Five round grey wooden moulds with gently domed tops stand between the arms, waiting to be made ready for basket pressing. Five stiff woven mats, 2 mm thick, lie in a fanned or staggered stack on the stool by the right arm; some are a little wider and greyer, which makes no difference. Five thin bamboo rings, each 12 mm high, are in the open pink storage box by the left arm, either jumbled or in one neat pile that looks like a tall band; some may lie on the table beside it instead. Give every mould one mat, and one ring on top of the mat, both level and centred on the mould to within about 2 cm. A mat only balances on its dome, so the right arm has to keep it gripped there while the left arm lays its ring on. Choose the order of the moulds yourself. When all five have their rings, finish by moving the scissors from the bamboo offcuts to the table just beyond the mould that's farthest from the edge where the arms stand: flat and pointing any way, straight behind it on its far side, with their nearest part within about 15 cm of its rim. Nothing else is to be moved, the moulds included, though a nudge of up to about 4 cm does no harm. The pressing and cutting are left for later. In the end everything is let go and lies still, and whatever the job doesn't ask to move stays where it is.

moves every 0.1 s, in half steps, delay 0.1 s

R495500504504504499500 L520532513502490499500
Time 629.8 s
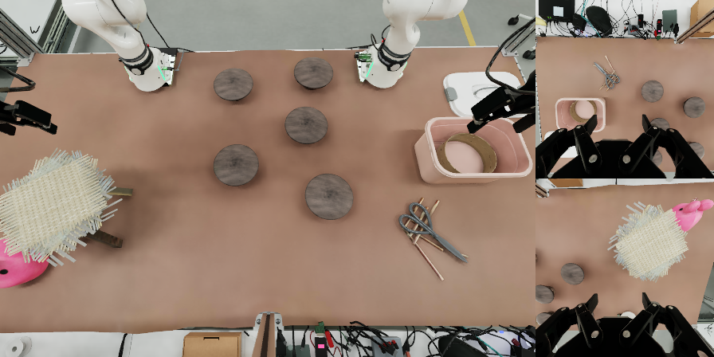C570 R369621323500599512400500499090e364564432 L610613314497600494400497499089e625564436

R492500508508508498500 L538564525504482499500
R479500520520520497500 L569604539504480499500
R471498529529532494500 L592626555503482497500
R462494536541544491500 L607636570501484498460
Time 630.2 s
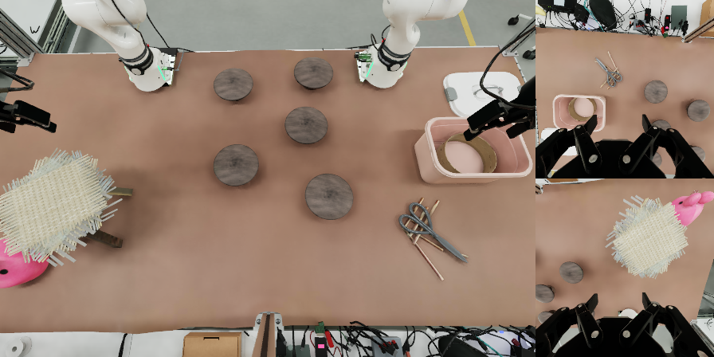C570 R367622326500599517400499503090e364565431 L615623315498600497400498493089e625563437

R456492535548550487500 L611638579499486498460
R452496530552554485460 L612636581499490498460
R449498525552556485460 L609634579499492498460
R447506519553556487460 L607634578499492498468
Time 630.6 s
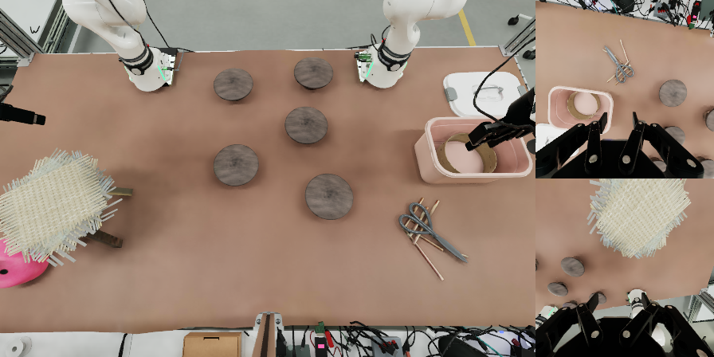C570 R360621334509593536403501523088e362568423 L629642322498600499401498485055e627562442

R447508517553556487462 L604634575499492496475
R443514512553556489479 L603634571499494496492
R440516507553556489484 L600634569499494496500
R434522502553556489500 L598636568499494496500
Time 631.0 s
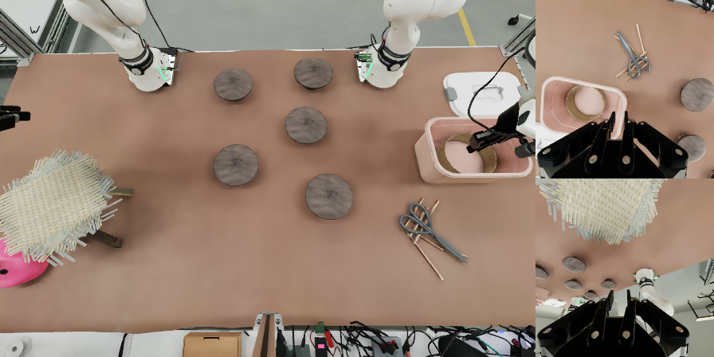C570 R350624339530577556415495553031e354577409 L647667332498600500402498479022e629562445

R431528497553554489500 L597640564501494496500
R428532495553554489500 L588642554501494496500
R426534494553552489500 L579642544501496496500
R424534494553552489500 L558634529
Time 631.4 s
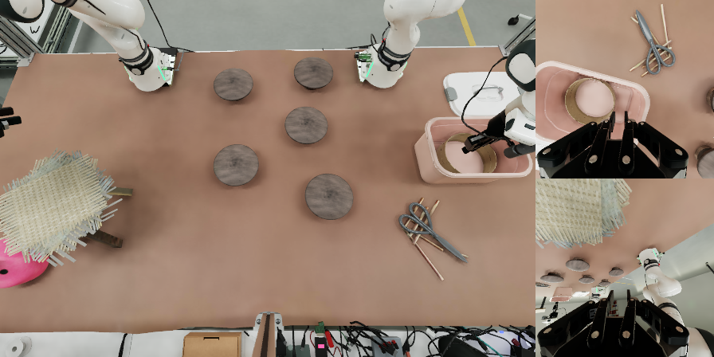C570 R341628341549560563430484570031e344588399 L659685341498600499403498474022e631562443

R422534497554552491500 L540628518503500495500
R421532499554550491500 L523610508
R421532501554550491500 L513594501
R421532501554550491500 L510566497
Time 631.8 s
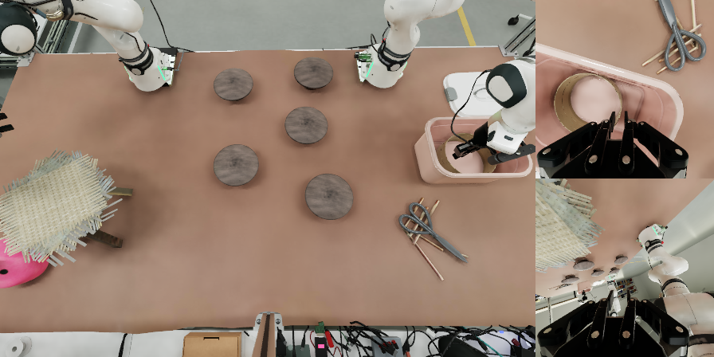C570 R329636341573536558453464581031e328604394 L666706345500600500404500472022e635565432

R424532503553550489500 L508542498
R425532498553550489500 L505518496
R427532491555550489500 L505504495
R431536482554552487500 L505496495
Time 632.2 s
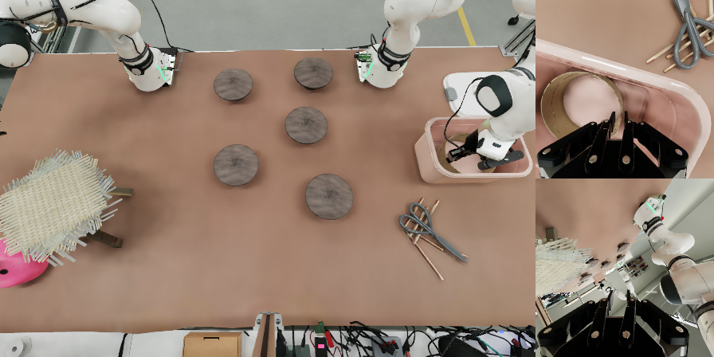C570 R316642341588518544473444578031e316614396 L666714346501600501404501472022e636568426

R432540471554552487500 L505496495
R432548457554554487500 L505496495
R432552444554554487500 L503496495
R433556432554554487500 L503496497
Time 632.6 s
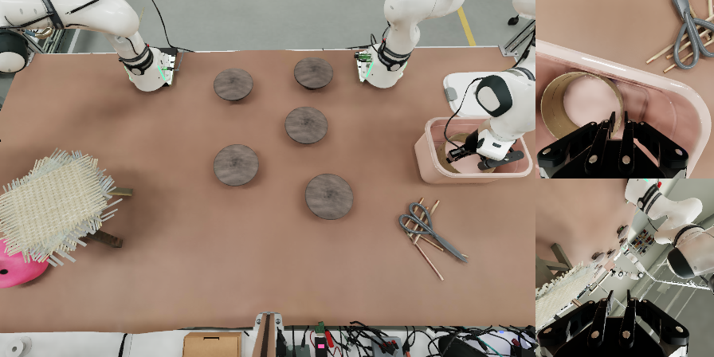C570 R305650338598504521489425565031e307621400 L666714345501600501404501472022e636568425

R435558423554554487500 L503496497
R436562412554556487500
R436564404554556485500
R436564397555556482500
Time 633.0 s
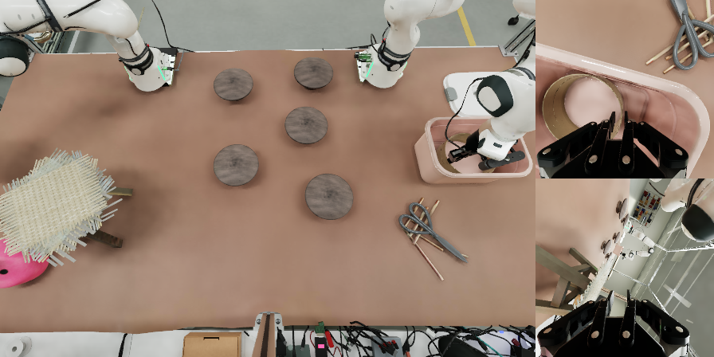C570 R295661327600498493501410543031e302627403 L667714345501600501404501473022e636568426

R435562394555556482500
R435562394553556483500
R435562394553554483500
R470542415539542485500
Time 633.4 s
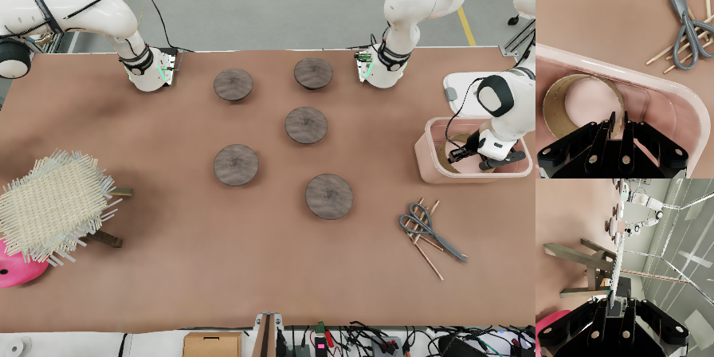C570 R285674312594499465505401515031e301629404 L667714345501600501404501473022e636568426

R506524434527530486500
R523504456514518490500
R525488470508512492500
R515476481505508495500
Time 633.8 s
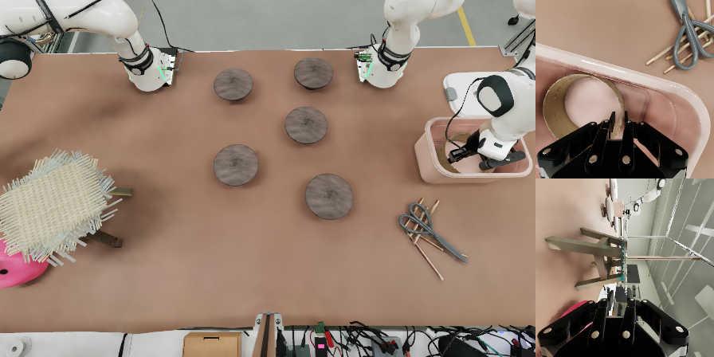C570 R284681303588501453502400502031e303628402 L667714345501600501404501473022e636568426

R503474489503508495500
R498476492503508495500
R498480492503508495500
R498482492503506495500
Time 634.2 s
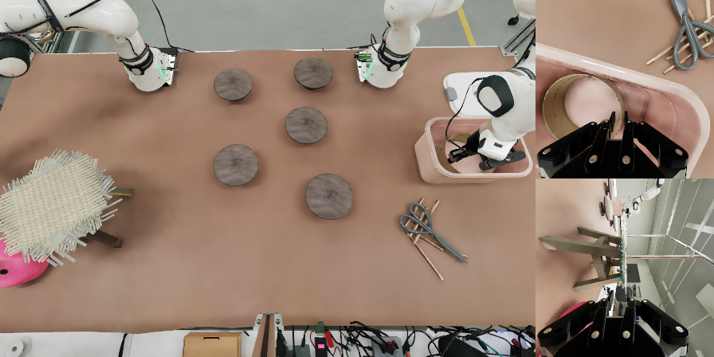C570 R285680302588501452502400501031e304625402 L667714345501600500404501473022e636568426

R500482492501506496500
R502486493
R503492495
hold
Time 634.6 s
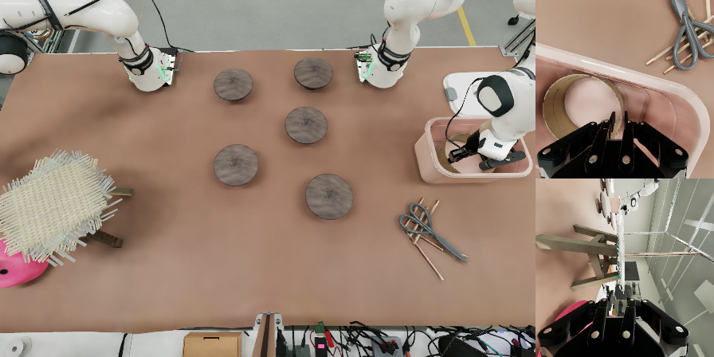C570 R285678302587500450500400500031e305623402 L667714345501600500404501473022e636568426

hold
hold
hold
hold
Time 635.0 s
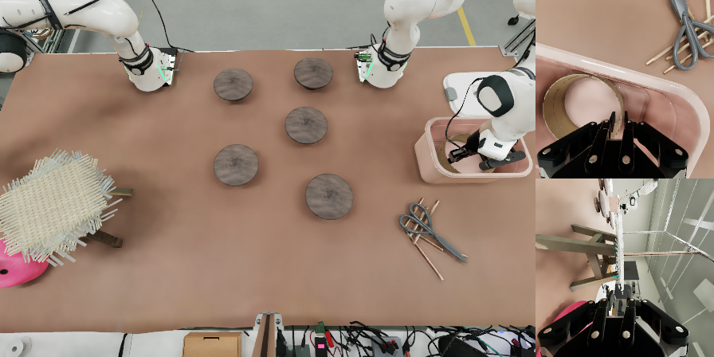C570 R285678301586499449499400500031e305622402 L667714345501600500404501473022e636568426

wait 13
R498504501
hold
hold
hold
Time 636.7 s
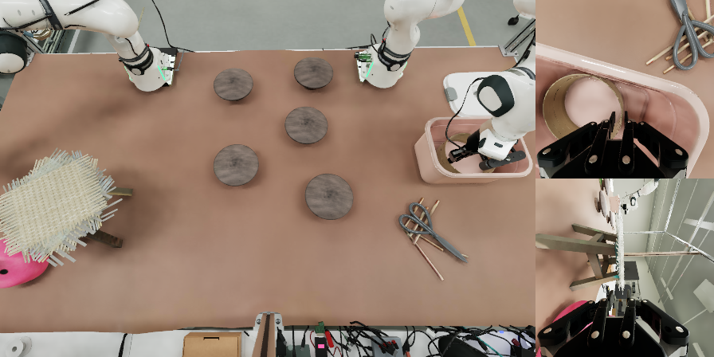C570 R285678301586500450500400500031e305623402 L667713345501600501404501473022e636567426

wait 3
R502498501 L498506501
R507498502 L498510501
R521496500 L496520501
R533494499 L496528499
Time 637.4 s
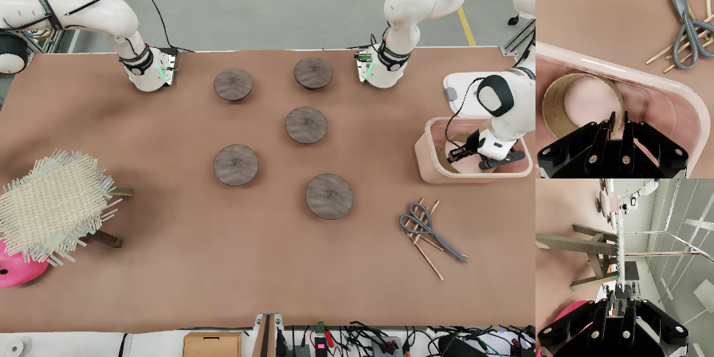C570 R285678301586500450500400500031e305623402 L667714345501600501404501473022e636567426

R547494497 L495530497
R559492496 L498532492
R559488496 L499528488
R556486499 L500524485
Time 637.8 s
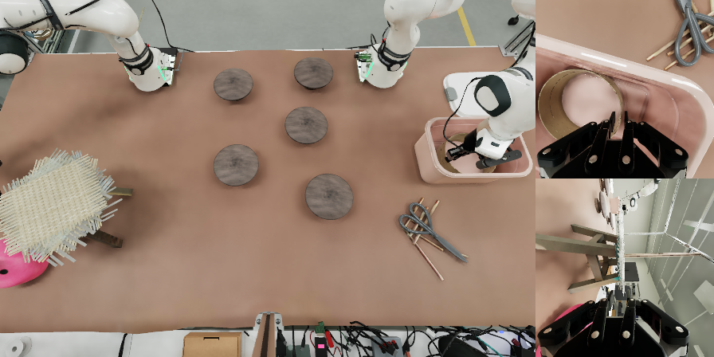C570 R289679300587499451499400500031e306622401 L666715347500600502404501473022e636568425

R542486501 L500520485
R531488506 L500518485
R523490508 L501516487
R517492508 L501512489
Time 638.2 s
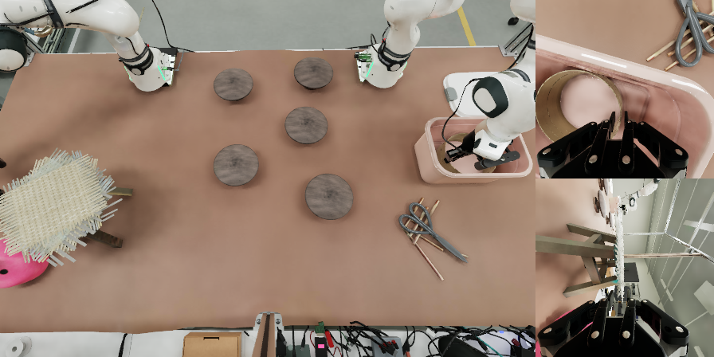C570 R293678299587499451499400500031e309618400 L666717346501600501404501473022e636568424

R517494508 L502506493498500499477
R516494506 L502500493498500501477
R516494506 L503498495500500500479
R514498506 L501496498
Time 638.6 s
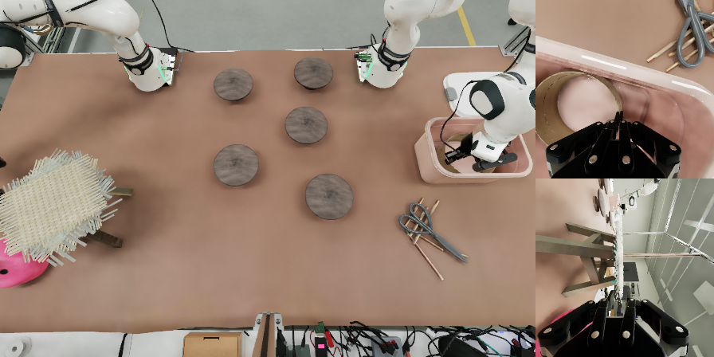C570 R294677299587499450500400501031e309617400 L666719345501600500404501473004e637569422

R512504507
R507510509
R502512508502498499470
R500510506502498499470
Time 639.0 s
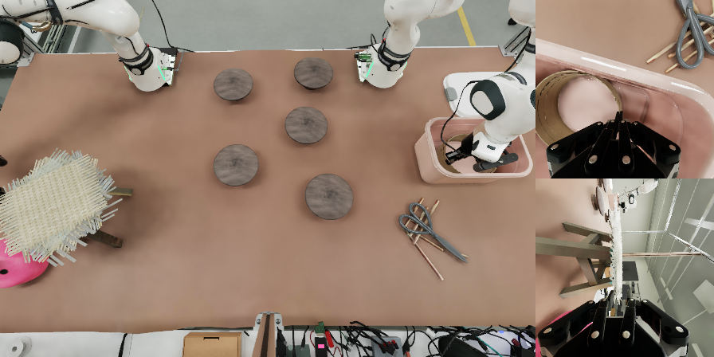C570 R295676299586499449499400501031e311613400 L666718345501600500404501473003e637569422

R499508504502498499472
R498504501501498502490
R496502501
R496502499
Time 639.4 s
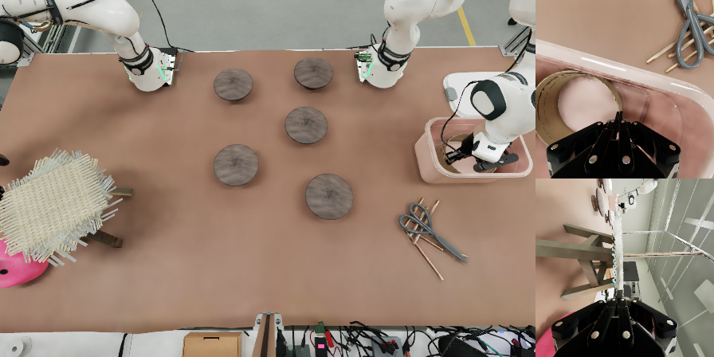C570 R296677300586499449499400500001e311613400 L666718345501600500404501473003e637569422

R496500499
R496500499
R496500499
R496500499
hold
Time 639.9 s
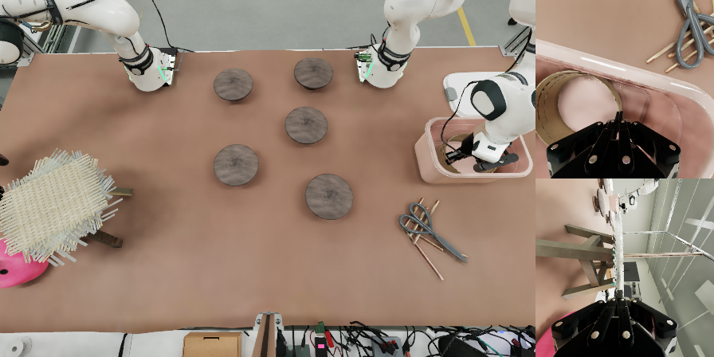C570 R296677300586500449500400500001e311613400 L666718345501600500404501473003e637569422

hold
hold
hold
hold
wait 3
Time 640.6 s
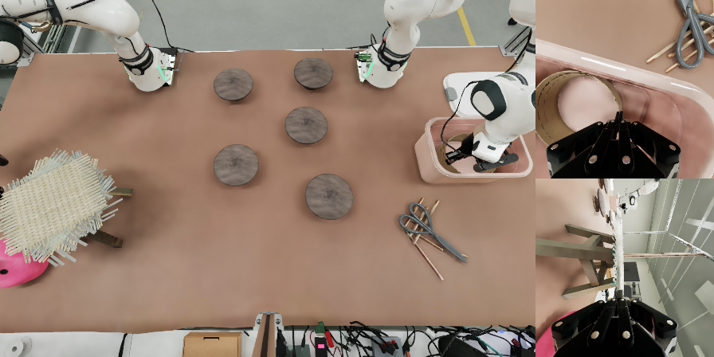C570 R295677300586500450500400500001e311614400 L666718345501600500404501473003e637569422

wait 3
R498492501 L501492502
R497486503 L501482502
R495466504 L500450500
R495448504 L500416500
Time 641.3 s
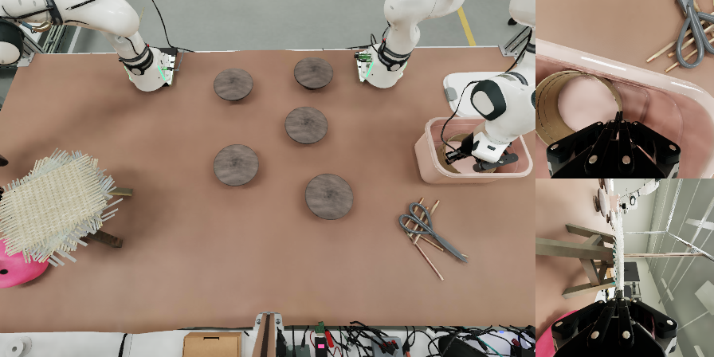C570 R295677300586500450500400500001e310614400 L666718345501600501404501473003e637569422

R497422505 L500376500
R502402506 L501348502
R504406507 L501358504
R508418508 L502380506496494499497
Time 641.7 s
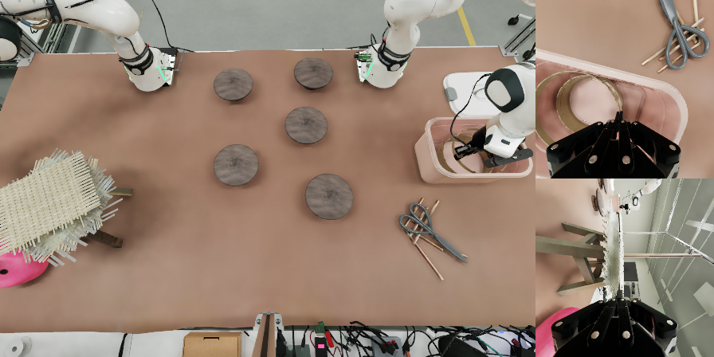C570 R293670300586501450502400502001e311611401 L666704344500600502403501475003e635565431

R511446509 L502424508498494499497
R512468513505500495499 L502462508498494499497
R512484513505500495499 L504486505
R514488513505500495499 L504496505
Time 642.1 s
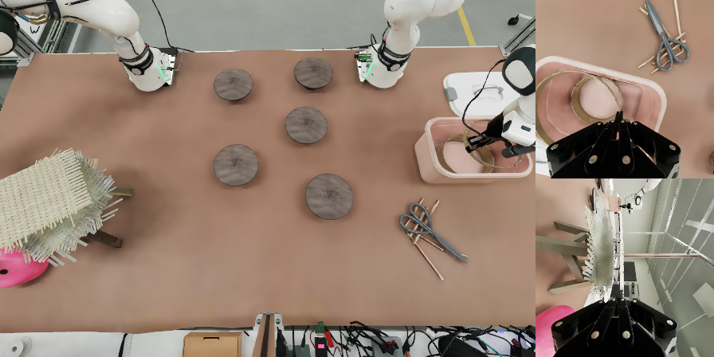C570 R293663299586501450502400502001e312608403 L666692344500600500403500475003e633563441

R512488513505500495499 L504498505
R512486513505500495499 L504498505
R511486511 L502498506
R508486508 L501498504
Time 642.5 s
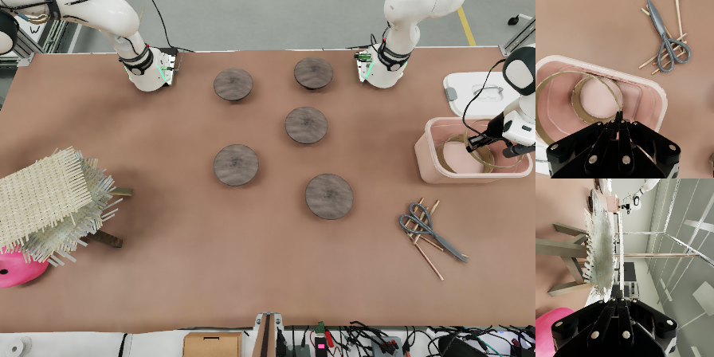C570 R294663300587500450501400501001e312607403 L666692345501600500404501474003e633563441

R507490504 L499498502
R504496501 L498496501
L496496501
R501506496 L496496501
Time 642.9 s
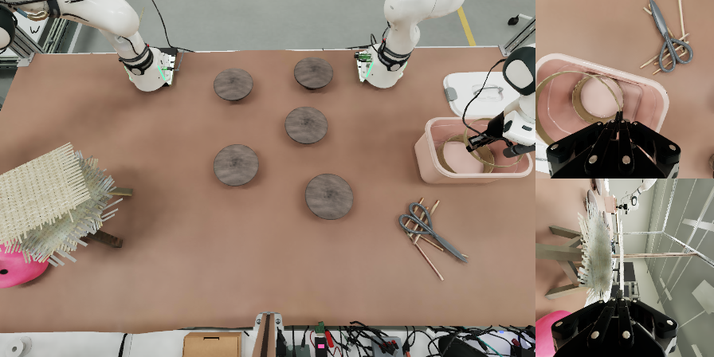C570 R294660301586500450499400500001e313605404 L667692345501600500404501473003e633563441

R501508496 L498496501
R498506494
R496506495
R495506495
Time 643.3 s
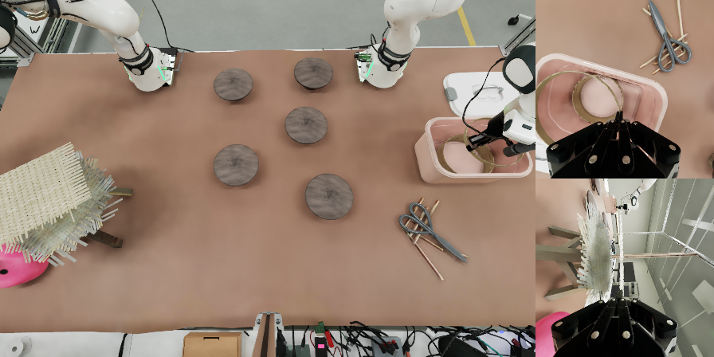C570 R295661301587499450499400499001e313605404 L666691345501600500404501473003e633562442

R495506495
R495504497
R497504497
R497504497
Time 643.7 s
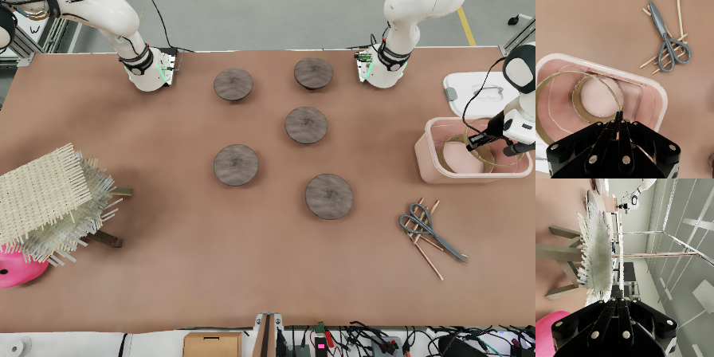C570 R295661301586500450499400499001e313605404 L666691345501600500404501473003e633562442

R498502499
hold
hold
hold
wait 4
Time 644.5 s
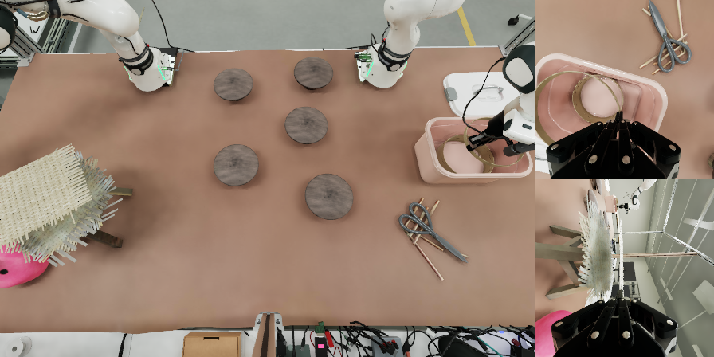C570 R295661301586500450500400499001e313605403 L666691345501600500404501473003e633562442

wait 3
R513496509500498500499
R525492516500496500499
R561484539500490500499
R593476559500484500499
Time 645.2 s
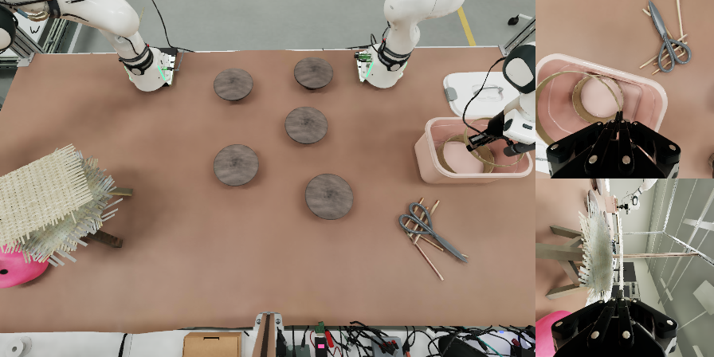C570 R295661301587500450500400499001e313605403 L666691345501600500404501473003e633562442

R629464584500480500499 L499502498
R655454600498478501499 L498502501
R671446612498476501499 L487498506
R677442619498476499499 L476494511500502500497
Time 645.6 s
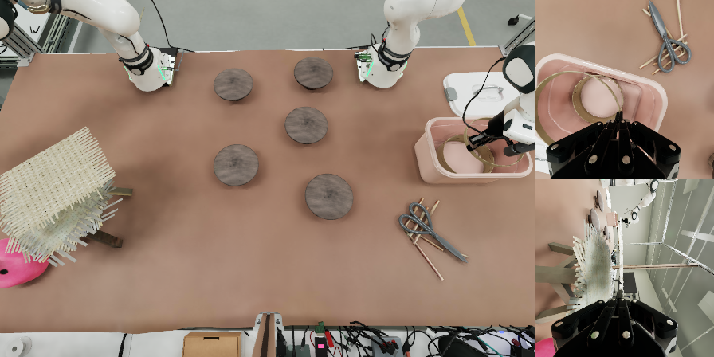C570 R311659310592501462500400499001e319597405 L666691345501600500404501473003e633562442

R679446620499478498499 L450486522500506500497
R679452620499478498499 L426476533500508500497
R679462620498480499499 L398462549498510501497
R680470618498480499499 L379452563498512501497
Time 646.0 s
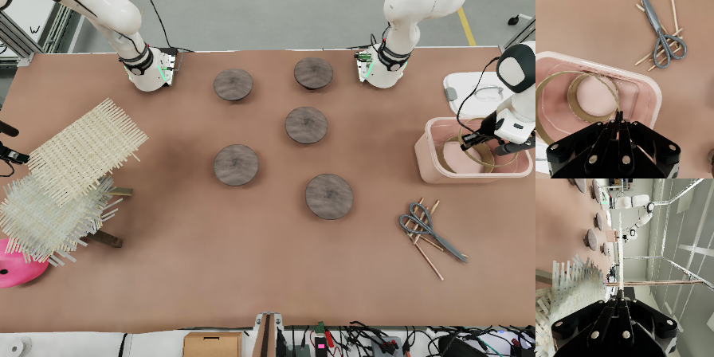C570 R334653324597500476500400498001e330584410 L660691347501600500403501476003e631562445

R681482613498482501499 L367446575500512500497
R682492609498484501499 L363444582500512500497
R683504606497484503499 L364444584500512500497
R683512606497484503499 L365448583500512500497
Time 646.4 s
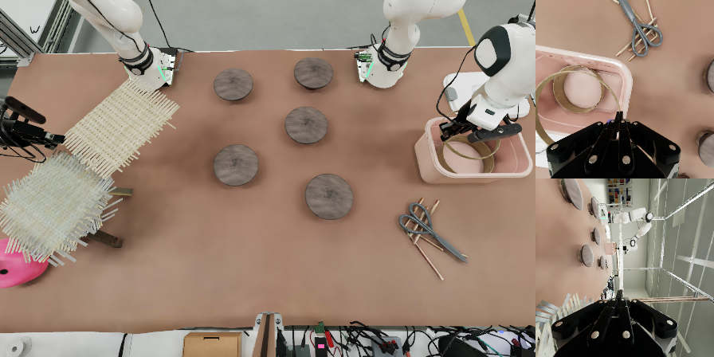C570 R358651337599499487498400498001e340575417 L641686354501600500401501484003e628561457

R683522606497486503499 L367452583499514502497
R681530605497486503499 L365454583499516502497
R680536603497488503499 L367458587499518504497
R679538599497488503499 L368460593499518504497
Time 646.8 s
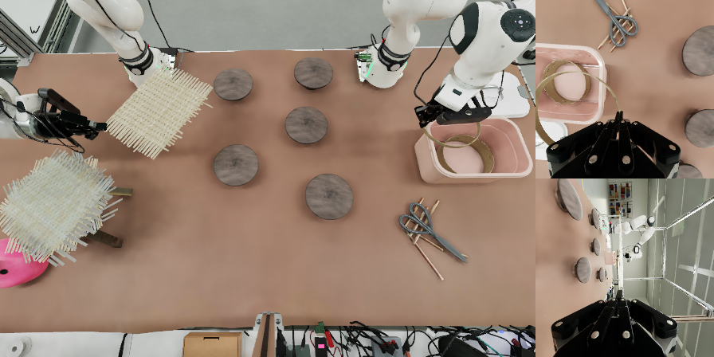C570 R383655350600499497499400499001e348569423 L622680363502600500400502494003e626563472

R677538592499492502499 L371464596502522506497
R678536585498494501499 L374466600502524506497
R678536585498494501499 L377470603502526506497
R674538586496494501499 L378472607499528504497
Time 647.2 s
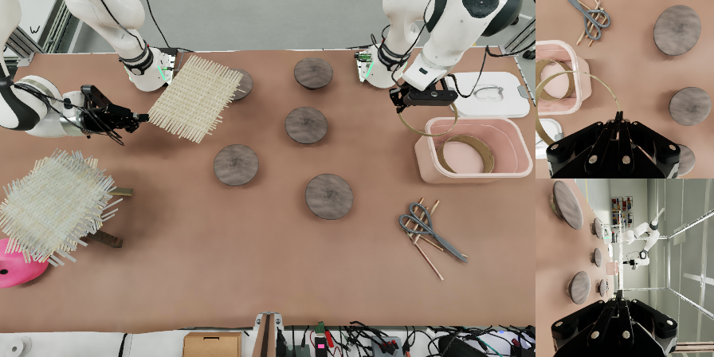C570 R409662362600499506499400498001e355567426 L604676375502600500400502508003e629566485

R672540587496494501499 L382476612499532504497
R668540588496492501499 L385480615499534504497
R666542589499492502499 L390484618501534504497
R664544587499490502499 L394486619501534504497
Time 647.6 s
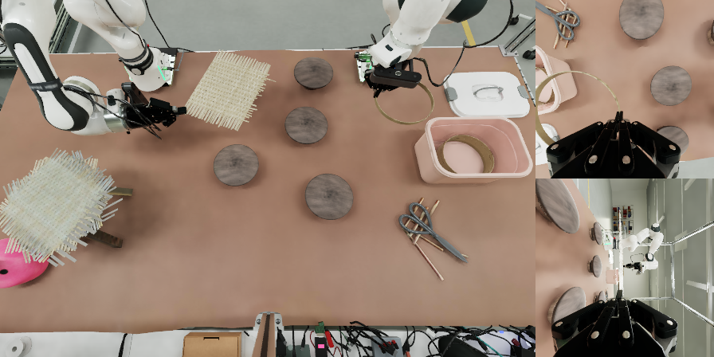C570 R435668373599499513499400499001e362567426 L586674389501600499403502526003e635570493

R662550588499488502499 L399492622501534504497
R661554586500488500499 L402496623503532503497
R659560586500486500499 L407502628503530503497
R660562582499486498499 L411506629503528503497
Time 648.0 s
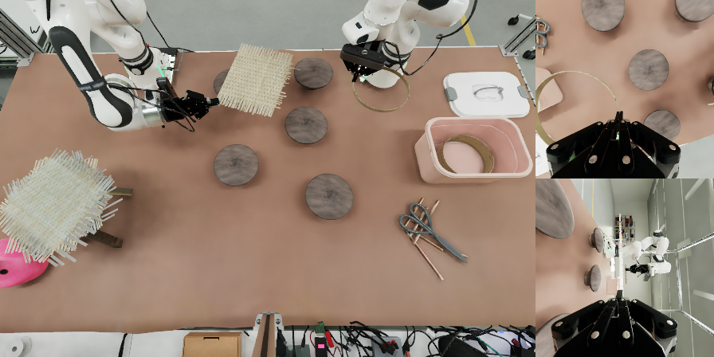C570 R459674386598500522500400500001e370568423 L570673405501600498410501544003e642574496

R661564578499484498499 L416512631503524503497
R663564577501482498499 L421516632503522503497
R665566576502482499499 L425520633503518503497
R665566576502482499499 L426526631503516503497
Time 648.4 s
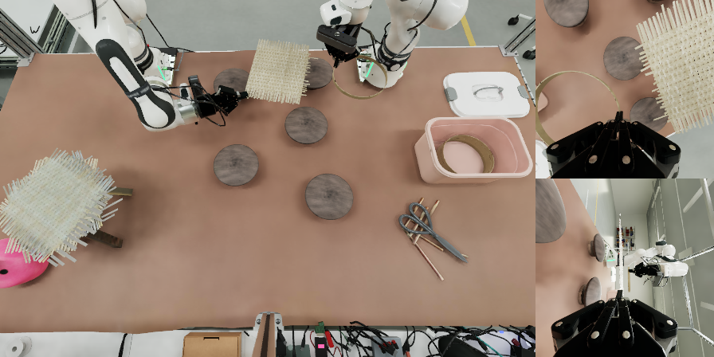C570 R482682399594500533500400500001e380574415 L557675423501600499418501557003e647575496

R665566578502482499499 L426532631503514503497
R665564578501482498499 L427538633503512503497e492492492
R662566575501484498499 L426544637505512503497e477484486
R657568570501486498499 L425546639506510500497
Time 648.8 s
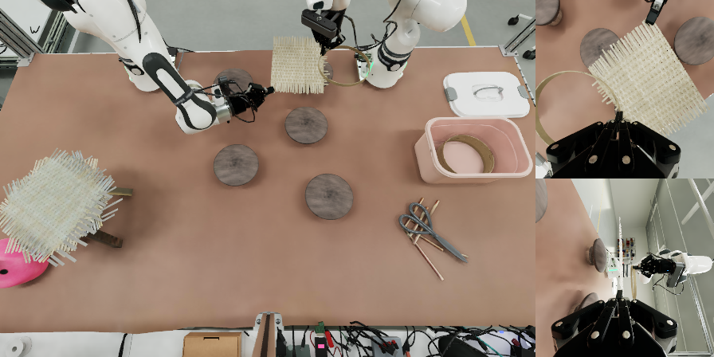C570 R506690411589501545500400500001e392585407 L548679441499600497424501565003e650575495

R625578554502490499499 L427546639508510500497
R594586538502494499499 L427548639510510499497
R553590520 L435556624512508499497
R525590508 L443564609512506499497
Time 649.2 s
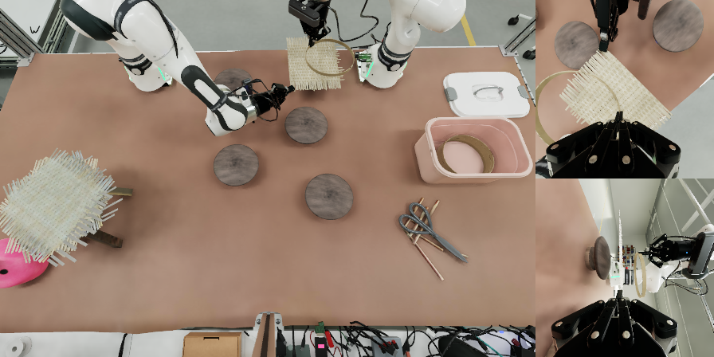C570 R524700420586500551500400500001e404598402 L539685458498600494429503570003e646573493

R507572502 L459574582514502498497
R499554504 L469582561514498498497
R498530509 L479586537513496496497
R500510515 L486588525512494497497
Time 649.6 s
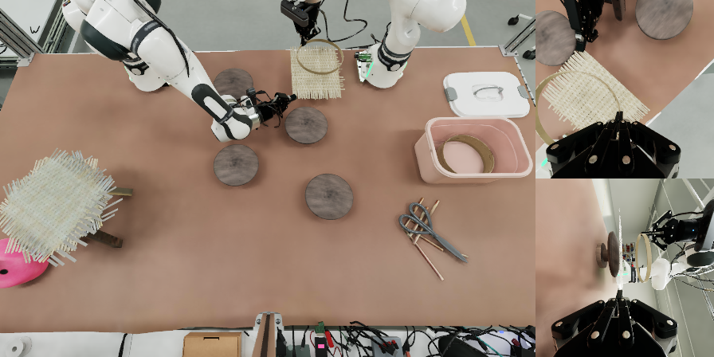C570 R526712418587500549500400499001e408608398 L533695469497600495432502573003e637568488

R499500517 L492578517512494497497
R497498518 L497568513510494497497
R495498520 L498552509507496496497
R495498518 L500542506505496496497
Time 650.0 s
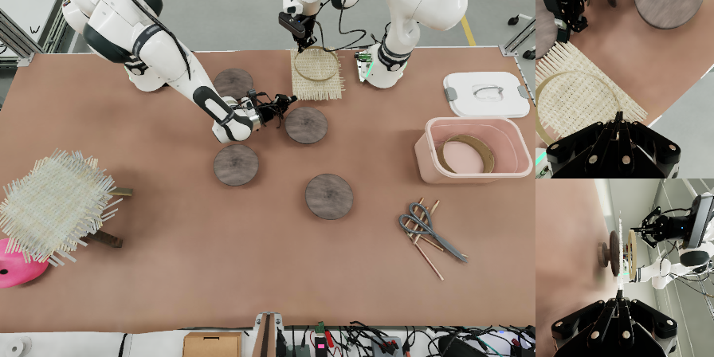C570 R526712418587499550500400499001e408609398 L532706471497600498431500572003e625565482

R496498514 L497530505
R494498508 L499520504
R495498504 L499514504e481500493
R494498502 L499508504
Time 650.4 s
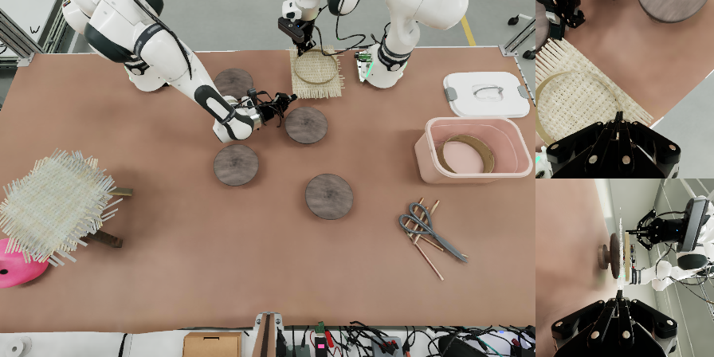C570 R526713420586499551500400500001e409609398 L532709471498600500431499572003e620564479

R494498502 L499506502
R494498502 L499504502
R494498502 L497504503
R496496499 L497502503
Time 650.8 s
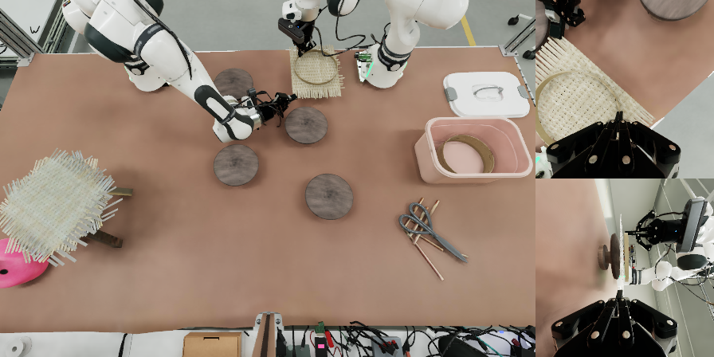C570 R526713420586500551500400500001e409609398 L532710471499600499431500572003e619564479

R498496499 L497500505
R497496497 L496500507
R499496496 L498500507
R501498496 L500500506
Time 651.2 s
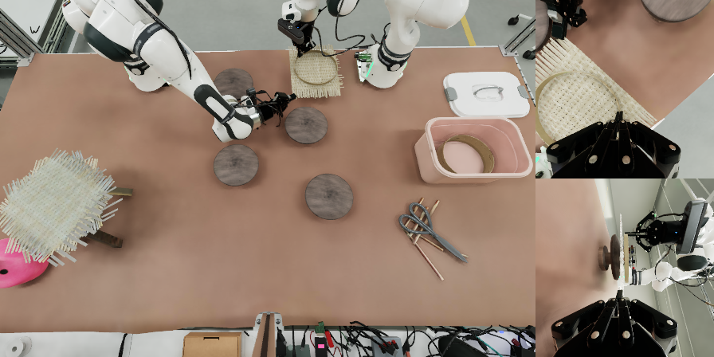C570 R526713421586500551500400500001e409609398 L532710471499600499430500572003e619565479

L502500506
hold
hold
hold
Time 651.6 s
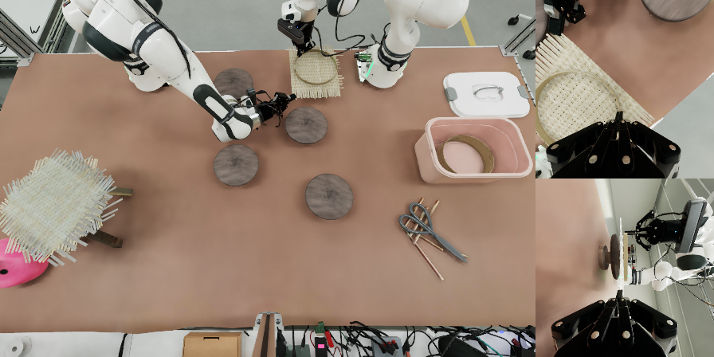C570 R525712420586500551500400500001e408609398 L532710471499600500429499571003e619565479

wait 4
R500500500 L502502499
R501502502
R502502506 L502504499
R502502508 L502508499
R503502510 L502508499
R504504507 L499508498
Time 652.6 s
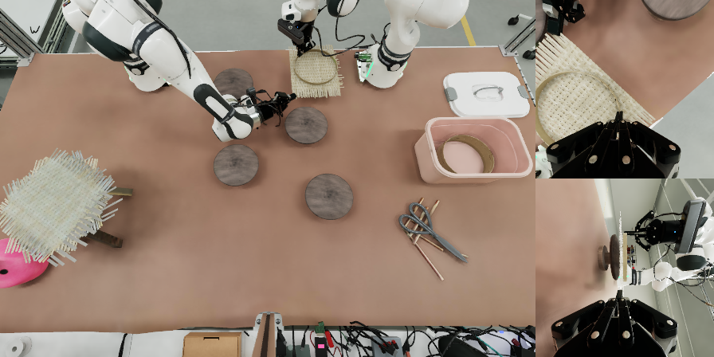C570 R526712421586500551500400500001e408608398 L532711472499600501430499571003e618564478

R504504505 L498508494498500501520
R502504501 L498506492498500501520
R502504501 L495504491499500502519
R502504501 L495502491497500503506
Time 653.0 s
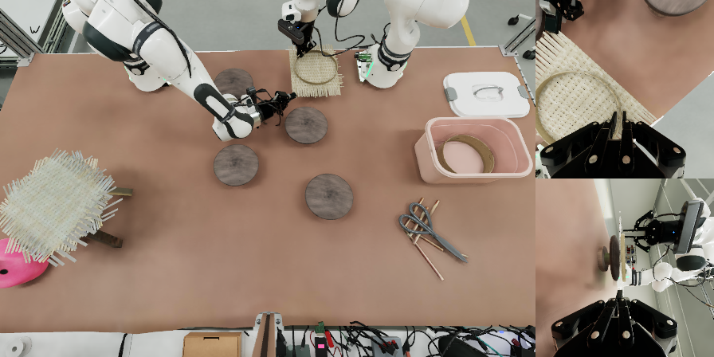C570 R526712422586500551500400500001e408608398 L532711472500600501430499571019e618564478

R502504501 L495492491
R502504501 L496482493
R502504501500502500530 L500454492498498501500
R502504501500502500530 L501424489
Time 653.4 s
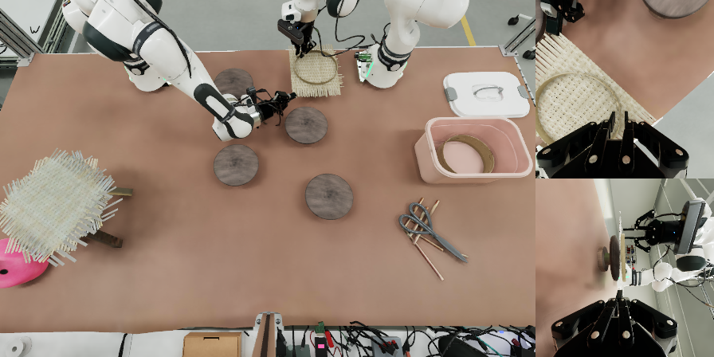C570 R526712422586500551500400500001e408608398 L532711472499600501430499571023e618564478

R502502499500502500528 L513404465496496501500
R504502499500502500514 L521390440493492504500
R503500497 L540394397491486505500
R501500496 L556402368491482507500
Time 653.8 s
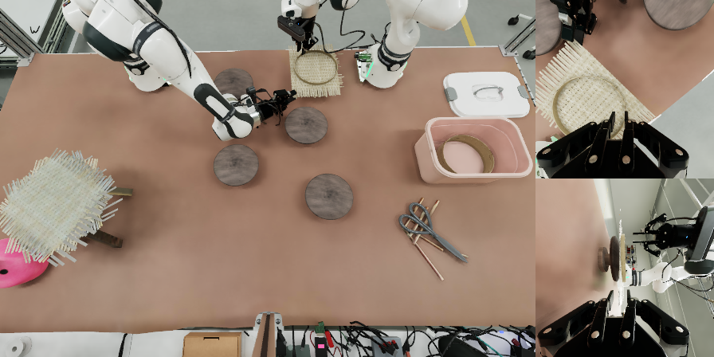C570 R525712422586500551500400500031e408608398 L533703468502600503428499569023e625565481

R489502489 L570414348493478506500
R476502480 L579422343495476505500
R461492471 L585428343497474503500
R451480466 L588430340496474501500
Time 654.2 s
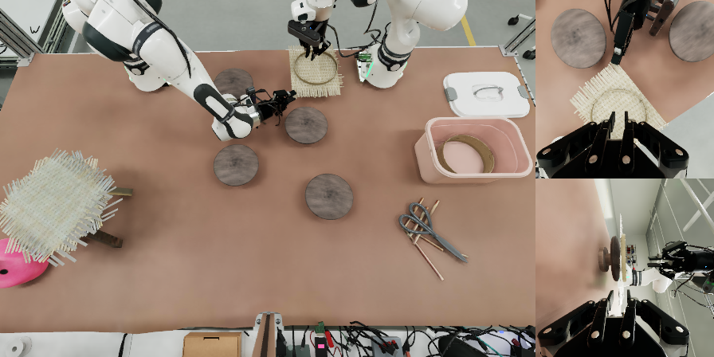C570 R525713422586500551500400500031e408608398 L539691448500600502421498561023e636569489

R446442469 L596434344496474499500
R446408478 L601440349496474499500
R409400473498498499500 L613446360496474499500
R373404469498498501500 L621452369495474497500e487522543
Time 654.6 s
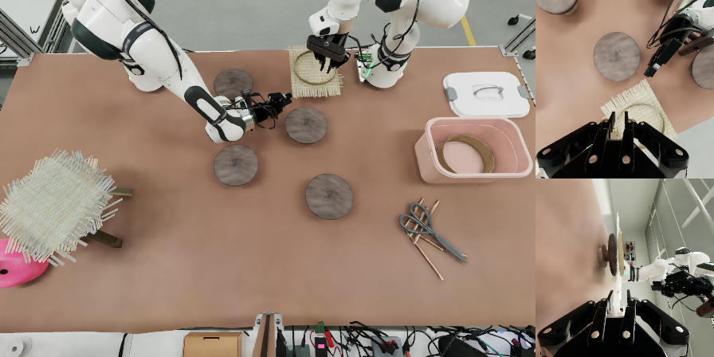C570 R520709416588499548499400499031e403604397 L552682421498600502412498548023e637571494

R335418459499502502500 L631460380495472497500
R308432452501502504500 L639464386495470497500
R299440448501504504500 L649472396495470497500
R299442450502504501500 L655476402498470499500
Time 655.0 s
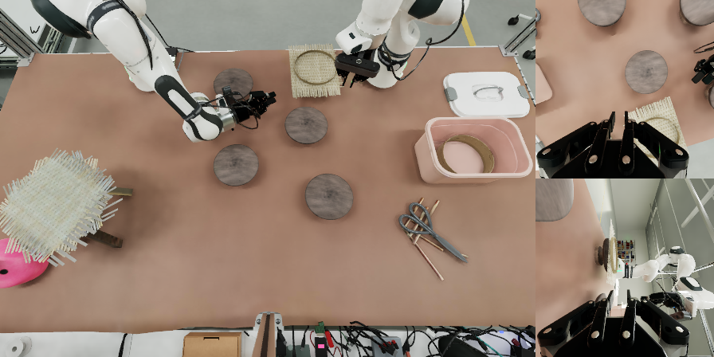C570 R501699408589500545499400501031e392592400 L570678400499600501406499534023e632571495

R305440455502504501500 L662484411498468499500
R310440458500504500500 L665488414498468499500
R313440457500506500500 L664496417498468499500
R316440458501506502500 L661504415499470498500
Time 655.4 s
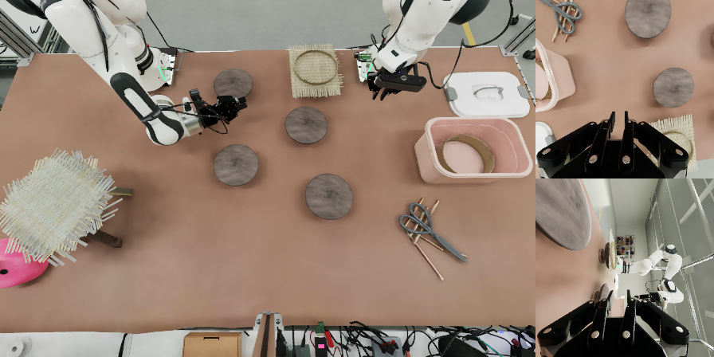C570 R473694399592499540499400500031e378583403 L594676385499600500401499517023e626570494

R314444459501510502500 L656516413499472498500
R314446461502514501500 L653526409501472498500
R315448462502520501500 L650532404502474499500
R316452464502524501500 L651538402504474499500
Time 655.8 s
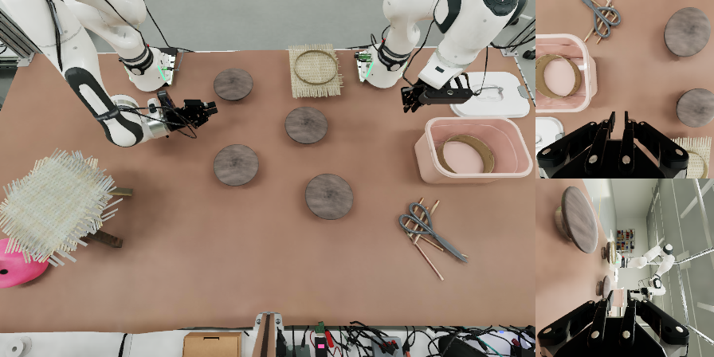C570 R447689390595500532499400501031e367577407 L618679373500600498400500500023e622567486

R314456467502528499500 L651546402504476499500
R315458471502532499500 L653552401504476499500
R316460473502538499500 L651558402504478499500
R316464475502542499500 L651560402504478499500
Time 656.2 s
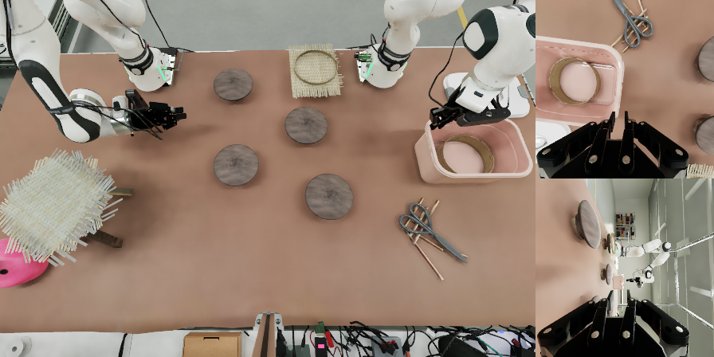C570 R419686382599500515500400500031e356574412 L641685361500600498401499486023e623562466

R317466476499544498500 L635566410504482499500
R317466476499546498500 L620572419504484499500
R317468476499546498500 L589584438503490497500
R317468478499546498500 L562592454503494497500
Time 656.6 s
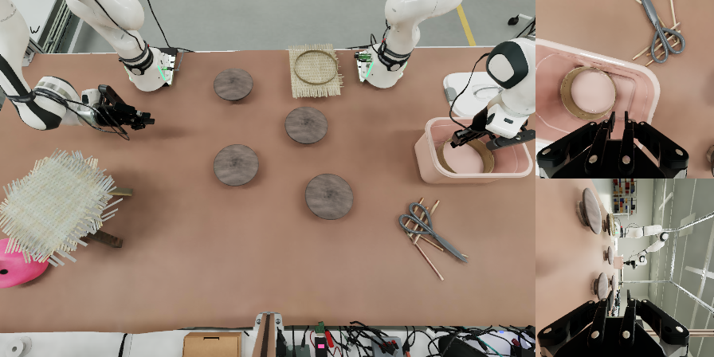C570 R392685375599500488500400500031e346573417 L660696350499600499403499474023e630562444

R319470478499546498500 L533592470
R316470475499544498500 L517588481
R316474473499544498500 L511566487
R315476469501546498500 L507544490
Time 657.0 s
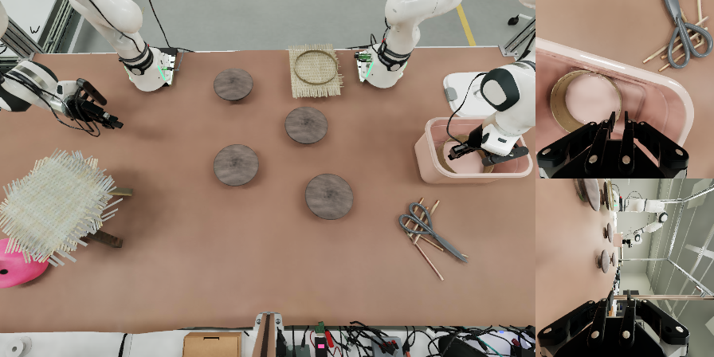C570 R365683370592501461501400501031e338573422 L665711346499600501404499472023e636566429

R313480463505548495500 L507518490
R311482457504550493500 L507500490
R336478432504550491500 L507490490
R360472408504550491500 L507486490
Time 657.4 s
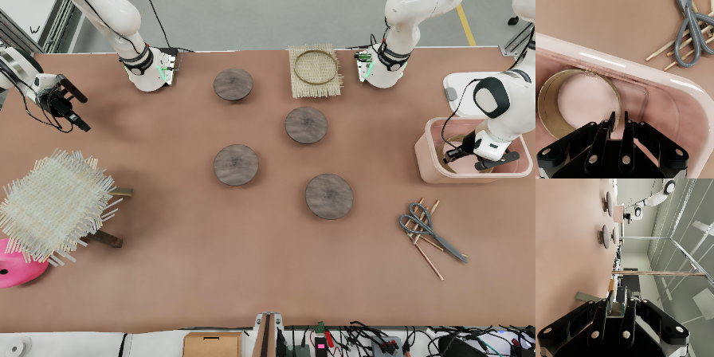C570 R338681364578502438504400502031e332573426 L665717346499600501404499472023e638568424

R418476407504534491500 L507488494
R466482416504518493500 L503492497
R493490444505504495500 L498494501
R503492466505500495500 L495496504
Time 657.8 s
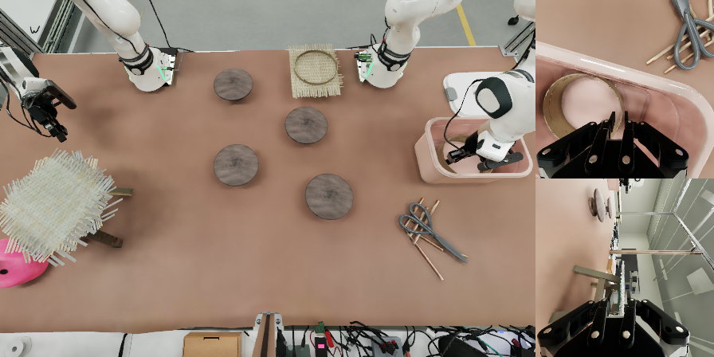C570 R325678352565500424502400502031e331574425 L667716345500600500404500473023e638568424

R497492482505498495500 L495496504
R491492490505500495500 L495496504
R487492491505500495500 L497496503
R487492491505500495500 L497496505
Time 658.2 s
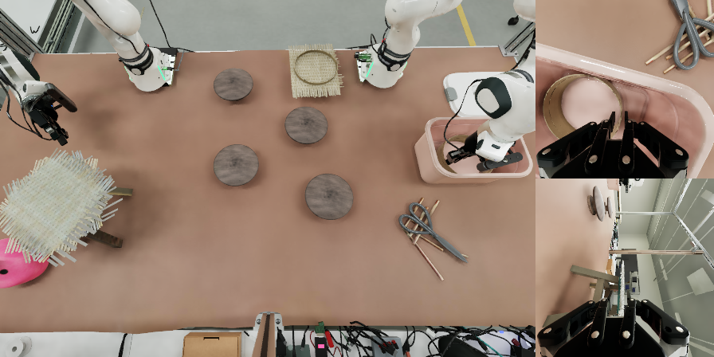C570 R326678350566499425502400502031e332574425 L667715344500600500404500473023e638568424

R490492493 L497498505
R493494496 L498498507
R498498499 L498500507
L498500507
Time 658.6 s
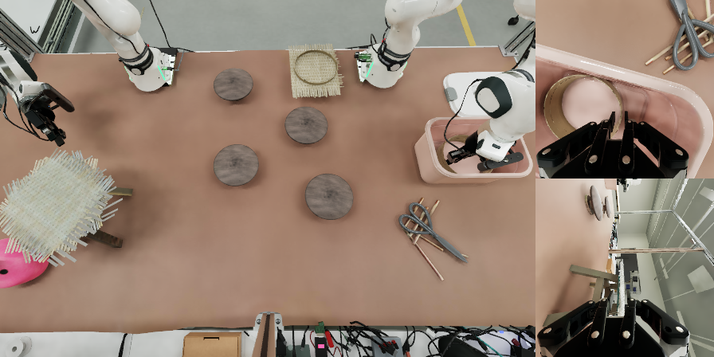C570 R325678349566500424500400500031e332574425 L667715344500600500404500473023e638568425

L499500504
hold
hold
hold
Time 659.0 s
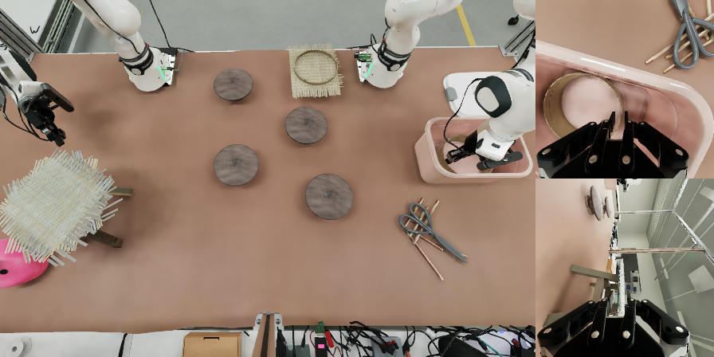C570 R325678349566500425500400500031e332574424 L666715345500600500404500473023e637568425

hold
R501498498 L500504500
R504498493 L499508498
R507500481 L499518498
R511500472 L499528498
R516502460 L499536496
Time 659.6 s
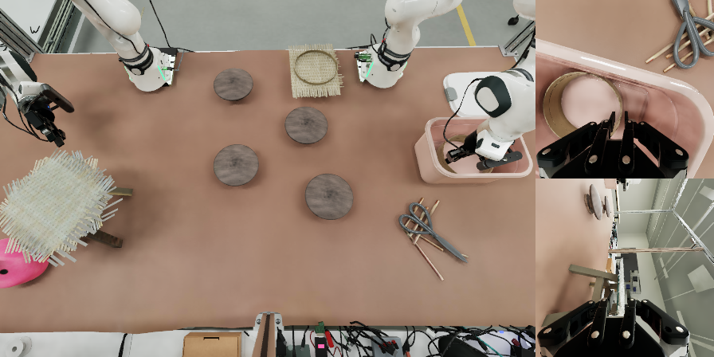C570 R325677347565499424499400500031e332574424 L666715345500600501404500473023e637568425

R518504453 L500540494
R518506453 L503538489498500499500
R515508458 L503534487
R508508471 L504528486
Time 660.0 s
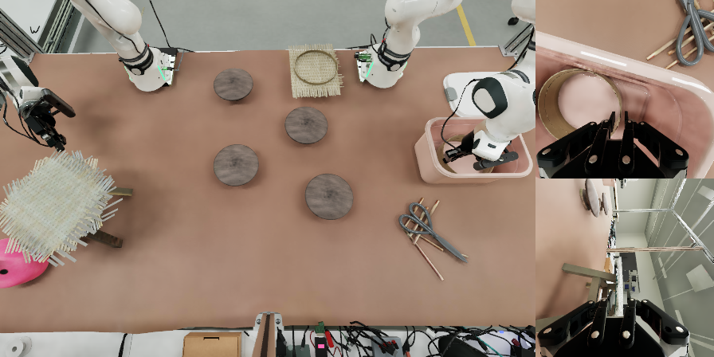C570 R328677342565498424498400501031e334574422 L666718347500600501404500473023e638568424

R504508478 L504522486
R498508486 L504518486
R497508490 L504518486
R498508492 L504518486
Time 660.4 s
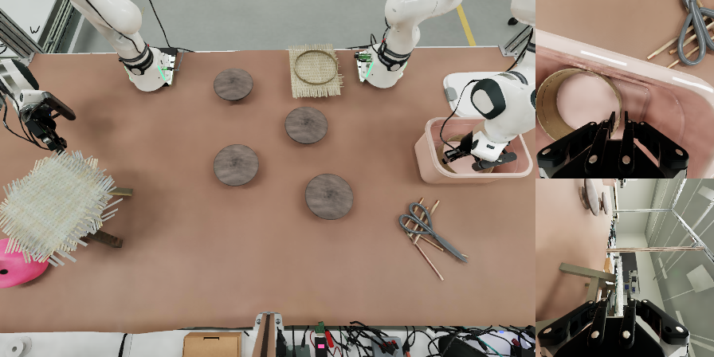C570 R329677340566498425498400501031e334575421 L666719346500600501404500473023e638569423

R498508492 L503516489
R498506492503500503469 L502514491498500499477
R500504494503500503469 L502508491499500498477
R499502496502500501472 L502502493500500500479
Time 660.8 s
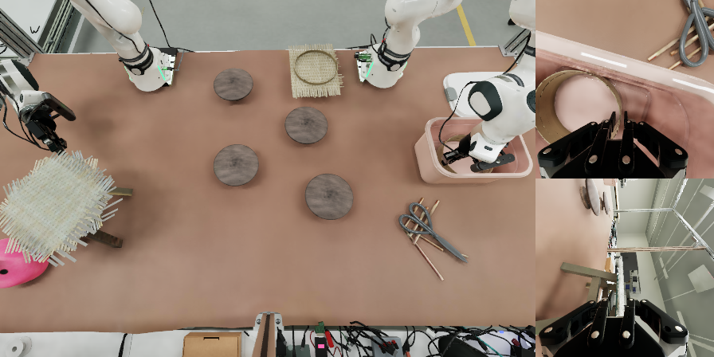C570 R329678339566499425499400500020e334575421 L666721346501600500404501473013e639570421

R499500498500500500490 L503496495
L501496498
R497498503
R497490503 L499490502
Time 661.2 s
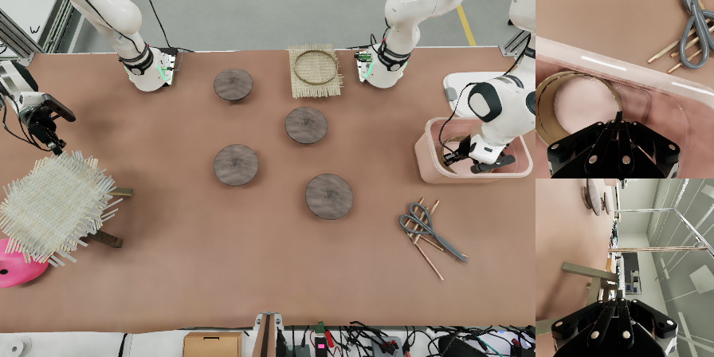C570 R329678338566500425500400500001e334575421 L666721345501600499404501473002e639570421

R497484503 L499480502
R501462502 L499448502
R502440501 L499416502
R505416503 L497372503
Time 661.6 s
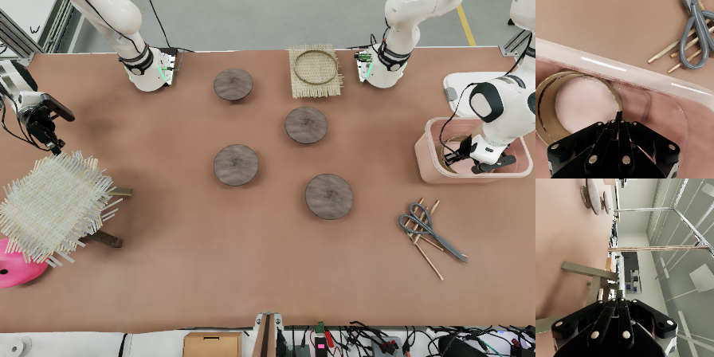C570 R328677338565500424499400500001e334574422 L667720344501600500404501473002e638570422

R505400505 L497342505
R509408510 L494344510
R515426517 L493360512
R519454522 L492406517
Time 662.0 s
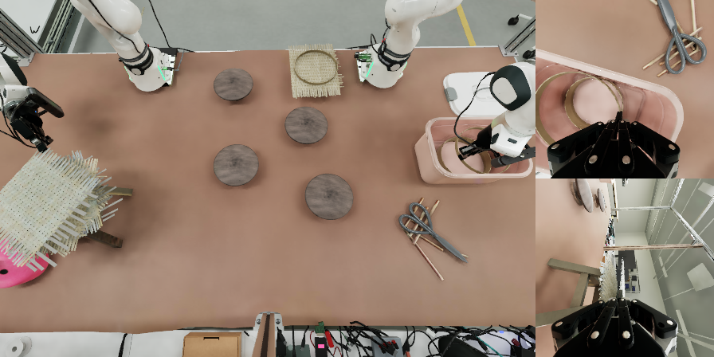C570 R326668336565499424499400500001e338570427 L667704343501600501404501472001e635565431

R522476525 L492446517
R522490525 L492476515
R519496524 L493492512
R517496522 L493496512
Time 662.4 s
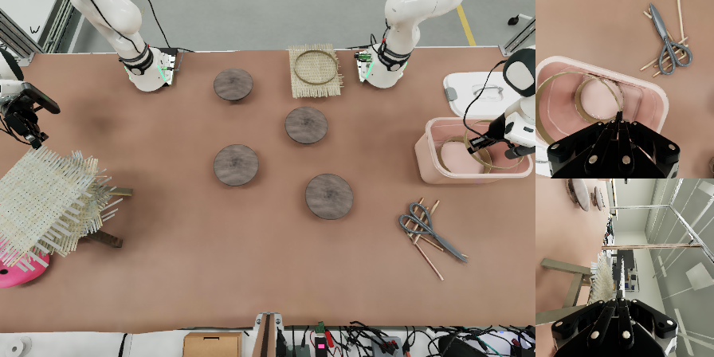C570 R326662336564499423499400501001e340568432 L667692343501600499404501472001e633563440

R516494520 L493496512
R516494518 L493496512
R513492515 L493496512
R508492508 L494496510
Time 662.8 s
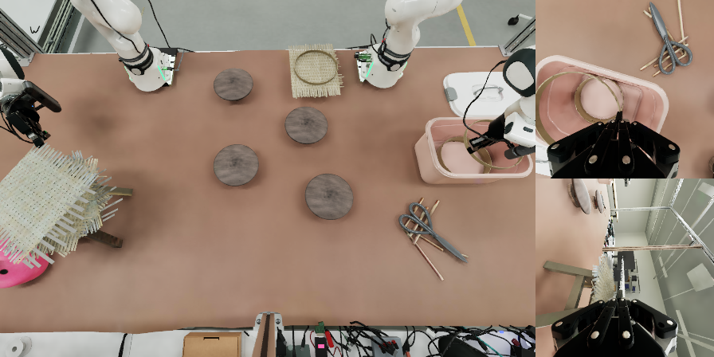C570 R327663338565499424499400500001e340568432 L667692344501600500404501472001e633563440

R505496503 L496494507
L496494507
R501504498 L498494507
R499506498 L497496505
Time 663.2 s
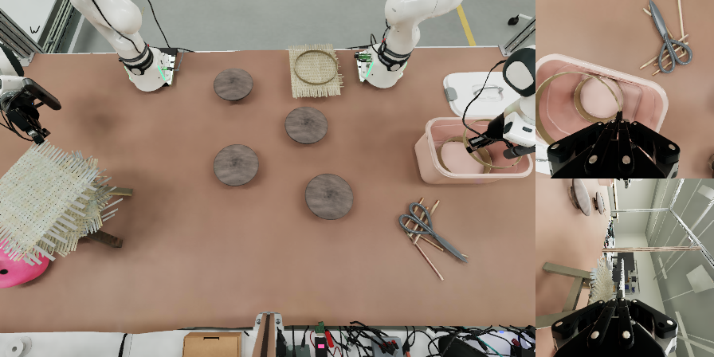C570 R328661339566499425500400500001e342567434 L666692344500600500404501472001e633563440

R499506498 L499496504
R498504499
R498504499
R498504499
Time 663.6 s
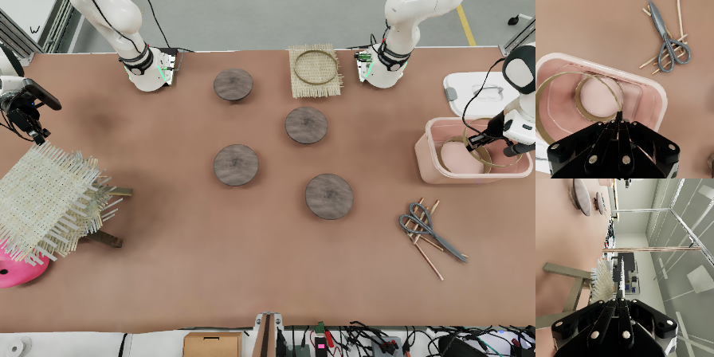C570 R329661339566500425500400500001e342567434 L666691345501600500404501472001e632562442

R498504499
R498504499
R498504499
R498504499
R498504499
R498504499
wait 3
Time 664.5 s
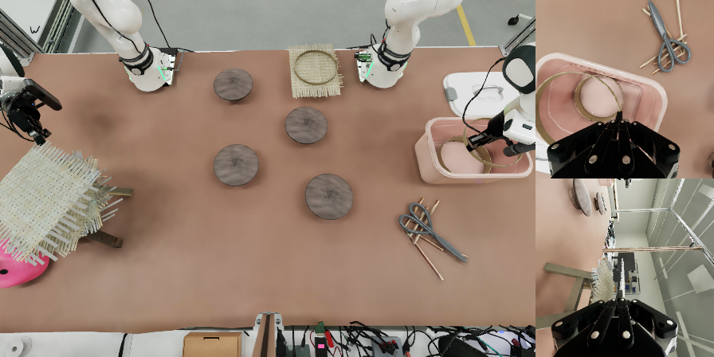C570 R329662339566500425500400500001e342567434 L666691345501600500404501473001e632562442

R497498497
R497496497
R497496497
hold
hold
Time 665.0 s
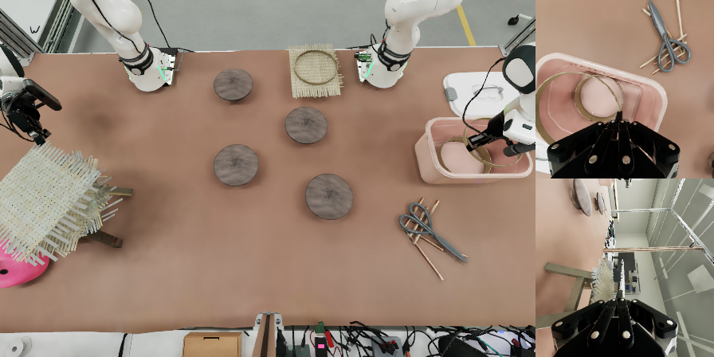C570 R328662339566500425500400500001e342567434 L666691345501600500404501473001e632562442

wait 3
R515498502
R530498504500498500500
R572494507501494502500
R613490510502490501500
R658482514501488504500 L499502498
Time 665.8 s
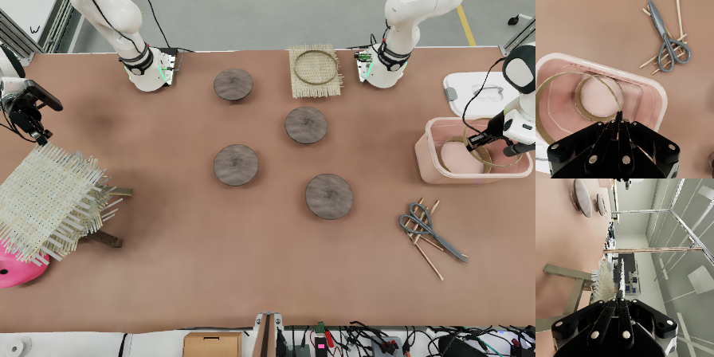C570 R332662339567500426499400499001e343567434 L666691345501600500404501473001e632562442

R685476517502486508500
R696472518500488508500 L486496496
R696474518500492508500 L473490493500502500499
R694486518500494508500 L443482489498504501499
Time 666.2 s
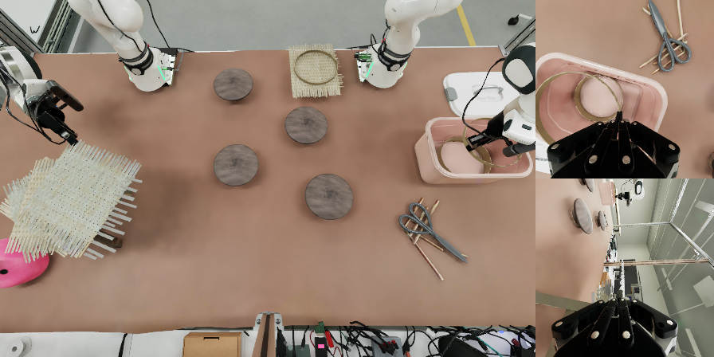C570 R357662339575502434500400497001e350564439 L666691345500600500404501473001e632562441

R690500519500494508500 L415472486499504502499
R686514519500492508500 L386462484499504502499
R683526515500492508500 L363450486499504504499
R678536514500492508500 L351444486497504505499
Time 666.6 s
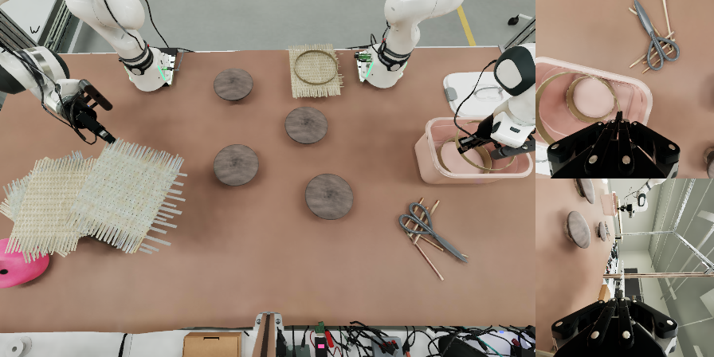C570 R386662340580504440503400497001e358562446 L655690342500600501402501478001e630562442

R678540512500492508500 L349442486497502505499
R675544511502492508500 L351448486497502505499
R674550507502490508500 L353454485498502507499
R674556505502490508500 L352464483500504506499
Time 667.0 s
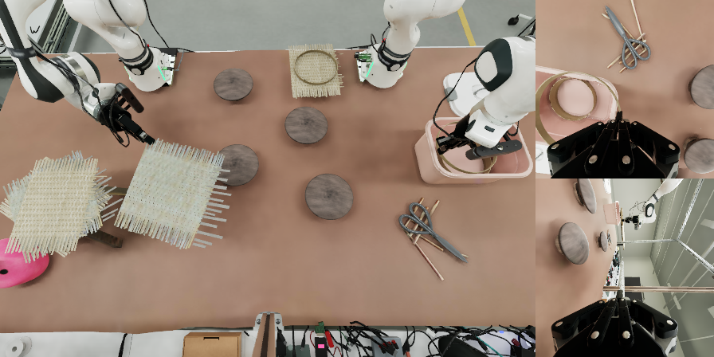C570 R414667341584506446505400497001e363562443 L633684339499600500402499483001e627562445

R674560497502490508500 L353470481500504506499
R676560492502490508500 L352478477500506506499
R678562490502490508500 L351486471500506508499
R680560489502490508500 L350498467502506508499
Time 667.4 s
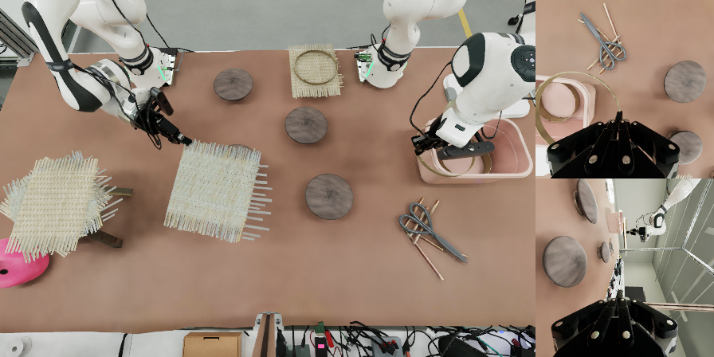C570 R440672343587508452507400496001e369564435 L612679336497600499401497489001e624562444

R680558489504490507500 L349506463502506508499
R682556489504490507500 L347512460503506510499
R681554487502492508500 L347512458503506510499
R681552487502492508500 L346512456503506510499
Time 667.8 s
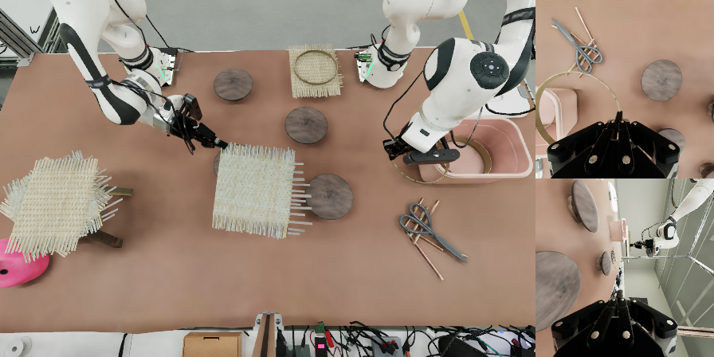C570 R468679343591510459509401496001e376569424 L591679332495600499400495495001e622563438

R684552488502492508500 L346510456503506510499
R684552488502492508500 L346510456502508508499
R686550488502494508500 L348510455502508508499
R679552487502494508500 L350510455502508506499
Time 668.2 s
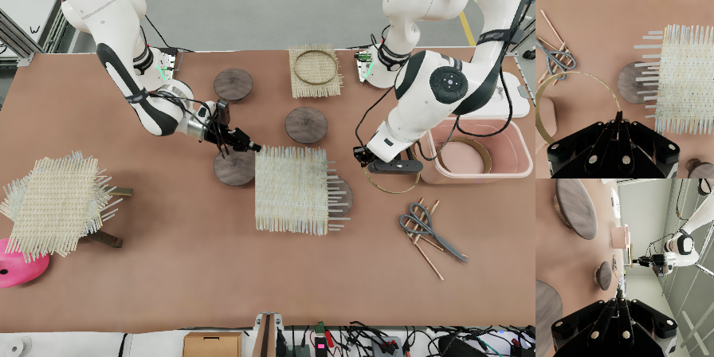C570 R495684343593512466512401496001e386577413 L568681326490600500401490501001e618567427

R675554488502494506500 L354510454501508504499
R638566488502498506500 L354510454501510504499
R603580488 L354508452501512504499
R558590486 L372522457499514504499
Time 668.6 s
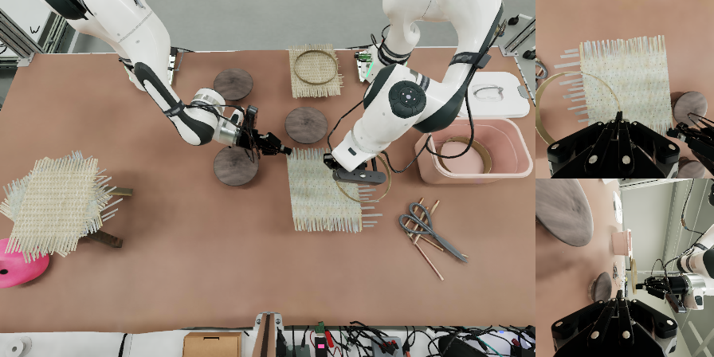C570 R519690344595514472513401496001e396589405 L547683322486599502401486508001e613572416

R527594486 L390534462500516506499
R509576487501504504500 L430556474499510504499
R504552491 L463572479501506502499
R505524495 L483576482
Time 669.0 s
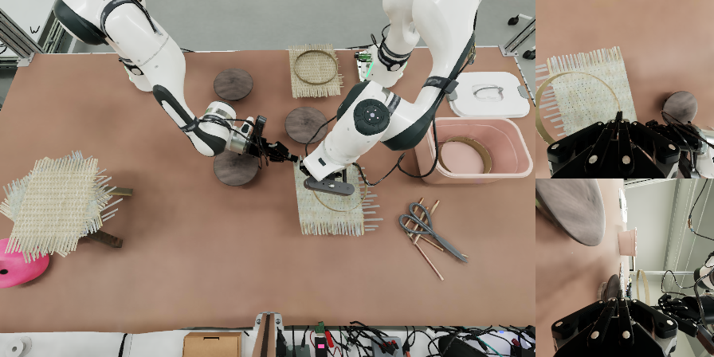C570 R523704342595516471515401494001e401599399 L532689318484599504403484515001e608580407

R504506499 L491574484
L492562486
L494550487494502502499
L495534489494502500499
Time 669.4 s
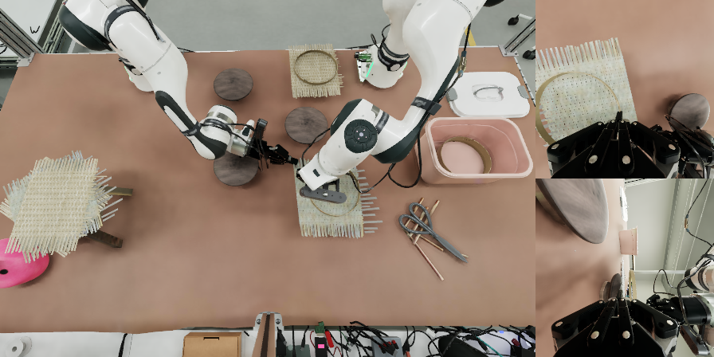C570 R524706342594515471514401494001e402601398 L531700318484599506403483515001e607585402

L495524489494500500499
L495512491494500500499
L495504491494500500499
L495500491494500500499
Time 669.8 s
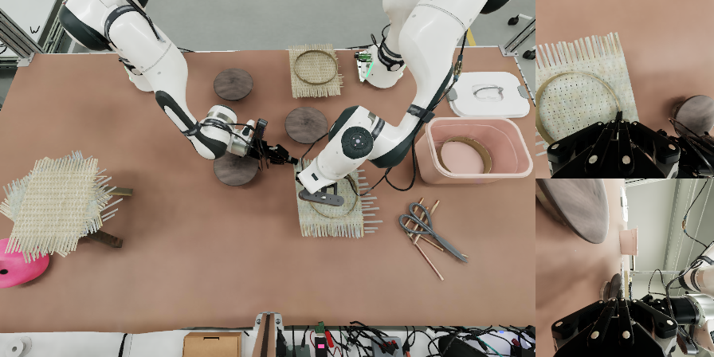C570 R524706342594515471515401495001e402601398 L531706317484599506403483516001e606587400

Re493498496 L495498491494500500499
Re493498496 L495498491494500500499
L495496491494500500499
L495496491494500500499
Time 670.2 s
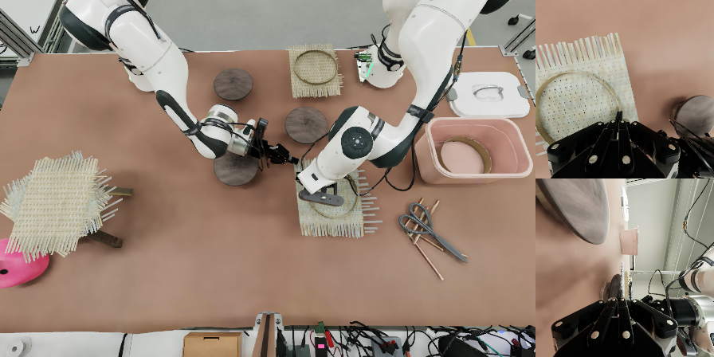C570 R524706342594516471515401496001e402601398 L531706317484599506403483516001e606587400

R495498497 L496498495
R495498495
R495500495
R495500497
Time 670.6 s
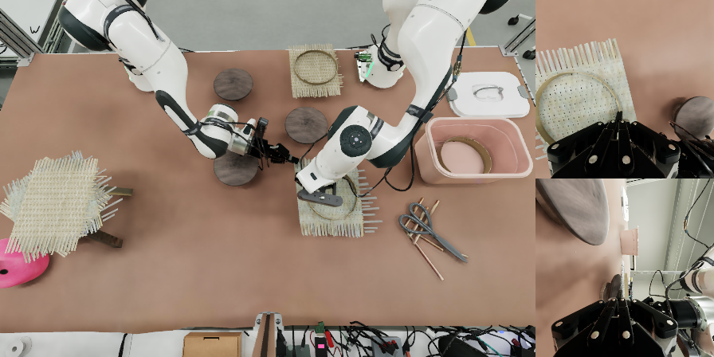C570 R524706342594516470515401495001e401601398 L530706316484599503403483517001e606587400

hold
hold
hold
R501500504
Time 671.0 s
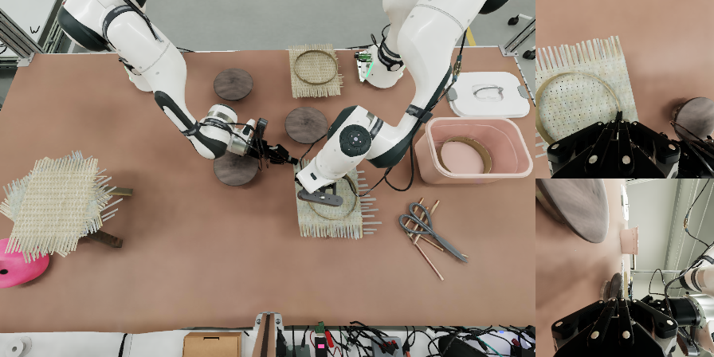C570 R524706341594516470516401495001e401601398 L530706316484599503403484516001e606587400

hold
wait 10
L501498502500500500521
L501498502500500500521
L501498502500500500520
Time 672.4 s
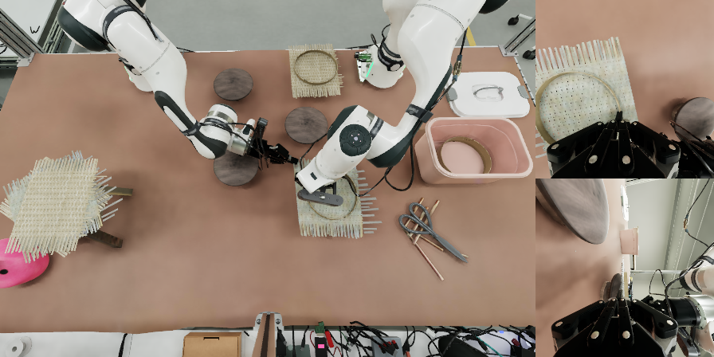C570 R524706342594516470515401495001e401601398 L530706316484599503403484516009e606587400

L500498500500500500507
L500490500
L500482500
R500500500500500500540 L502454499
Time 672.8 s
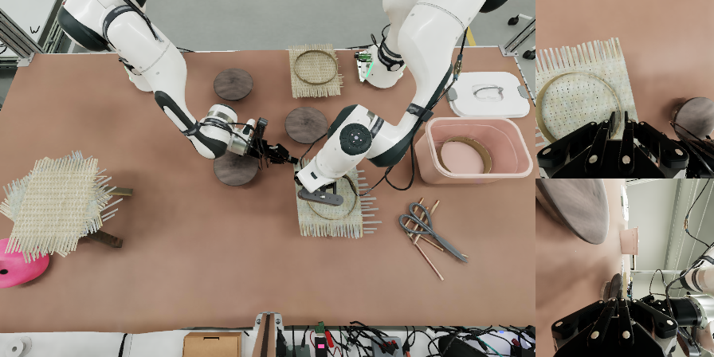C570 R524706342594516470515401495001e401601398 L530705316484599503403484516022e606586400

R500500500500500500540 L505430503
R500500500500500500540 L534418511502496499500
R500498500500500500538 L563416518503494497500
R500498500500500500524 L612432529505488496500
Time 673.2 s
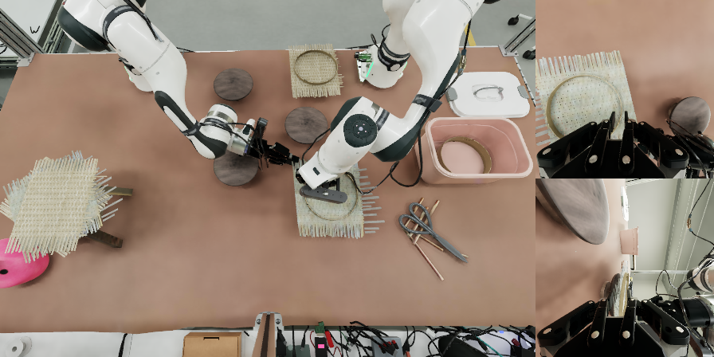C570 R524706342594516470515401495038e401601398 L532697315485599500402485517022e607583404

R500498500500500500512 L649448541508484498500
L672464551508482498500
L683470559508484498500
L679474562506486498500
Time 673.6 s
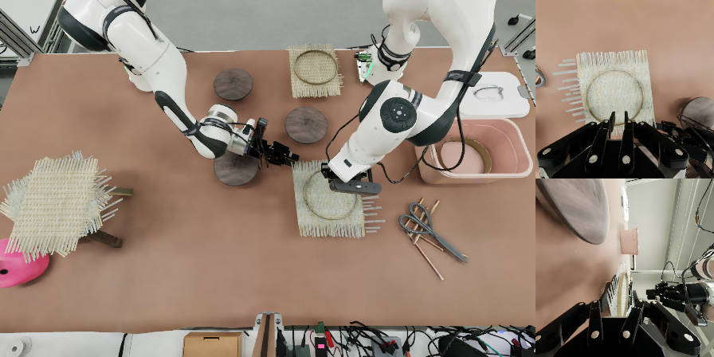C570 R524706342594516470515401495056e401601398 L549689317489599499401489509022e613575412

L674474564504486501500
R498496509 L668478565502488501500
R497496519 L665480564503490503500
R492494538e487484504 L665482562501490504500
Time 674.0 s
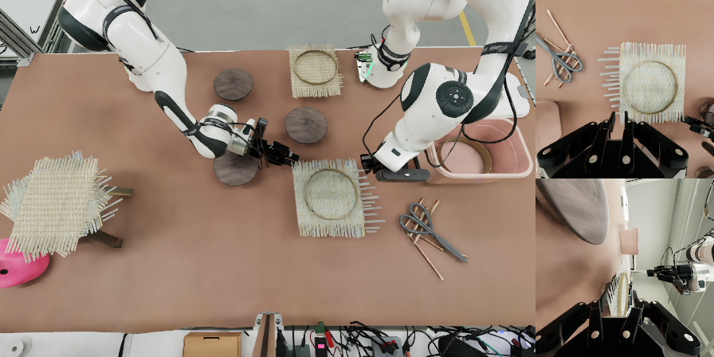C570 R524706342594516470515401495056e401601398 L582686325493600500400493499022e620567427

R488492553e483476507 L662484559501490504500
R484486552 L661484555499490504500
R481480545 L658486553499492504500
R480450524 L657492549499490502500
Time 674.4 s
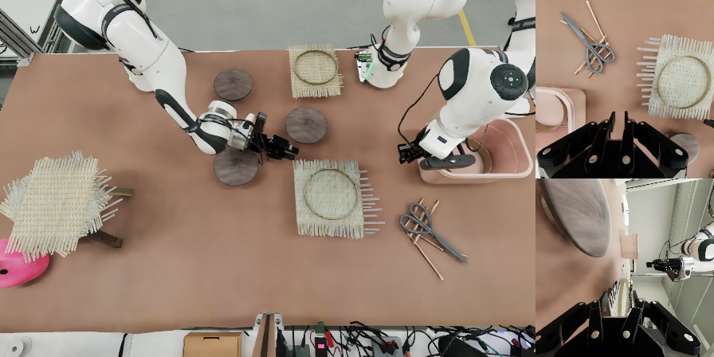C570 R524706350595516472515401495056e400599398 L610684333496600501400496492022e624563438

R480422510500506500500 L656500546499490502500
R443414495500510500500 L656514539498488501500
R403420488500514500500 L659528532498488499500
R353442485502518501500 L657544527499488496500
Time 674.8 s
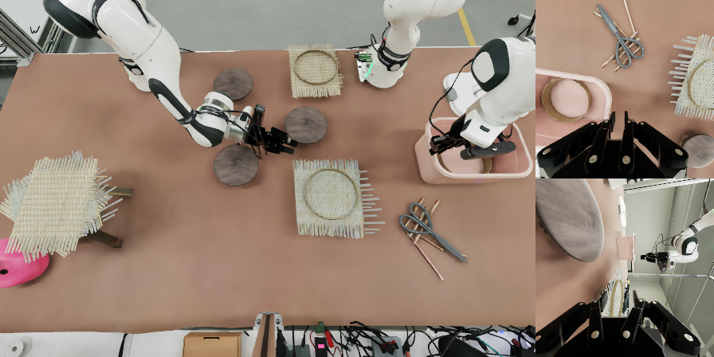C570 R521698352595515471514401497056e396593401 L635685340496600500401496483022e627562445

R321458484504520499500 L656556523500488494500
R303466485503522497475 L633572515500490494500
R299470486503524497475 L611586504501492496500
R299470486503524495477 L576602495
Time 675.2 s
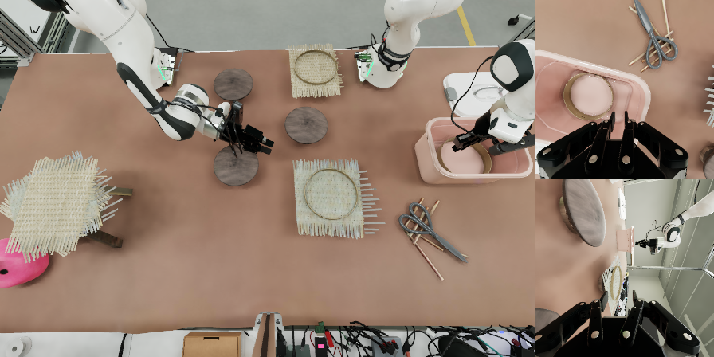C570 R501693349593514465515401498054e387583406 L656690345499600499403499475022e630562444

R304466489503524495495e433434571 L551614490502500499500
R307462487502524493500 L528616488
R310460489502526493500 L517616487
R312460490500526494500 L511596487
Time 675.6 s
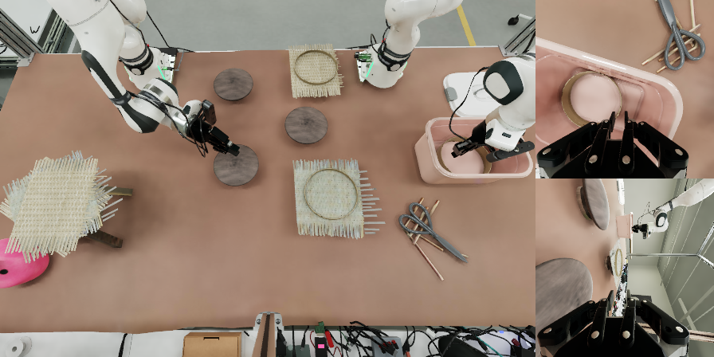C570 R468691345586513451513401497031e376574414 L665706346500600499404500471022e635565433

R314460490500526494500 L511576487
R316460489500528492500 L509548487
R316458487497530490500 L510526485
R315460485497530490500 L510512485
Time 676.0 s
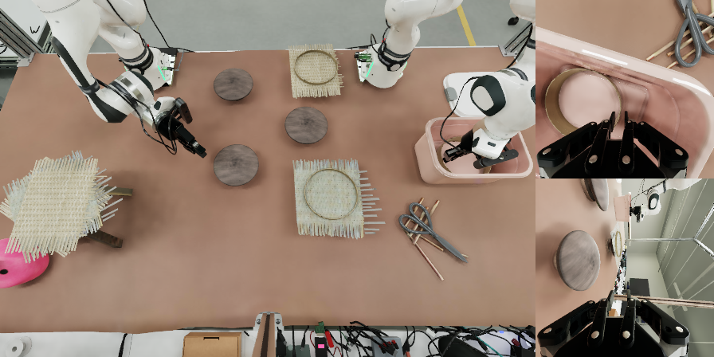C570 R440688342578510438510401496031e369569422 L665717347501600500404500471022e637568425

R315460485497530490500 L510506483
R315462483497530490500 L510506483
R316460481497532490500 L510506483
R315460479497534490500 L508508485
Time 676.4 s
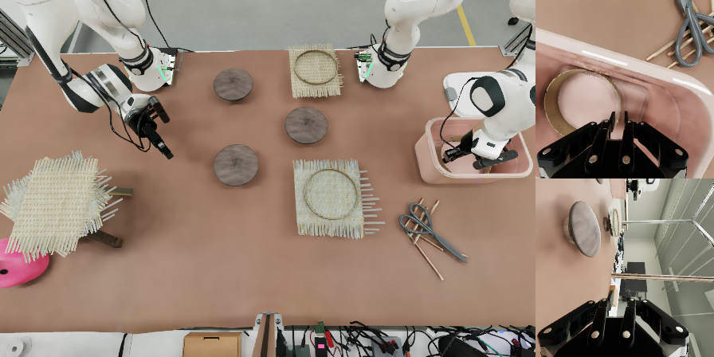C570 R412685339566507425507400498031e363566427 L665717346501600499404501472022e637568424

R317458478497538488500 L506510490
R327456474495540489500 L501510496
R338454471494542487500 L498506499
R380462473495530491500 L496500499
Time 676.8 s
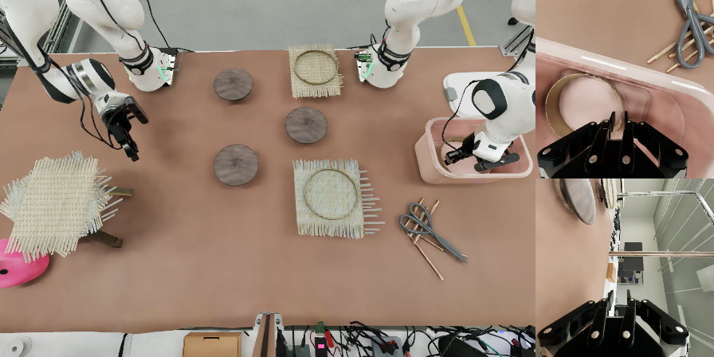C570 R385682336550503413504400499031e358565430 L667718345501600500404501474022e638569423

R416470476498518492500 L494496500
R453476480498510494500 L494494500
R475478484500504494500 L494496502
R486480485500502494500 L497496503
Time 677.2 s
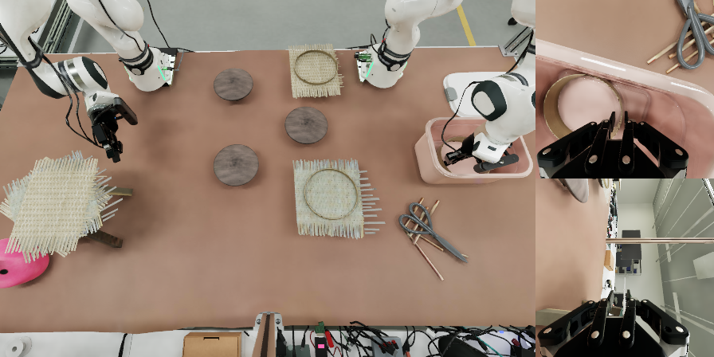C570 R373680334541501409502400500031e356565431 L667719344500600500404500473022e638569422

R487480485 L499496504
R487480485 L499496504
R487480485 L499496504
R489484489 L497496503
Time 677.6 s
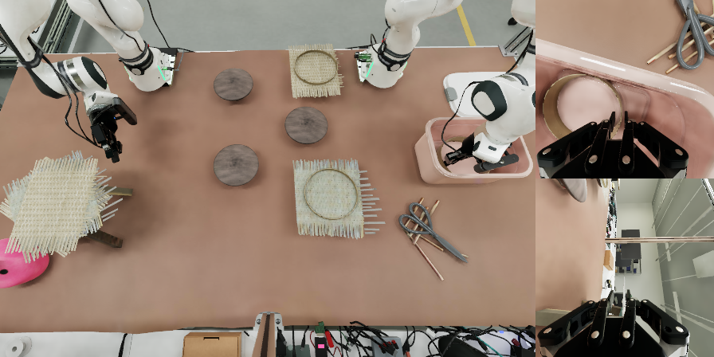C570 R373680333541500409501400500031e356565432 L667719344500600500404500473022e638569422

R492490492 L497496503
R497498497 L497496503
L499496504
R502506501 L499496504
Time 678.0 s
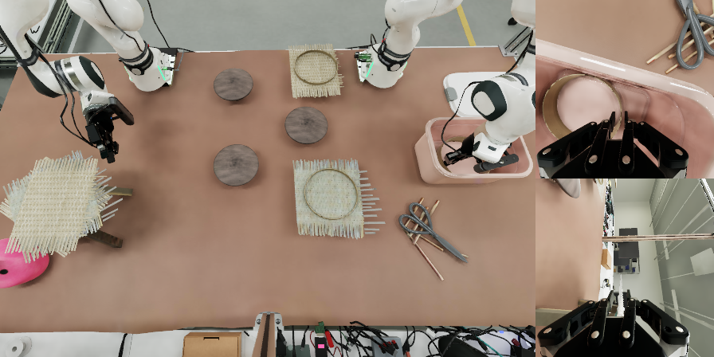C570 R371677332540499408499400501031e356564433 L667719344500600500404500473022e638569422

R504506501 L499496504
R504504501 L499498504
R504502501
R504502501
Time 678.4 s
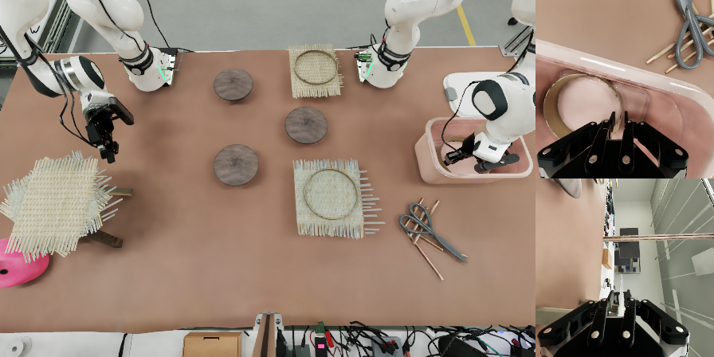C570 R371678332540500408500400500031e356564433 L666718344500600500404500473022e638569423

R504502501
hold
hold
hold
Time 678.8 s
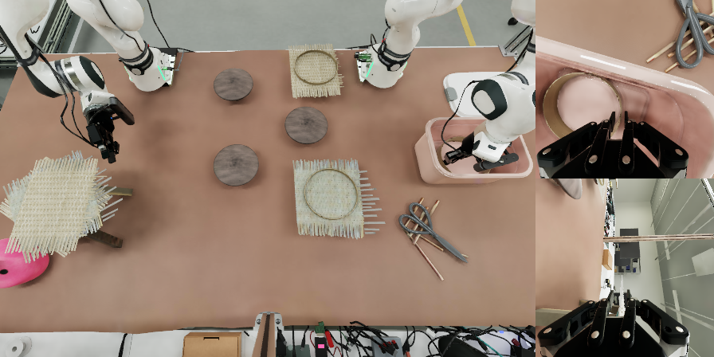C570 R371678332540500409500400500031e356564433 L666718345500600500404500473022e638569423

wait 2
R495502497 L501504498
R493502496 L501508498
R481502493 L499518498
R473502487 L499530496
R464504483 L499536496
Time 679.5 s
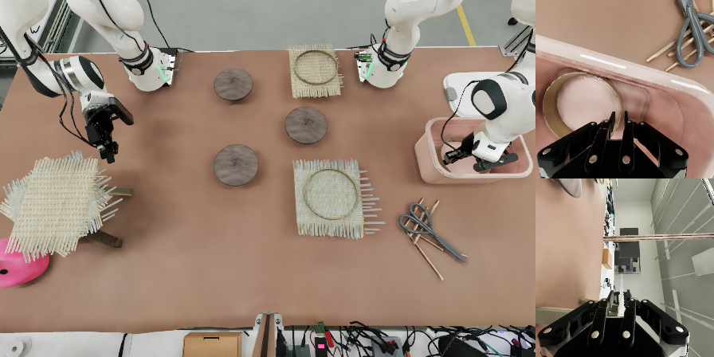C570 R370678332540500408500400500031e356564433 L666718345500600500404500473022e638569423

R457506479 L500540492
R457510479 L502538491
R457514481 L501532489
R468518484 L501526487
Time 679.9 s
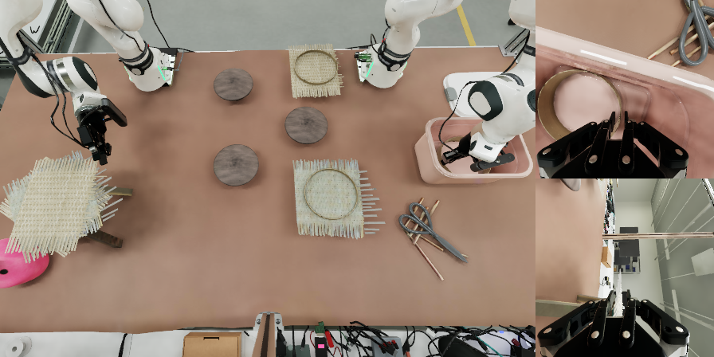C570 R366676330540500408501400500031e355564434 L666721346500600500404500473022e638570422

R478520488 L503520487
R485520492 L503518487
R490518494 L503516487
R493516496 L501516487
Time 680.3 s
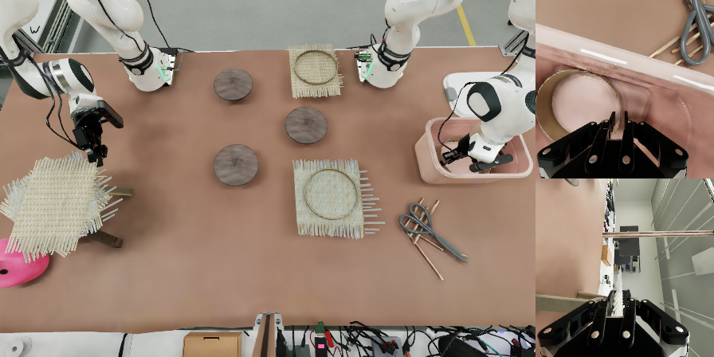C570 R363677328540500408501400500031e354565432 L666722346500600500404500473022e639570420

R493514498 L501512489
R493514498501498498469 L501508489499500498477
R493512498499500498469 L500502492499500498477
R495510497499500498472 L499500496499500498479
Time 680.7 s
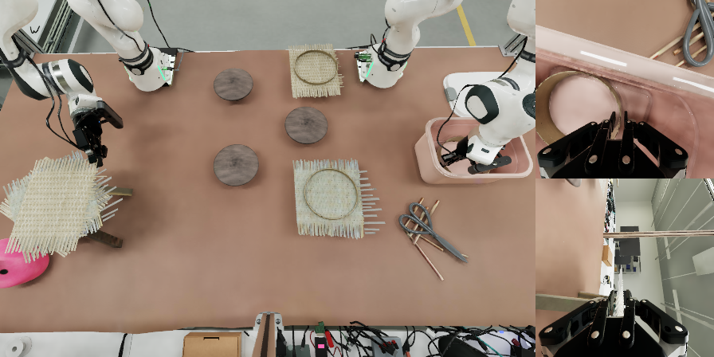C570 R362678328540501408501400500020e353565431 L666724345500600500404500473013e639571419

R501504498498500499490
R506500498 L498496499
R506500500 L498496499
R504492501 L498488499
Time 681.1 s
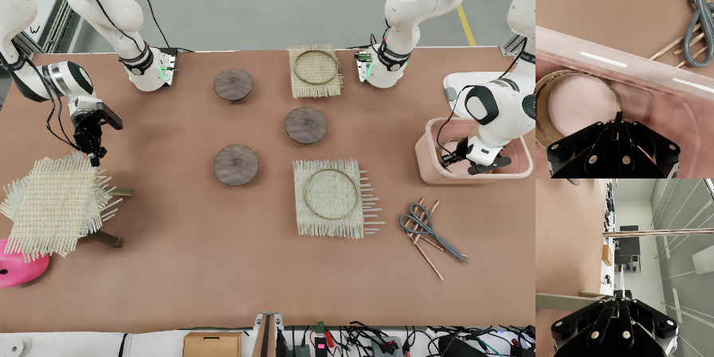C570 R361679328540500408499400500002e352566429 L666724345500600499404500473002e639572418

R504484501 L498478501
R502462501 L501446502
R501442502 L503412503
R499416504 L504370505
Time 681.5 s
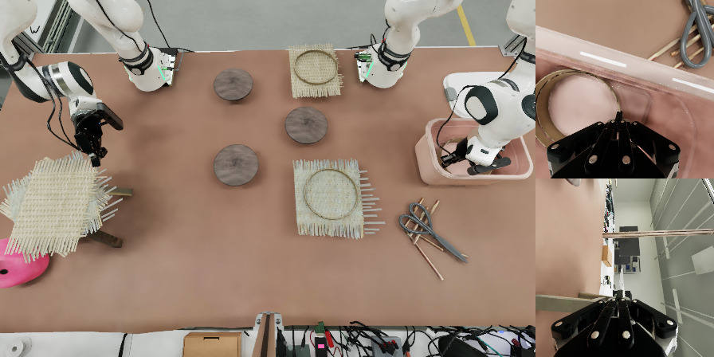C570 R362678327541499409499400500002e352566430 L665723344500600499404500473002e639571420

R497396505 L505336509
R498400509 L506334515
R502412516 L507346519
R506440521 L506390523
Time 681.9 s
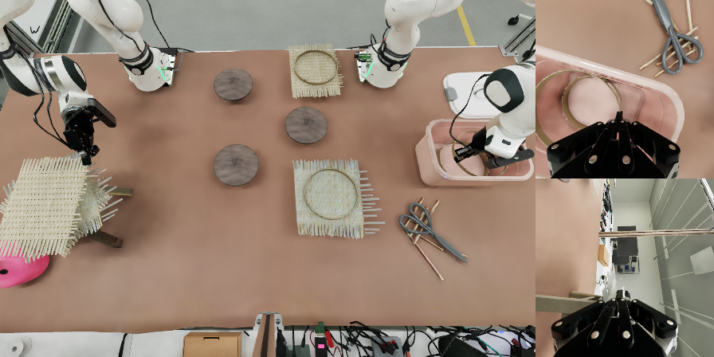C570 R361668325541499409499400501002e356563438 L665703342500600498404499474002e635565431

R509464524 L507430525
R508480521 L509468524506500498498
R507486517 L511488524508500498498
R506486515 L510496522508500498498
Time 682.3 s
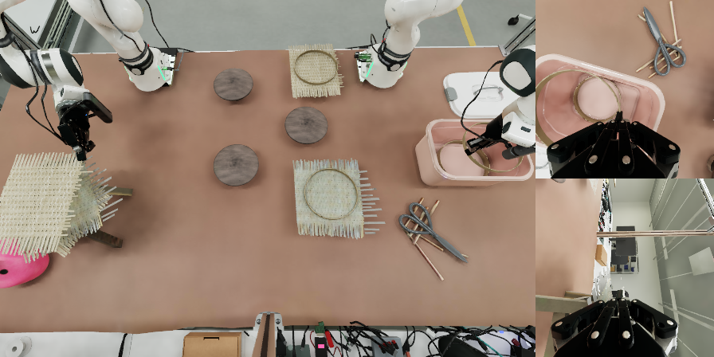C570 R361664326541499409500400501002e359562445 L665692342500600497404499474002e632563440

R506486513 L512496520505500496498
R506484513 L511496518505500496498
R507482509 L511494518505500496498
R504484505 L511494516
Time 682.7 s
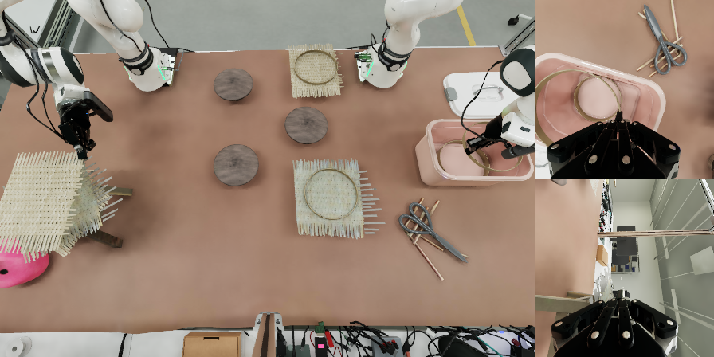C570 R361664327540500409500400500002e360562446 L665692343500600498403499474002e632563440

R502488501 L507494510
R498496501 L502492506
R495502497 L499494502
R495506495 L499496502
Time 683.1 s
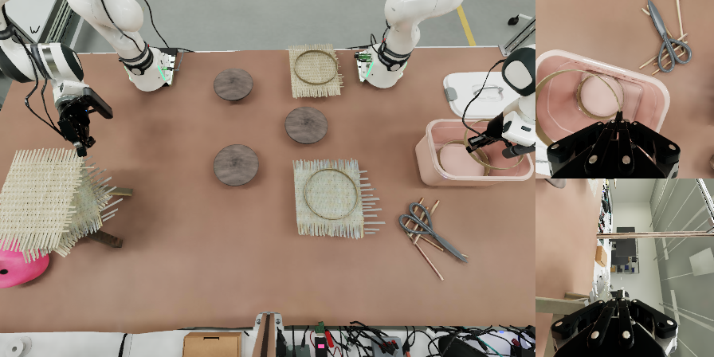C570 R362662328541500409500400500002e362561450 L666692344501600500404501474002e632563441

R495506495
R496506495
R496506495
R498506494
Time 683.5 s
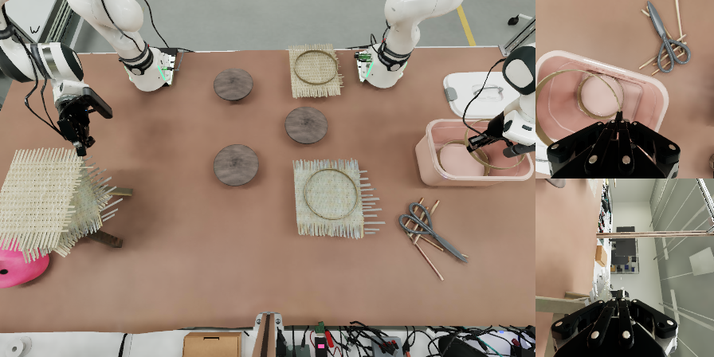C570 R362662329541500409500400500002e362561450 L666691344501600500404501474002e632563441

R498506494
R498506494
R498506494
R496504495
R498500494
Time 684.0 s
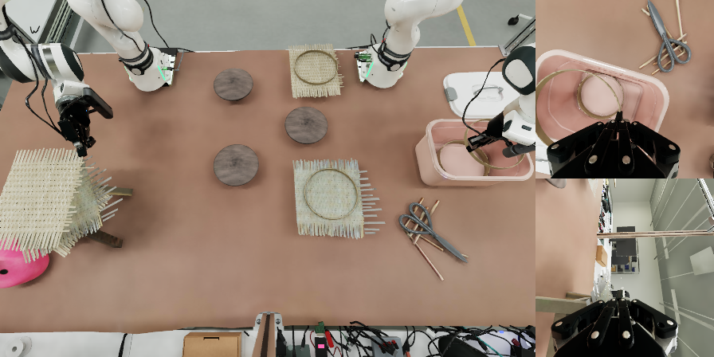C570 R362662329540500409500400500002e361561450 L666691345501600500404501474002e632563441

R498498494
R498496494
R499496498
hold
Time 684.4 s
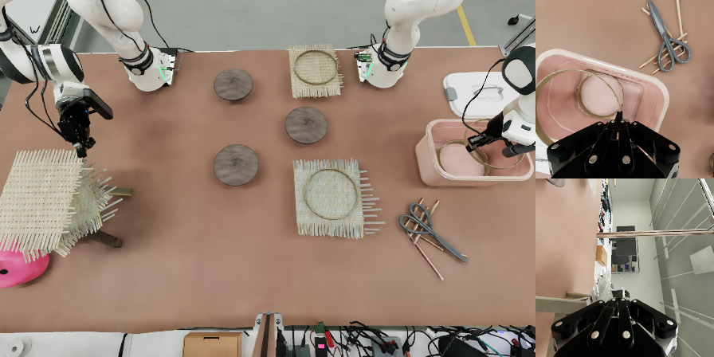C570 R362663328540500408499400500002e361561449 L666692345501600500404501474002e632563441

hold
hold
hold
hold
hold
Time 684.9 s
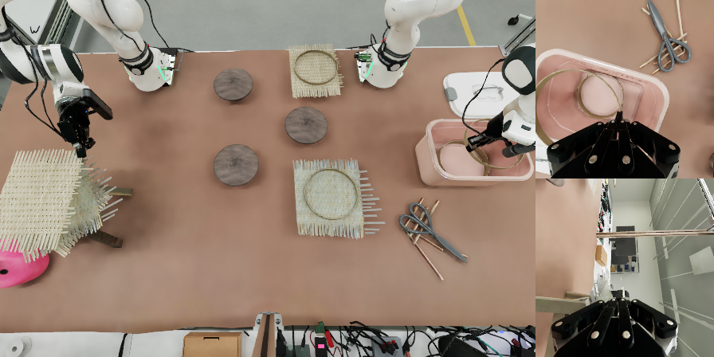C570 R362662328540500408500400500002e361561448 L666692345501600500404501474002e632563441

R518502503500492500499
R537504506500486500499
R587510515500466500499
R632516525502448501499
R664526543502432501499 L494498502
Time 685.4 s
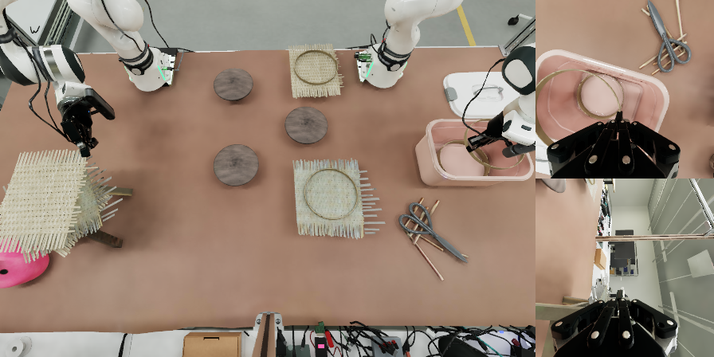C570 R367662329546498411499400502002e361561447 L666692345501600500404501474002e632563441

R674532557504426501499 L491498505500502500498
R670538575504422501499 L470494512500510500498
R666544589506422500499 L451490518500516500498
R660548598504422501499 L417484529500526500498
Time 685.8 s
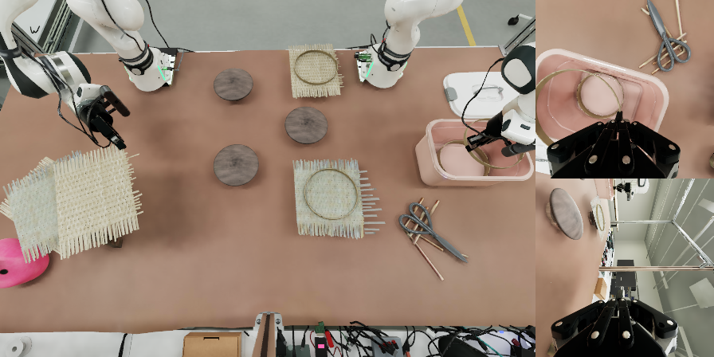C570 R392665338574498432499400502002e360562441 L665691345501600500403501475002e632562443

R660548605504422501499 L393476540499534502498
R659548607502420501499 L373470552499542502498
R659548609503420503499 L363466561499544502498
R657548608501420504499 L357466567501546502498
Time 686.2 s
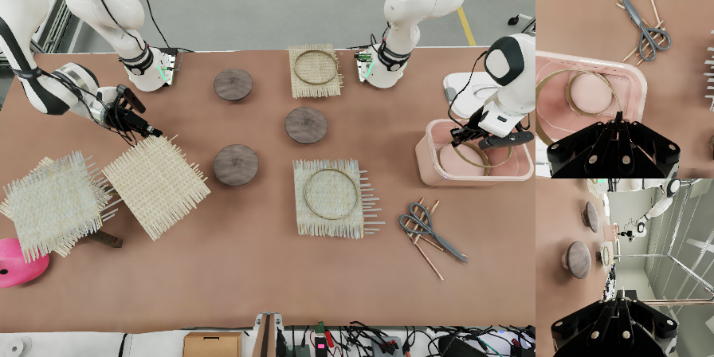C570 R413670351591498459499400501002e359565432 L653690349501600499401501487002e629561449

R655548608501422502499 L355468570501546504498
R653548609501426502499 L353474570502546506498
R651550609501430502499 L353480570500544506498
R649552610499436502499 L354486572500544508498
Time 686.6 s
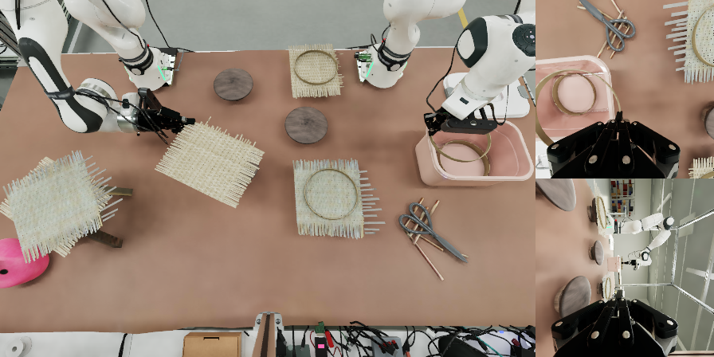C570 R440677368600498499498400500002e362570420 L631686358502600498401503513002e625561464

R647556608499442504499 L355492574502544508498
R644560607497450505499 L356496578502544508498
R644560605497456505499 L358498577502544508498
R643560601497464505499 L358500579502544508498
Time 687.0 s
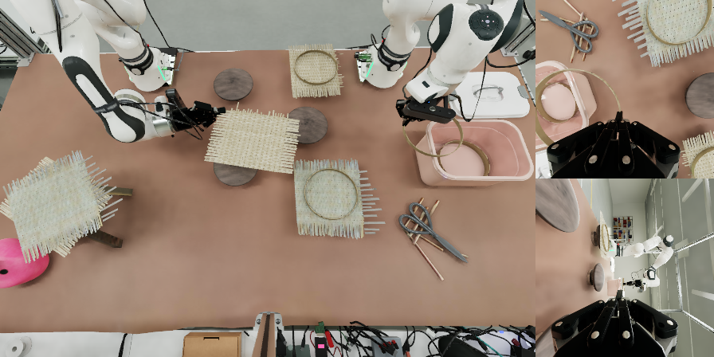C570 R463683384597498524498400499002e370576410 L611685368501600497406502534002e625563474

R643558595497470505499 L358502579502544508498
R648558590499478502499 L358502579502544506498
R651556587499482502499 L356504580504544505498
R638562578499486502499 L356504578504544505498
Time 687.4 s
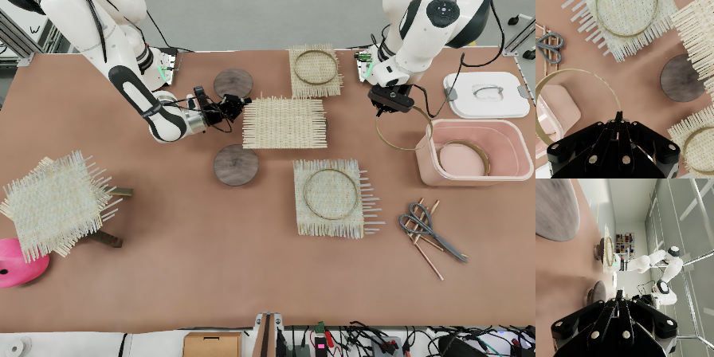C570 R485691400592499539499400500002e380583403 L591686378500600497416502554002e628565480

R625566567499488502499 L355504576504544507498
R588578540500492500499 L355504574504544507498
R556588515 L352506571504544507498
R528584496e531578456 L349508569504544507498
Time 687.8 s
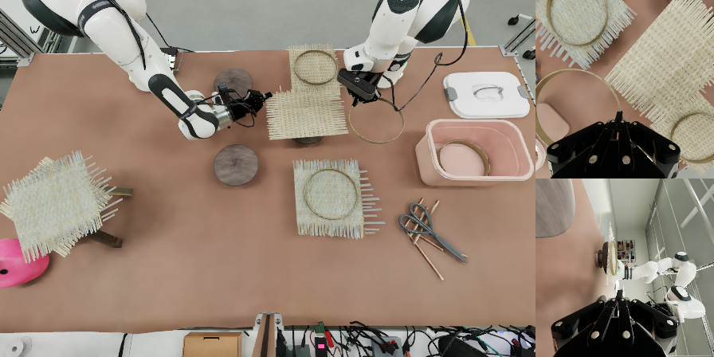C570 R502700412589500546500400500002e390593398 L572687389500600496429503570002e630565480

R511580487e523568462 L343510569506544507498
R504558486 L339512570510542506498
R504532491 L335514571512542505498
R505508495 L340522568512538505498
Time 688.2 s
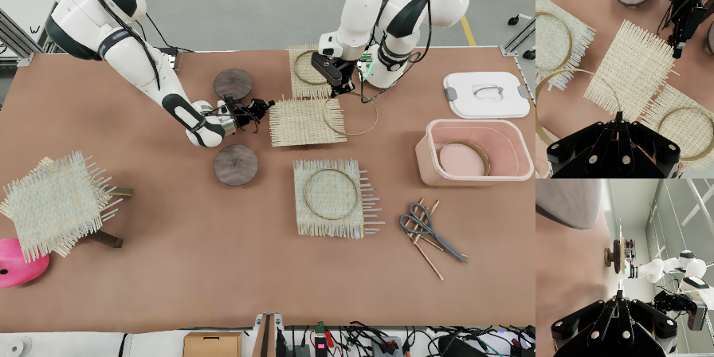C570 R504712411590499545499400499002e394603392 L554687399499600493446505584002e629564477

R503496497 L348528565512536505498
R501494498 L374544554514528504498
R499494498 L398558545513524503498
R498496501 L429574528511516501498
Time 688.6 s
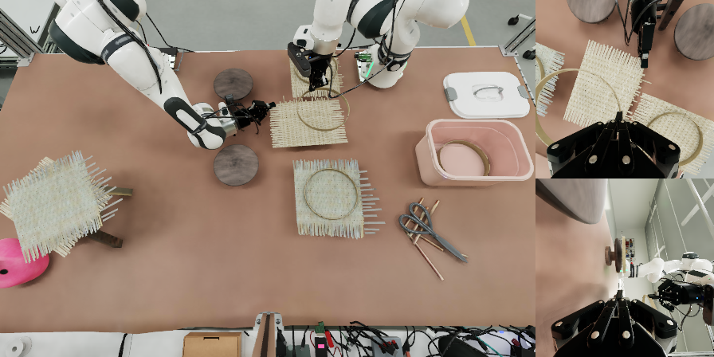C570 R504713411590498544498400499002e395605392 L536690407496600495461503592002e622562469

R497496503499496504499 L449586518509510502498
R497498503499496504499 L464588512509504502498
R495498504499496504499 L471584508508500500498
R495498504 L479572506508498500498
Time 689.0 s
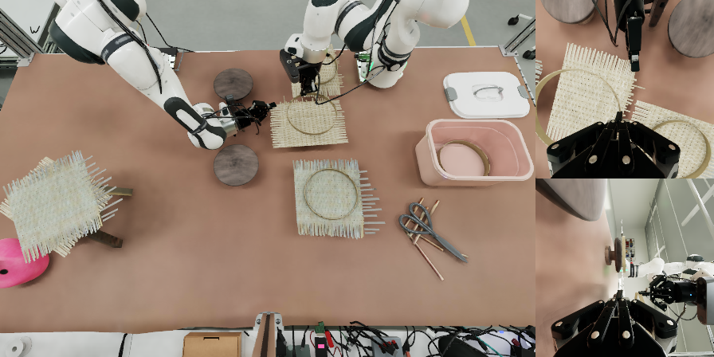C570 R505713410590498544498400500002e395605392 L531701409495600496466502594002e615562458

R497496503 L481560505506498500498
R497498503 L481544505506498500498
R497498503 L483534505
R497500505 L483522505
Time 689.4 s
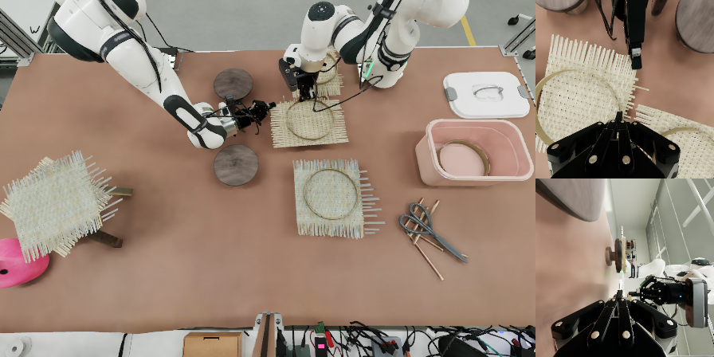C570 R505712410589500546500400500002e395604392 L531709409496600498466501594002e610563450

R497500505 L483514505
R497502503 L483510505
R497500503 L482508503
L482508503
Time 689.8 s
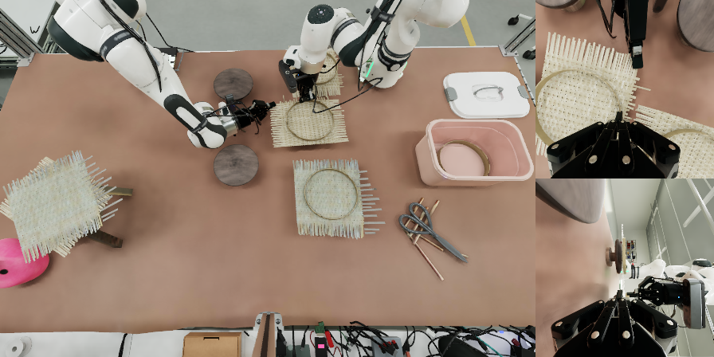C570 R504713411589500546500400500002e395604392 L531710410496600498466501594002e609563448

L482508503
L482508503
L486506502
L490506501
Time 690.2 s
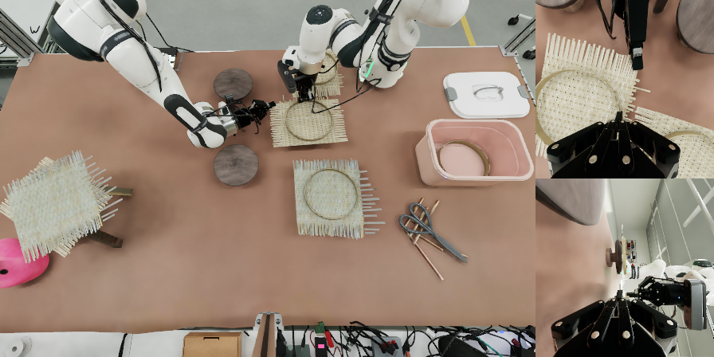C570 R504713411589500546500400500002e395604392 L530710410496600499466500594002e609563447

L496502501
hold
hold
L502496501
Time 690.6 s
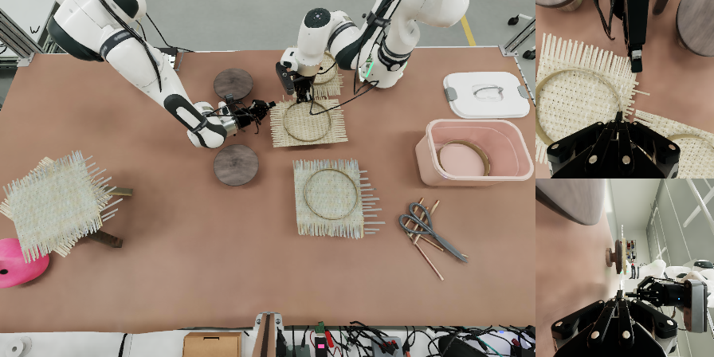C570 R504713411589500546500400500002e395604392 L528711410496600500465498594002e608564445

L504496501
L504496499
L504496499
L504496499
L504496499
L504496499
L504496499
L504496499
L504498499
L504498501
L504500501
L504500501
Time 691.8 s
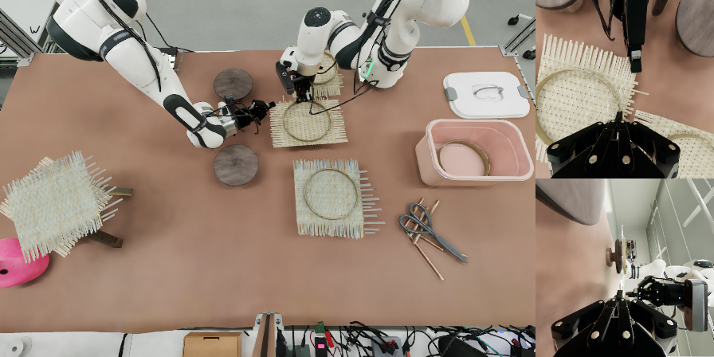C570 R504713411589500546500400500002e395603392 L528711410495600500465499594002e608564445

L505500503
hold
hold
hold
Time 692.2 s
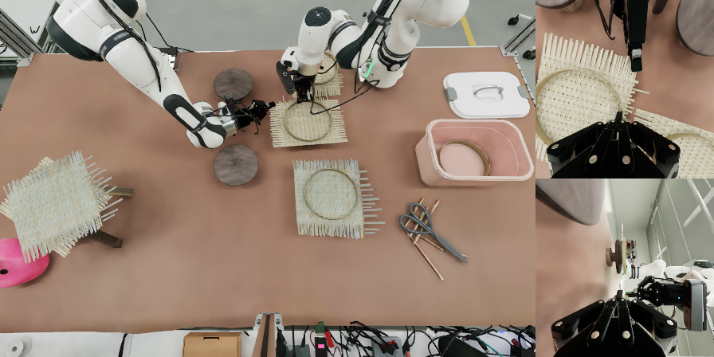C570 R504713411589500546500400500002e395603392 L529711410496600499465499594002e608564446

hold
hold
L498500501500500500521
L498500501500500500521
L498500501500500500520
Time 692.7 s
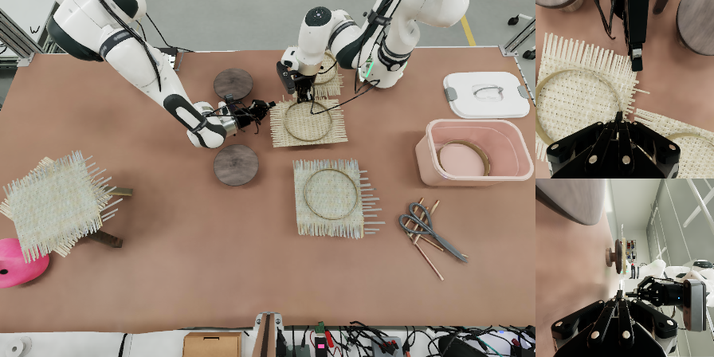C570 R504713411589500546500400500002e395603392 L529711410496600499465499594009e608564446

L498500501500500500506
L498490501
L498478501
R499500498500500500529 L499450498
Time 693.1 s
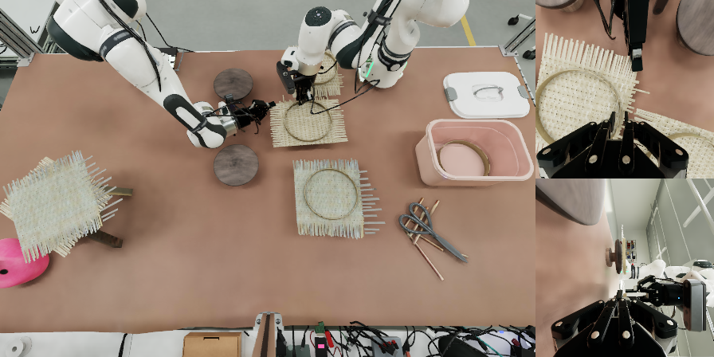C570 R504712411589500546500400500002e395603392 L529711410496600499465499594023e608564446

R499500498500500500529 L502424499
R500500500500500500528 L527408486502494501500
R500500500500500500513 L552402471501486502500
L596414448501476502500
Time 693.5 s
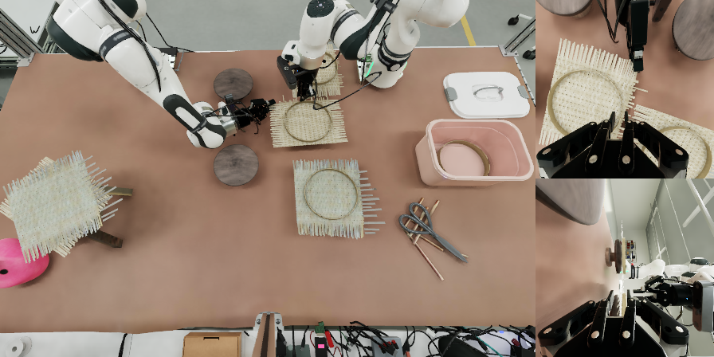C570 R504712411589500546500400500031e395603392 L530702409496600499462499593023e613562455

R498500501 L631428432501466502500
R487502497 L655444423502460501500
R476502496 L667452420502458501500
R457502493 L669458422502456501500
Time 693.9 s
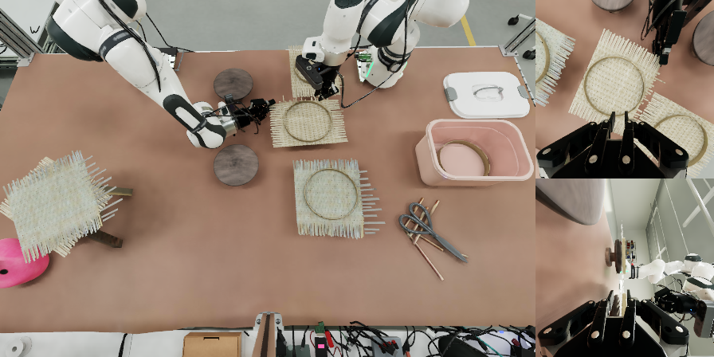C570 R504712411589500546500400500031e395603392 L544692400497600498449500586023e623562467

R440500494 L666462426503456503500
R434484496 L667468430503456503500
R435466497 L670472432502458501500
R436438495499498502500 L675478434502458499500
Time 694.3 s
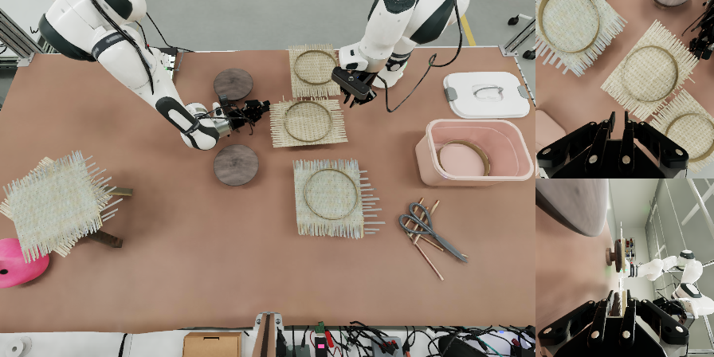C570 R499712409590499544499400499031e391603391 L569686388497600498429499571023e629564479

R436418493497502503500 L681484435501458498500
R398424479497512503500 L684488436501458498500
R366436465497524505500 L684492436503458497500
R335452451499534504500 L681498435504458499500
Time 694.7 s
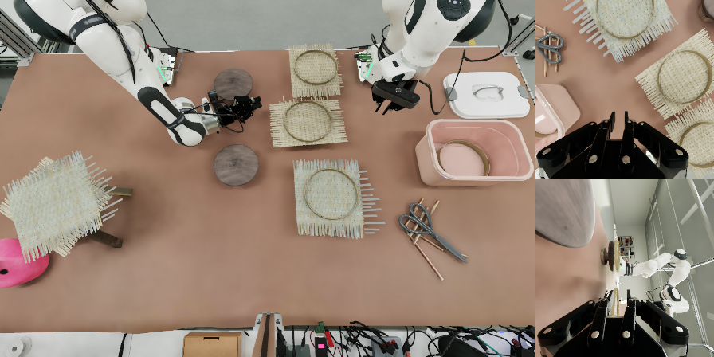C570 R488702406592498540498400500031e384592396 L598683377497600497413499549023e628566484

R319462441501542504500 L679502433504456499500
R316466435501546502500 L673512422506454498500
R320468436501546502500 L673524412506452498500
R325466439500544500500 L669540399508448498500
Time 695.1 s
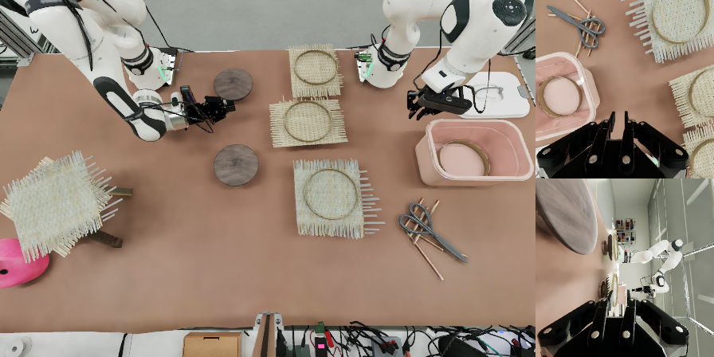C570 R462698397598500520500400500031e371582403 L623682369498600496403499526023e625565480

R328464442498542501500 L669554390510444497500
R327462445498538501500 L664568388510444497500
R326462443498538501500 L661578384510444497500
R326460443498538501500 L643590396508450498500
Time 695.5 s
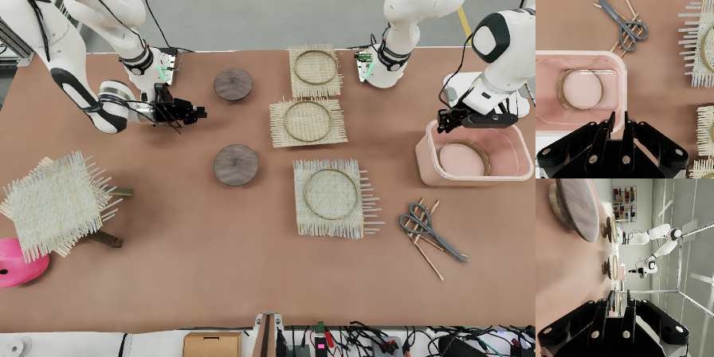C570 R436694387600500496500400500031e359576409 L646686357499600496400499498023e626562462

R326460441498538501500 L628598408508458498500
R326462443500538500500 L597610431508470498500
R324462443500538500500 L573616448508478498500
R324464443502536499500 L549624468506488498500
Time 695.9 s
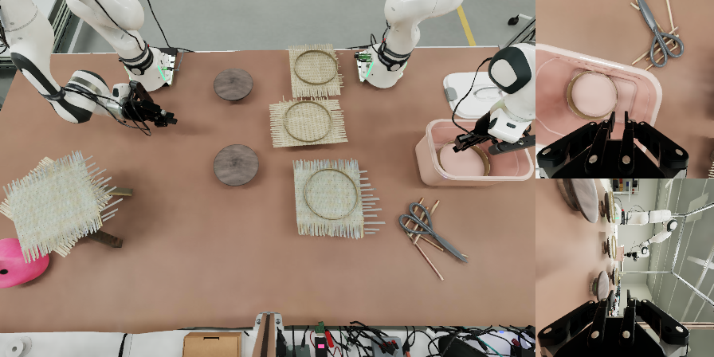C570 R410690378596500473500400502031e349573416 L661697346499600498403498477023e632563441

R324464441504536499500 L535628478503494497500
R323464439504536499500 L527618486
R321464438504536499500 L524606489
R321466438506534498500 L523578492
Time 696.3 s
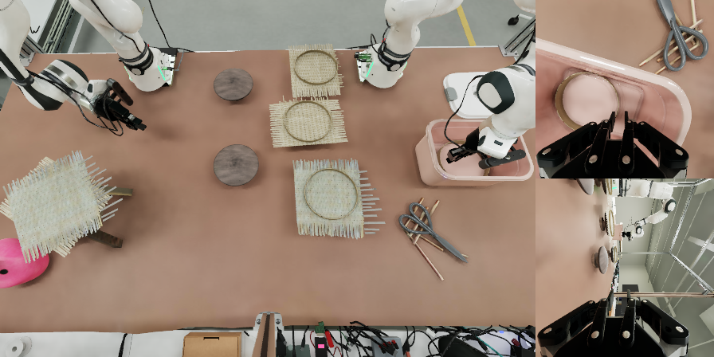C570 R384686368587499451500400503031e342571423 L664712343500600499404499474023e636567428

R319468439506534498500 L521556492
R319468439506534498500 L521536492
R316468435504536499500 L521524492
R342472426504532499500 L521520492
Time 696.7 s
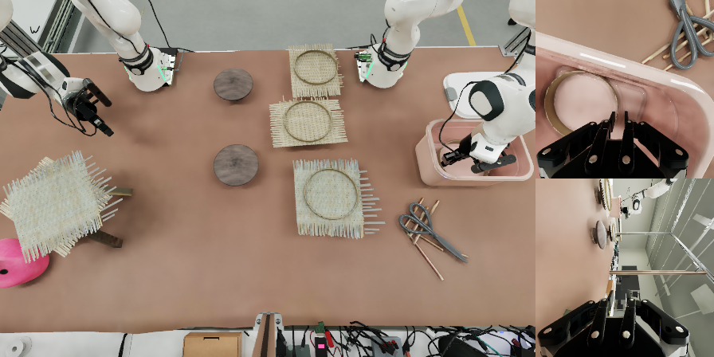C570 R358682360575499434501400502031e338570428 L664718343500600499404500474023e637569422

R369476416503528497500 L519520495
R420484429505516496500 L519522495
R457494442505506496500 L520522497
R479504460505500496500 L517522495
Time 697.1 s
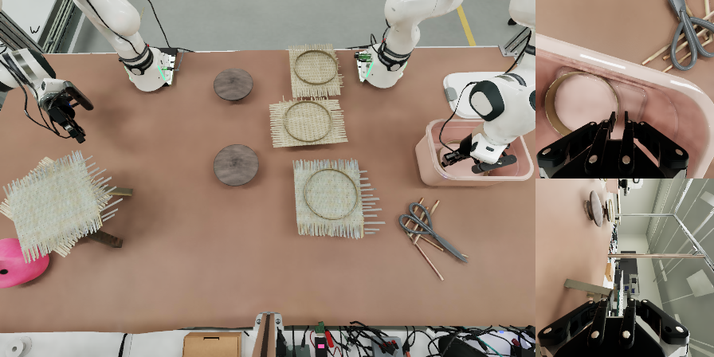C570 R341678351565499424501400503031e337570430 L664718343500600499404500473023e637569422

R489508470506498498500 L515518496
R491512476506498498500 L509512495
R490512478508500498500 L503504497
R488512479508500498500
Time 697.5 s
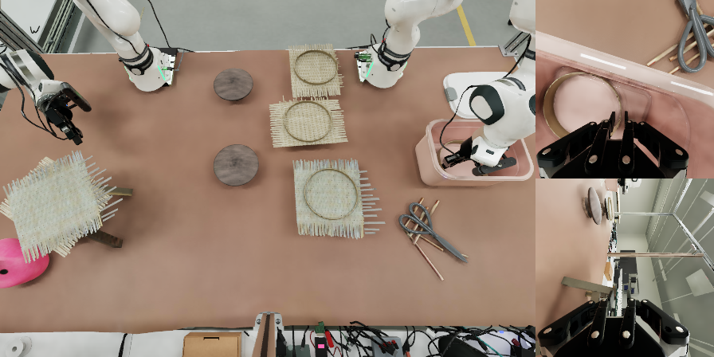C570 R340677350565498424501400503031e337570429 L666721343500600500404500472023e639571419

R488512479508500498500 L499494502
R491514482506498498500 L499494502
R492512488 L499494504
R494512493 L497494505
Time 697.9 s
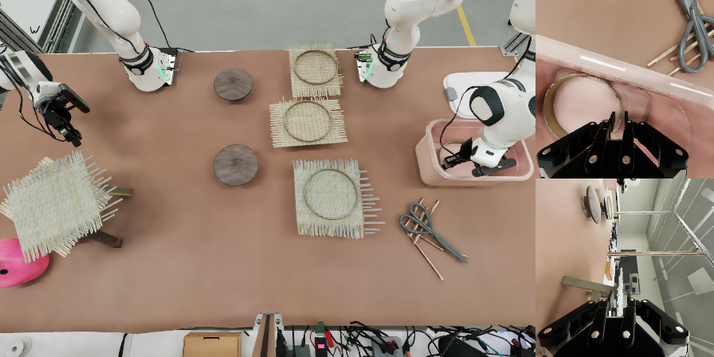C570 R340677347565499424500400501031e337570429 L667722342500600500404500473023e639571419

R494508500 L497494505
R494504502 L497494505
R497498503 L497494505
R499494502 L497494505
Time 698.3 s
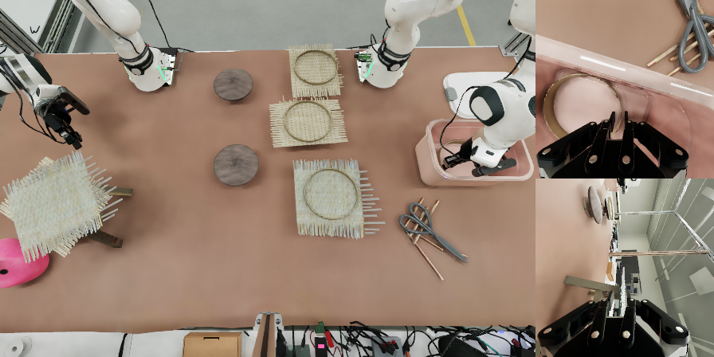C570 R339679347566500425500400500031e336571427 L667721342500600500404500473023e639571419

R502492501 L497494505
R502492501 L497496505
R504492501 L498498507
R502492501 L497500505
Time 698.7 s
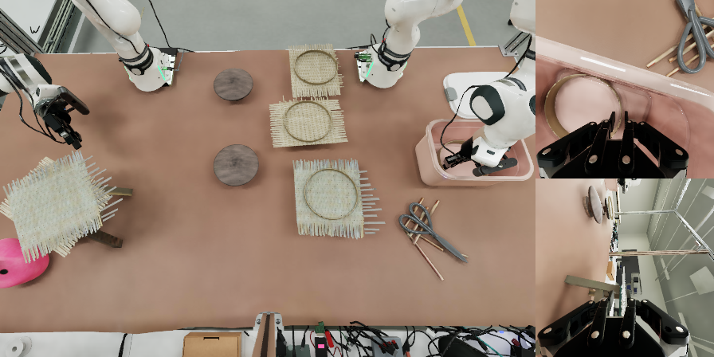C570 R338680347566500424500400500031e336571426 L667721342500600499404500473023e639571419

R502492501 L499500502
R501494502 L498502501
R501494502 L500500500
R501496502
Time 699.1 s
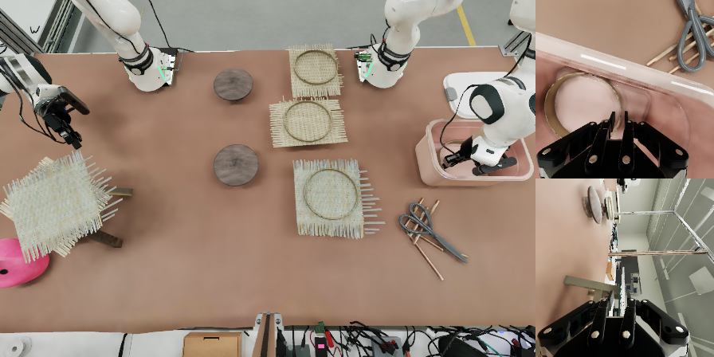C570 R339679347566500425500400500031e336571427 L666721343500600499404500473023e639571420

R501496502
R501496502
R501496502
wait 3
R503502503
R503502503
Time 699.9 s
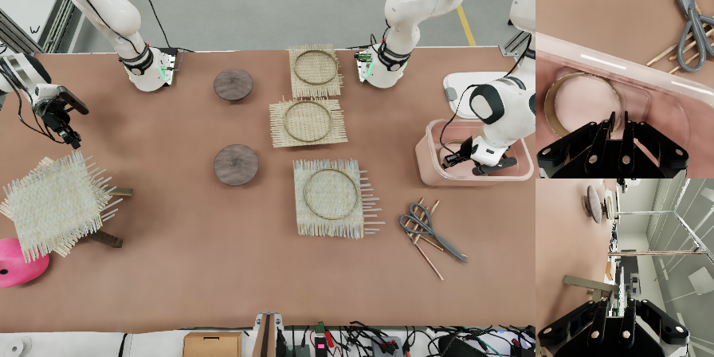C570 R338678346566499425500400501031e336571427 L666721343500600499404500473023e639571420

R503502503
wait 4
R499502496 L499504498
R500502492 L499508498
R500504479 L499518498
R503504466 L499528498
R505504451 L499536498
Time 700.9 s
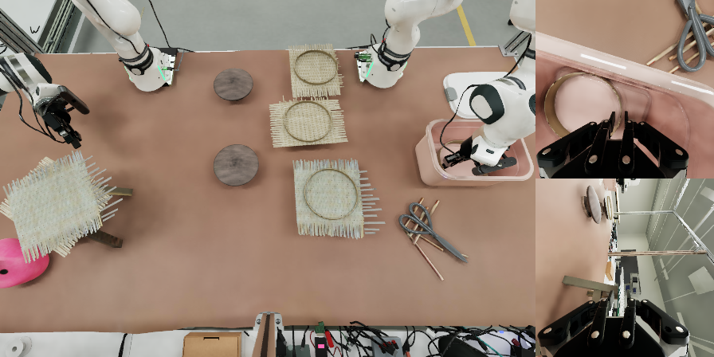C570 R339678346565499424499400501031e336571427 L666721343500600500404500473023e639571420

R508506440 L499544496
R507508438 L500540494
R506512438 L502536491
R502514449 L501528489
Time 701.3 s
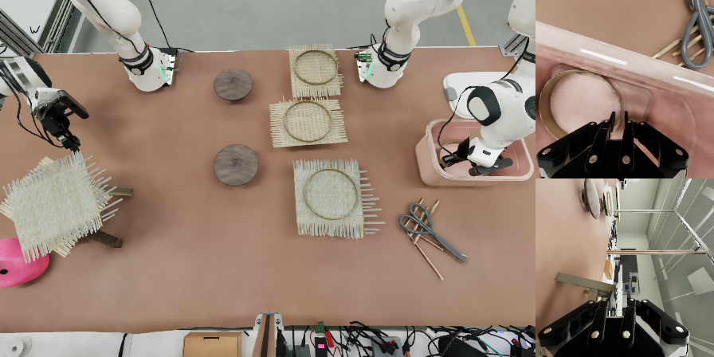C570 R340677341565499424501400502031e338571426 L666724344500600501404500473023e639572418

R500516456 L503520487
R497518468 L503518487
R497520474 L503516487
R496520478 L501516489
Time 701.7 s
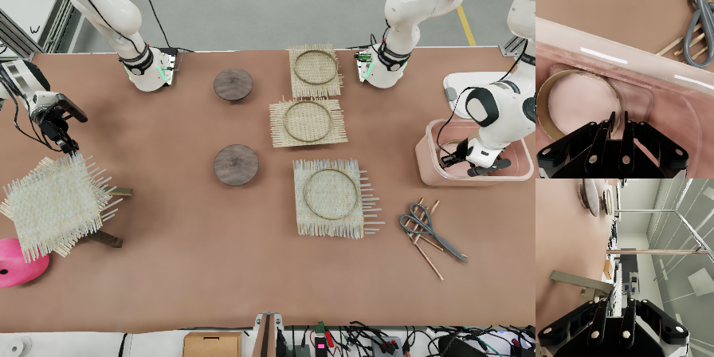C570 R341676337565499424501400502031e338571425 L666725344500600501404500473023e639572417

R497522480 L500512492
R497522480 L500508492500500500477
R497522480 L498502494500500500477
R499520482 L498498494500500500479
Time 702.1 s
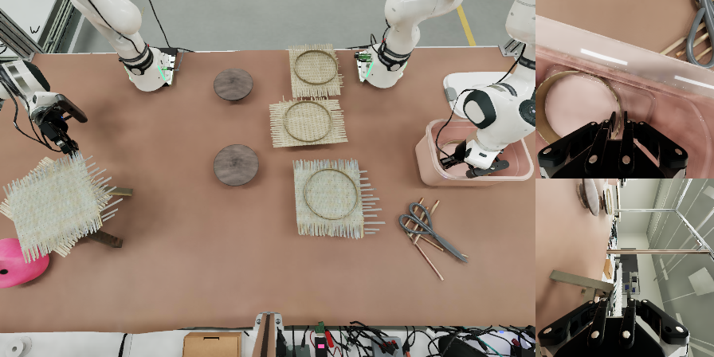C570 R340677336565499424501400502031e338571425 L666727343501600500404500473012e640573415

R499516488 L498496499
R500510492 L498496499
R499504498 L498496501
L498496501
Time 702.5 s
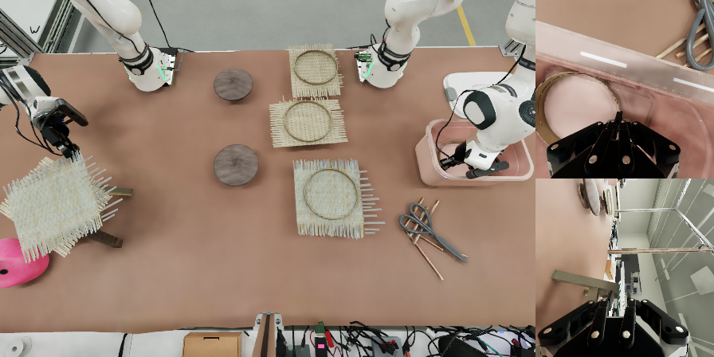C570 R340679334566500425500400500031e337573422 L666727342501600500404501473003e640574415

R499492502
R501490504
R501490504
R501490504
R501490504498500501470
R501490504498500501470
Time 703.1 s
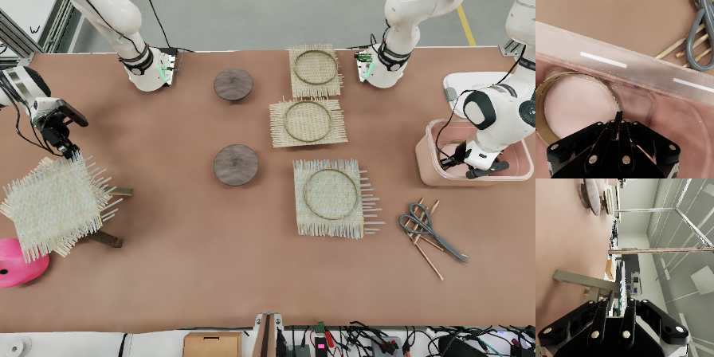C570 R340680334566500425500400500031e337573421 L666727342501600500404501473003e640574415

R501492504498500501472
R501492504498500501490
R501496504 L499492502
R501498504 L499486502
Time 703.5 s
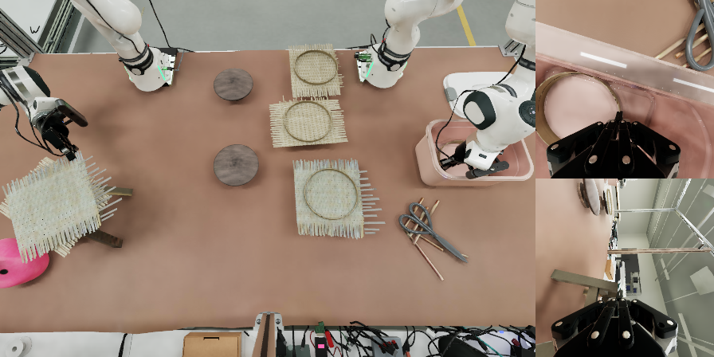C570 R340679334566500425500400500002e337573422 L666727342501600500404501474003e640573415

R502492506 L499472504
R502486506 L500458506
R502464506 L502438508
R499444504 L503424512
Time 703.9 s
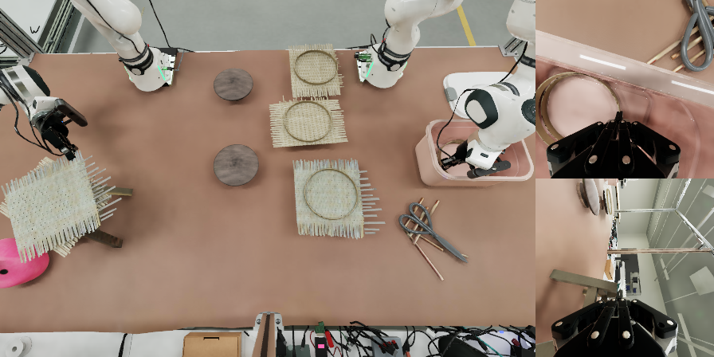C570 R340678334566499425500400501001e337573423 L666724342500600500403500474003e639572417

R499426504 L504410513
R502414506 L505404517
R504428507 L503392520
R507448510 L503384520
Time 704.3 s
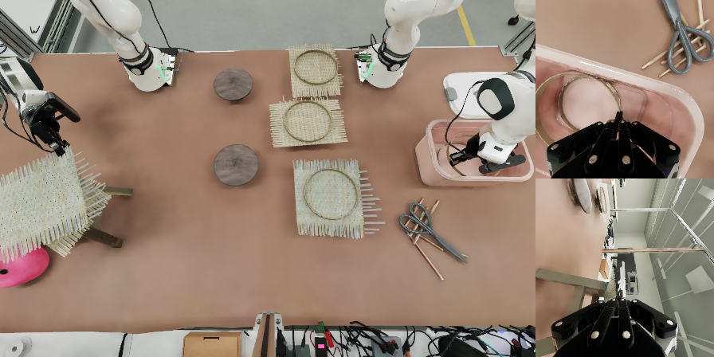C570 R339668333565497424498400503001e341569429 L666711341500600499403500474003e636568426

R507476510505498505499 L505388519
R507498510505498505499 L507396517
R507512509507496502499 L508428514
R506518507507496502499 L510456512
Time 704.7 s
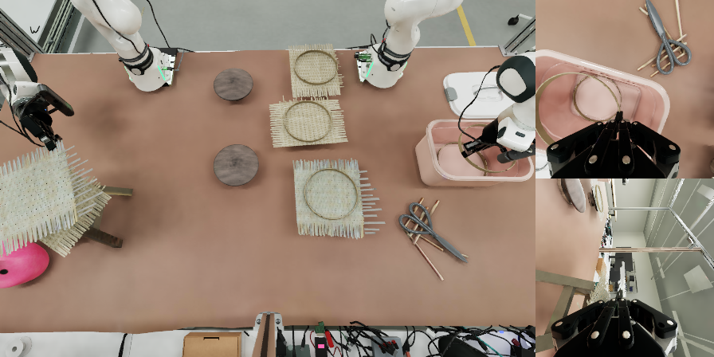C570 R340661334564497423499400503001e345566435 L665695342499600499403499474003e633564437

R504518505505496503499 L511484511
R503516503505496505499 L511500509
R503514503505496503499 L513506509
R503510503503496503499 L513506509
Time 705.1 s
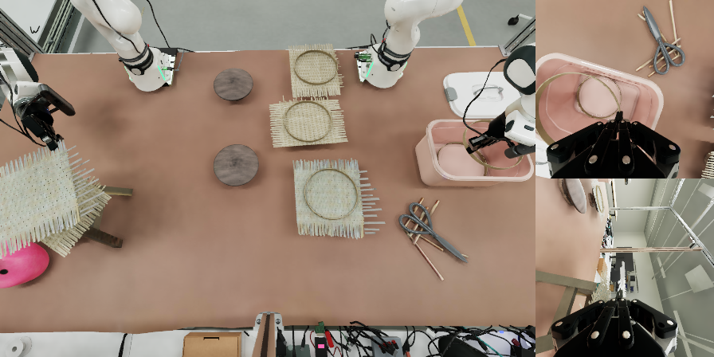C570 R340662334564498423499400502001e345566435 L665690343499600498403499474003e632563441

R501506502 L513506509
L513506509
L512506507
R497500497 L507506504
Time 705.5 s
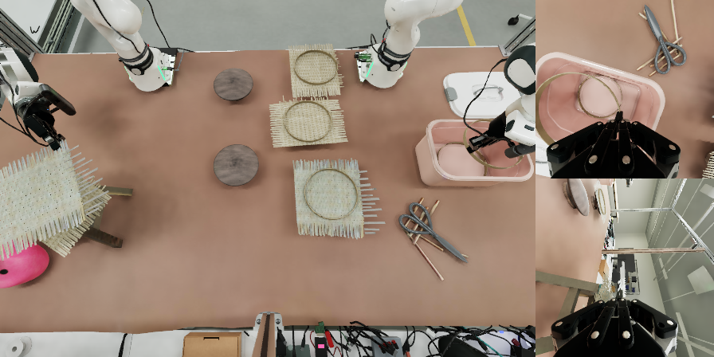C570 R341663335565499424500400501001e345566435 L665690343500600499404499474003e632563441

R497500497 L504506501
L500504500
L500504500
L500504500
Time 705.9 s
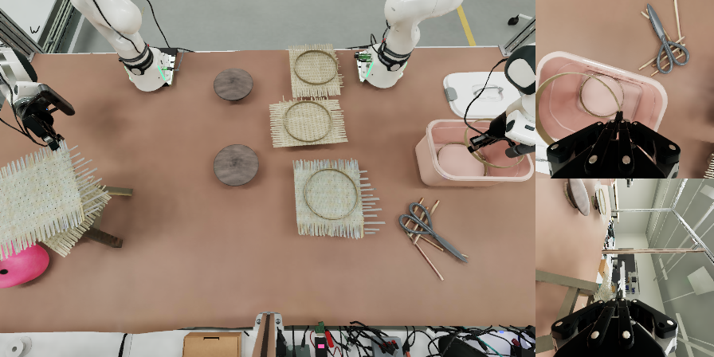C570 R340663335565499424500400501001e345566435 L666690344501600500404500473003e632563441

hold
hold
hold
hold
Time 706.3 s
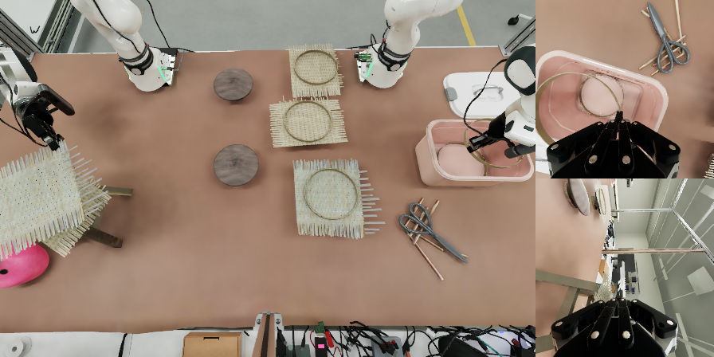C570 R340663335566499424500400501001e345566435 L666691344500600500404500473003e632563441

hold
hold
hold
hold
hold
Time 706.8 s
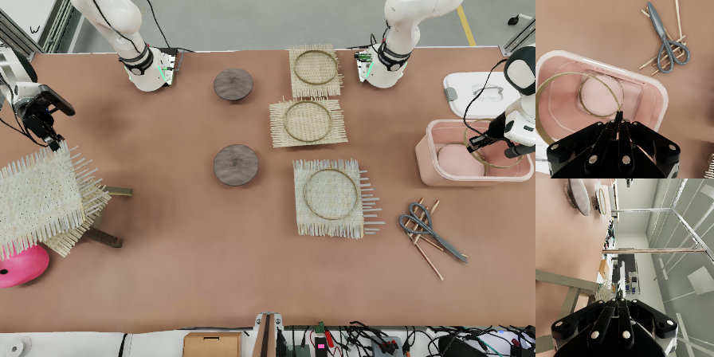C570 R340663335566500424500400501001e345566435 L666691344500600500404501473003e632563441

hold
R511498511500496500499 L488496503500502500498
R522498521500492500499 L476494509500506500498
R551502550498480501499 L437490526500514500498
R577502574498470499499 L404484543500522500498
R606504603498460499499 L365476567498530501498
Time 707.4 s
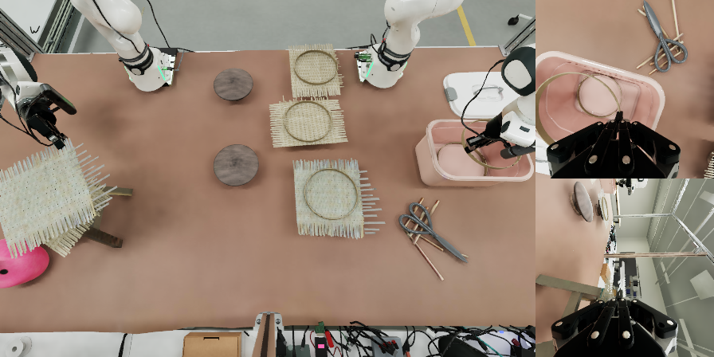C570 R343664337569501428501400500001e345566435 L664691344501600500403501475003e632563441

R622506624496454499499 L341466586498536501498
R631510636494450500499 L331460599496540501498
R634510639493448498499 L328458604496540501498
R632514639493444498499 L330462606497538503498
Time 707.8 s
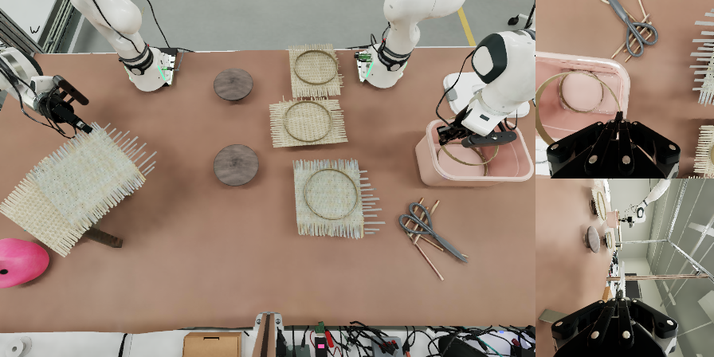C570 R358667352585502447500400497001e345566435 L643689350501600501400501492003e627561451

R632520639491440498499 L330466606497538505498
R629530641491436498499 L333474607497536505498
R625540642493432498499 L335478607499536504498
R621550645495430495499 L338484610499536504498
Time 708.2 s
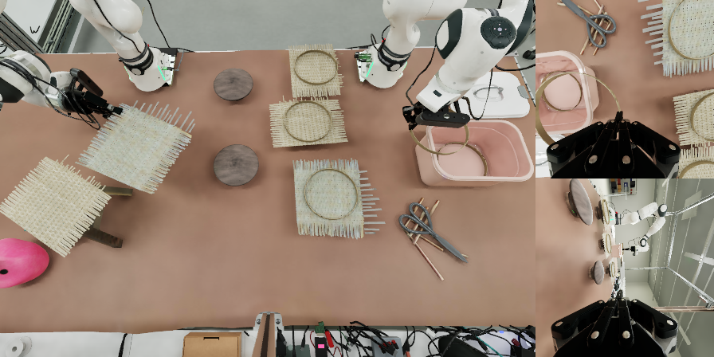C570 R376671373597502476501400498001e346566434 L618685363502600500401502513003e624562468

R618556646494428493499 L340486611500536506498
R614560649494426493499 L345492614500536506498
R612564649496424493499 L350494617500534506498
R612566649496424495499 L353500620499534504498
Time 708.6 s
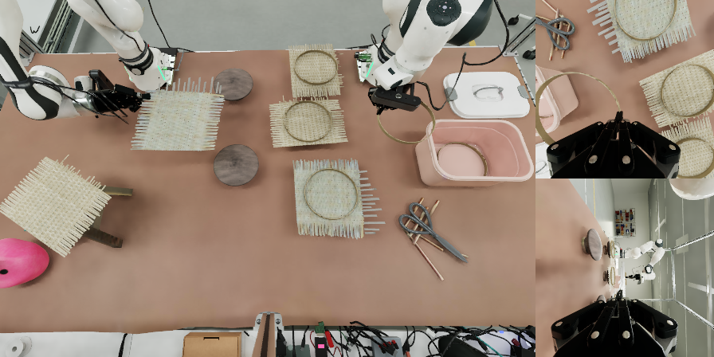C570 R395680397598501518502400498001e348569424 L589683379501600500407501535003e627565480

R610566650496424495499 L355502621499534504498
R610564650495422495499 L355506621501534504498
R609562650496422493499 L357506621502534506498
R597562637496430493499 L356506617502534506498
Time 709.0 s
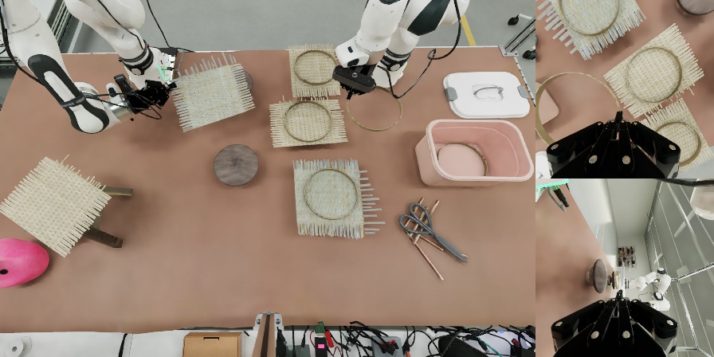C570 R412690419584501554503400498001e355575412 L567684396502600499415502553003e630566484

R584566624498436492499 L351506612502536506498
R557576586498456492499 L344510610504536505498
R536586554500474492499 L338516610507536504498
R516580527500490492499 L331520610510536506498
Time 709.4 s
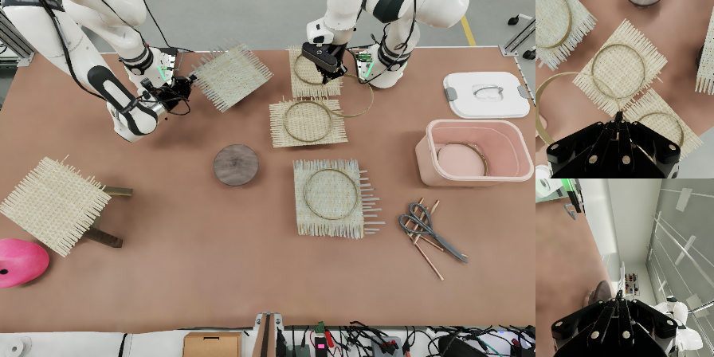C570 R423699435564502577504400500001e366580404 L549684410501600496426504567003e631566484

R503572512501498489499 L329520608512538505498
R498550507501502489499 L328520606511540503498
R498532507502502491499 L331520601509542502498
R500512506500502492499 L329518600508544500498
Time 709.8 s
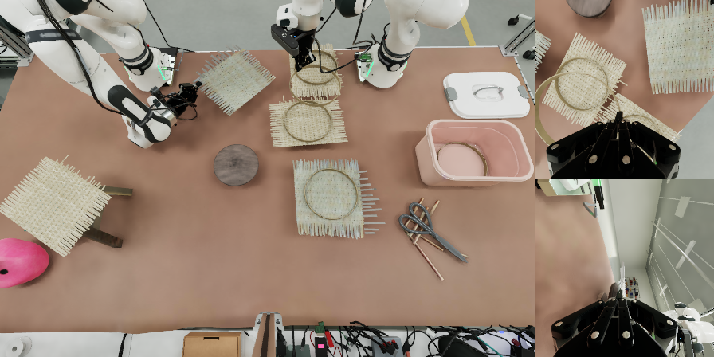C570 R425711437560502580503400500001e369591393 L526685426499600496441503581003e623563474

R498500507498502494499 L326518599510546499498
R498494507496502495499 L323516595513548501498
R498492507496502495499 L321516594515548500498
R498492507496502495499 L321518594514548498498
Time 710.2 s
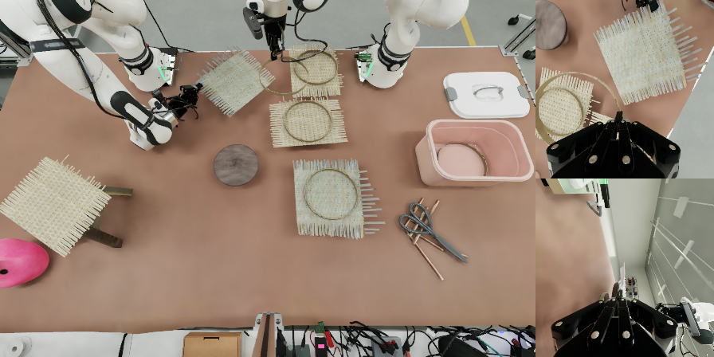C570 R426713437560500580502400498001e369594391 L500686443497600494466505594003e607564455

R498492507496502495499 L324518599513548496498
R498492507 L334524596513546494498
R498492507 L342528590510544493498
R498492507 L374546569507536494498
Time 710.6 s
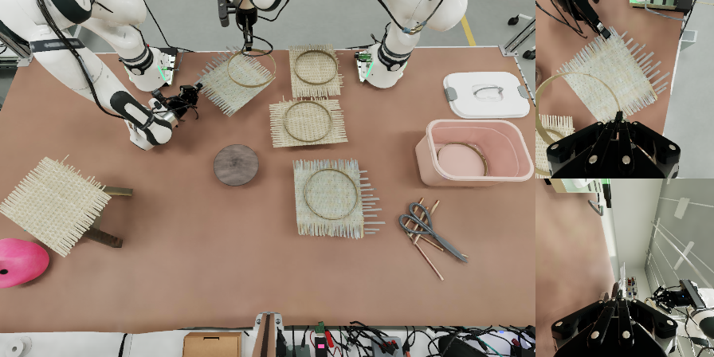C570 R425713437560500580501400500001e369594391 L475688456496600498490502599003e587574437

R498492507 L402562550505530495498
R499494504 L439582525505520496498
R501496502 L467592509503514497498
R502496501 L483582499503510497498
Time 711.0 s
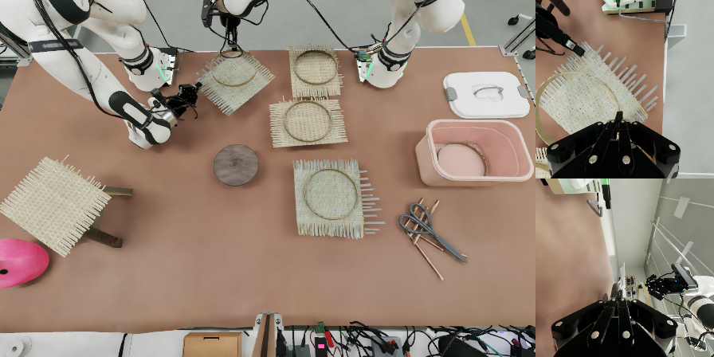C570 R425713438561499579500400499001e368594391 L463696464497600499502501600003e572585434

R502498499 L487568499504508499498
L486544502502506501498
L487526504503506503498
L487510504503504503498
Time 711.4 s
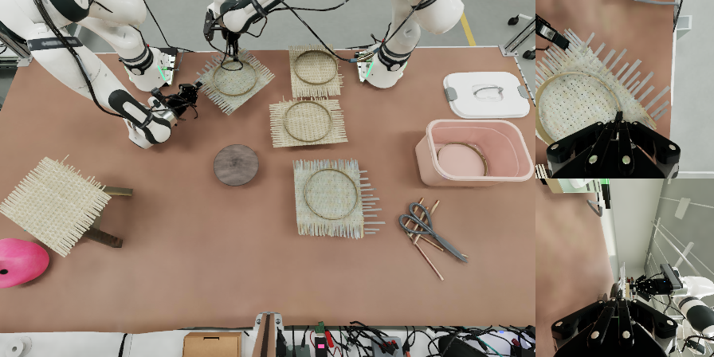C570 R425712438561500580499400500001e368594391 L462709464500600500504500600003e567592432

L487502504
L488498503
L488496503
L488496503
L488496503
L490498503
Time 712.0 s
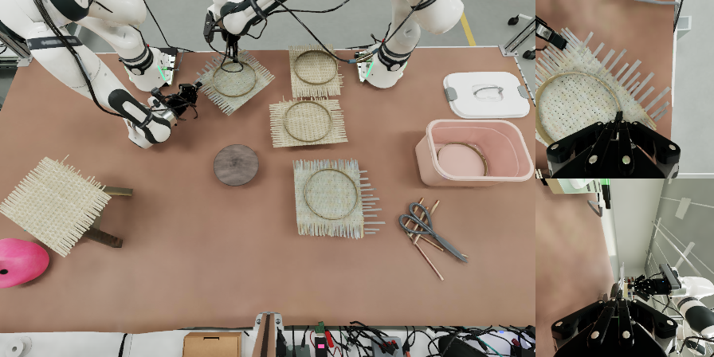C570 R425712438561500580500400501001e368593392 L461710464499600500504500600003e566593432

L495500504
L497500503
hold
hold
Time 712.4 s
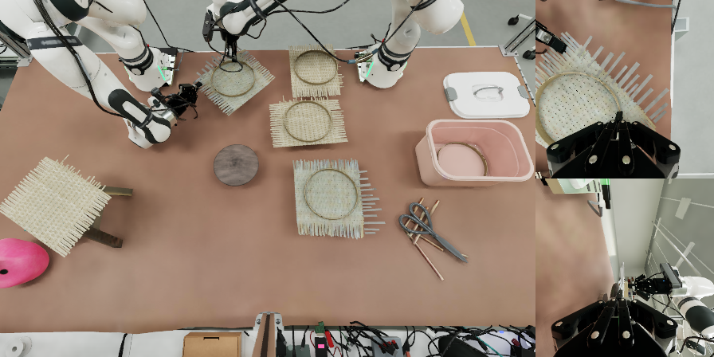C570 R425712438561500580500400501001e368593392 L460710464498600501505499600003e566593432

hold
hold
hold
L502500501500500500520
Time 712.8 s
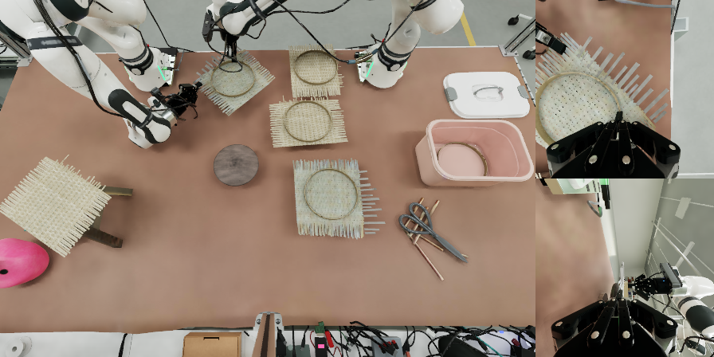C570 R425712438561500580500400500001e368593392 L460710464498600501506499600003e566593432

L502500501500500500520
L502498499500500500519
L502498499500500500506
L502488499
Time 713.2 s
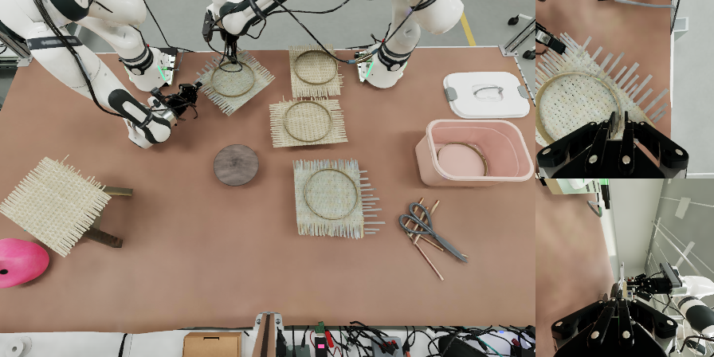C570 R425712438561500580500400500001e368593392 L460710464498600501506499600022e566593432

L502478499
R502500499502500499530 L503450497
R502500499502500499530 L507422496
R502498499502500499528 L538408481499488498500
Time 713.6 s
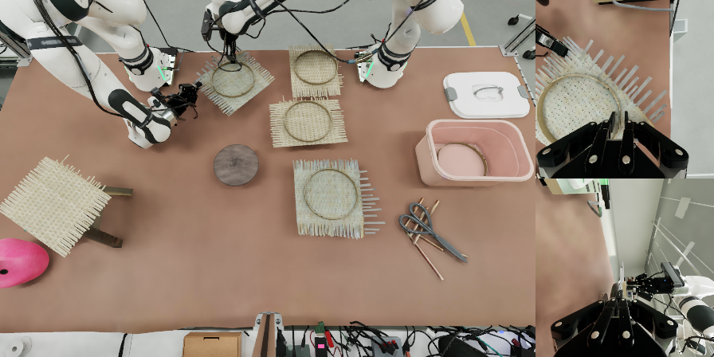C570 R425712438561500580500400500010e368593392 L459708464497600501506499600022e566592432

R502498499500500500514 L570402462499480496500
R499500498 L617418430498466494500
L657438406498454494500
R490500493 L686454392498444494500
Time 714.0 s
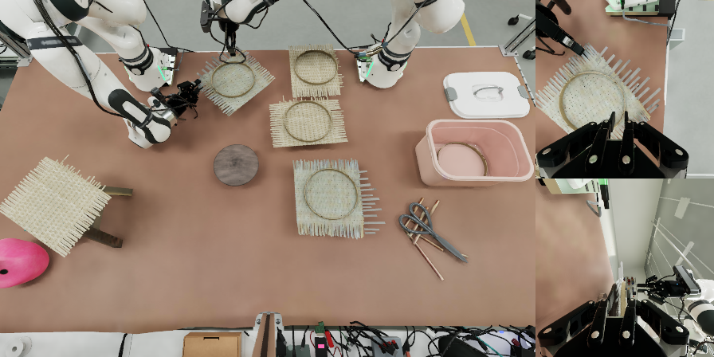C570 R425712438561500580500400500031e368593391 L463696460496600503497497600022e574584433

R480500487 L697464387497440497500
R462500475 L701468386493438496500
R447500467 L701470388491440496500
R442488462 L700472390489442497500
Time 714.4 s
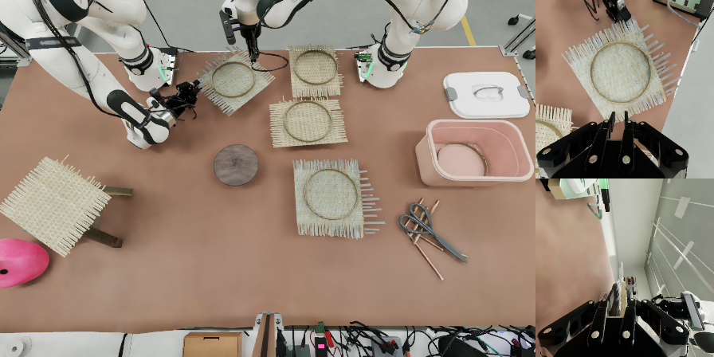C570 R423712437561500579500400500031e367593391 L485690445498600506470494595022e593570438

R442476462 L698472391489446497500
R448442469498502499500 L699474388487448497500
R453412474498504501500 L697474389487448497500
R424396465496514501500 L698476393489450497500
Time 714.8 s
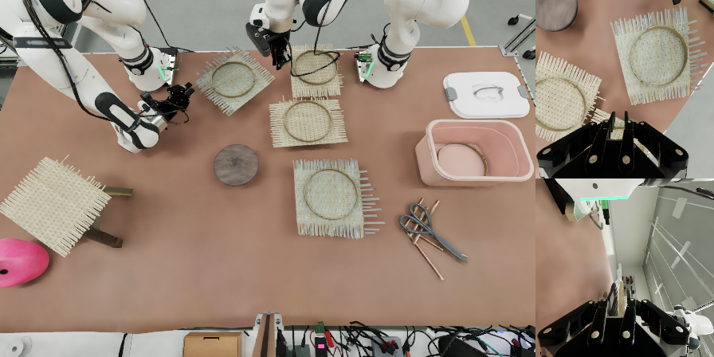C570 R416709432562497578499400498031e363592393 L509686430498600505447495584022e611563457

R393392457493524504500 L700476398491452496500
R361396450493536504500 L700478405495454497500
R347400443493546506500 L697480412495454497500
R343410438495548504500 L697482416498456499500
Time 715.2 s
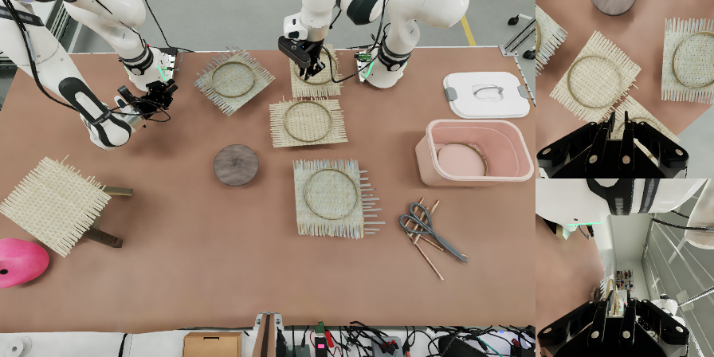C570 R402695424570497572498400498031e356582402 L534682414498600501429498570022e624563474

R347418435495546504500 L693484419498456499500
R351430427497542503500 L692486423499456498500
R353438419497538503500 L691486424499456498500
R350448409497534503500 L693488425499458498500
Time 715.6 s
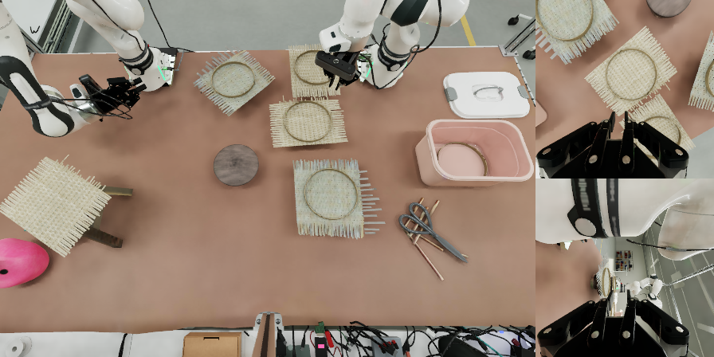C570 R378683413586498551498400499031e344576413 L559679400497600501416498554022e631567485

R346456404499530502500 L694488423499458496500
R345464400499530502500 L693494425498460494500
R344472396500528500500 L691498426500460494500
R348484387502530499500 L686508429502460493500
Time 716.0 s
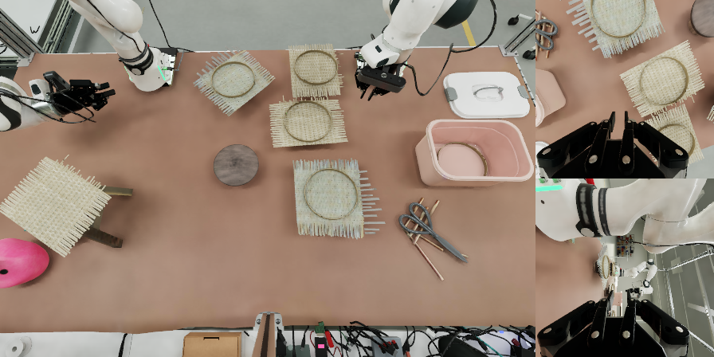C570 R357675400594501535501400500031e336577416 L584677386496600499407497536022e630569491

R355492374501532498500 L683514428502460493500
R361502360501530496500 L678526425502462493500
R366510355501528496500 L673534420505462495500
R372520347499524496500 L667544416505464496500
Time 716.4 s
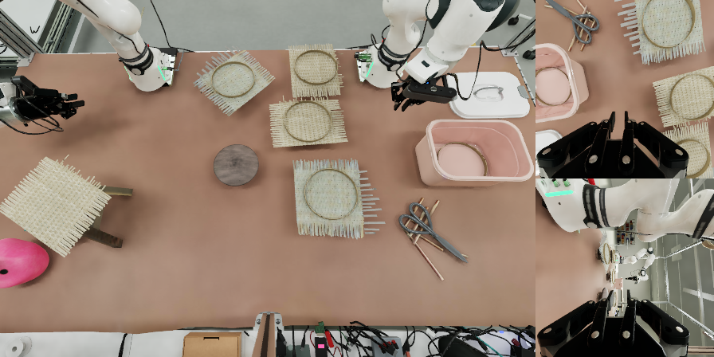C570 R338671386598501521501400500031e328582413 L607677376497600497402498519022e626568489

R375526342499522496500 L666552410507464496500
R380532338499520496500 L665560406509464495500
R385536335499518496500 L665566406510464497500
R392538335497516497500 L663570407510464497500
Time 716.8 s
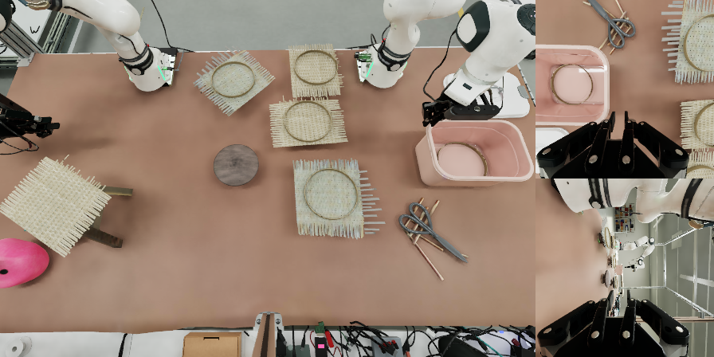C570 R319674362600501507501400498031e317598406 L633682361498600496400498498022e624563471

R396536338497516497500 L661572407508466498500
R437528370495510497500 L645578418508468498500
R474518401495504497500 L628582429507472496500
R498508440 L596594448507480496500
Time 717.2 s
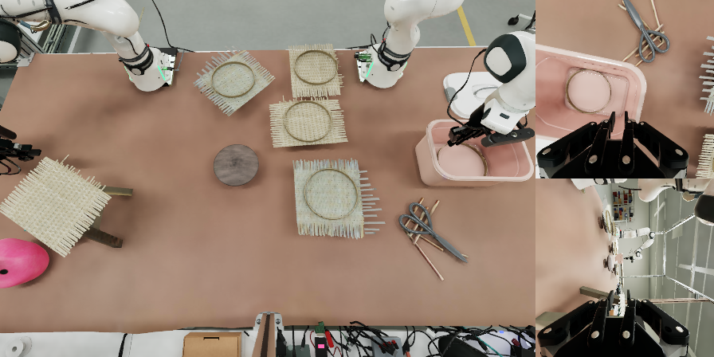C570 R308679340600501498501400498031e309614402 L655691348498600497402498482022e629562448

R504500462 L571602464507484496500
R501494475 L543612482505488496500
R497492480 L526616495506492498500
R497494482 L516614504504494499500
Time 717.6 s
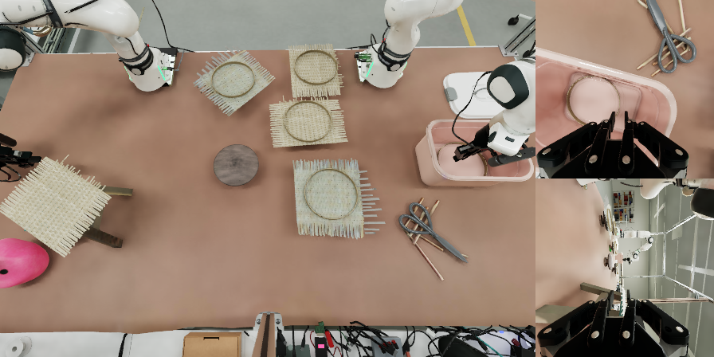C570 R308680336600500499500400498031e308619401 L665705342499600498403499476022e635566431

R498494484 L510608507504494499500
R498498486 L508586506502494499500
R498500492 L508566506502494499500
R499502496 L506540507502494499500
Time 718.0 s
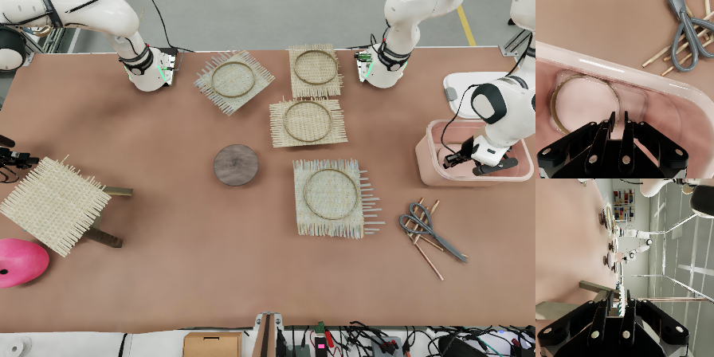C570 R308679335600500498500400499031e308619401 L665720342500600499403500476022e638570420

L505520505502494499500
L504508507502494501500
L504502507500494500500
L503502510502494501500
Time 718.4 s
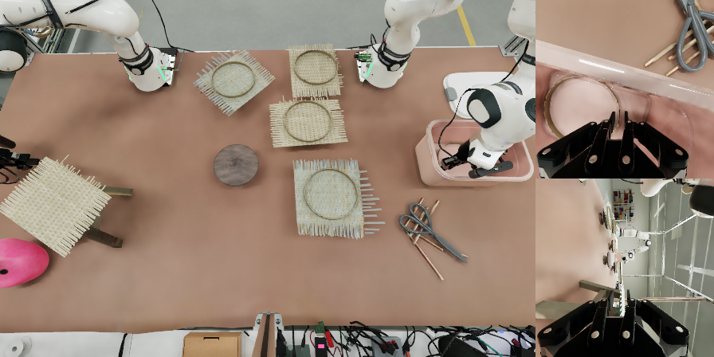C570 R308680334600500498500400500031e308620400 L666723341500600499403500476022e639572417

L503504512502494501500
L503504512502494501500
L501504510
L496504509
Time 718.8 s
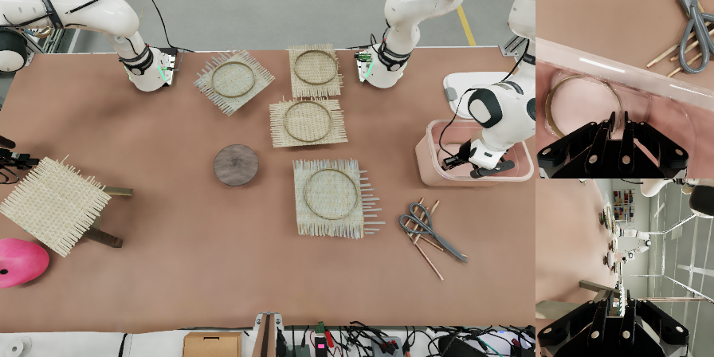C570 R308679334600500498500400500031e307620400 L667723341500600499404500474022e639572417

L494502508
L493502506
L495500504
hold
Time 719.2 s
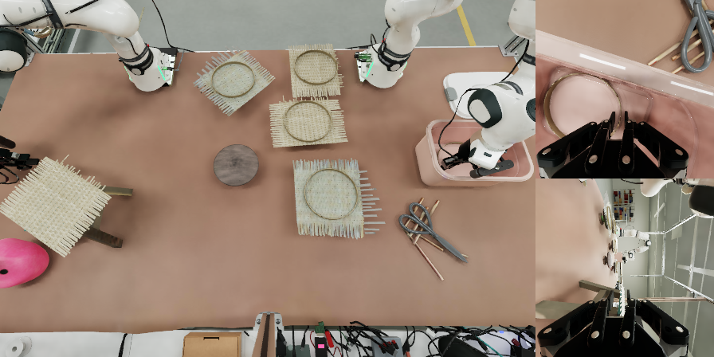C570 R308679334600500498500400500031e307620400 L666724342500600500404500473022e639572417

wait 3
R503500497 L501502502
R507500494 L501506502500502500500
R515500487 L499516502500506500500
R526500480 L499526504499508498500
R538500471 L501532502499510498500
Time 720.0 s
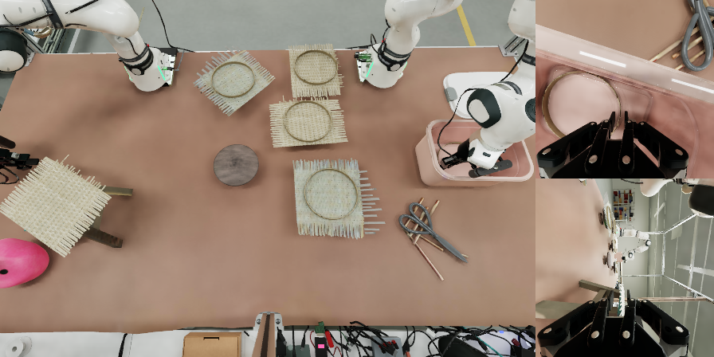C570 R308679334600499498499400500031e308620400 L666725343499600501404500473022e639572417

R546502464 L502536501498512499500
R546504462 L506530498497512497500
R542504465 L507522496497510497500
R532504474 L507514494497508497500
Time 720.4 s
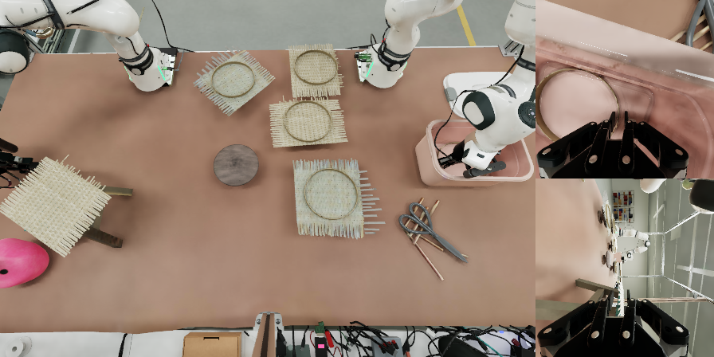C570 R312679331600499499499400500031e309620399 L665728344499600502403499475022e640574415

R524502483 L509508493495508497500
R516502489 L508504492495508497500
R512500490 L508504492495508497500
R510500491 L507504494498506499500
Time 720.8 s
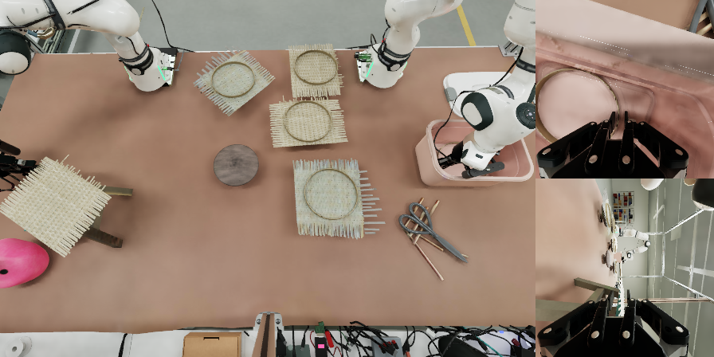C570 R314679328600499500499400500031e311620397 L665729344499600501403500476022e640574414

R510500491 L505504496
R510500493501504502469 L506504498499504498478
R510498493501504502469 L503502497499502498478
R509498495500502500472 L501502498500502500479
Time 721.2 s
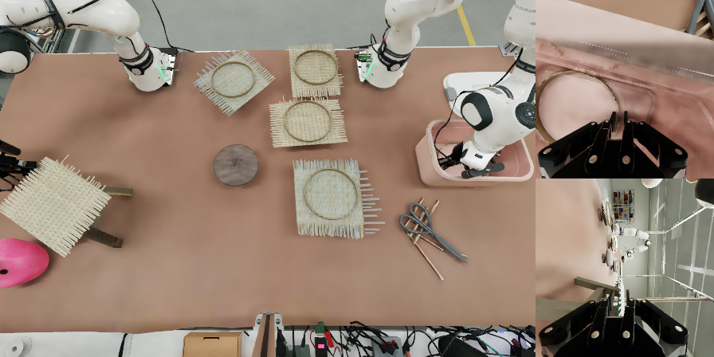C570 R315680328600499499499400500029e311620398 L666730344500600501403500478021e640574413

R508500498500500500490
hold
hold
hold
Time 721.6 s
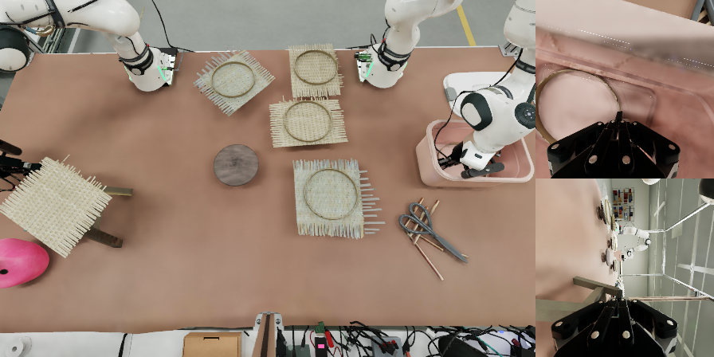C570 R316679327600499498499400499001e311618398 L666730344500600500402500478002e641575413

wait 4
R496502501
R496502501
R496502501
R496502501
R496494501 L499494498
R496488501 L499488498
R496466501 L500474500
R497446503 L500458500
R499420502 L501434502
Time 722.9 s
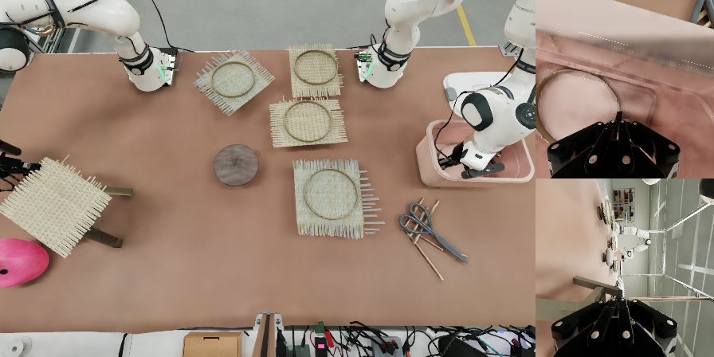C570 R316678327600500498500400500001e312617398 L666730343500600501402500479002e640574414

R499404504 L499412504
R499412504 L498394509
R501428504 L497382511
R504454505503504497499 L496370516
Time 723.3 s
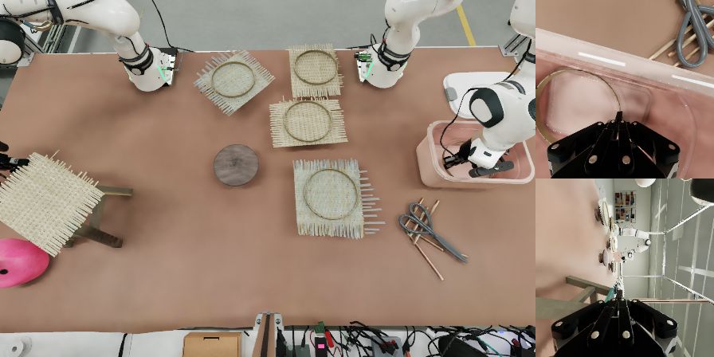C570 R315668327600501500501400501001e313613399 L666721342500600501402500479002e639571419

R504472507503504495499 L495364520
R504484507504504493499 L496366522
R504488507504504493499 L496372522
R504488505503504495499 L496398522
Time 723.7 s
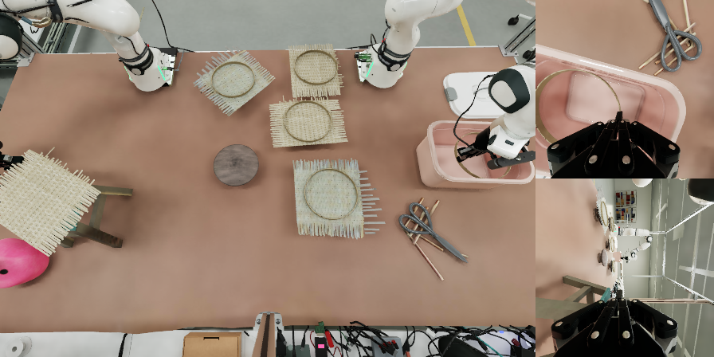C570 R315665327600502500502400501001e313610400 L666703342499600500402499479002e635566431

R503486503503502495499 L497424519
R503486503 L497456519
R501488504 L499478517
R501492504 L499490517
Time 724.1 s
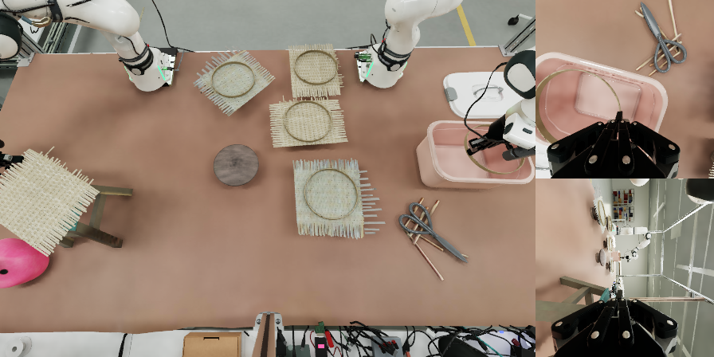C570 R316664327600500499500400500001e313610400 L666692342499600499402499479001e633563439

R501496502 L499494517
L499494517
L499494517
L500492515
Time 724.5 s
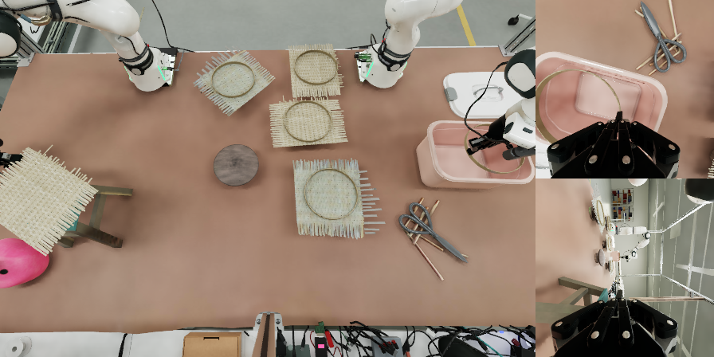C570 R316663328600499498499400500001e314609400 L666692342499600500402499479001e633563439

L499492513
L498494509
L498496507
L495500505
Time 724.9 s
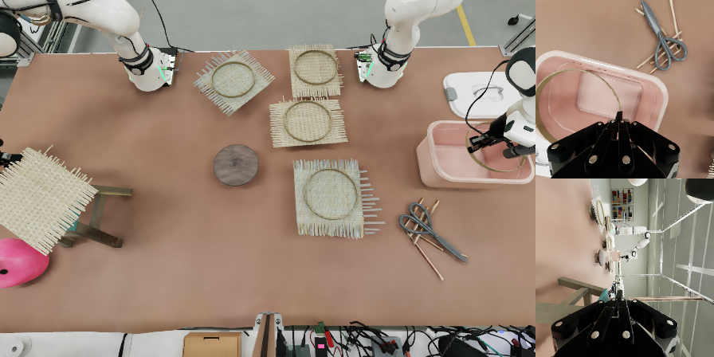C570 R316663328600499498499400500001e314609400 L666691343500600501402500480001e633563440

L496502501
L496502499
hold
hold
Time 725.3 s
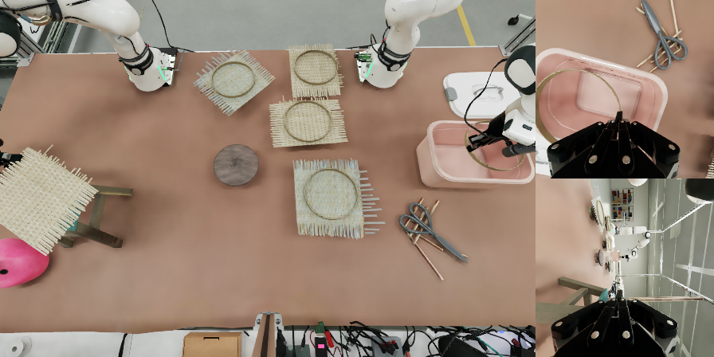C570 R316663328600499498499400500001e314609400 L666691344500600501402500479001e632563441

L503500497
L503500497
L503500497
L501500496
L501500496
L501500496
L501500496
L501500496
L501500496
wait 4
R520500511 L486498502500504500499
R540502524 L472496506500508500499
R589504550500502500499 L434488516500518500499
R631504574 L399480526500526500499
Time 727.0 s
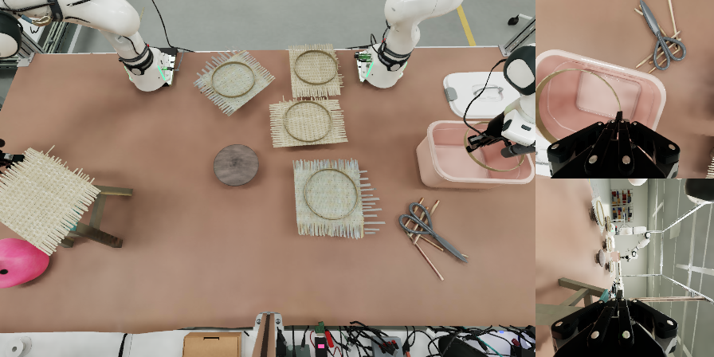C570 R318664328600499499499400499001e315607400 L664690344500600500402500480001e632562442

R667506592 L360470541500538500499
R689506605 L335462555501544502499
R700506612500502506499 L325458564501548502499
R701508618498502507499 L321460567501550502499
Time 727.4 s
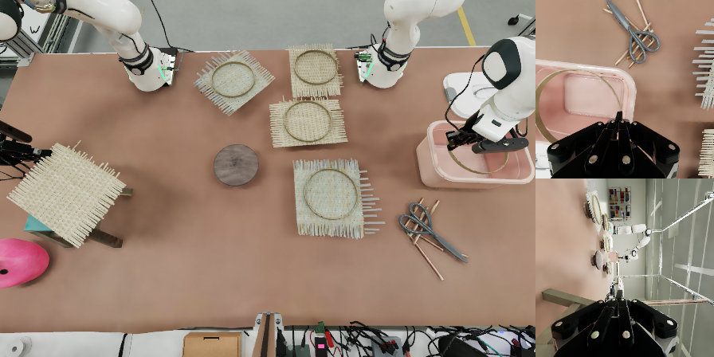C570 R337667334600496497496400499001e325596401 L644687345501600500400501497001e628562448

R698512621498500507499 L321466565501550504499
R695514624498500507499 L320474561502550506499
R694514622498498507499 L318484555502550508499
R693514616498500507499 L318492549504550507499
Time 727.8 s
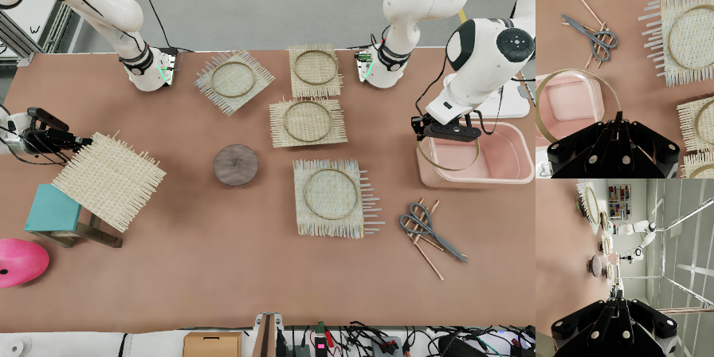C570 R363670346600497497497400498001e338582408 L617682351502600499403503523001e624561458

R692516608497500505499 L317502545504552507499
R690518600495502505499 L318508541506552507499
R687530595495502505499 L317510535506552507499
R683538590495502505499 L312514526506552507499
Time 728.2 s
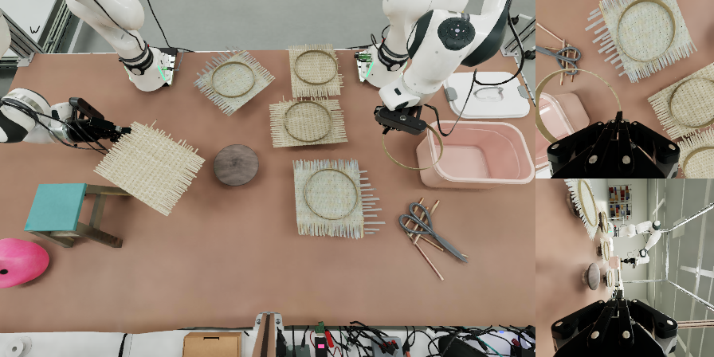C570 R390673357600497497497400498001e347575414 L591682357503600498412503547001e622561460

R678552585495502505499 L308520518506552507499
R674562580495500505499 L305524515508552508499
R669574575495500505499 L304528511508550508499
R665584570495498505499 L305528509510550506499
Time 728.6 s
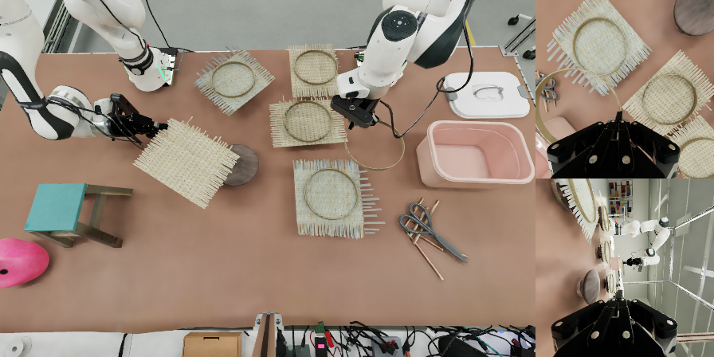C570 R416681364600498494498400498001e355573414 L563682362502600497427503568001e619561455

R655594565497496505499 L308528506507550504499
R648602560 L308526504507552502499
R612606552 L308526504507550502499
R580608542 L306526504509548502499
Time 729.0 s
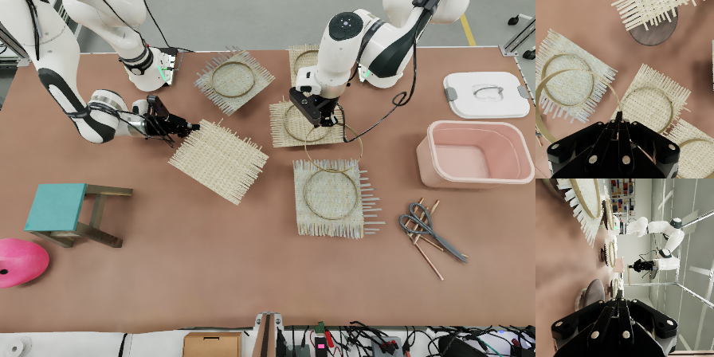C570 R436691370600500494499400498001e363577408 L539684364500600497444502583001e613563443

R543602527 L306524504508546500499
R521596517 L308524504510544497499
R511572516 L306522504510542497499
R509552516 L306522504510542497499
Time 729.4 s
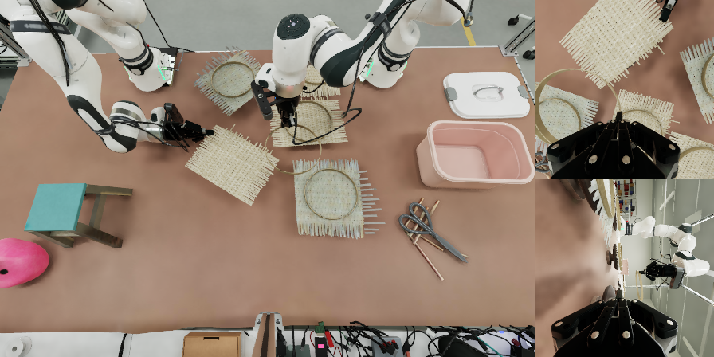C570 R445706373600500495500400497001e366588396 L511685366499600497466503594001e604569428

R507526519494498500499 L310526503508540500499
R507506519494498500499 L314528502508540500499
R505496519494498500499 L344546500508534498499
R505492519 L372560496508528498499
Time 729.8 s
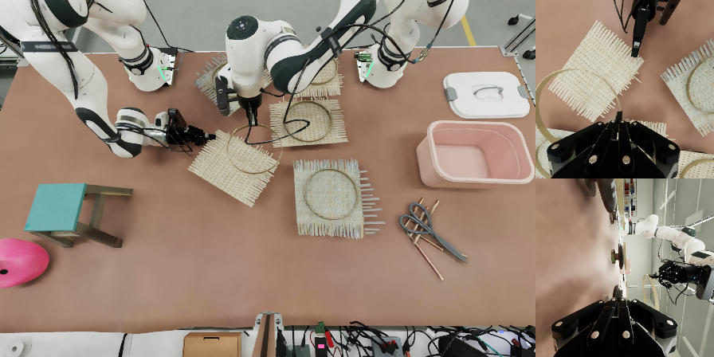C570 R446713372600500494500400498001e366595390 L481687369498600497488502599001e588583416

R506492521 L419586492508518498499
R506492521 L455602488508512498499
R506492521 L482598486506508498499
R504492522 L490588486504506501499
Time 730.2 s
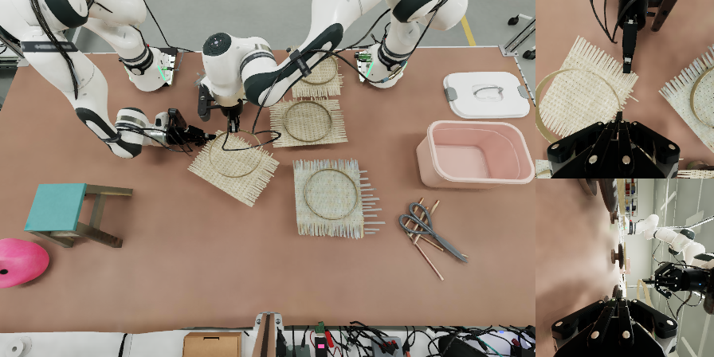C570 R446713373600500494500400499001e367595390 L469699369500600499497501600001e577596411

R502492516 L491564490
R499494511 L492546494
R497494503 L493526496
R496494499 L493516496
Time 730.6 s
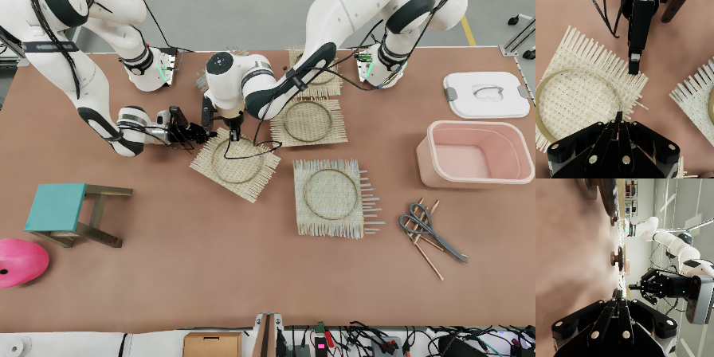C570 R447713375600499495499400500001e367595390 L469709368500600500497500600001e575600408

R495494497 L493508496
R498494499 L493508496
R500496500 L495508495
R501496502 L495508495
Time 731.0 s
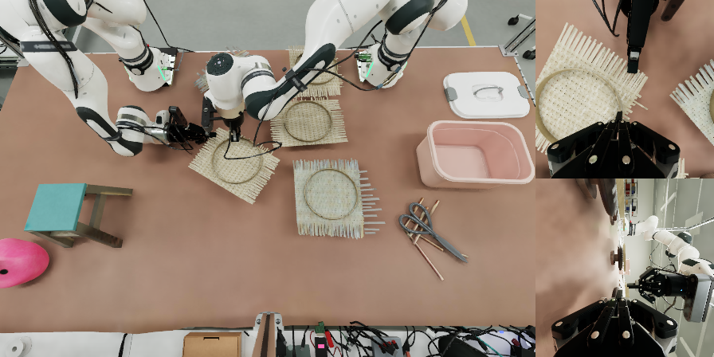C570 R446713375600499494499400500001e366594391 L468709368499600500497500600001e574601408

R501498504 L495508497
L493506498
L496504499
L496502501
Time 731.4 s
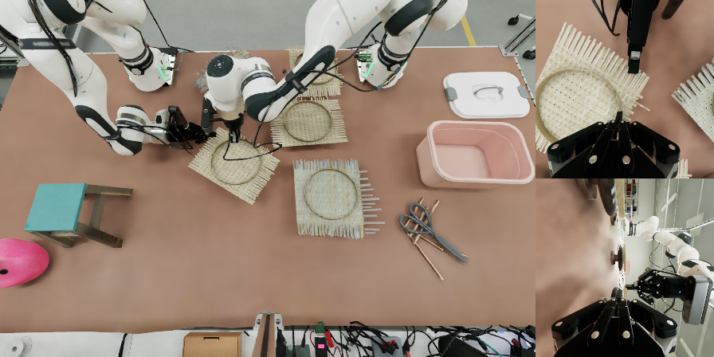C570 R446712375600500494500400501001e366593391 L468710368499600500499500600001e574602408

hold
L499498504
L499498504
L501498504
L501498504
L501498504
L501498504
L501498504
L501498504
L501498504
L501498504
L503498503
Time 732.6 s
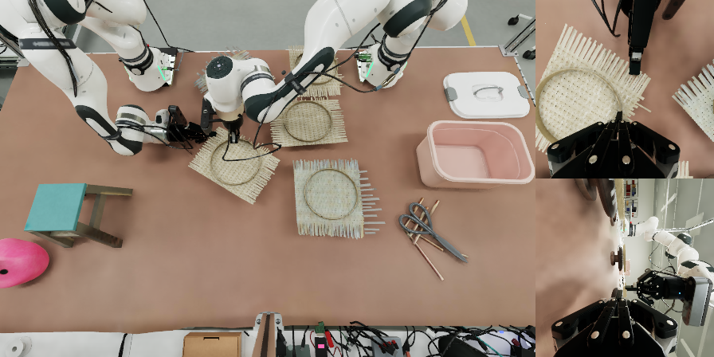C570 R446712375600500495500400500001e366593391 L467711368499600500499500600001e574602408

hold
hold
hold
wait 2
L502498501499500498521
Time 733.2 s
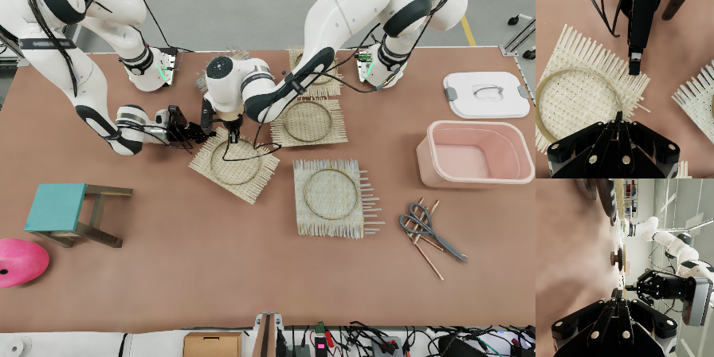C570 R446712375600500495500400500001e366593391 L467711368499600501499499600001e574602408

L502498501499500498521
L502498501499500498520
L502498501499500498507
L502488499
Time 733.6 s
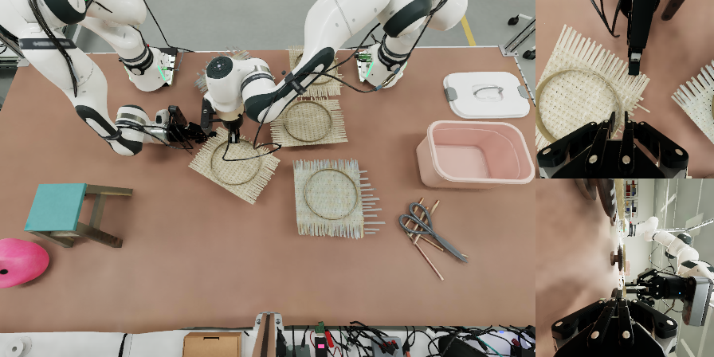C570 R446712375600500495500400500001e366593391 L467711368499600501499499600022e574602408

L502478499
R500502500500500500530 L506450498
R500502500500500500530 L506428498500498500500
R500500500500500500528 L533418485498490501500
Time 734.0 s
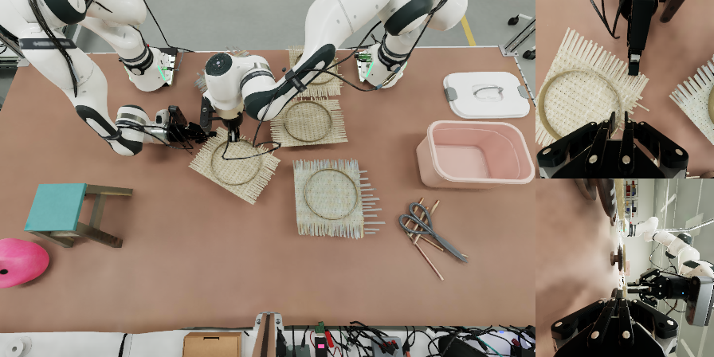C570 R446712375600500495500400500010e366593391 L467707368499600500499500600022e575600409

R500500500500500500514 L560420471497482503500
R496500501 L610440448492468502500
R496500501 L651460433488454503500
R481500507 L676476424485446506513
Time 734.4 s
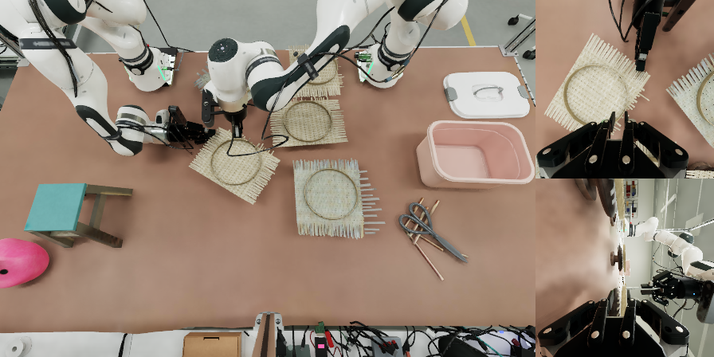C570 R446712375600500495500400500031e366593391 L474696363498600498490502599022e581592411

R470498512 L689482424483442507513
R457488518 L692484430483442507512
R448476523 L689484433483440507500
R453438519 L683486434481438507500
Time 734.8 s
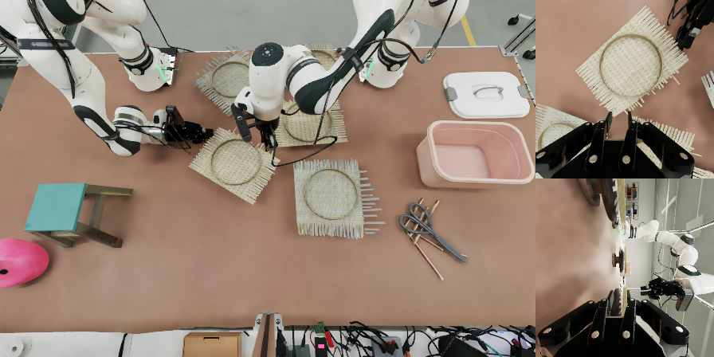C570 R443713377600501497501400500031e365593392 L499693349497599490463508593036e594580415

R460404513 L679488433481438507500
R453382509 L675494434482436509500
R440374508 L672498431480436510500
R432386509 L669502428477436508500
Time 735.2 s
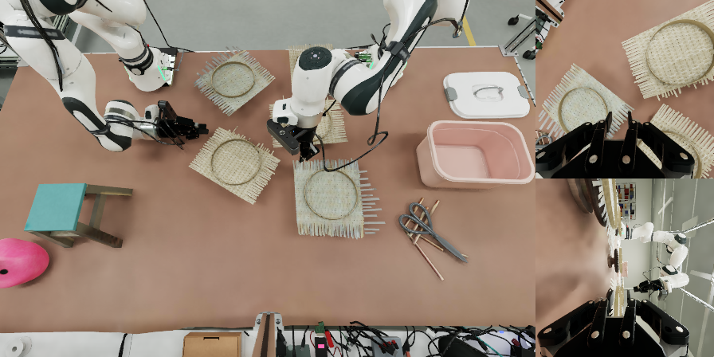C570 R438705378600499497499400499031e363587397 L526691337498598481436513575036e604572422

R430402509499506502500 L668506426477436506500
R445428511499506502500 L668508424477436506500
R462450513500506500500 L665508423477436506500
R480468512 L663508421477434506500
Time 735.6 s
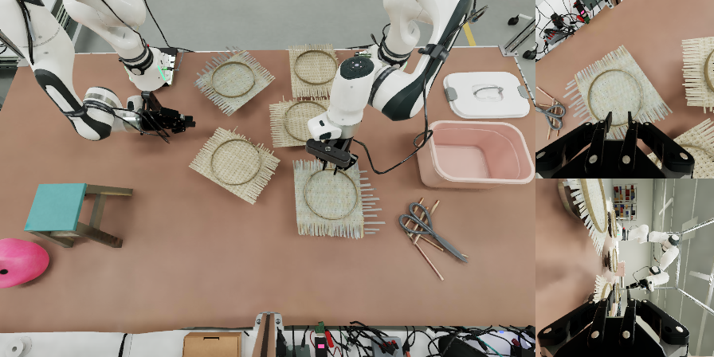C570 R429693378600500497500400500031e360577408 L551692325503596472414516548036e610569424

R490480509 L662510419477434506500
R494486508 L661512422477436506500
R493486506 L659516422477436506500
R493486504 L659524422477436506500
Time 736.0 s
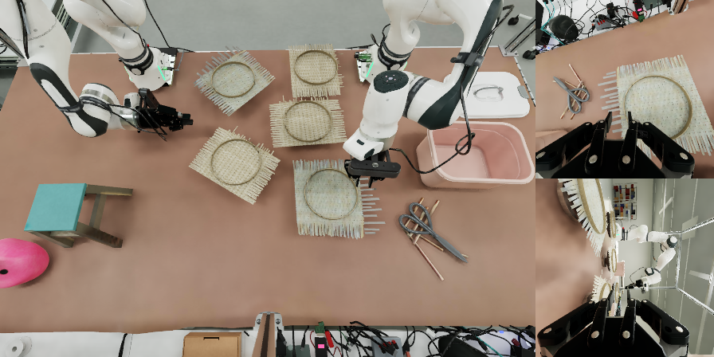C570 R428691379600501497501400500031e360575411 L574693314510593466403517517036e614569424

R493486504 L656534421477436508500
R493486504 L656544419477436508500
R494488502 L657550415477436506500
R498490501 L657554408477436506500
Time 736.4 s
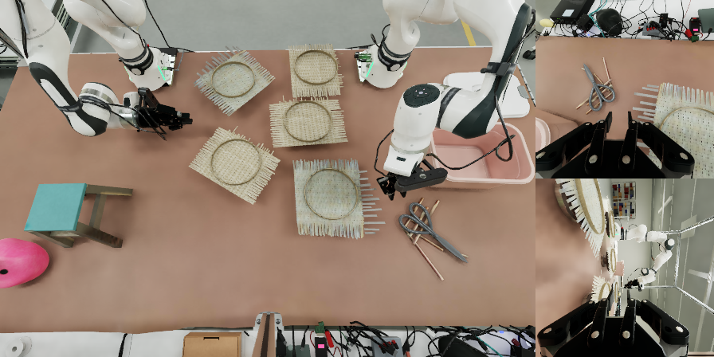C570 R427690379600500496500400499031e359575411 L603695303521590462404512476035e618570419

R501494502 L657556406476436505500
R504498501 L646562407478442504500
R504500501 L639566409480446503500
R504504499 L608580420484460502500
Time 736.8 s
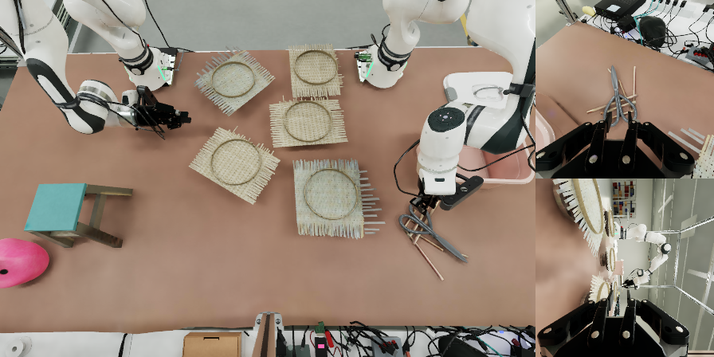C570 R427689379600499495499400500031e359573413 L628701294531587462418505443035e619575410

R502506499 L582592429485472500500
R501506498 L548598443491486498500
R499506496 L526600451493496498500e493576423
R499506496 L510582462
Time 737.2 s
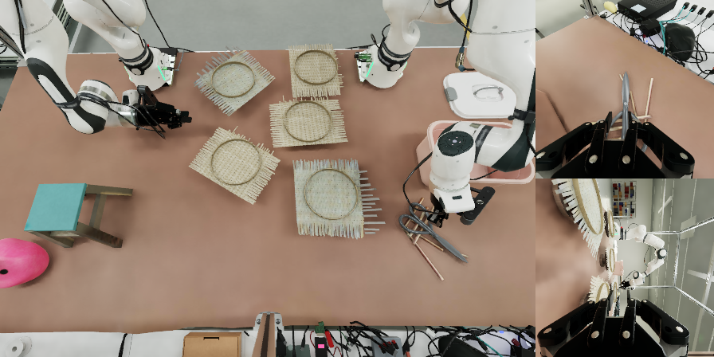C570 R427689380600499495499400500031e359573413 L641712287536586464428501430035e618583400

R499506496 L505562467
R499506498 L503538474
R501506498 L502522479
R501504498 L501514481
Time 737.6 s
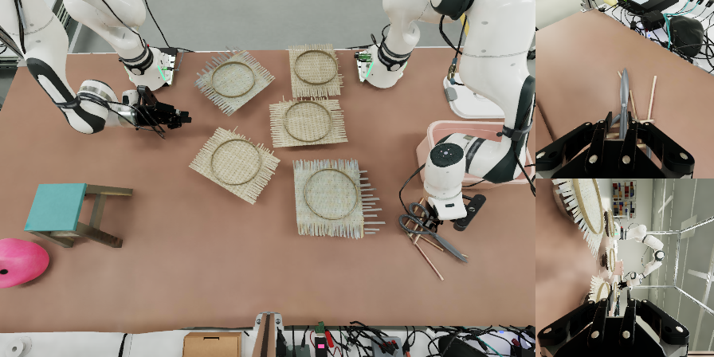C570 R427689379600500495500400500031e359573413 L642720284537586464429501430035e617589395

R501504498 L502512485
R501504498 L501514487
L500514492
L499510496
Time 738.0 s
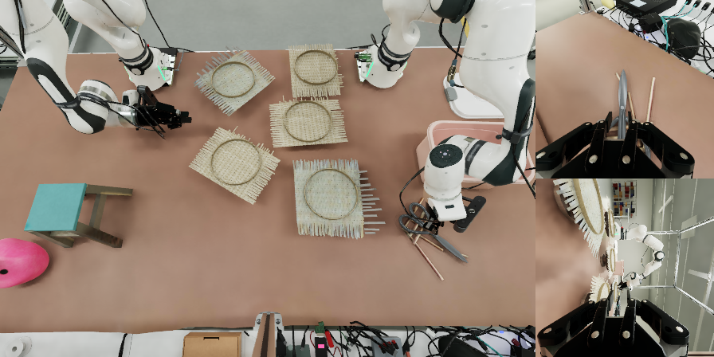C570 R427689379600500495500400500031e359573413 L643721283537585462428500431035e618590394

L498504499
hold
L498496501
L499496502
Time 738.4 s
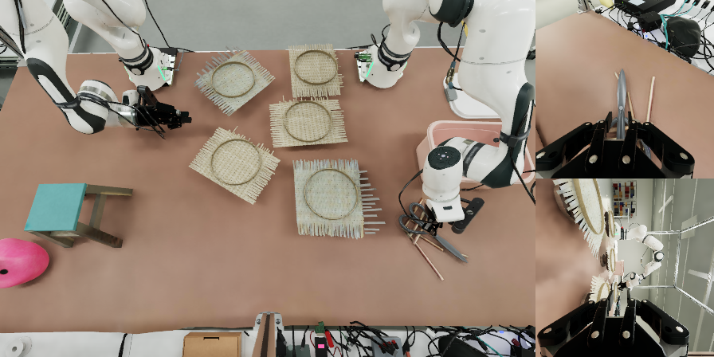C570 R427689379600500495500400500031e359573413 L643722282537585461427500431035e618592393

L501496502
L501496504
L501496504
L499496504
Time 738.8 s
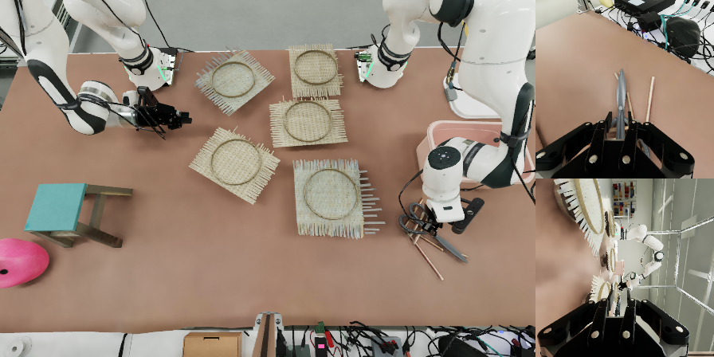C570 R427690379600500495500400500031e359574412 L643722282537585461427500431035e618592393

L499496504
L499496504
L499496504
L499496504
L499496504
L501498504
L502498506
L502500506
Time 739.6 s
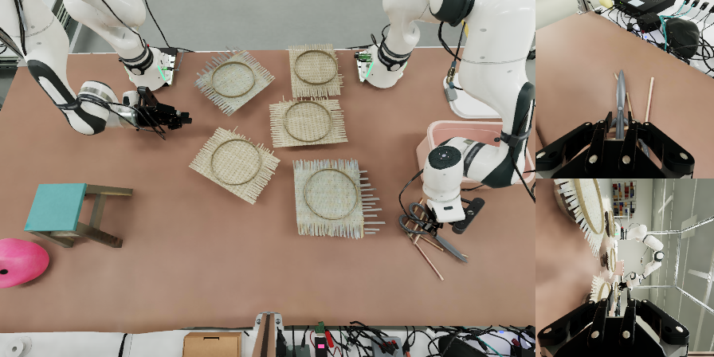C570 R427690379600500495500400499031e359574412 L642721282537585461427500431035e618591393

L502500506
L502500506
L501500504
hold
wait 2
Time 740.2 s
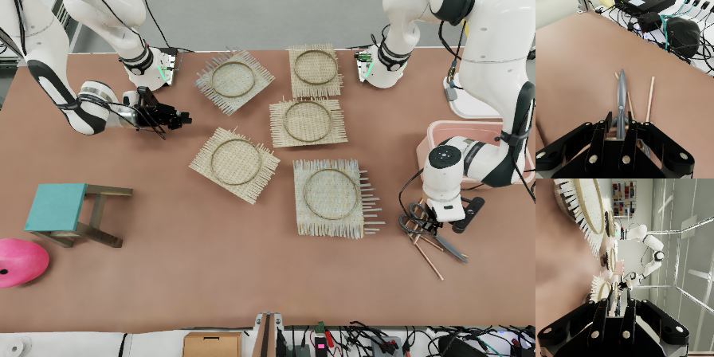C570 R427690379600500495500400499031e359574412 L643722282537585461428500431035e618591393

hold
L501512498
L503522495
L507532490
L512542482
L514544477
L515544471
L509536466
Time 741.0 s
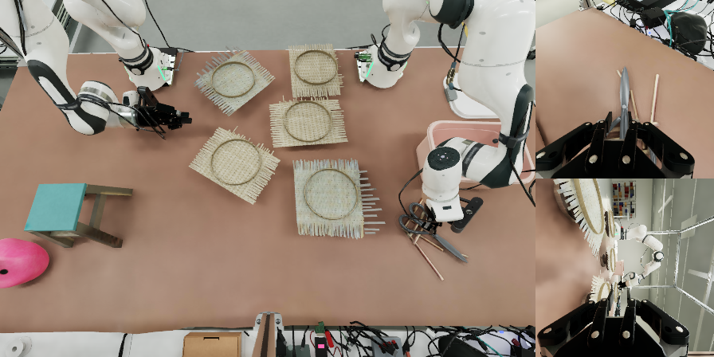C570 R427690379600500495500400500031e359574412 L644725283537585463428502431035e618592392

L503530468
L500522469
L496518472
L497516474
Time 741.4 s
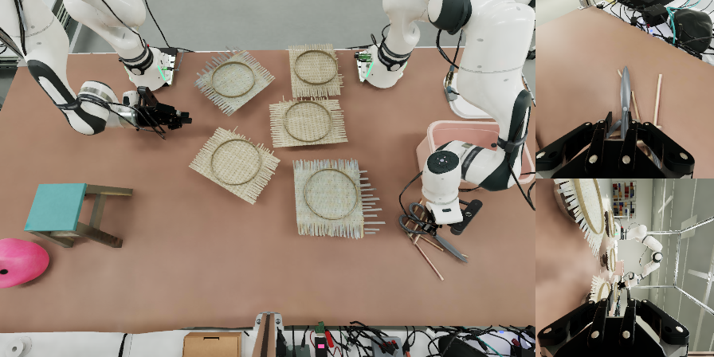C570 R427690379600500495500400500031e359574412 L645727283538585464428502431035e618595390

L497516474
L498516478
L500514485
L500508492
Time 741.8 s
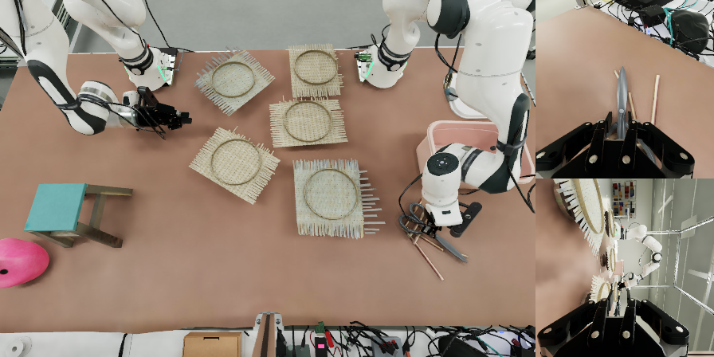C570 R427690379600500495500400500031e359574412 L645728280537585462427501431035e618596389

hold
L500496500500500500464
L501494502500500500464
L501494504500500500466
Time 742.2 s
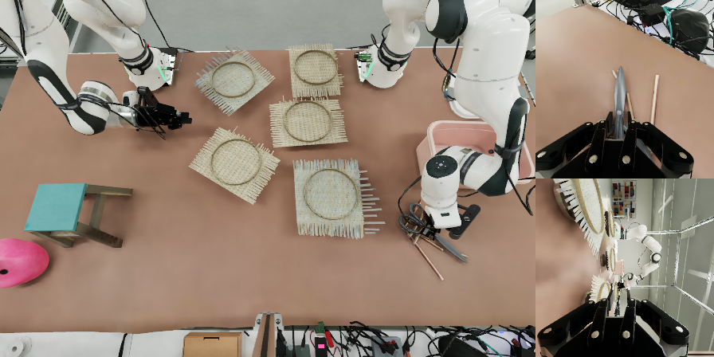C570 R427690379600500495500400500031e359574412 L645730279537585461427500431034e618598388

L501496504502500499483
L499496504502500499484
L499496504502500499484
L499496504
L499496504
L499496504
L499496504
L499496504
L499496504
L501496504
L501496504
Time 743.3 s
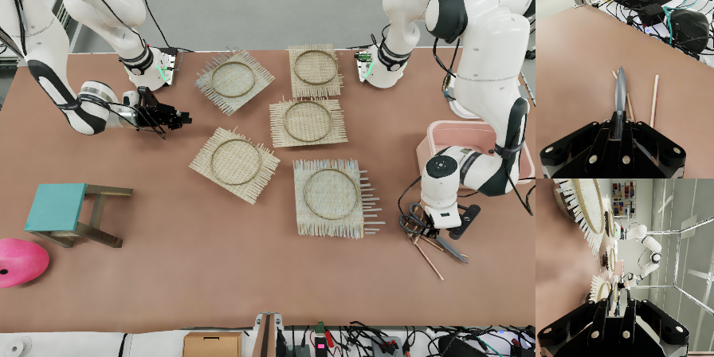C570 R427690379600500495500400500031e359574412 L645729279537585462427501431016e618598388

L501490504
L501484504
L501462502
L501444502
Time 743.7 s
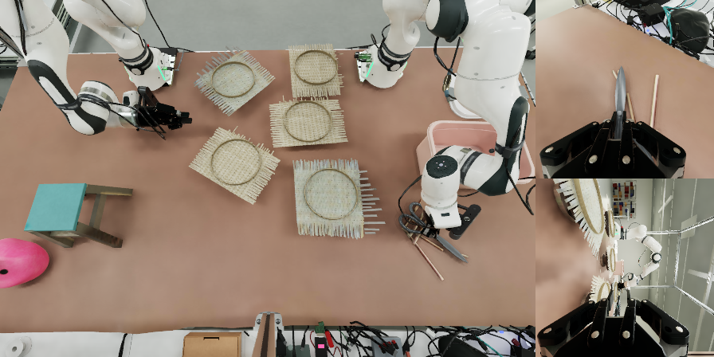C570 R427690379600500495500400500031e359574412 L645729279537585462427501431016e618597389

L501422502
L501406504
L502416506
L502430508
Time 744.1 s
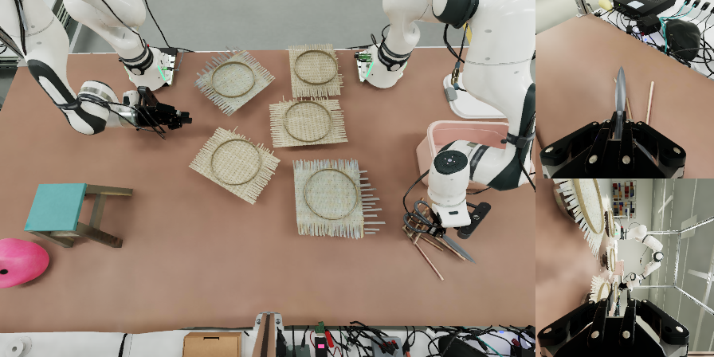C570 R427690379600500495500400500031e359574412 L645718278537585462427501431016e620592392

L502460508
L500484506
hold
L500504500
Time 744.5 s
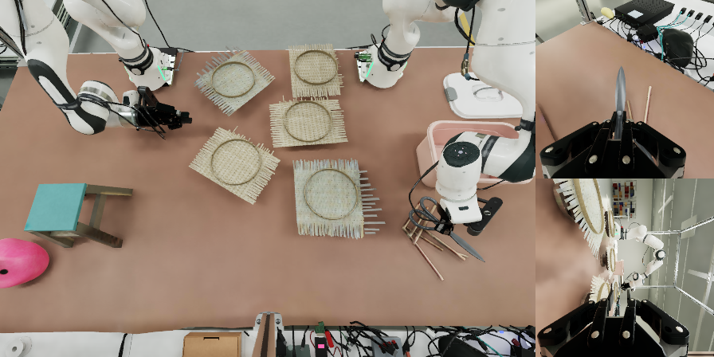C570 R427690379600500495500400500031e359574412 L645711279537585462427501432016e621587397

hold
L501500496
L502500493
L500500494
L500500494
L500500494
L498500494
L498500494
L498500494
L500500494
L501500496
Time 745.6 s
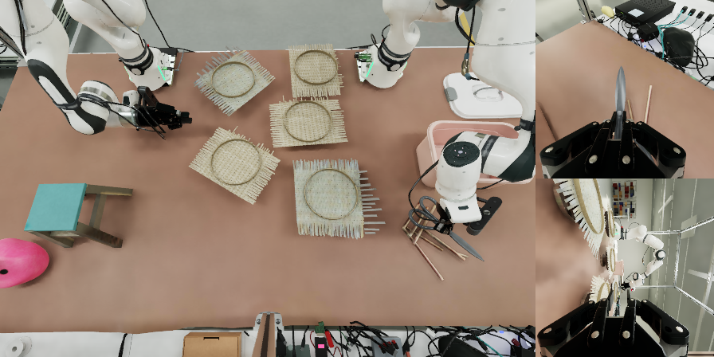C570 R427690379600500495500400500031e359574412 L645711280537585462427501431016e621587397

hold
hold
hold
hold
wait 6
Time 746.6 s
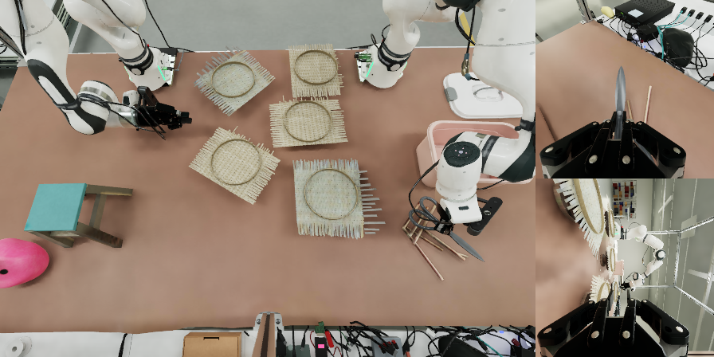C570 R427690379600500495500400500031e359574412 L645711280537585462427501431016e621587397

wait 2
L493492483500508500490
L489484470500516500490
L469470434500536500490
L453458405500554500490
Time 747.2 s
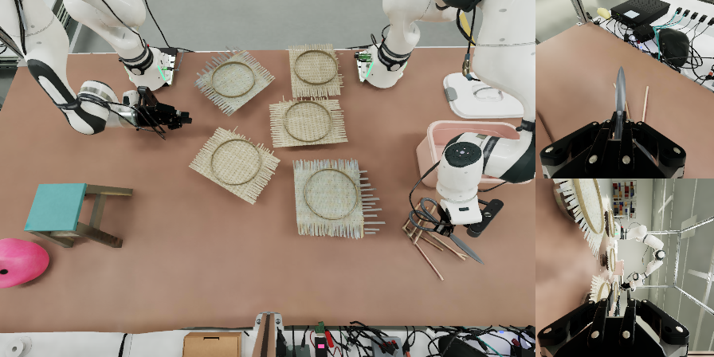C570 R427690379600500495500400500031e359574412 L644710277535585460424501435016e622587396

L417456395500566500490
L390460396500572500490
L361468406500574500490
L339472416501576502490
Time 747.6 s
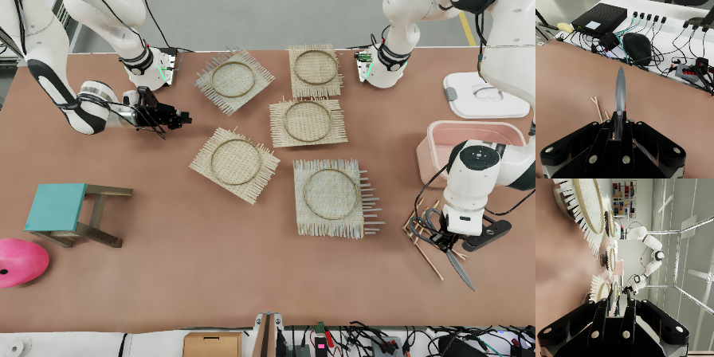C570 R427690379600500495500400500031e359574412 L632703263520585451407501464016e628590394

L330474419499576502490
L328474421499576502490
L332482427500574500490
L331490431502574499490
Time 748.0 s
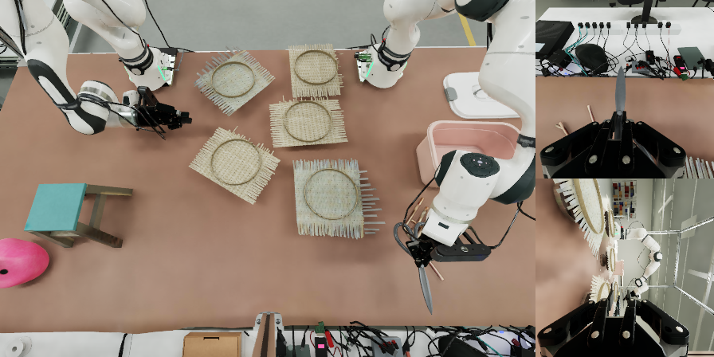C570 R427690379600500495500400500031e359574412 L607698252498585447400500503016e632596389

L326504441502574499490
L319516447501574502490
L320534459501572504490
L325546468501568504490
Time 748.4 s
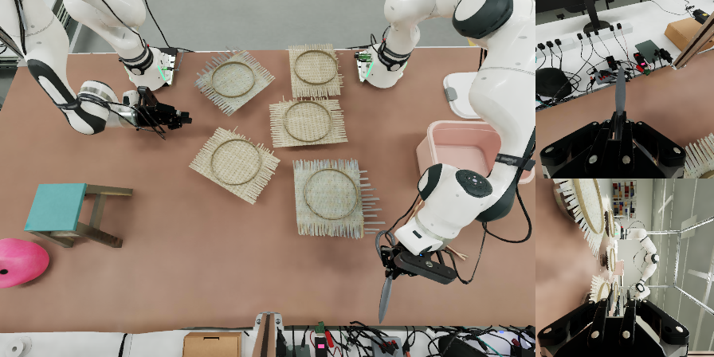C570 R427690379600500495500400500031e359574412 L582697245480585452409502541016e633608382

L351562473501558504490
L371572478501548504490
L406586483501532502490
L432594488502520501490
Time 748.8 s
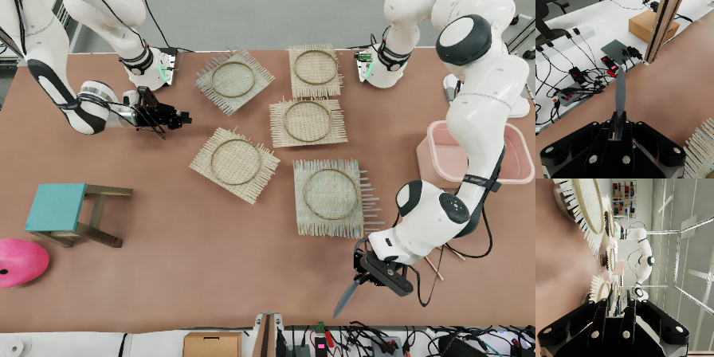C570 R427690379600500495500400500031e359574412 L564704243467585459423501564016e629623377

L455594494502510501490
L468592497502506501490
L473572499
L473556499
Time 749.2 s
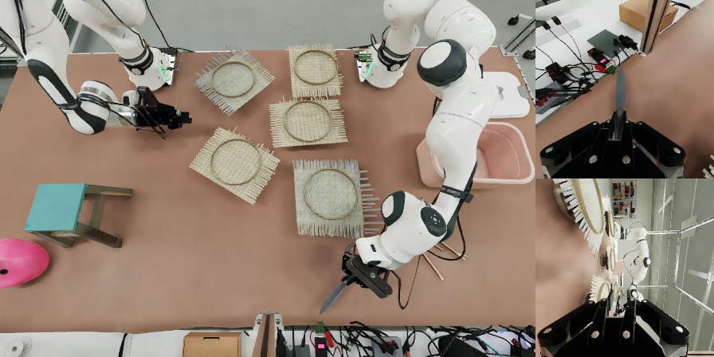C570 R427690379600500495500400500031e359574412 L559721241464585462428500570016e623639374

L470534498
L468518498
L468504498
L469498500
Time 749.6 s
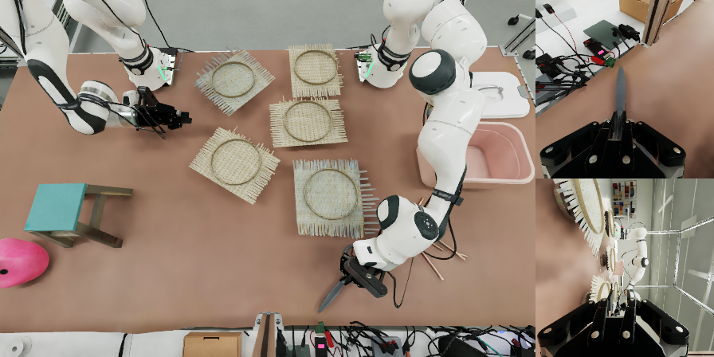C570 R427690379600500495500400500031e359574412 L560729241463585463428500570016e621645374

L469494502
L468494505
L468494505
L469494507
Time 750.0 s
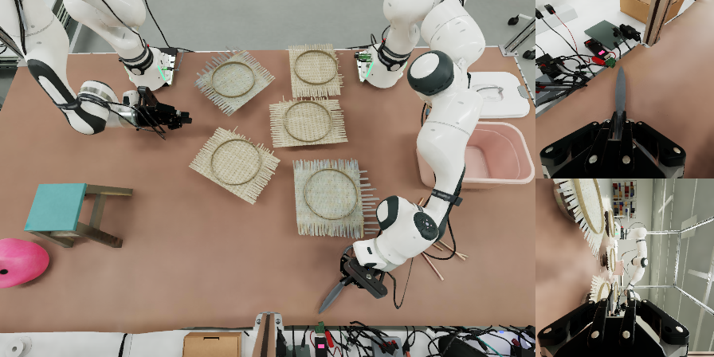C570 R427690379600500495500400500031e359574412 L560729240464585462428500570016e620646375

L471496506
L481498505
L492500502
hold
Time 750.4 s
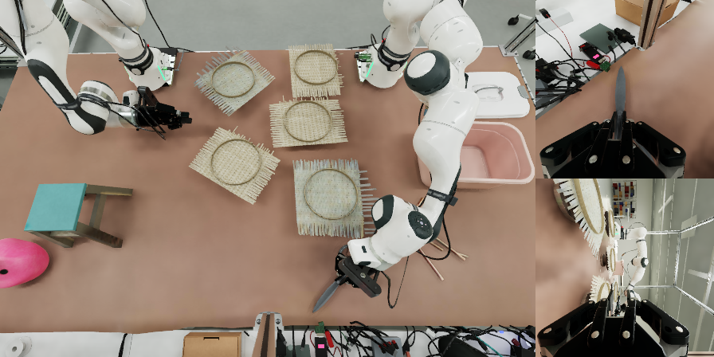C570 R427690379600500495500400500031e359574412 L555728241463585462429500571016e618646375

L508502500
L506502500
hold
hold
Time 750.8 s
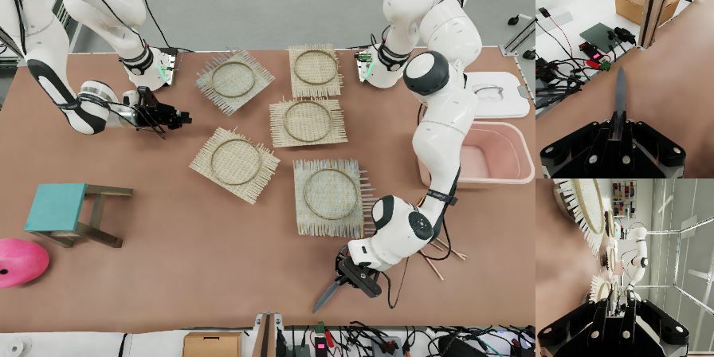C570 R427690379600500495500400500031e359574412 L556728241463585463429500571016e618647375

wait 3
L501502502
L501506502
L501508502
L501510502
L500510500
L501506498
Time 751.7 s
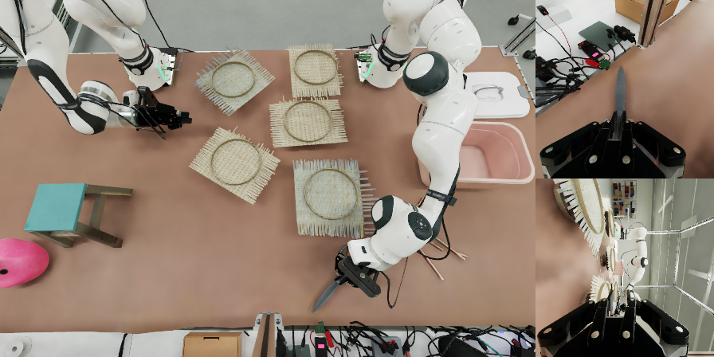C570 R427690379600500495500400500031e359574412 L556729241463585463429500571016e618647375

L501504498
L501500496498500501520
L499498496498500501520
L499498496498500501520
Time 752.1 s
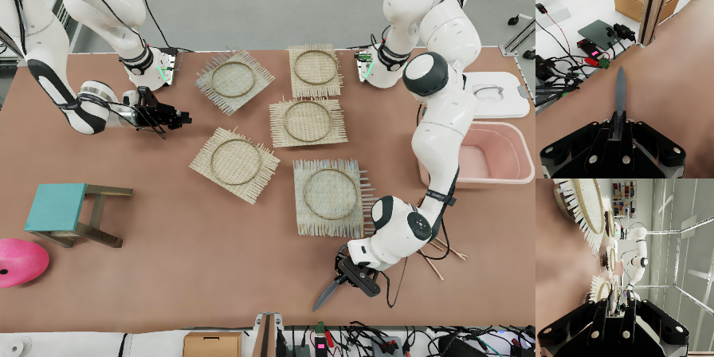C570 R427690379600500495500400500031e359574412 L556730241463585463429500571021e618647375

L498500499500500500510
L496504501
L495506504
L495506504
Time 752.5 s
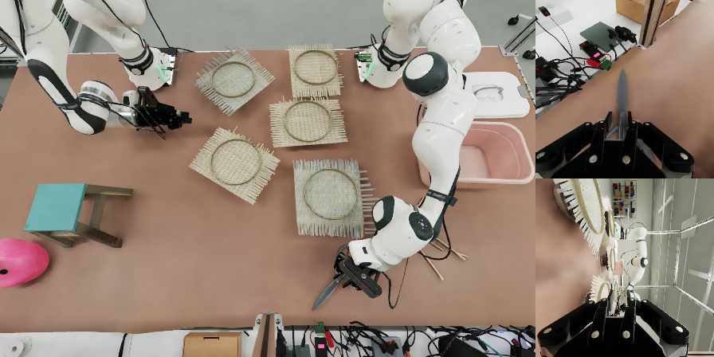C570 R427690379600500495500400500031e359574412 L556729241463585463429500571036e618647375

L497506503
L501506502
L502504501
hold
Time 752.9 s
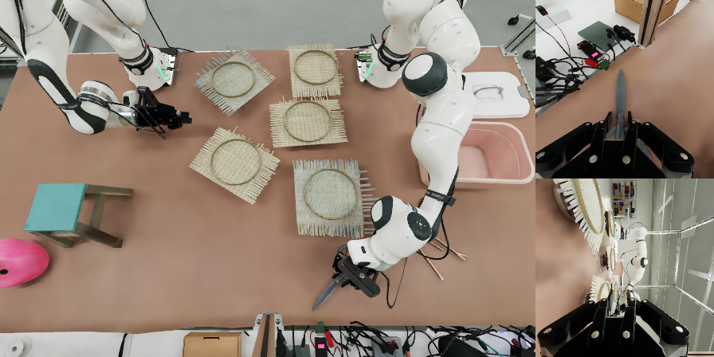C570 R427690379600500495500400500031e359574412 L556730241463585463429500571036e617648375

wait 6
L503490503
L505482505
L511462511
L517442518
L524416527
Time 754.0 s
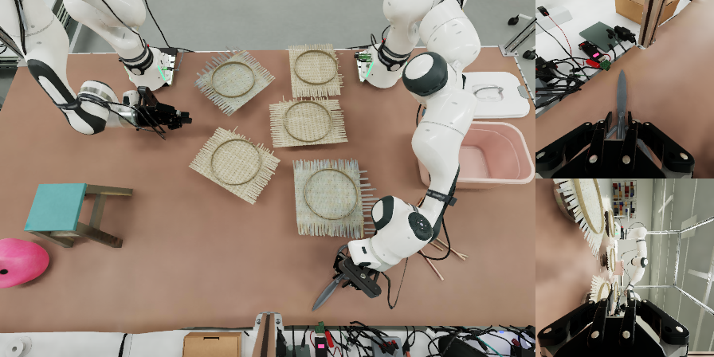C570 R427690379600500495500400500031e359574412 L556729241463585463429500571036e618647375

L528398534
L532384541
L531380545
L527398546
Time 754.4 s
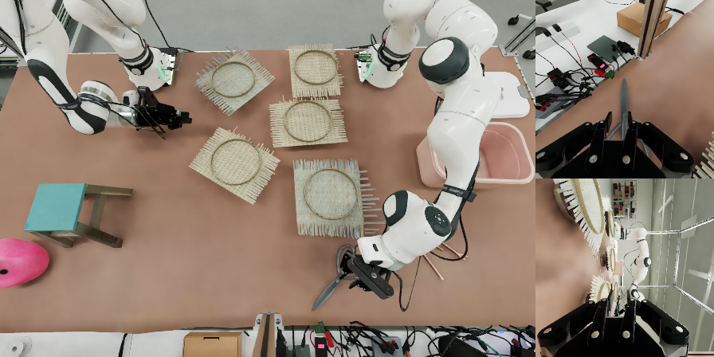C570 R427690379600500495500400500031e359574412 L558716241462584462430500571036e623637375

L526420547e544392525
L519454545506498498500e531420520
L517480539505498496500
L517500531505498496500
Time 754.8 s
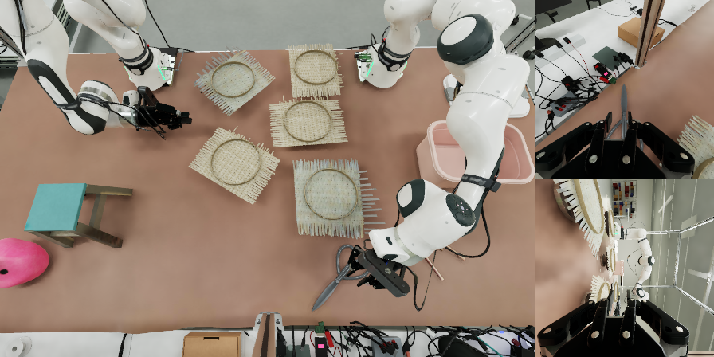C570 R427690379600500495500400500031e359574412 L560700243461584462430500571036e629624377

L517508524503496497500
L518508520
L519506517
L519502515
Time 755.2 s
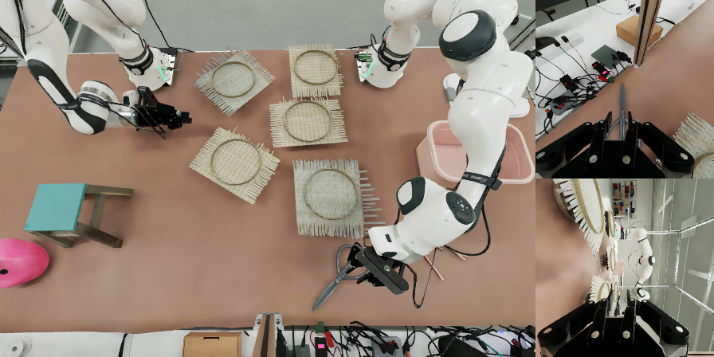C570 R427690379600500495500400500031e359574412 L560700245461584463430500572036e629621377

L515502517
L507504517
L499508517
L493508512
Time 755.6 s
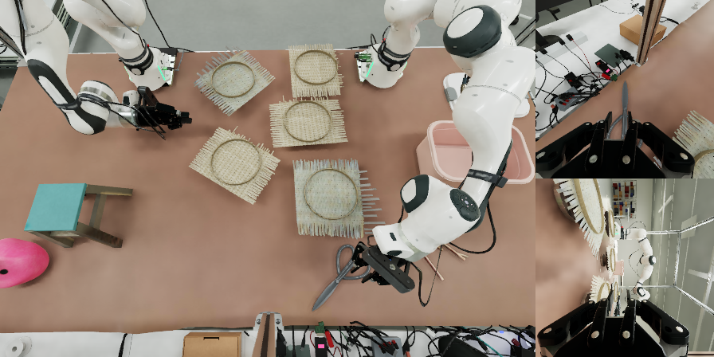C570 R427690379600500495500400500031e359574412 L563699246463585462429500570036e631619378

L491508505
L494504500
L496502495
L498500494
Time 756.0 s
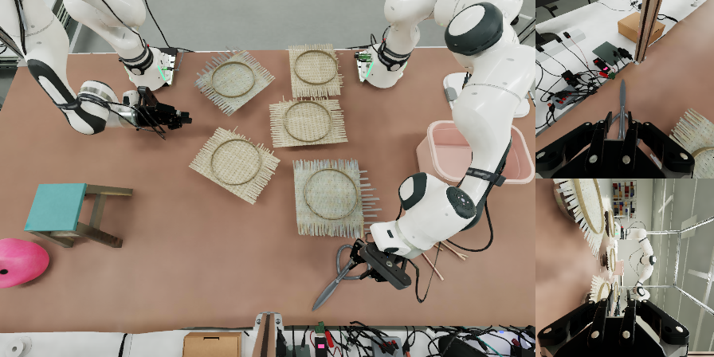C570 R427690379600500495500400500031e359574412 L562700248463585463429500570036e631618378

L498500494
L498500494
L498500494
L498500494
L498500494
L498500494
L498500494
L497502497
L497502497
L496504499
L496504499
L496502499
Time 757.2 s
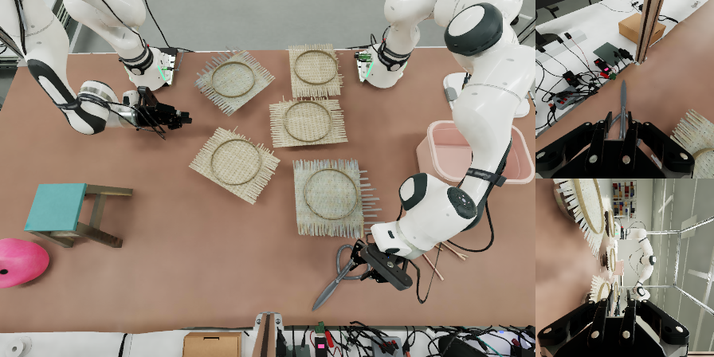C570 R427690379600500495500400500031e359574412 L562700247463585462429500570036e631618378

hold
hold
hold
hold
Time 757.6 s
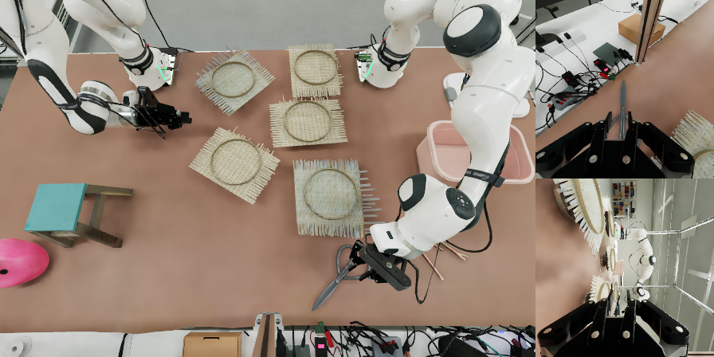C570 R427690379600500495500400500031e359574412 L562700247463585462429500570036e631619378

hold
hold
hold
hold
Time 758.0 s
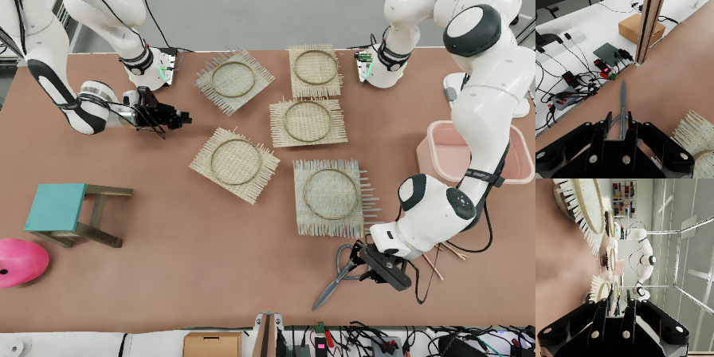C570 R427690379600500495500400500031e359574412 L562700247463585462429500570036e631619378

hold
hold
hold
hold
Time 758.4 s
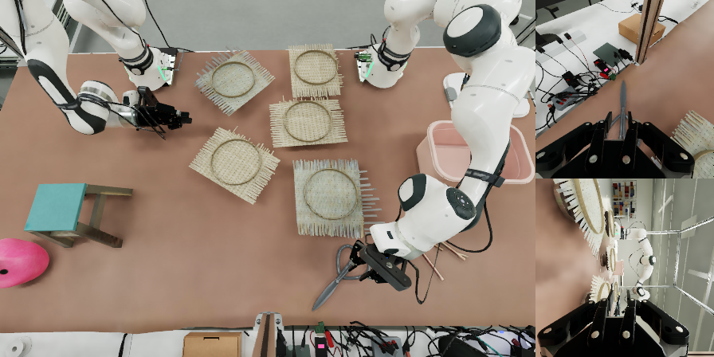C570 R427690379600500495500400500031e359574412 L562700247463585462429500570036e631619378

hold
hold
hold
hold
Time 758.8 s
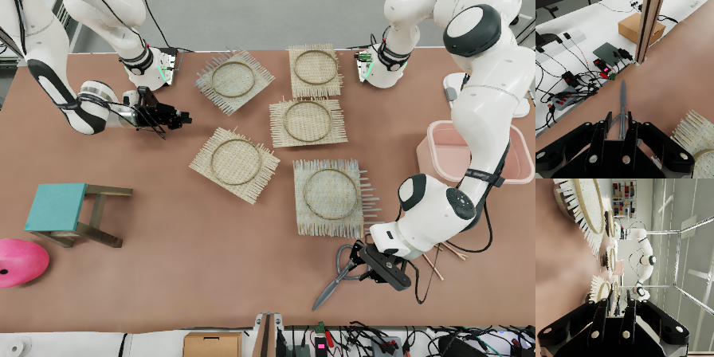C570 R427690379600500495500400500031e359574412 L562700247463585463429500570036e631619378

done
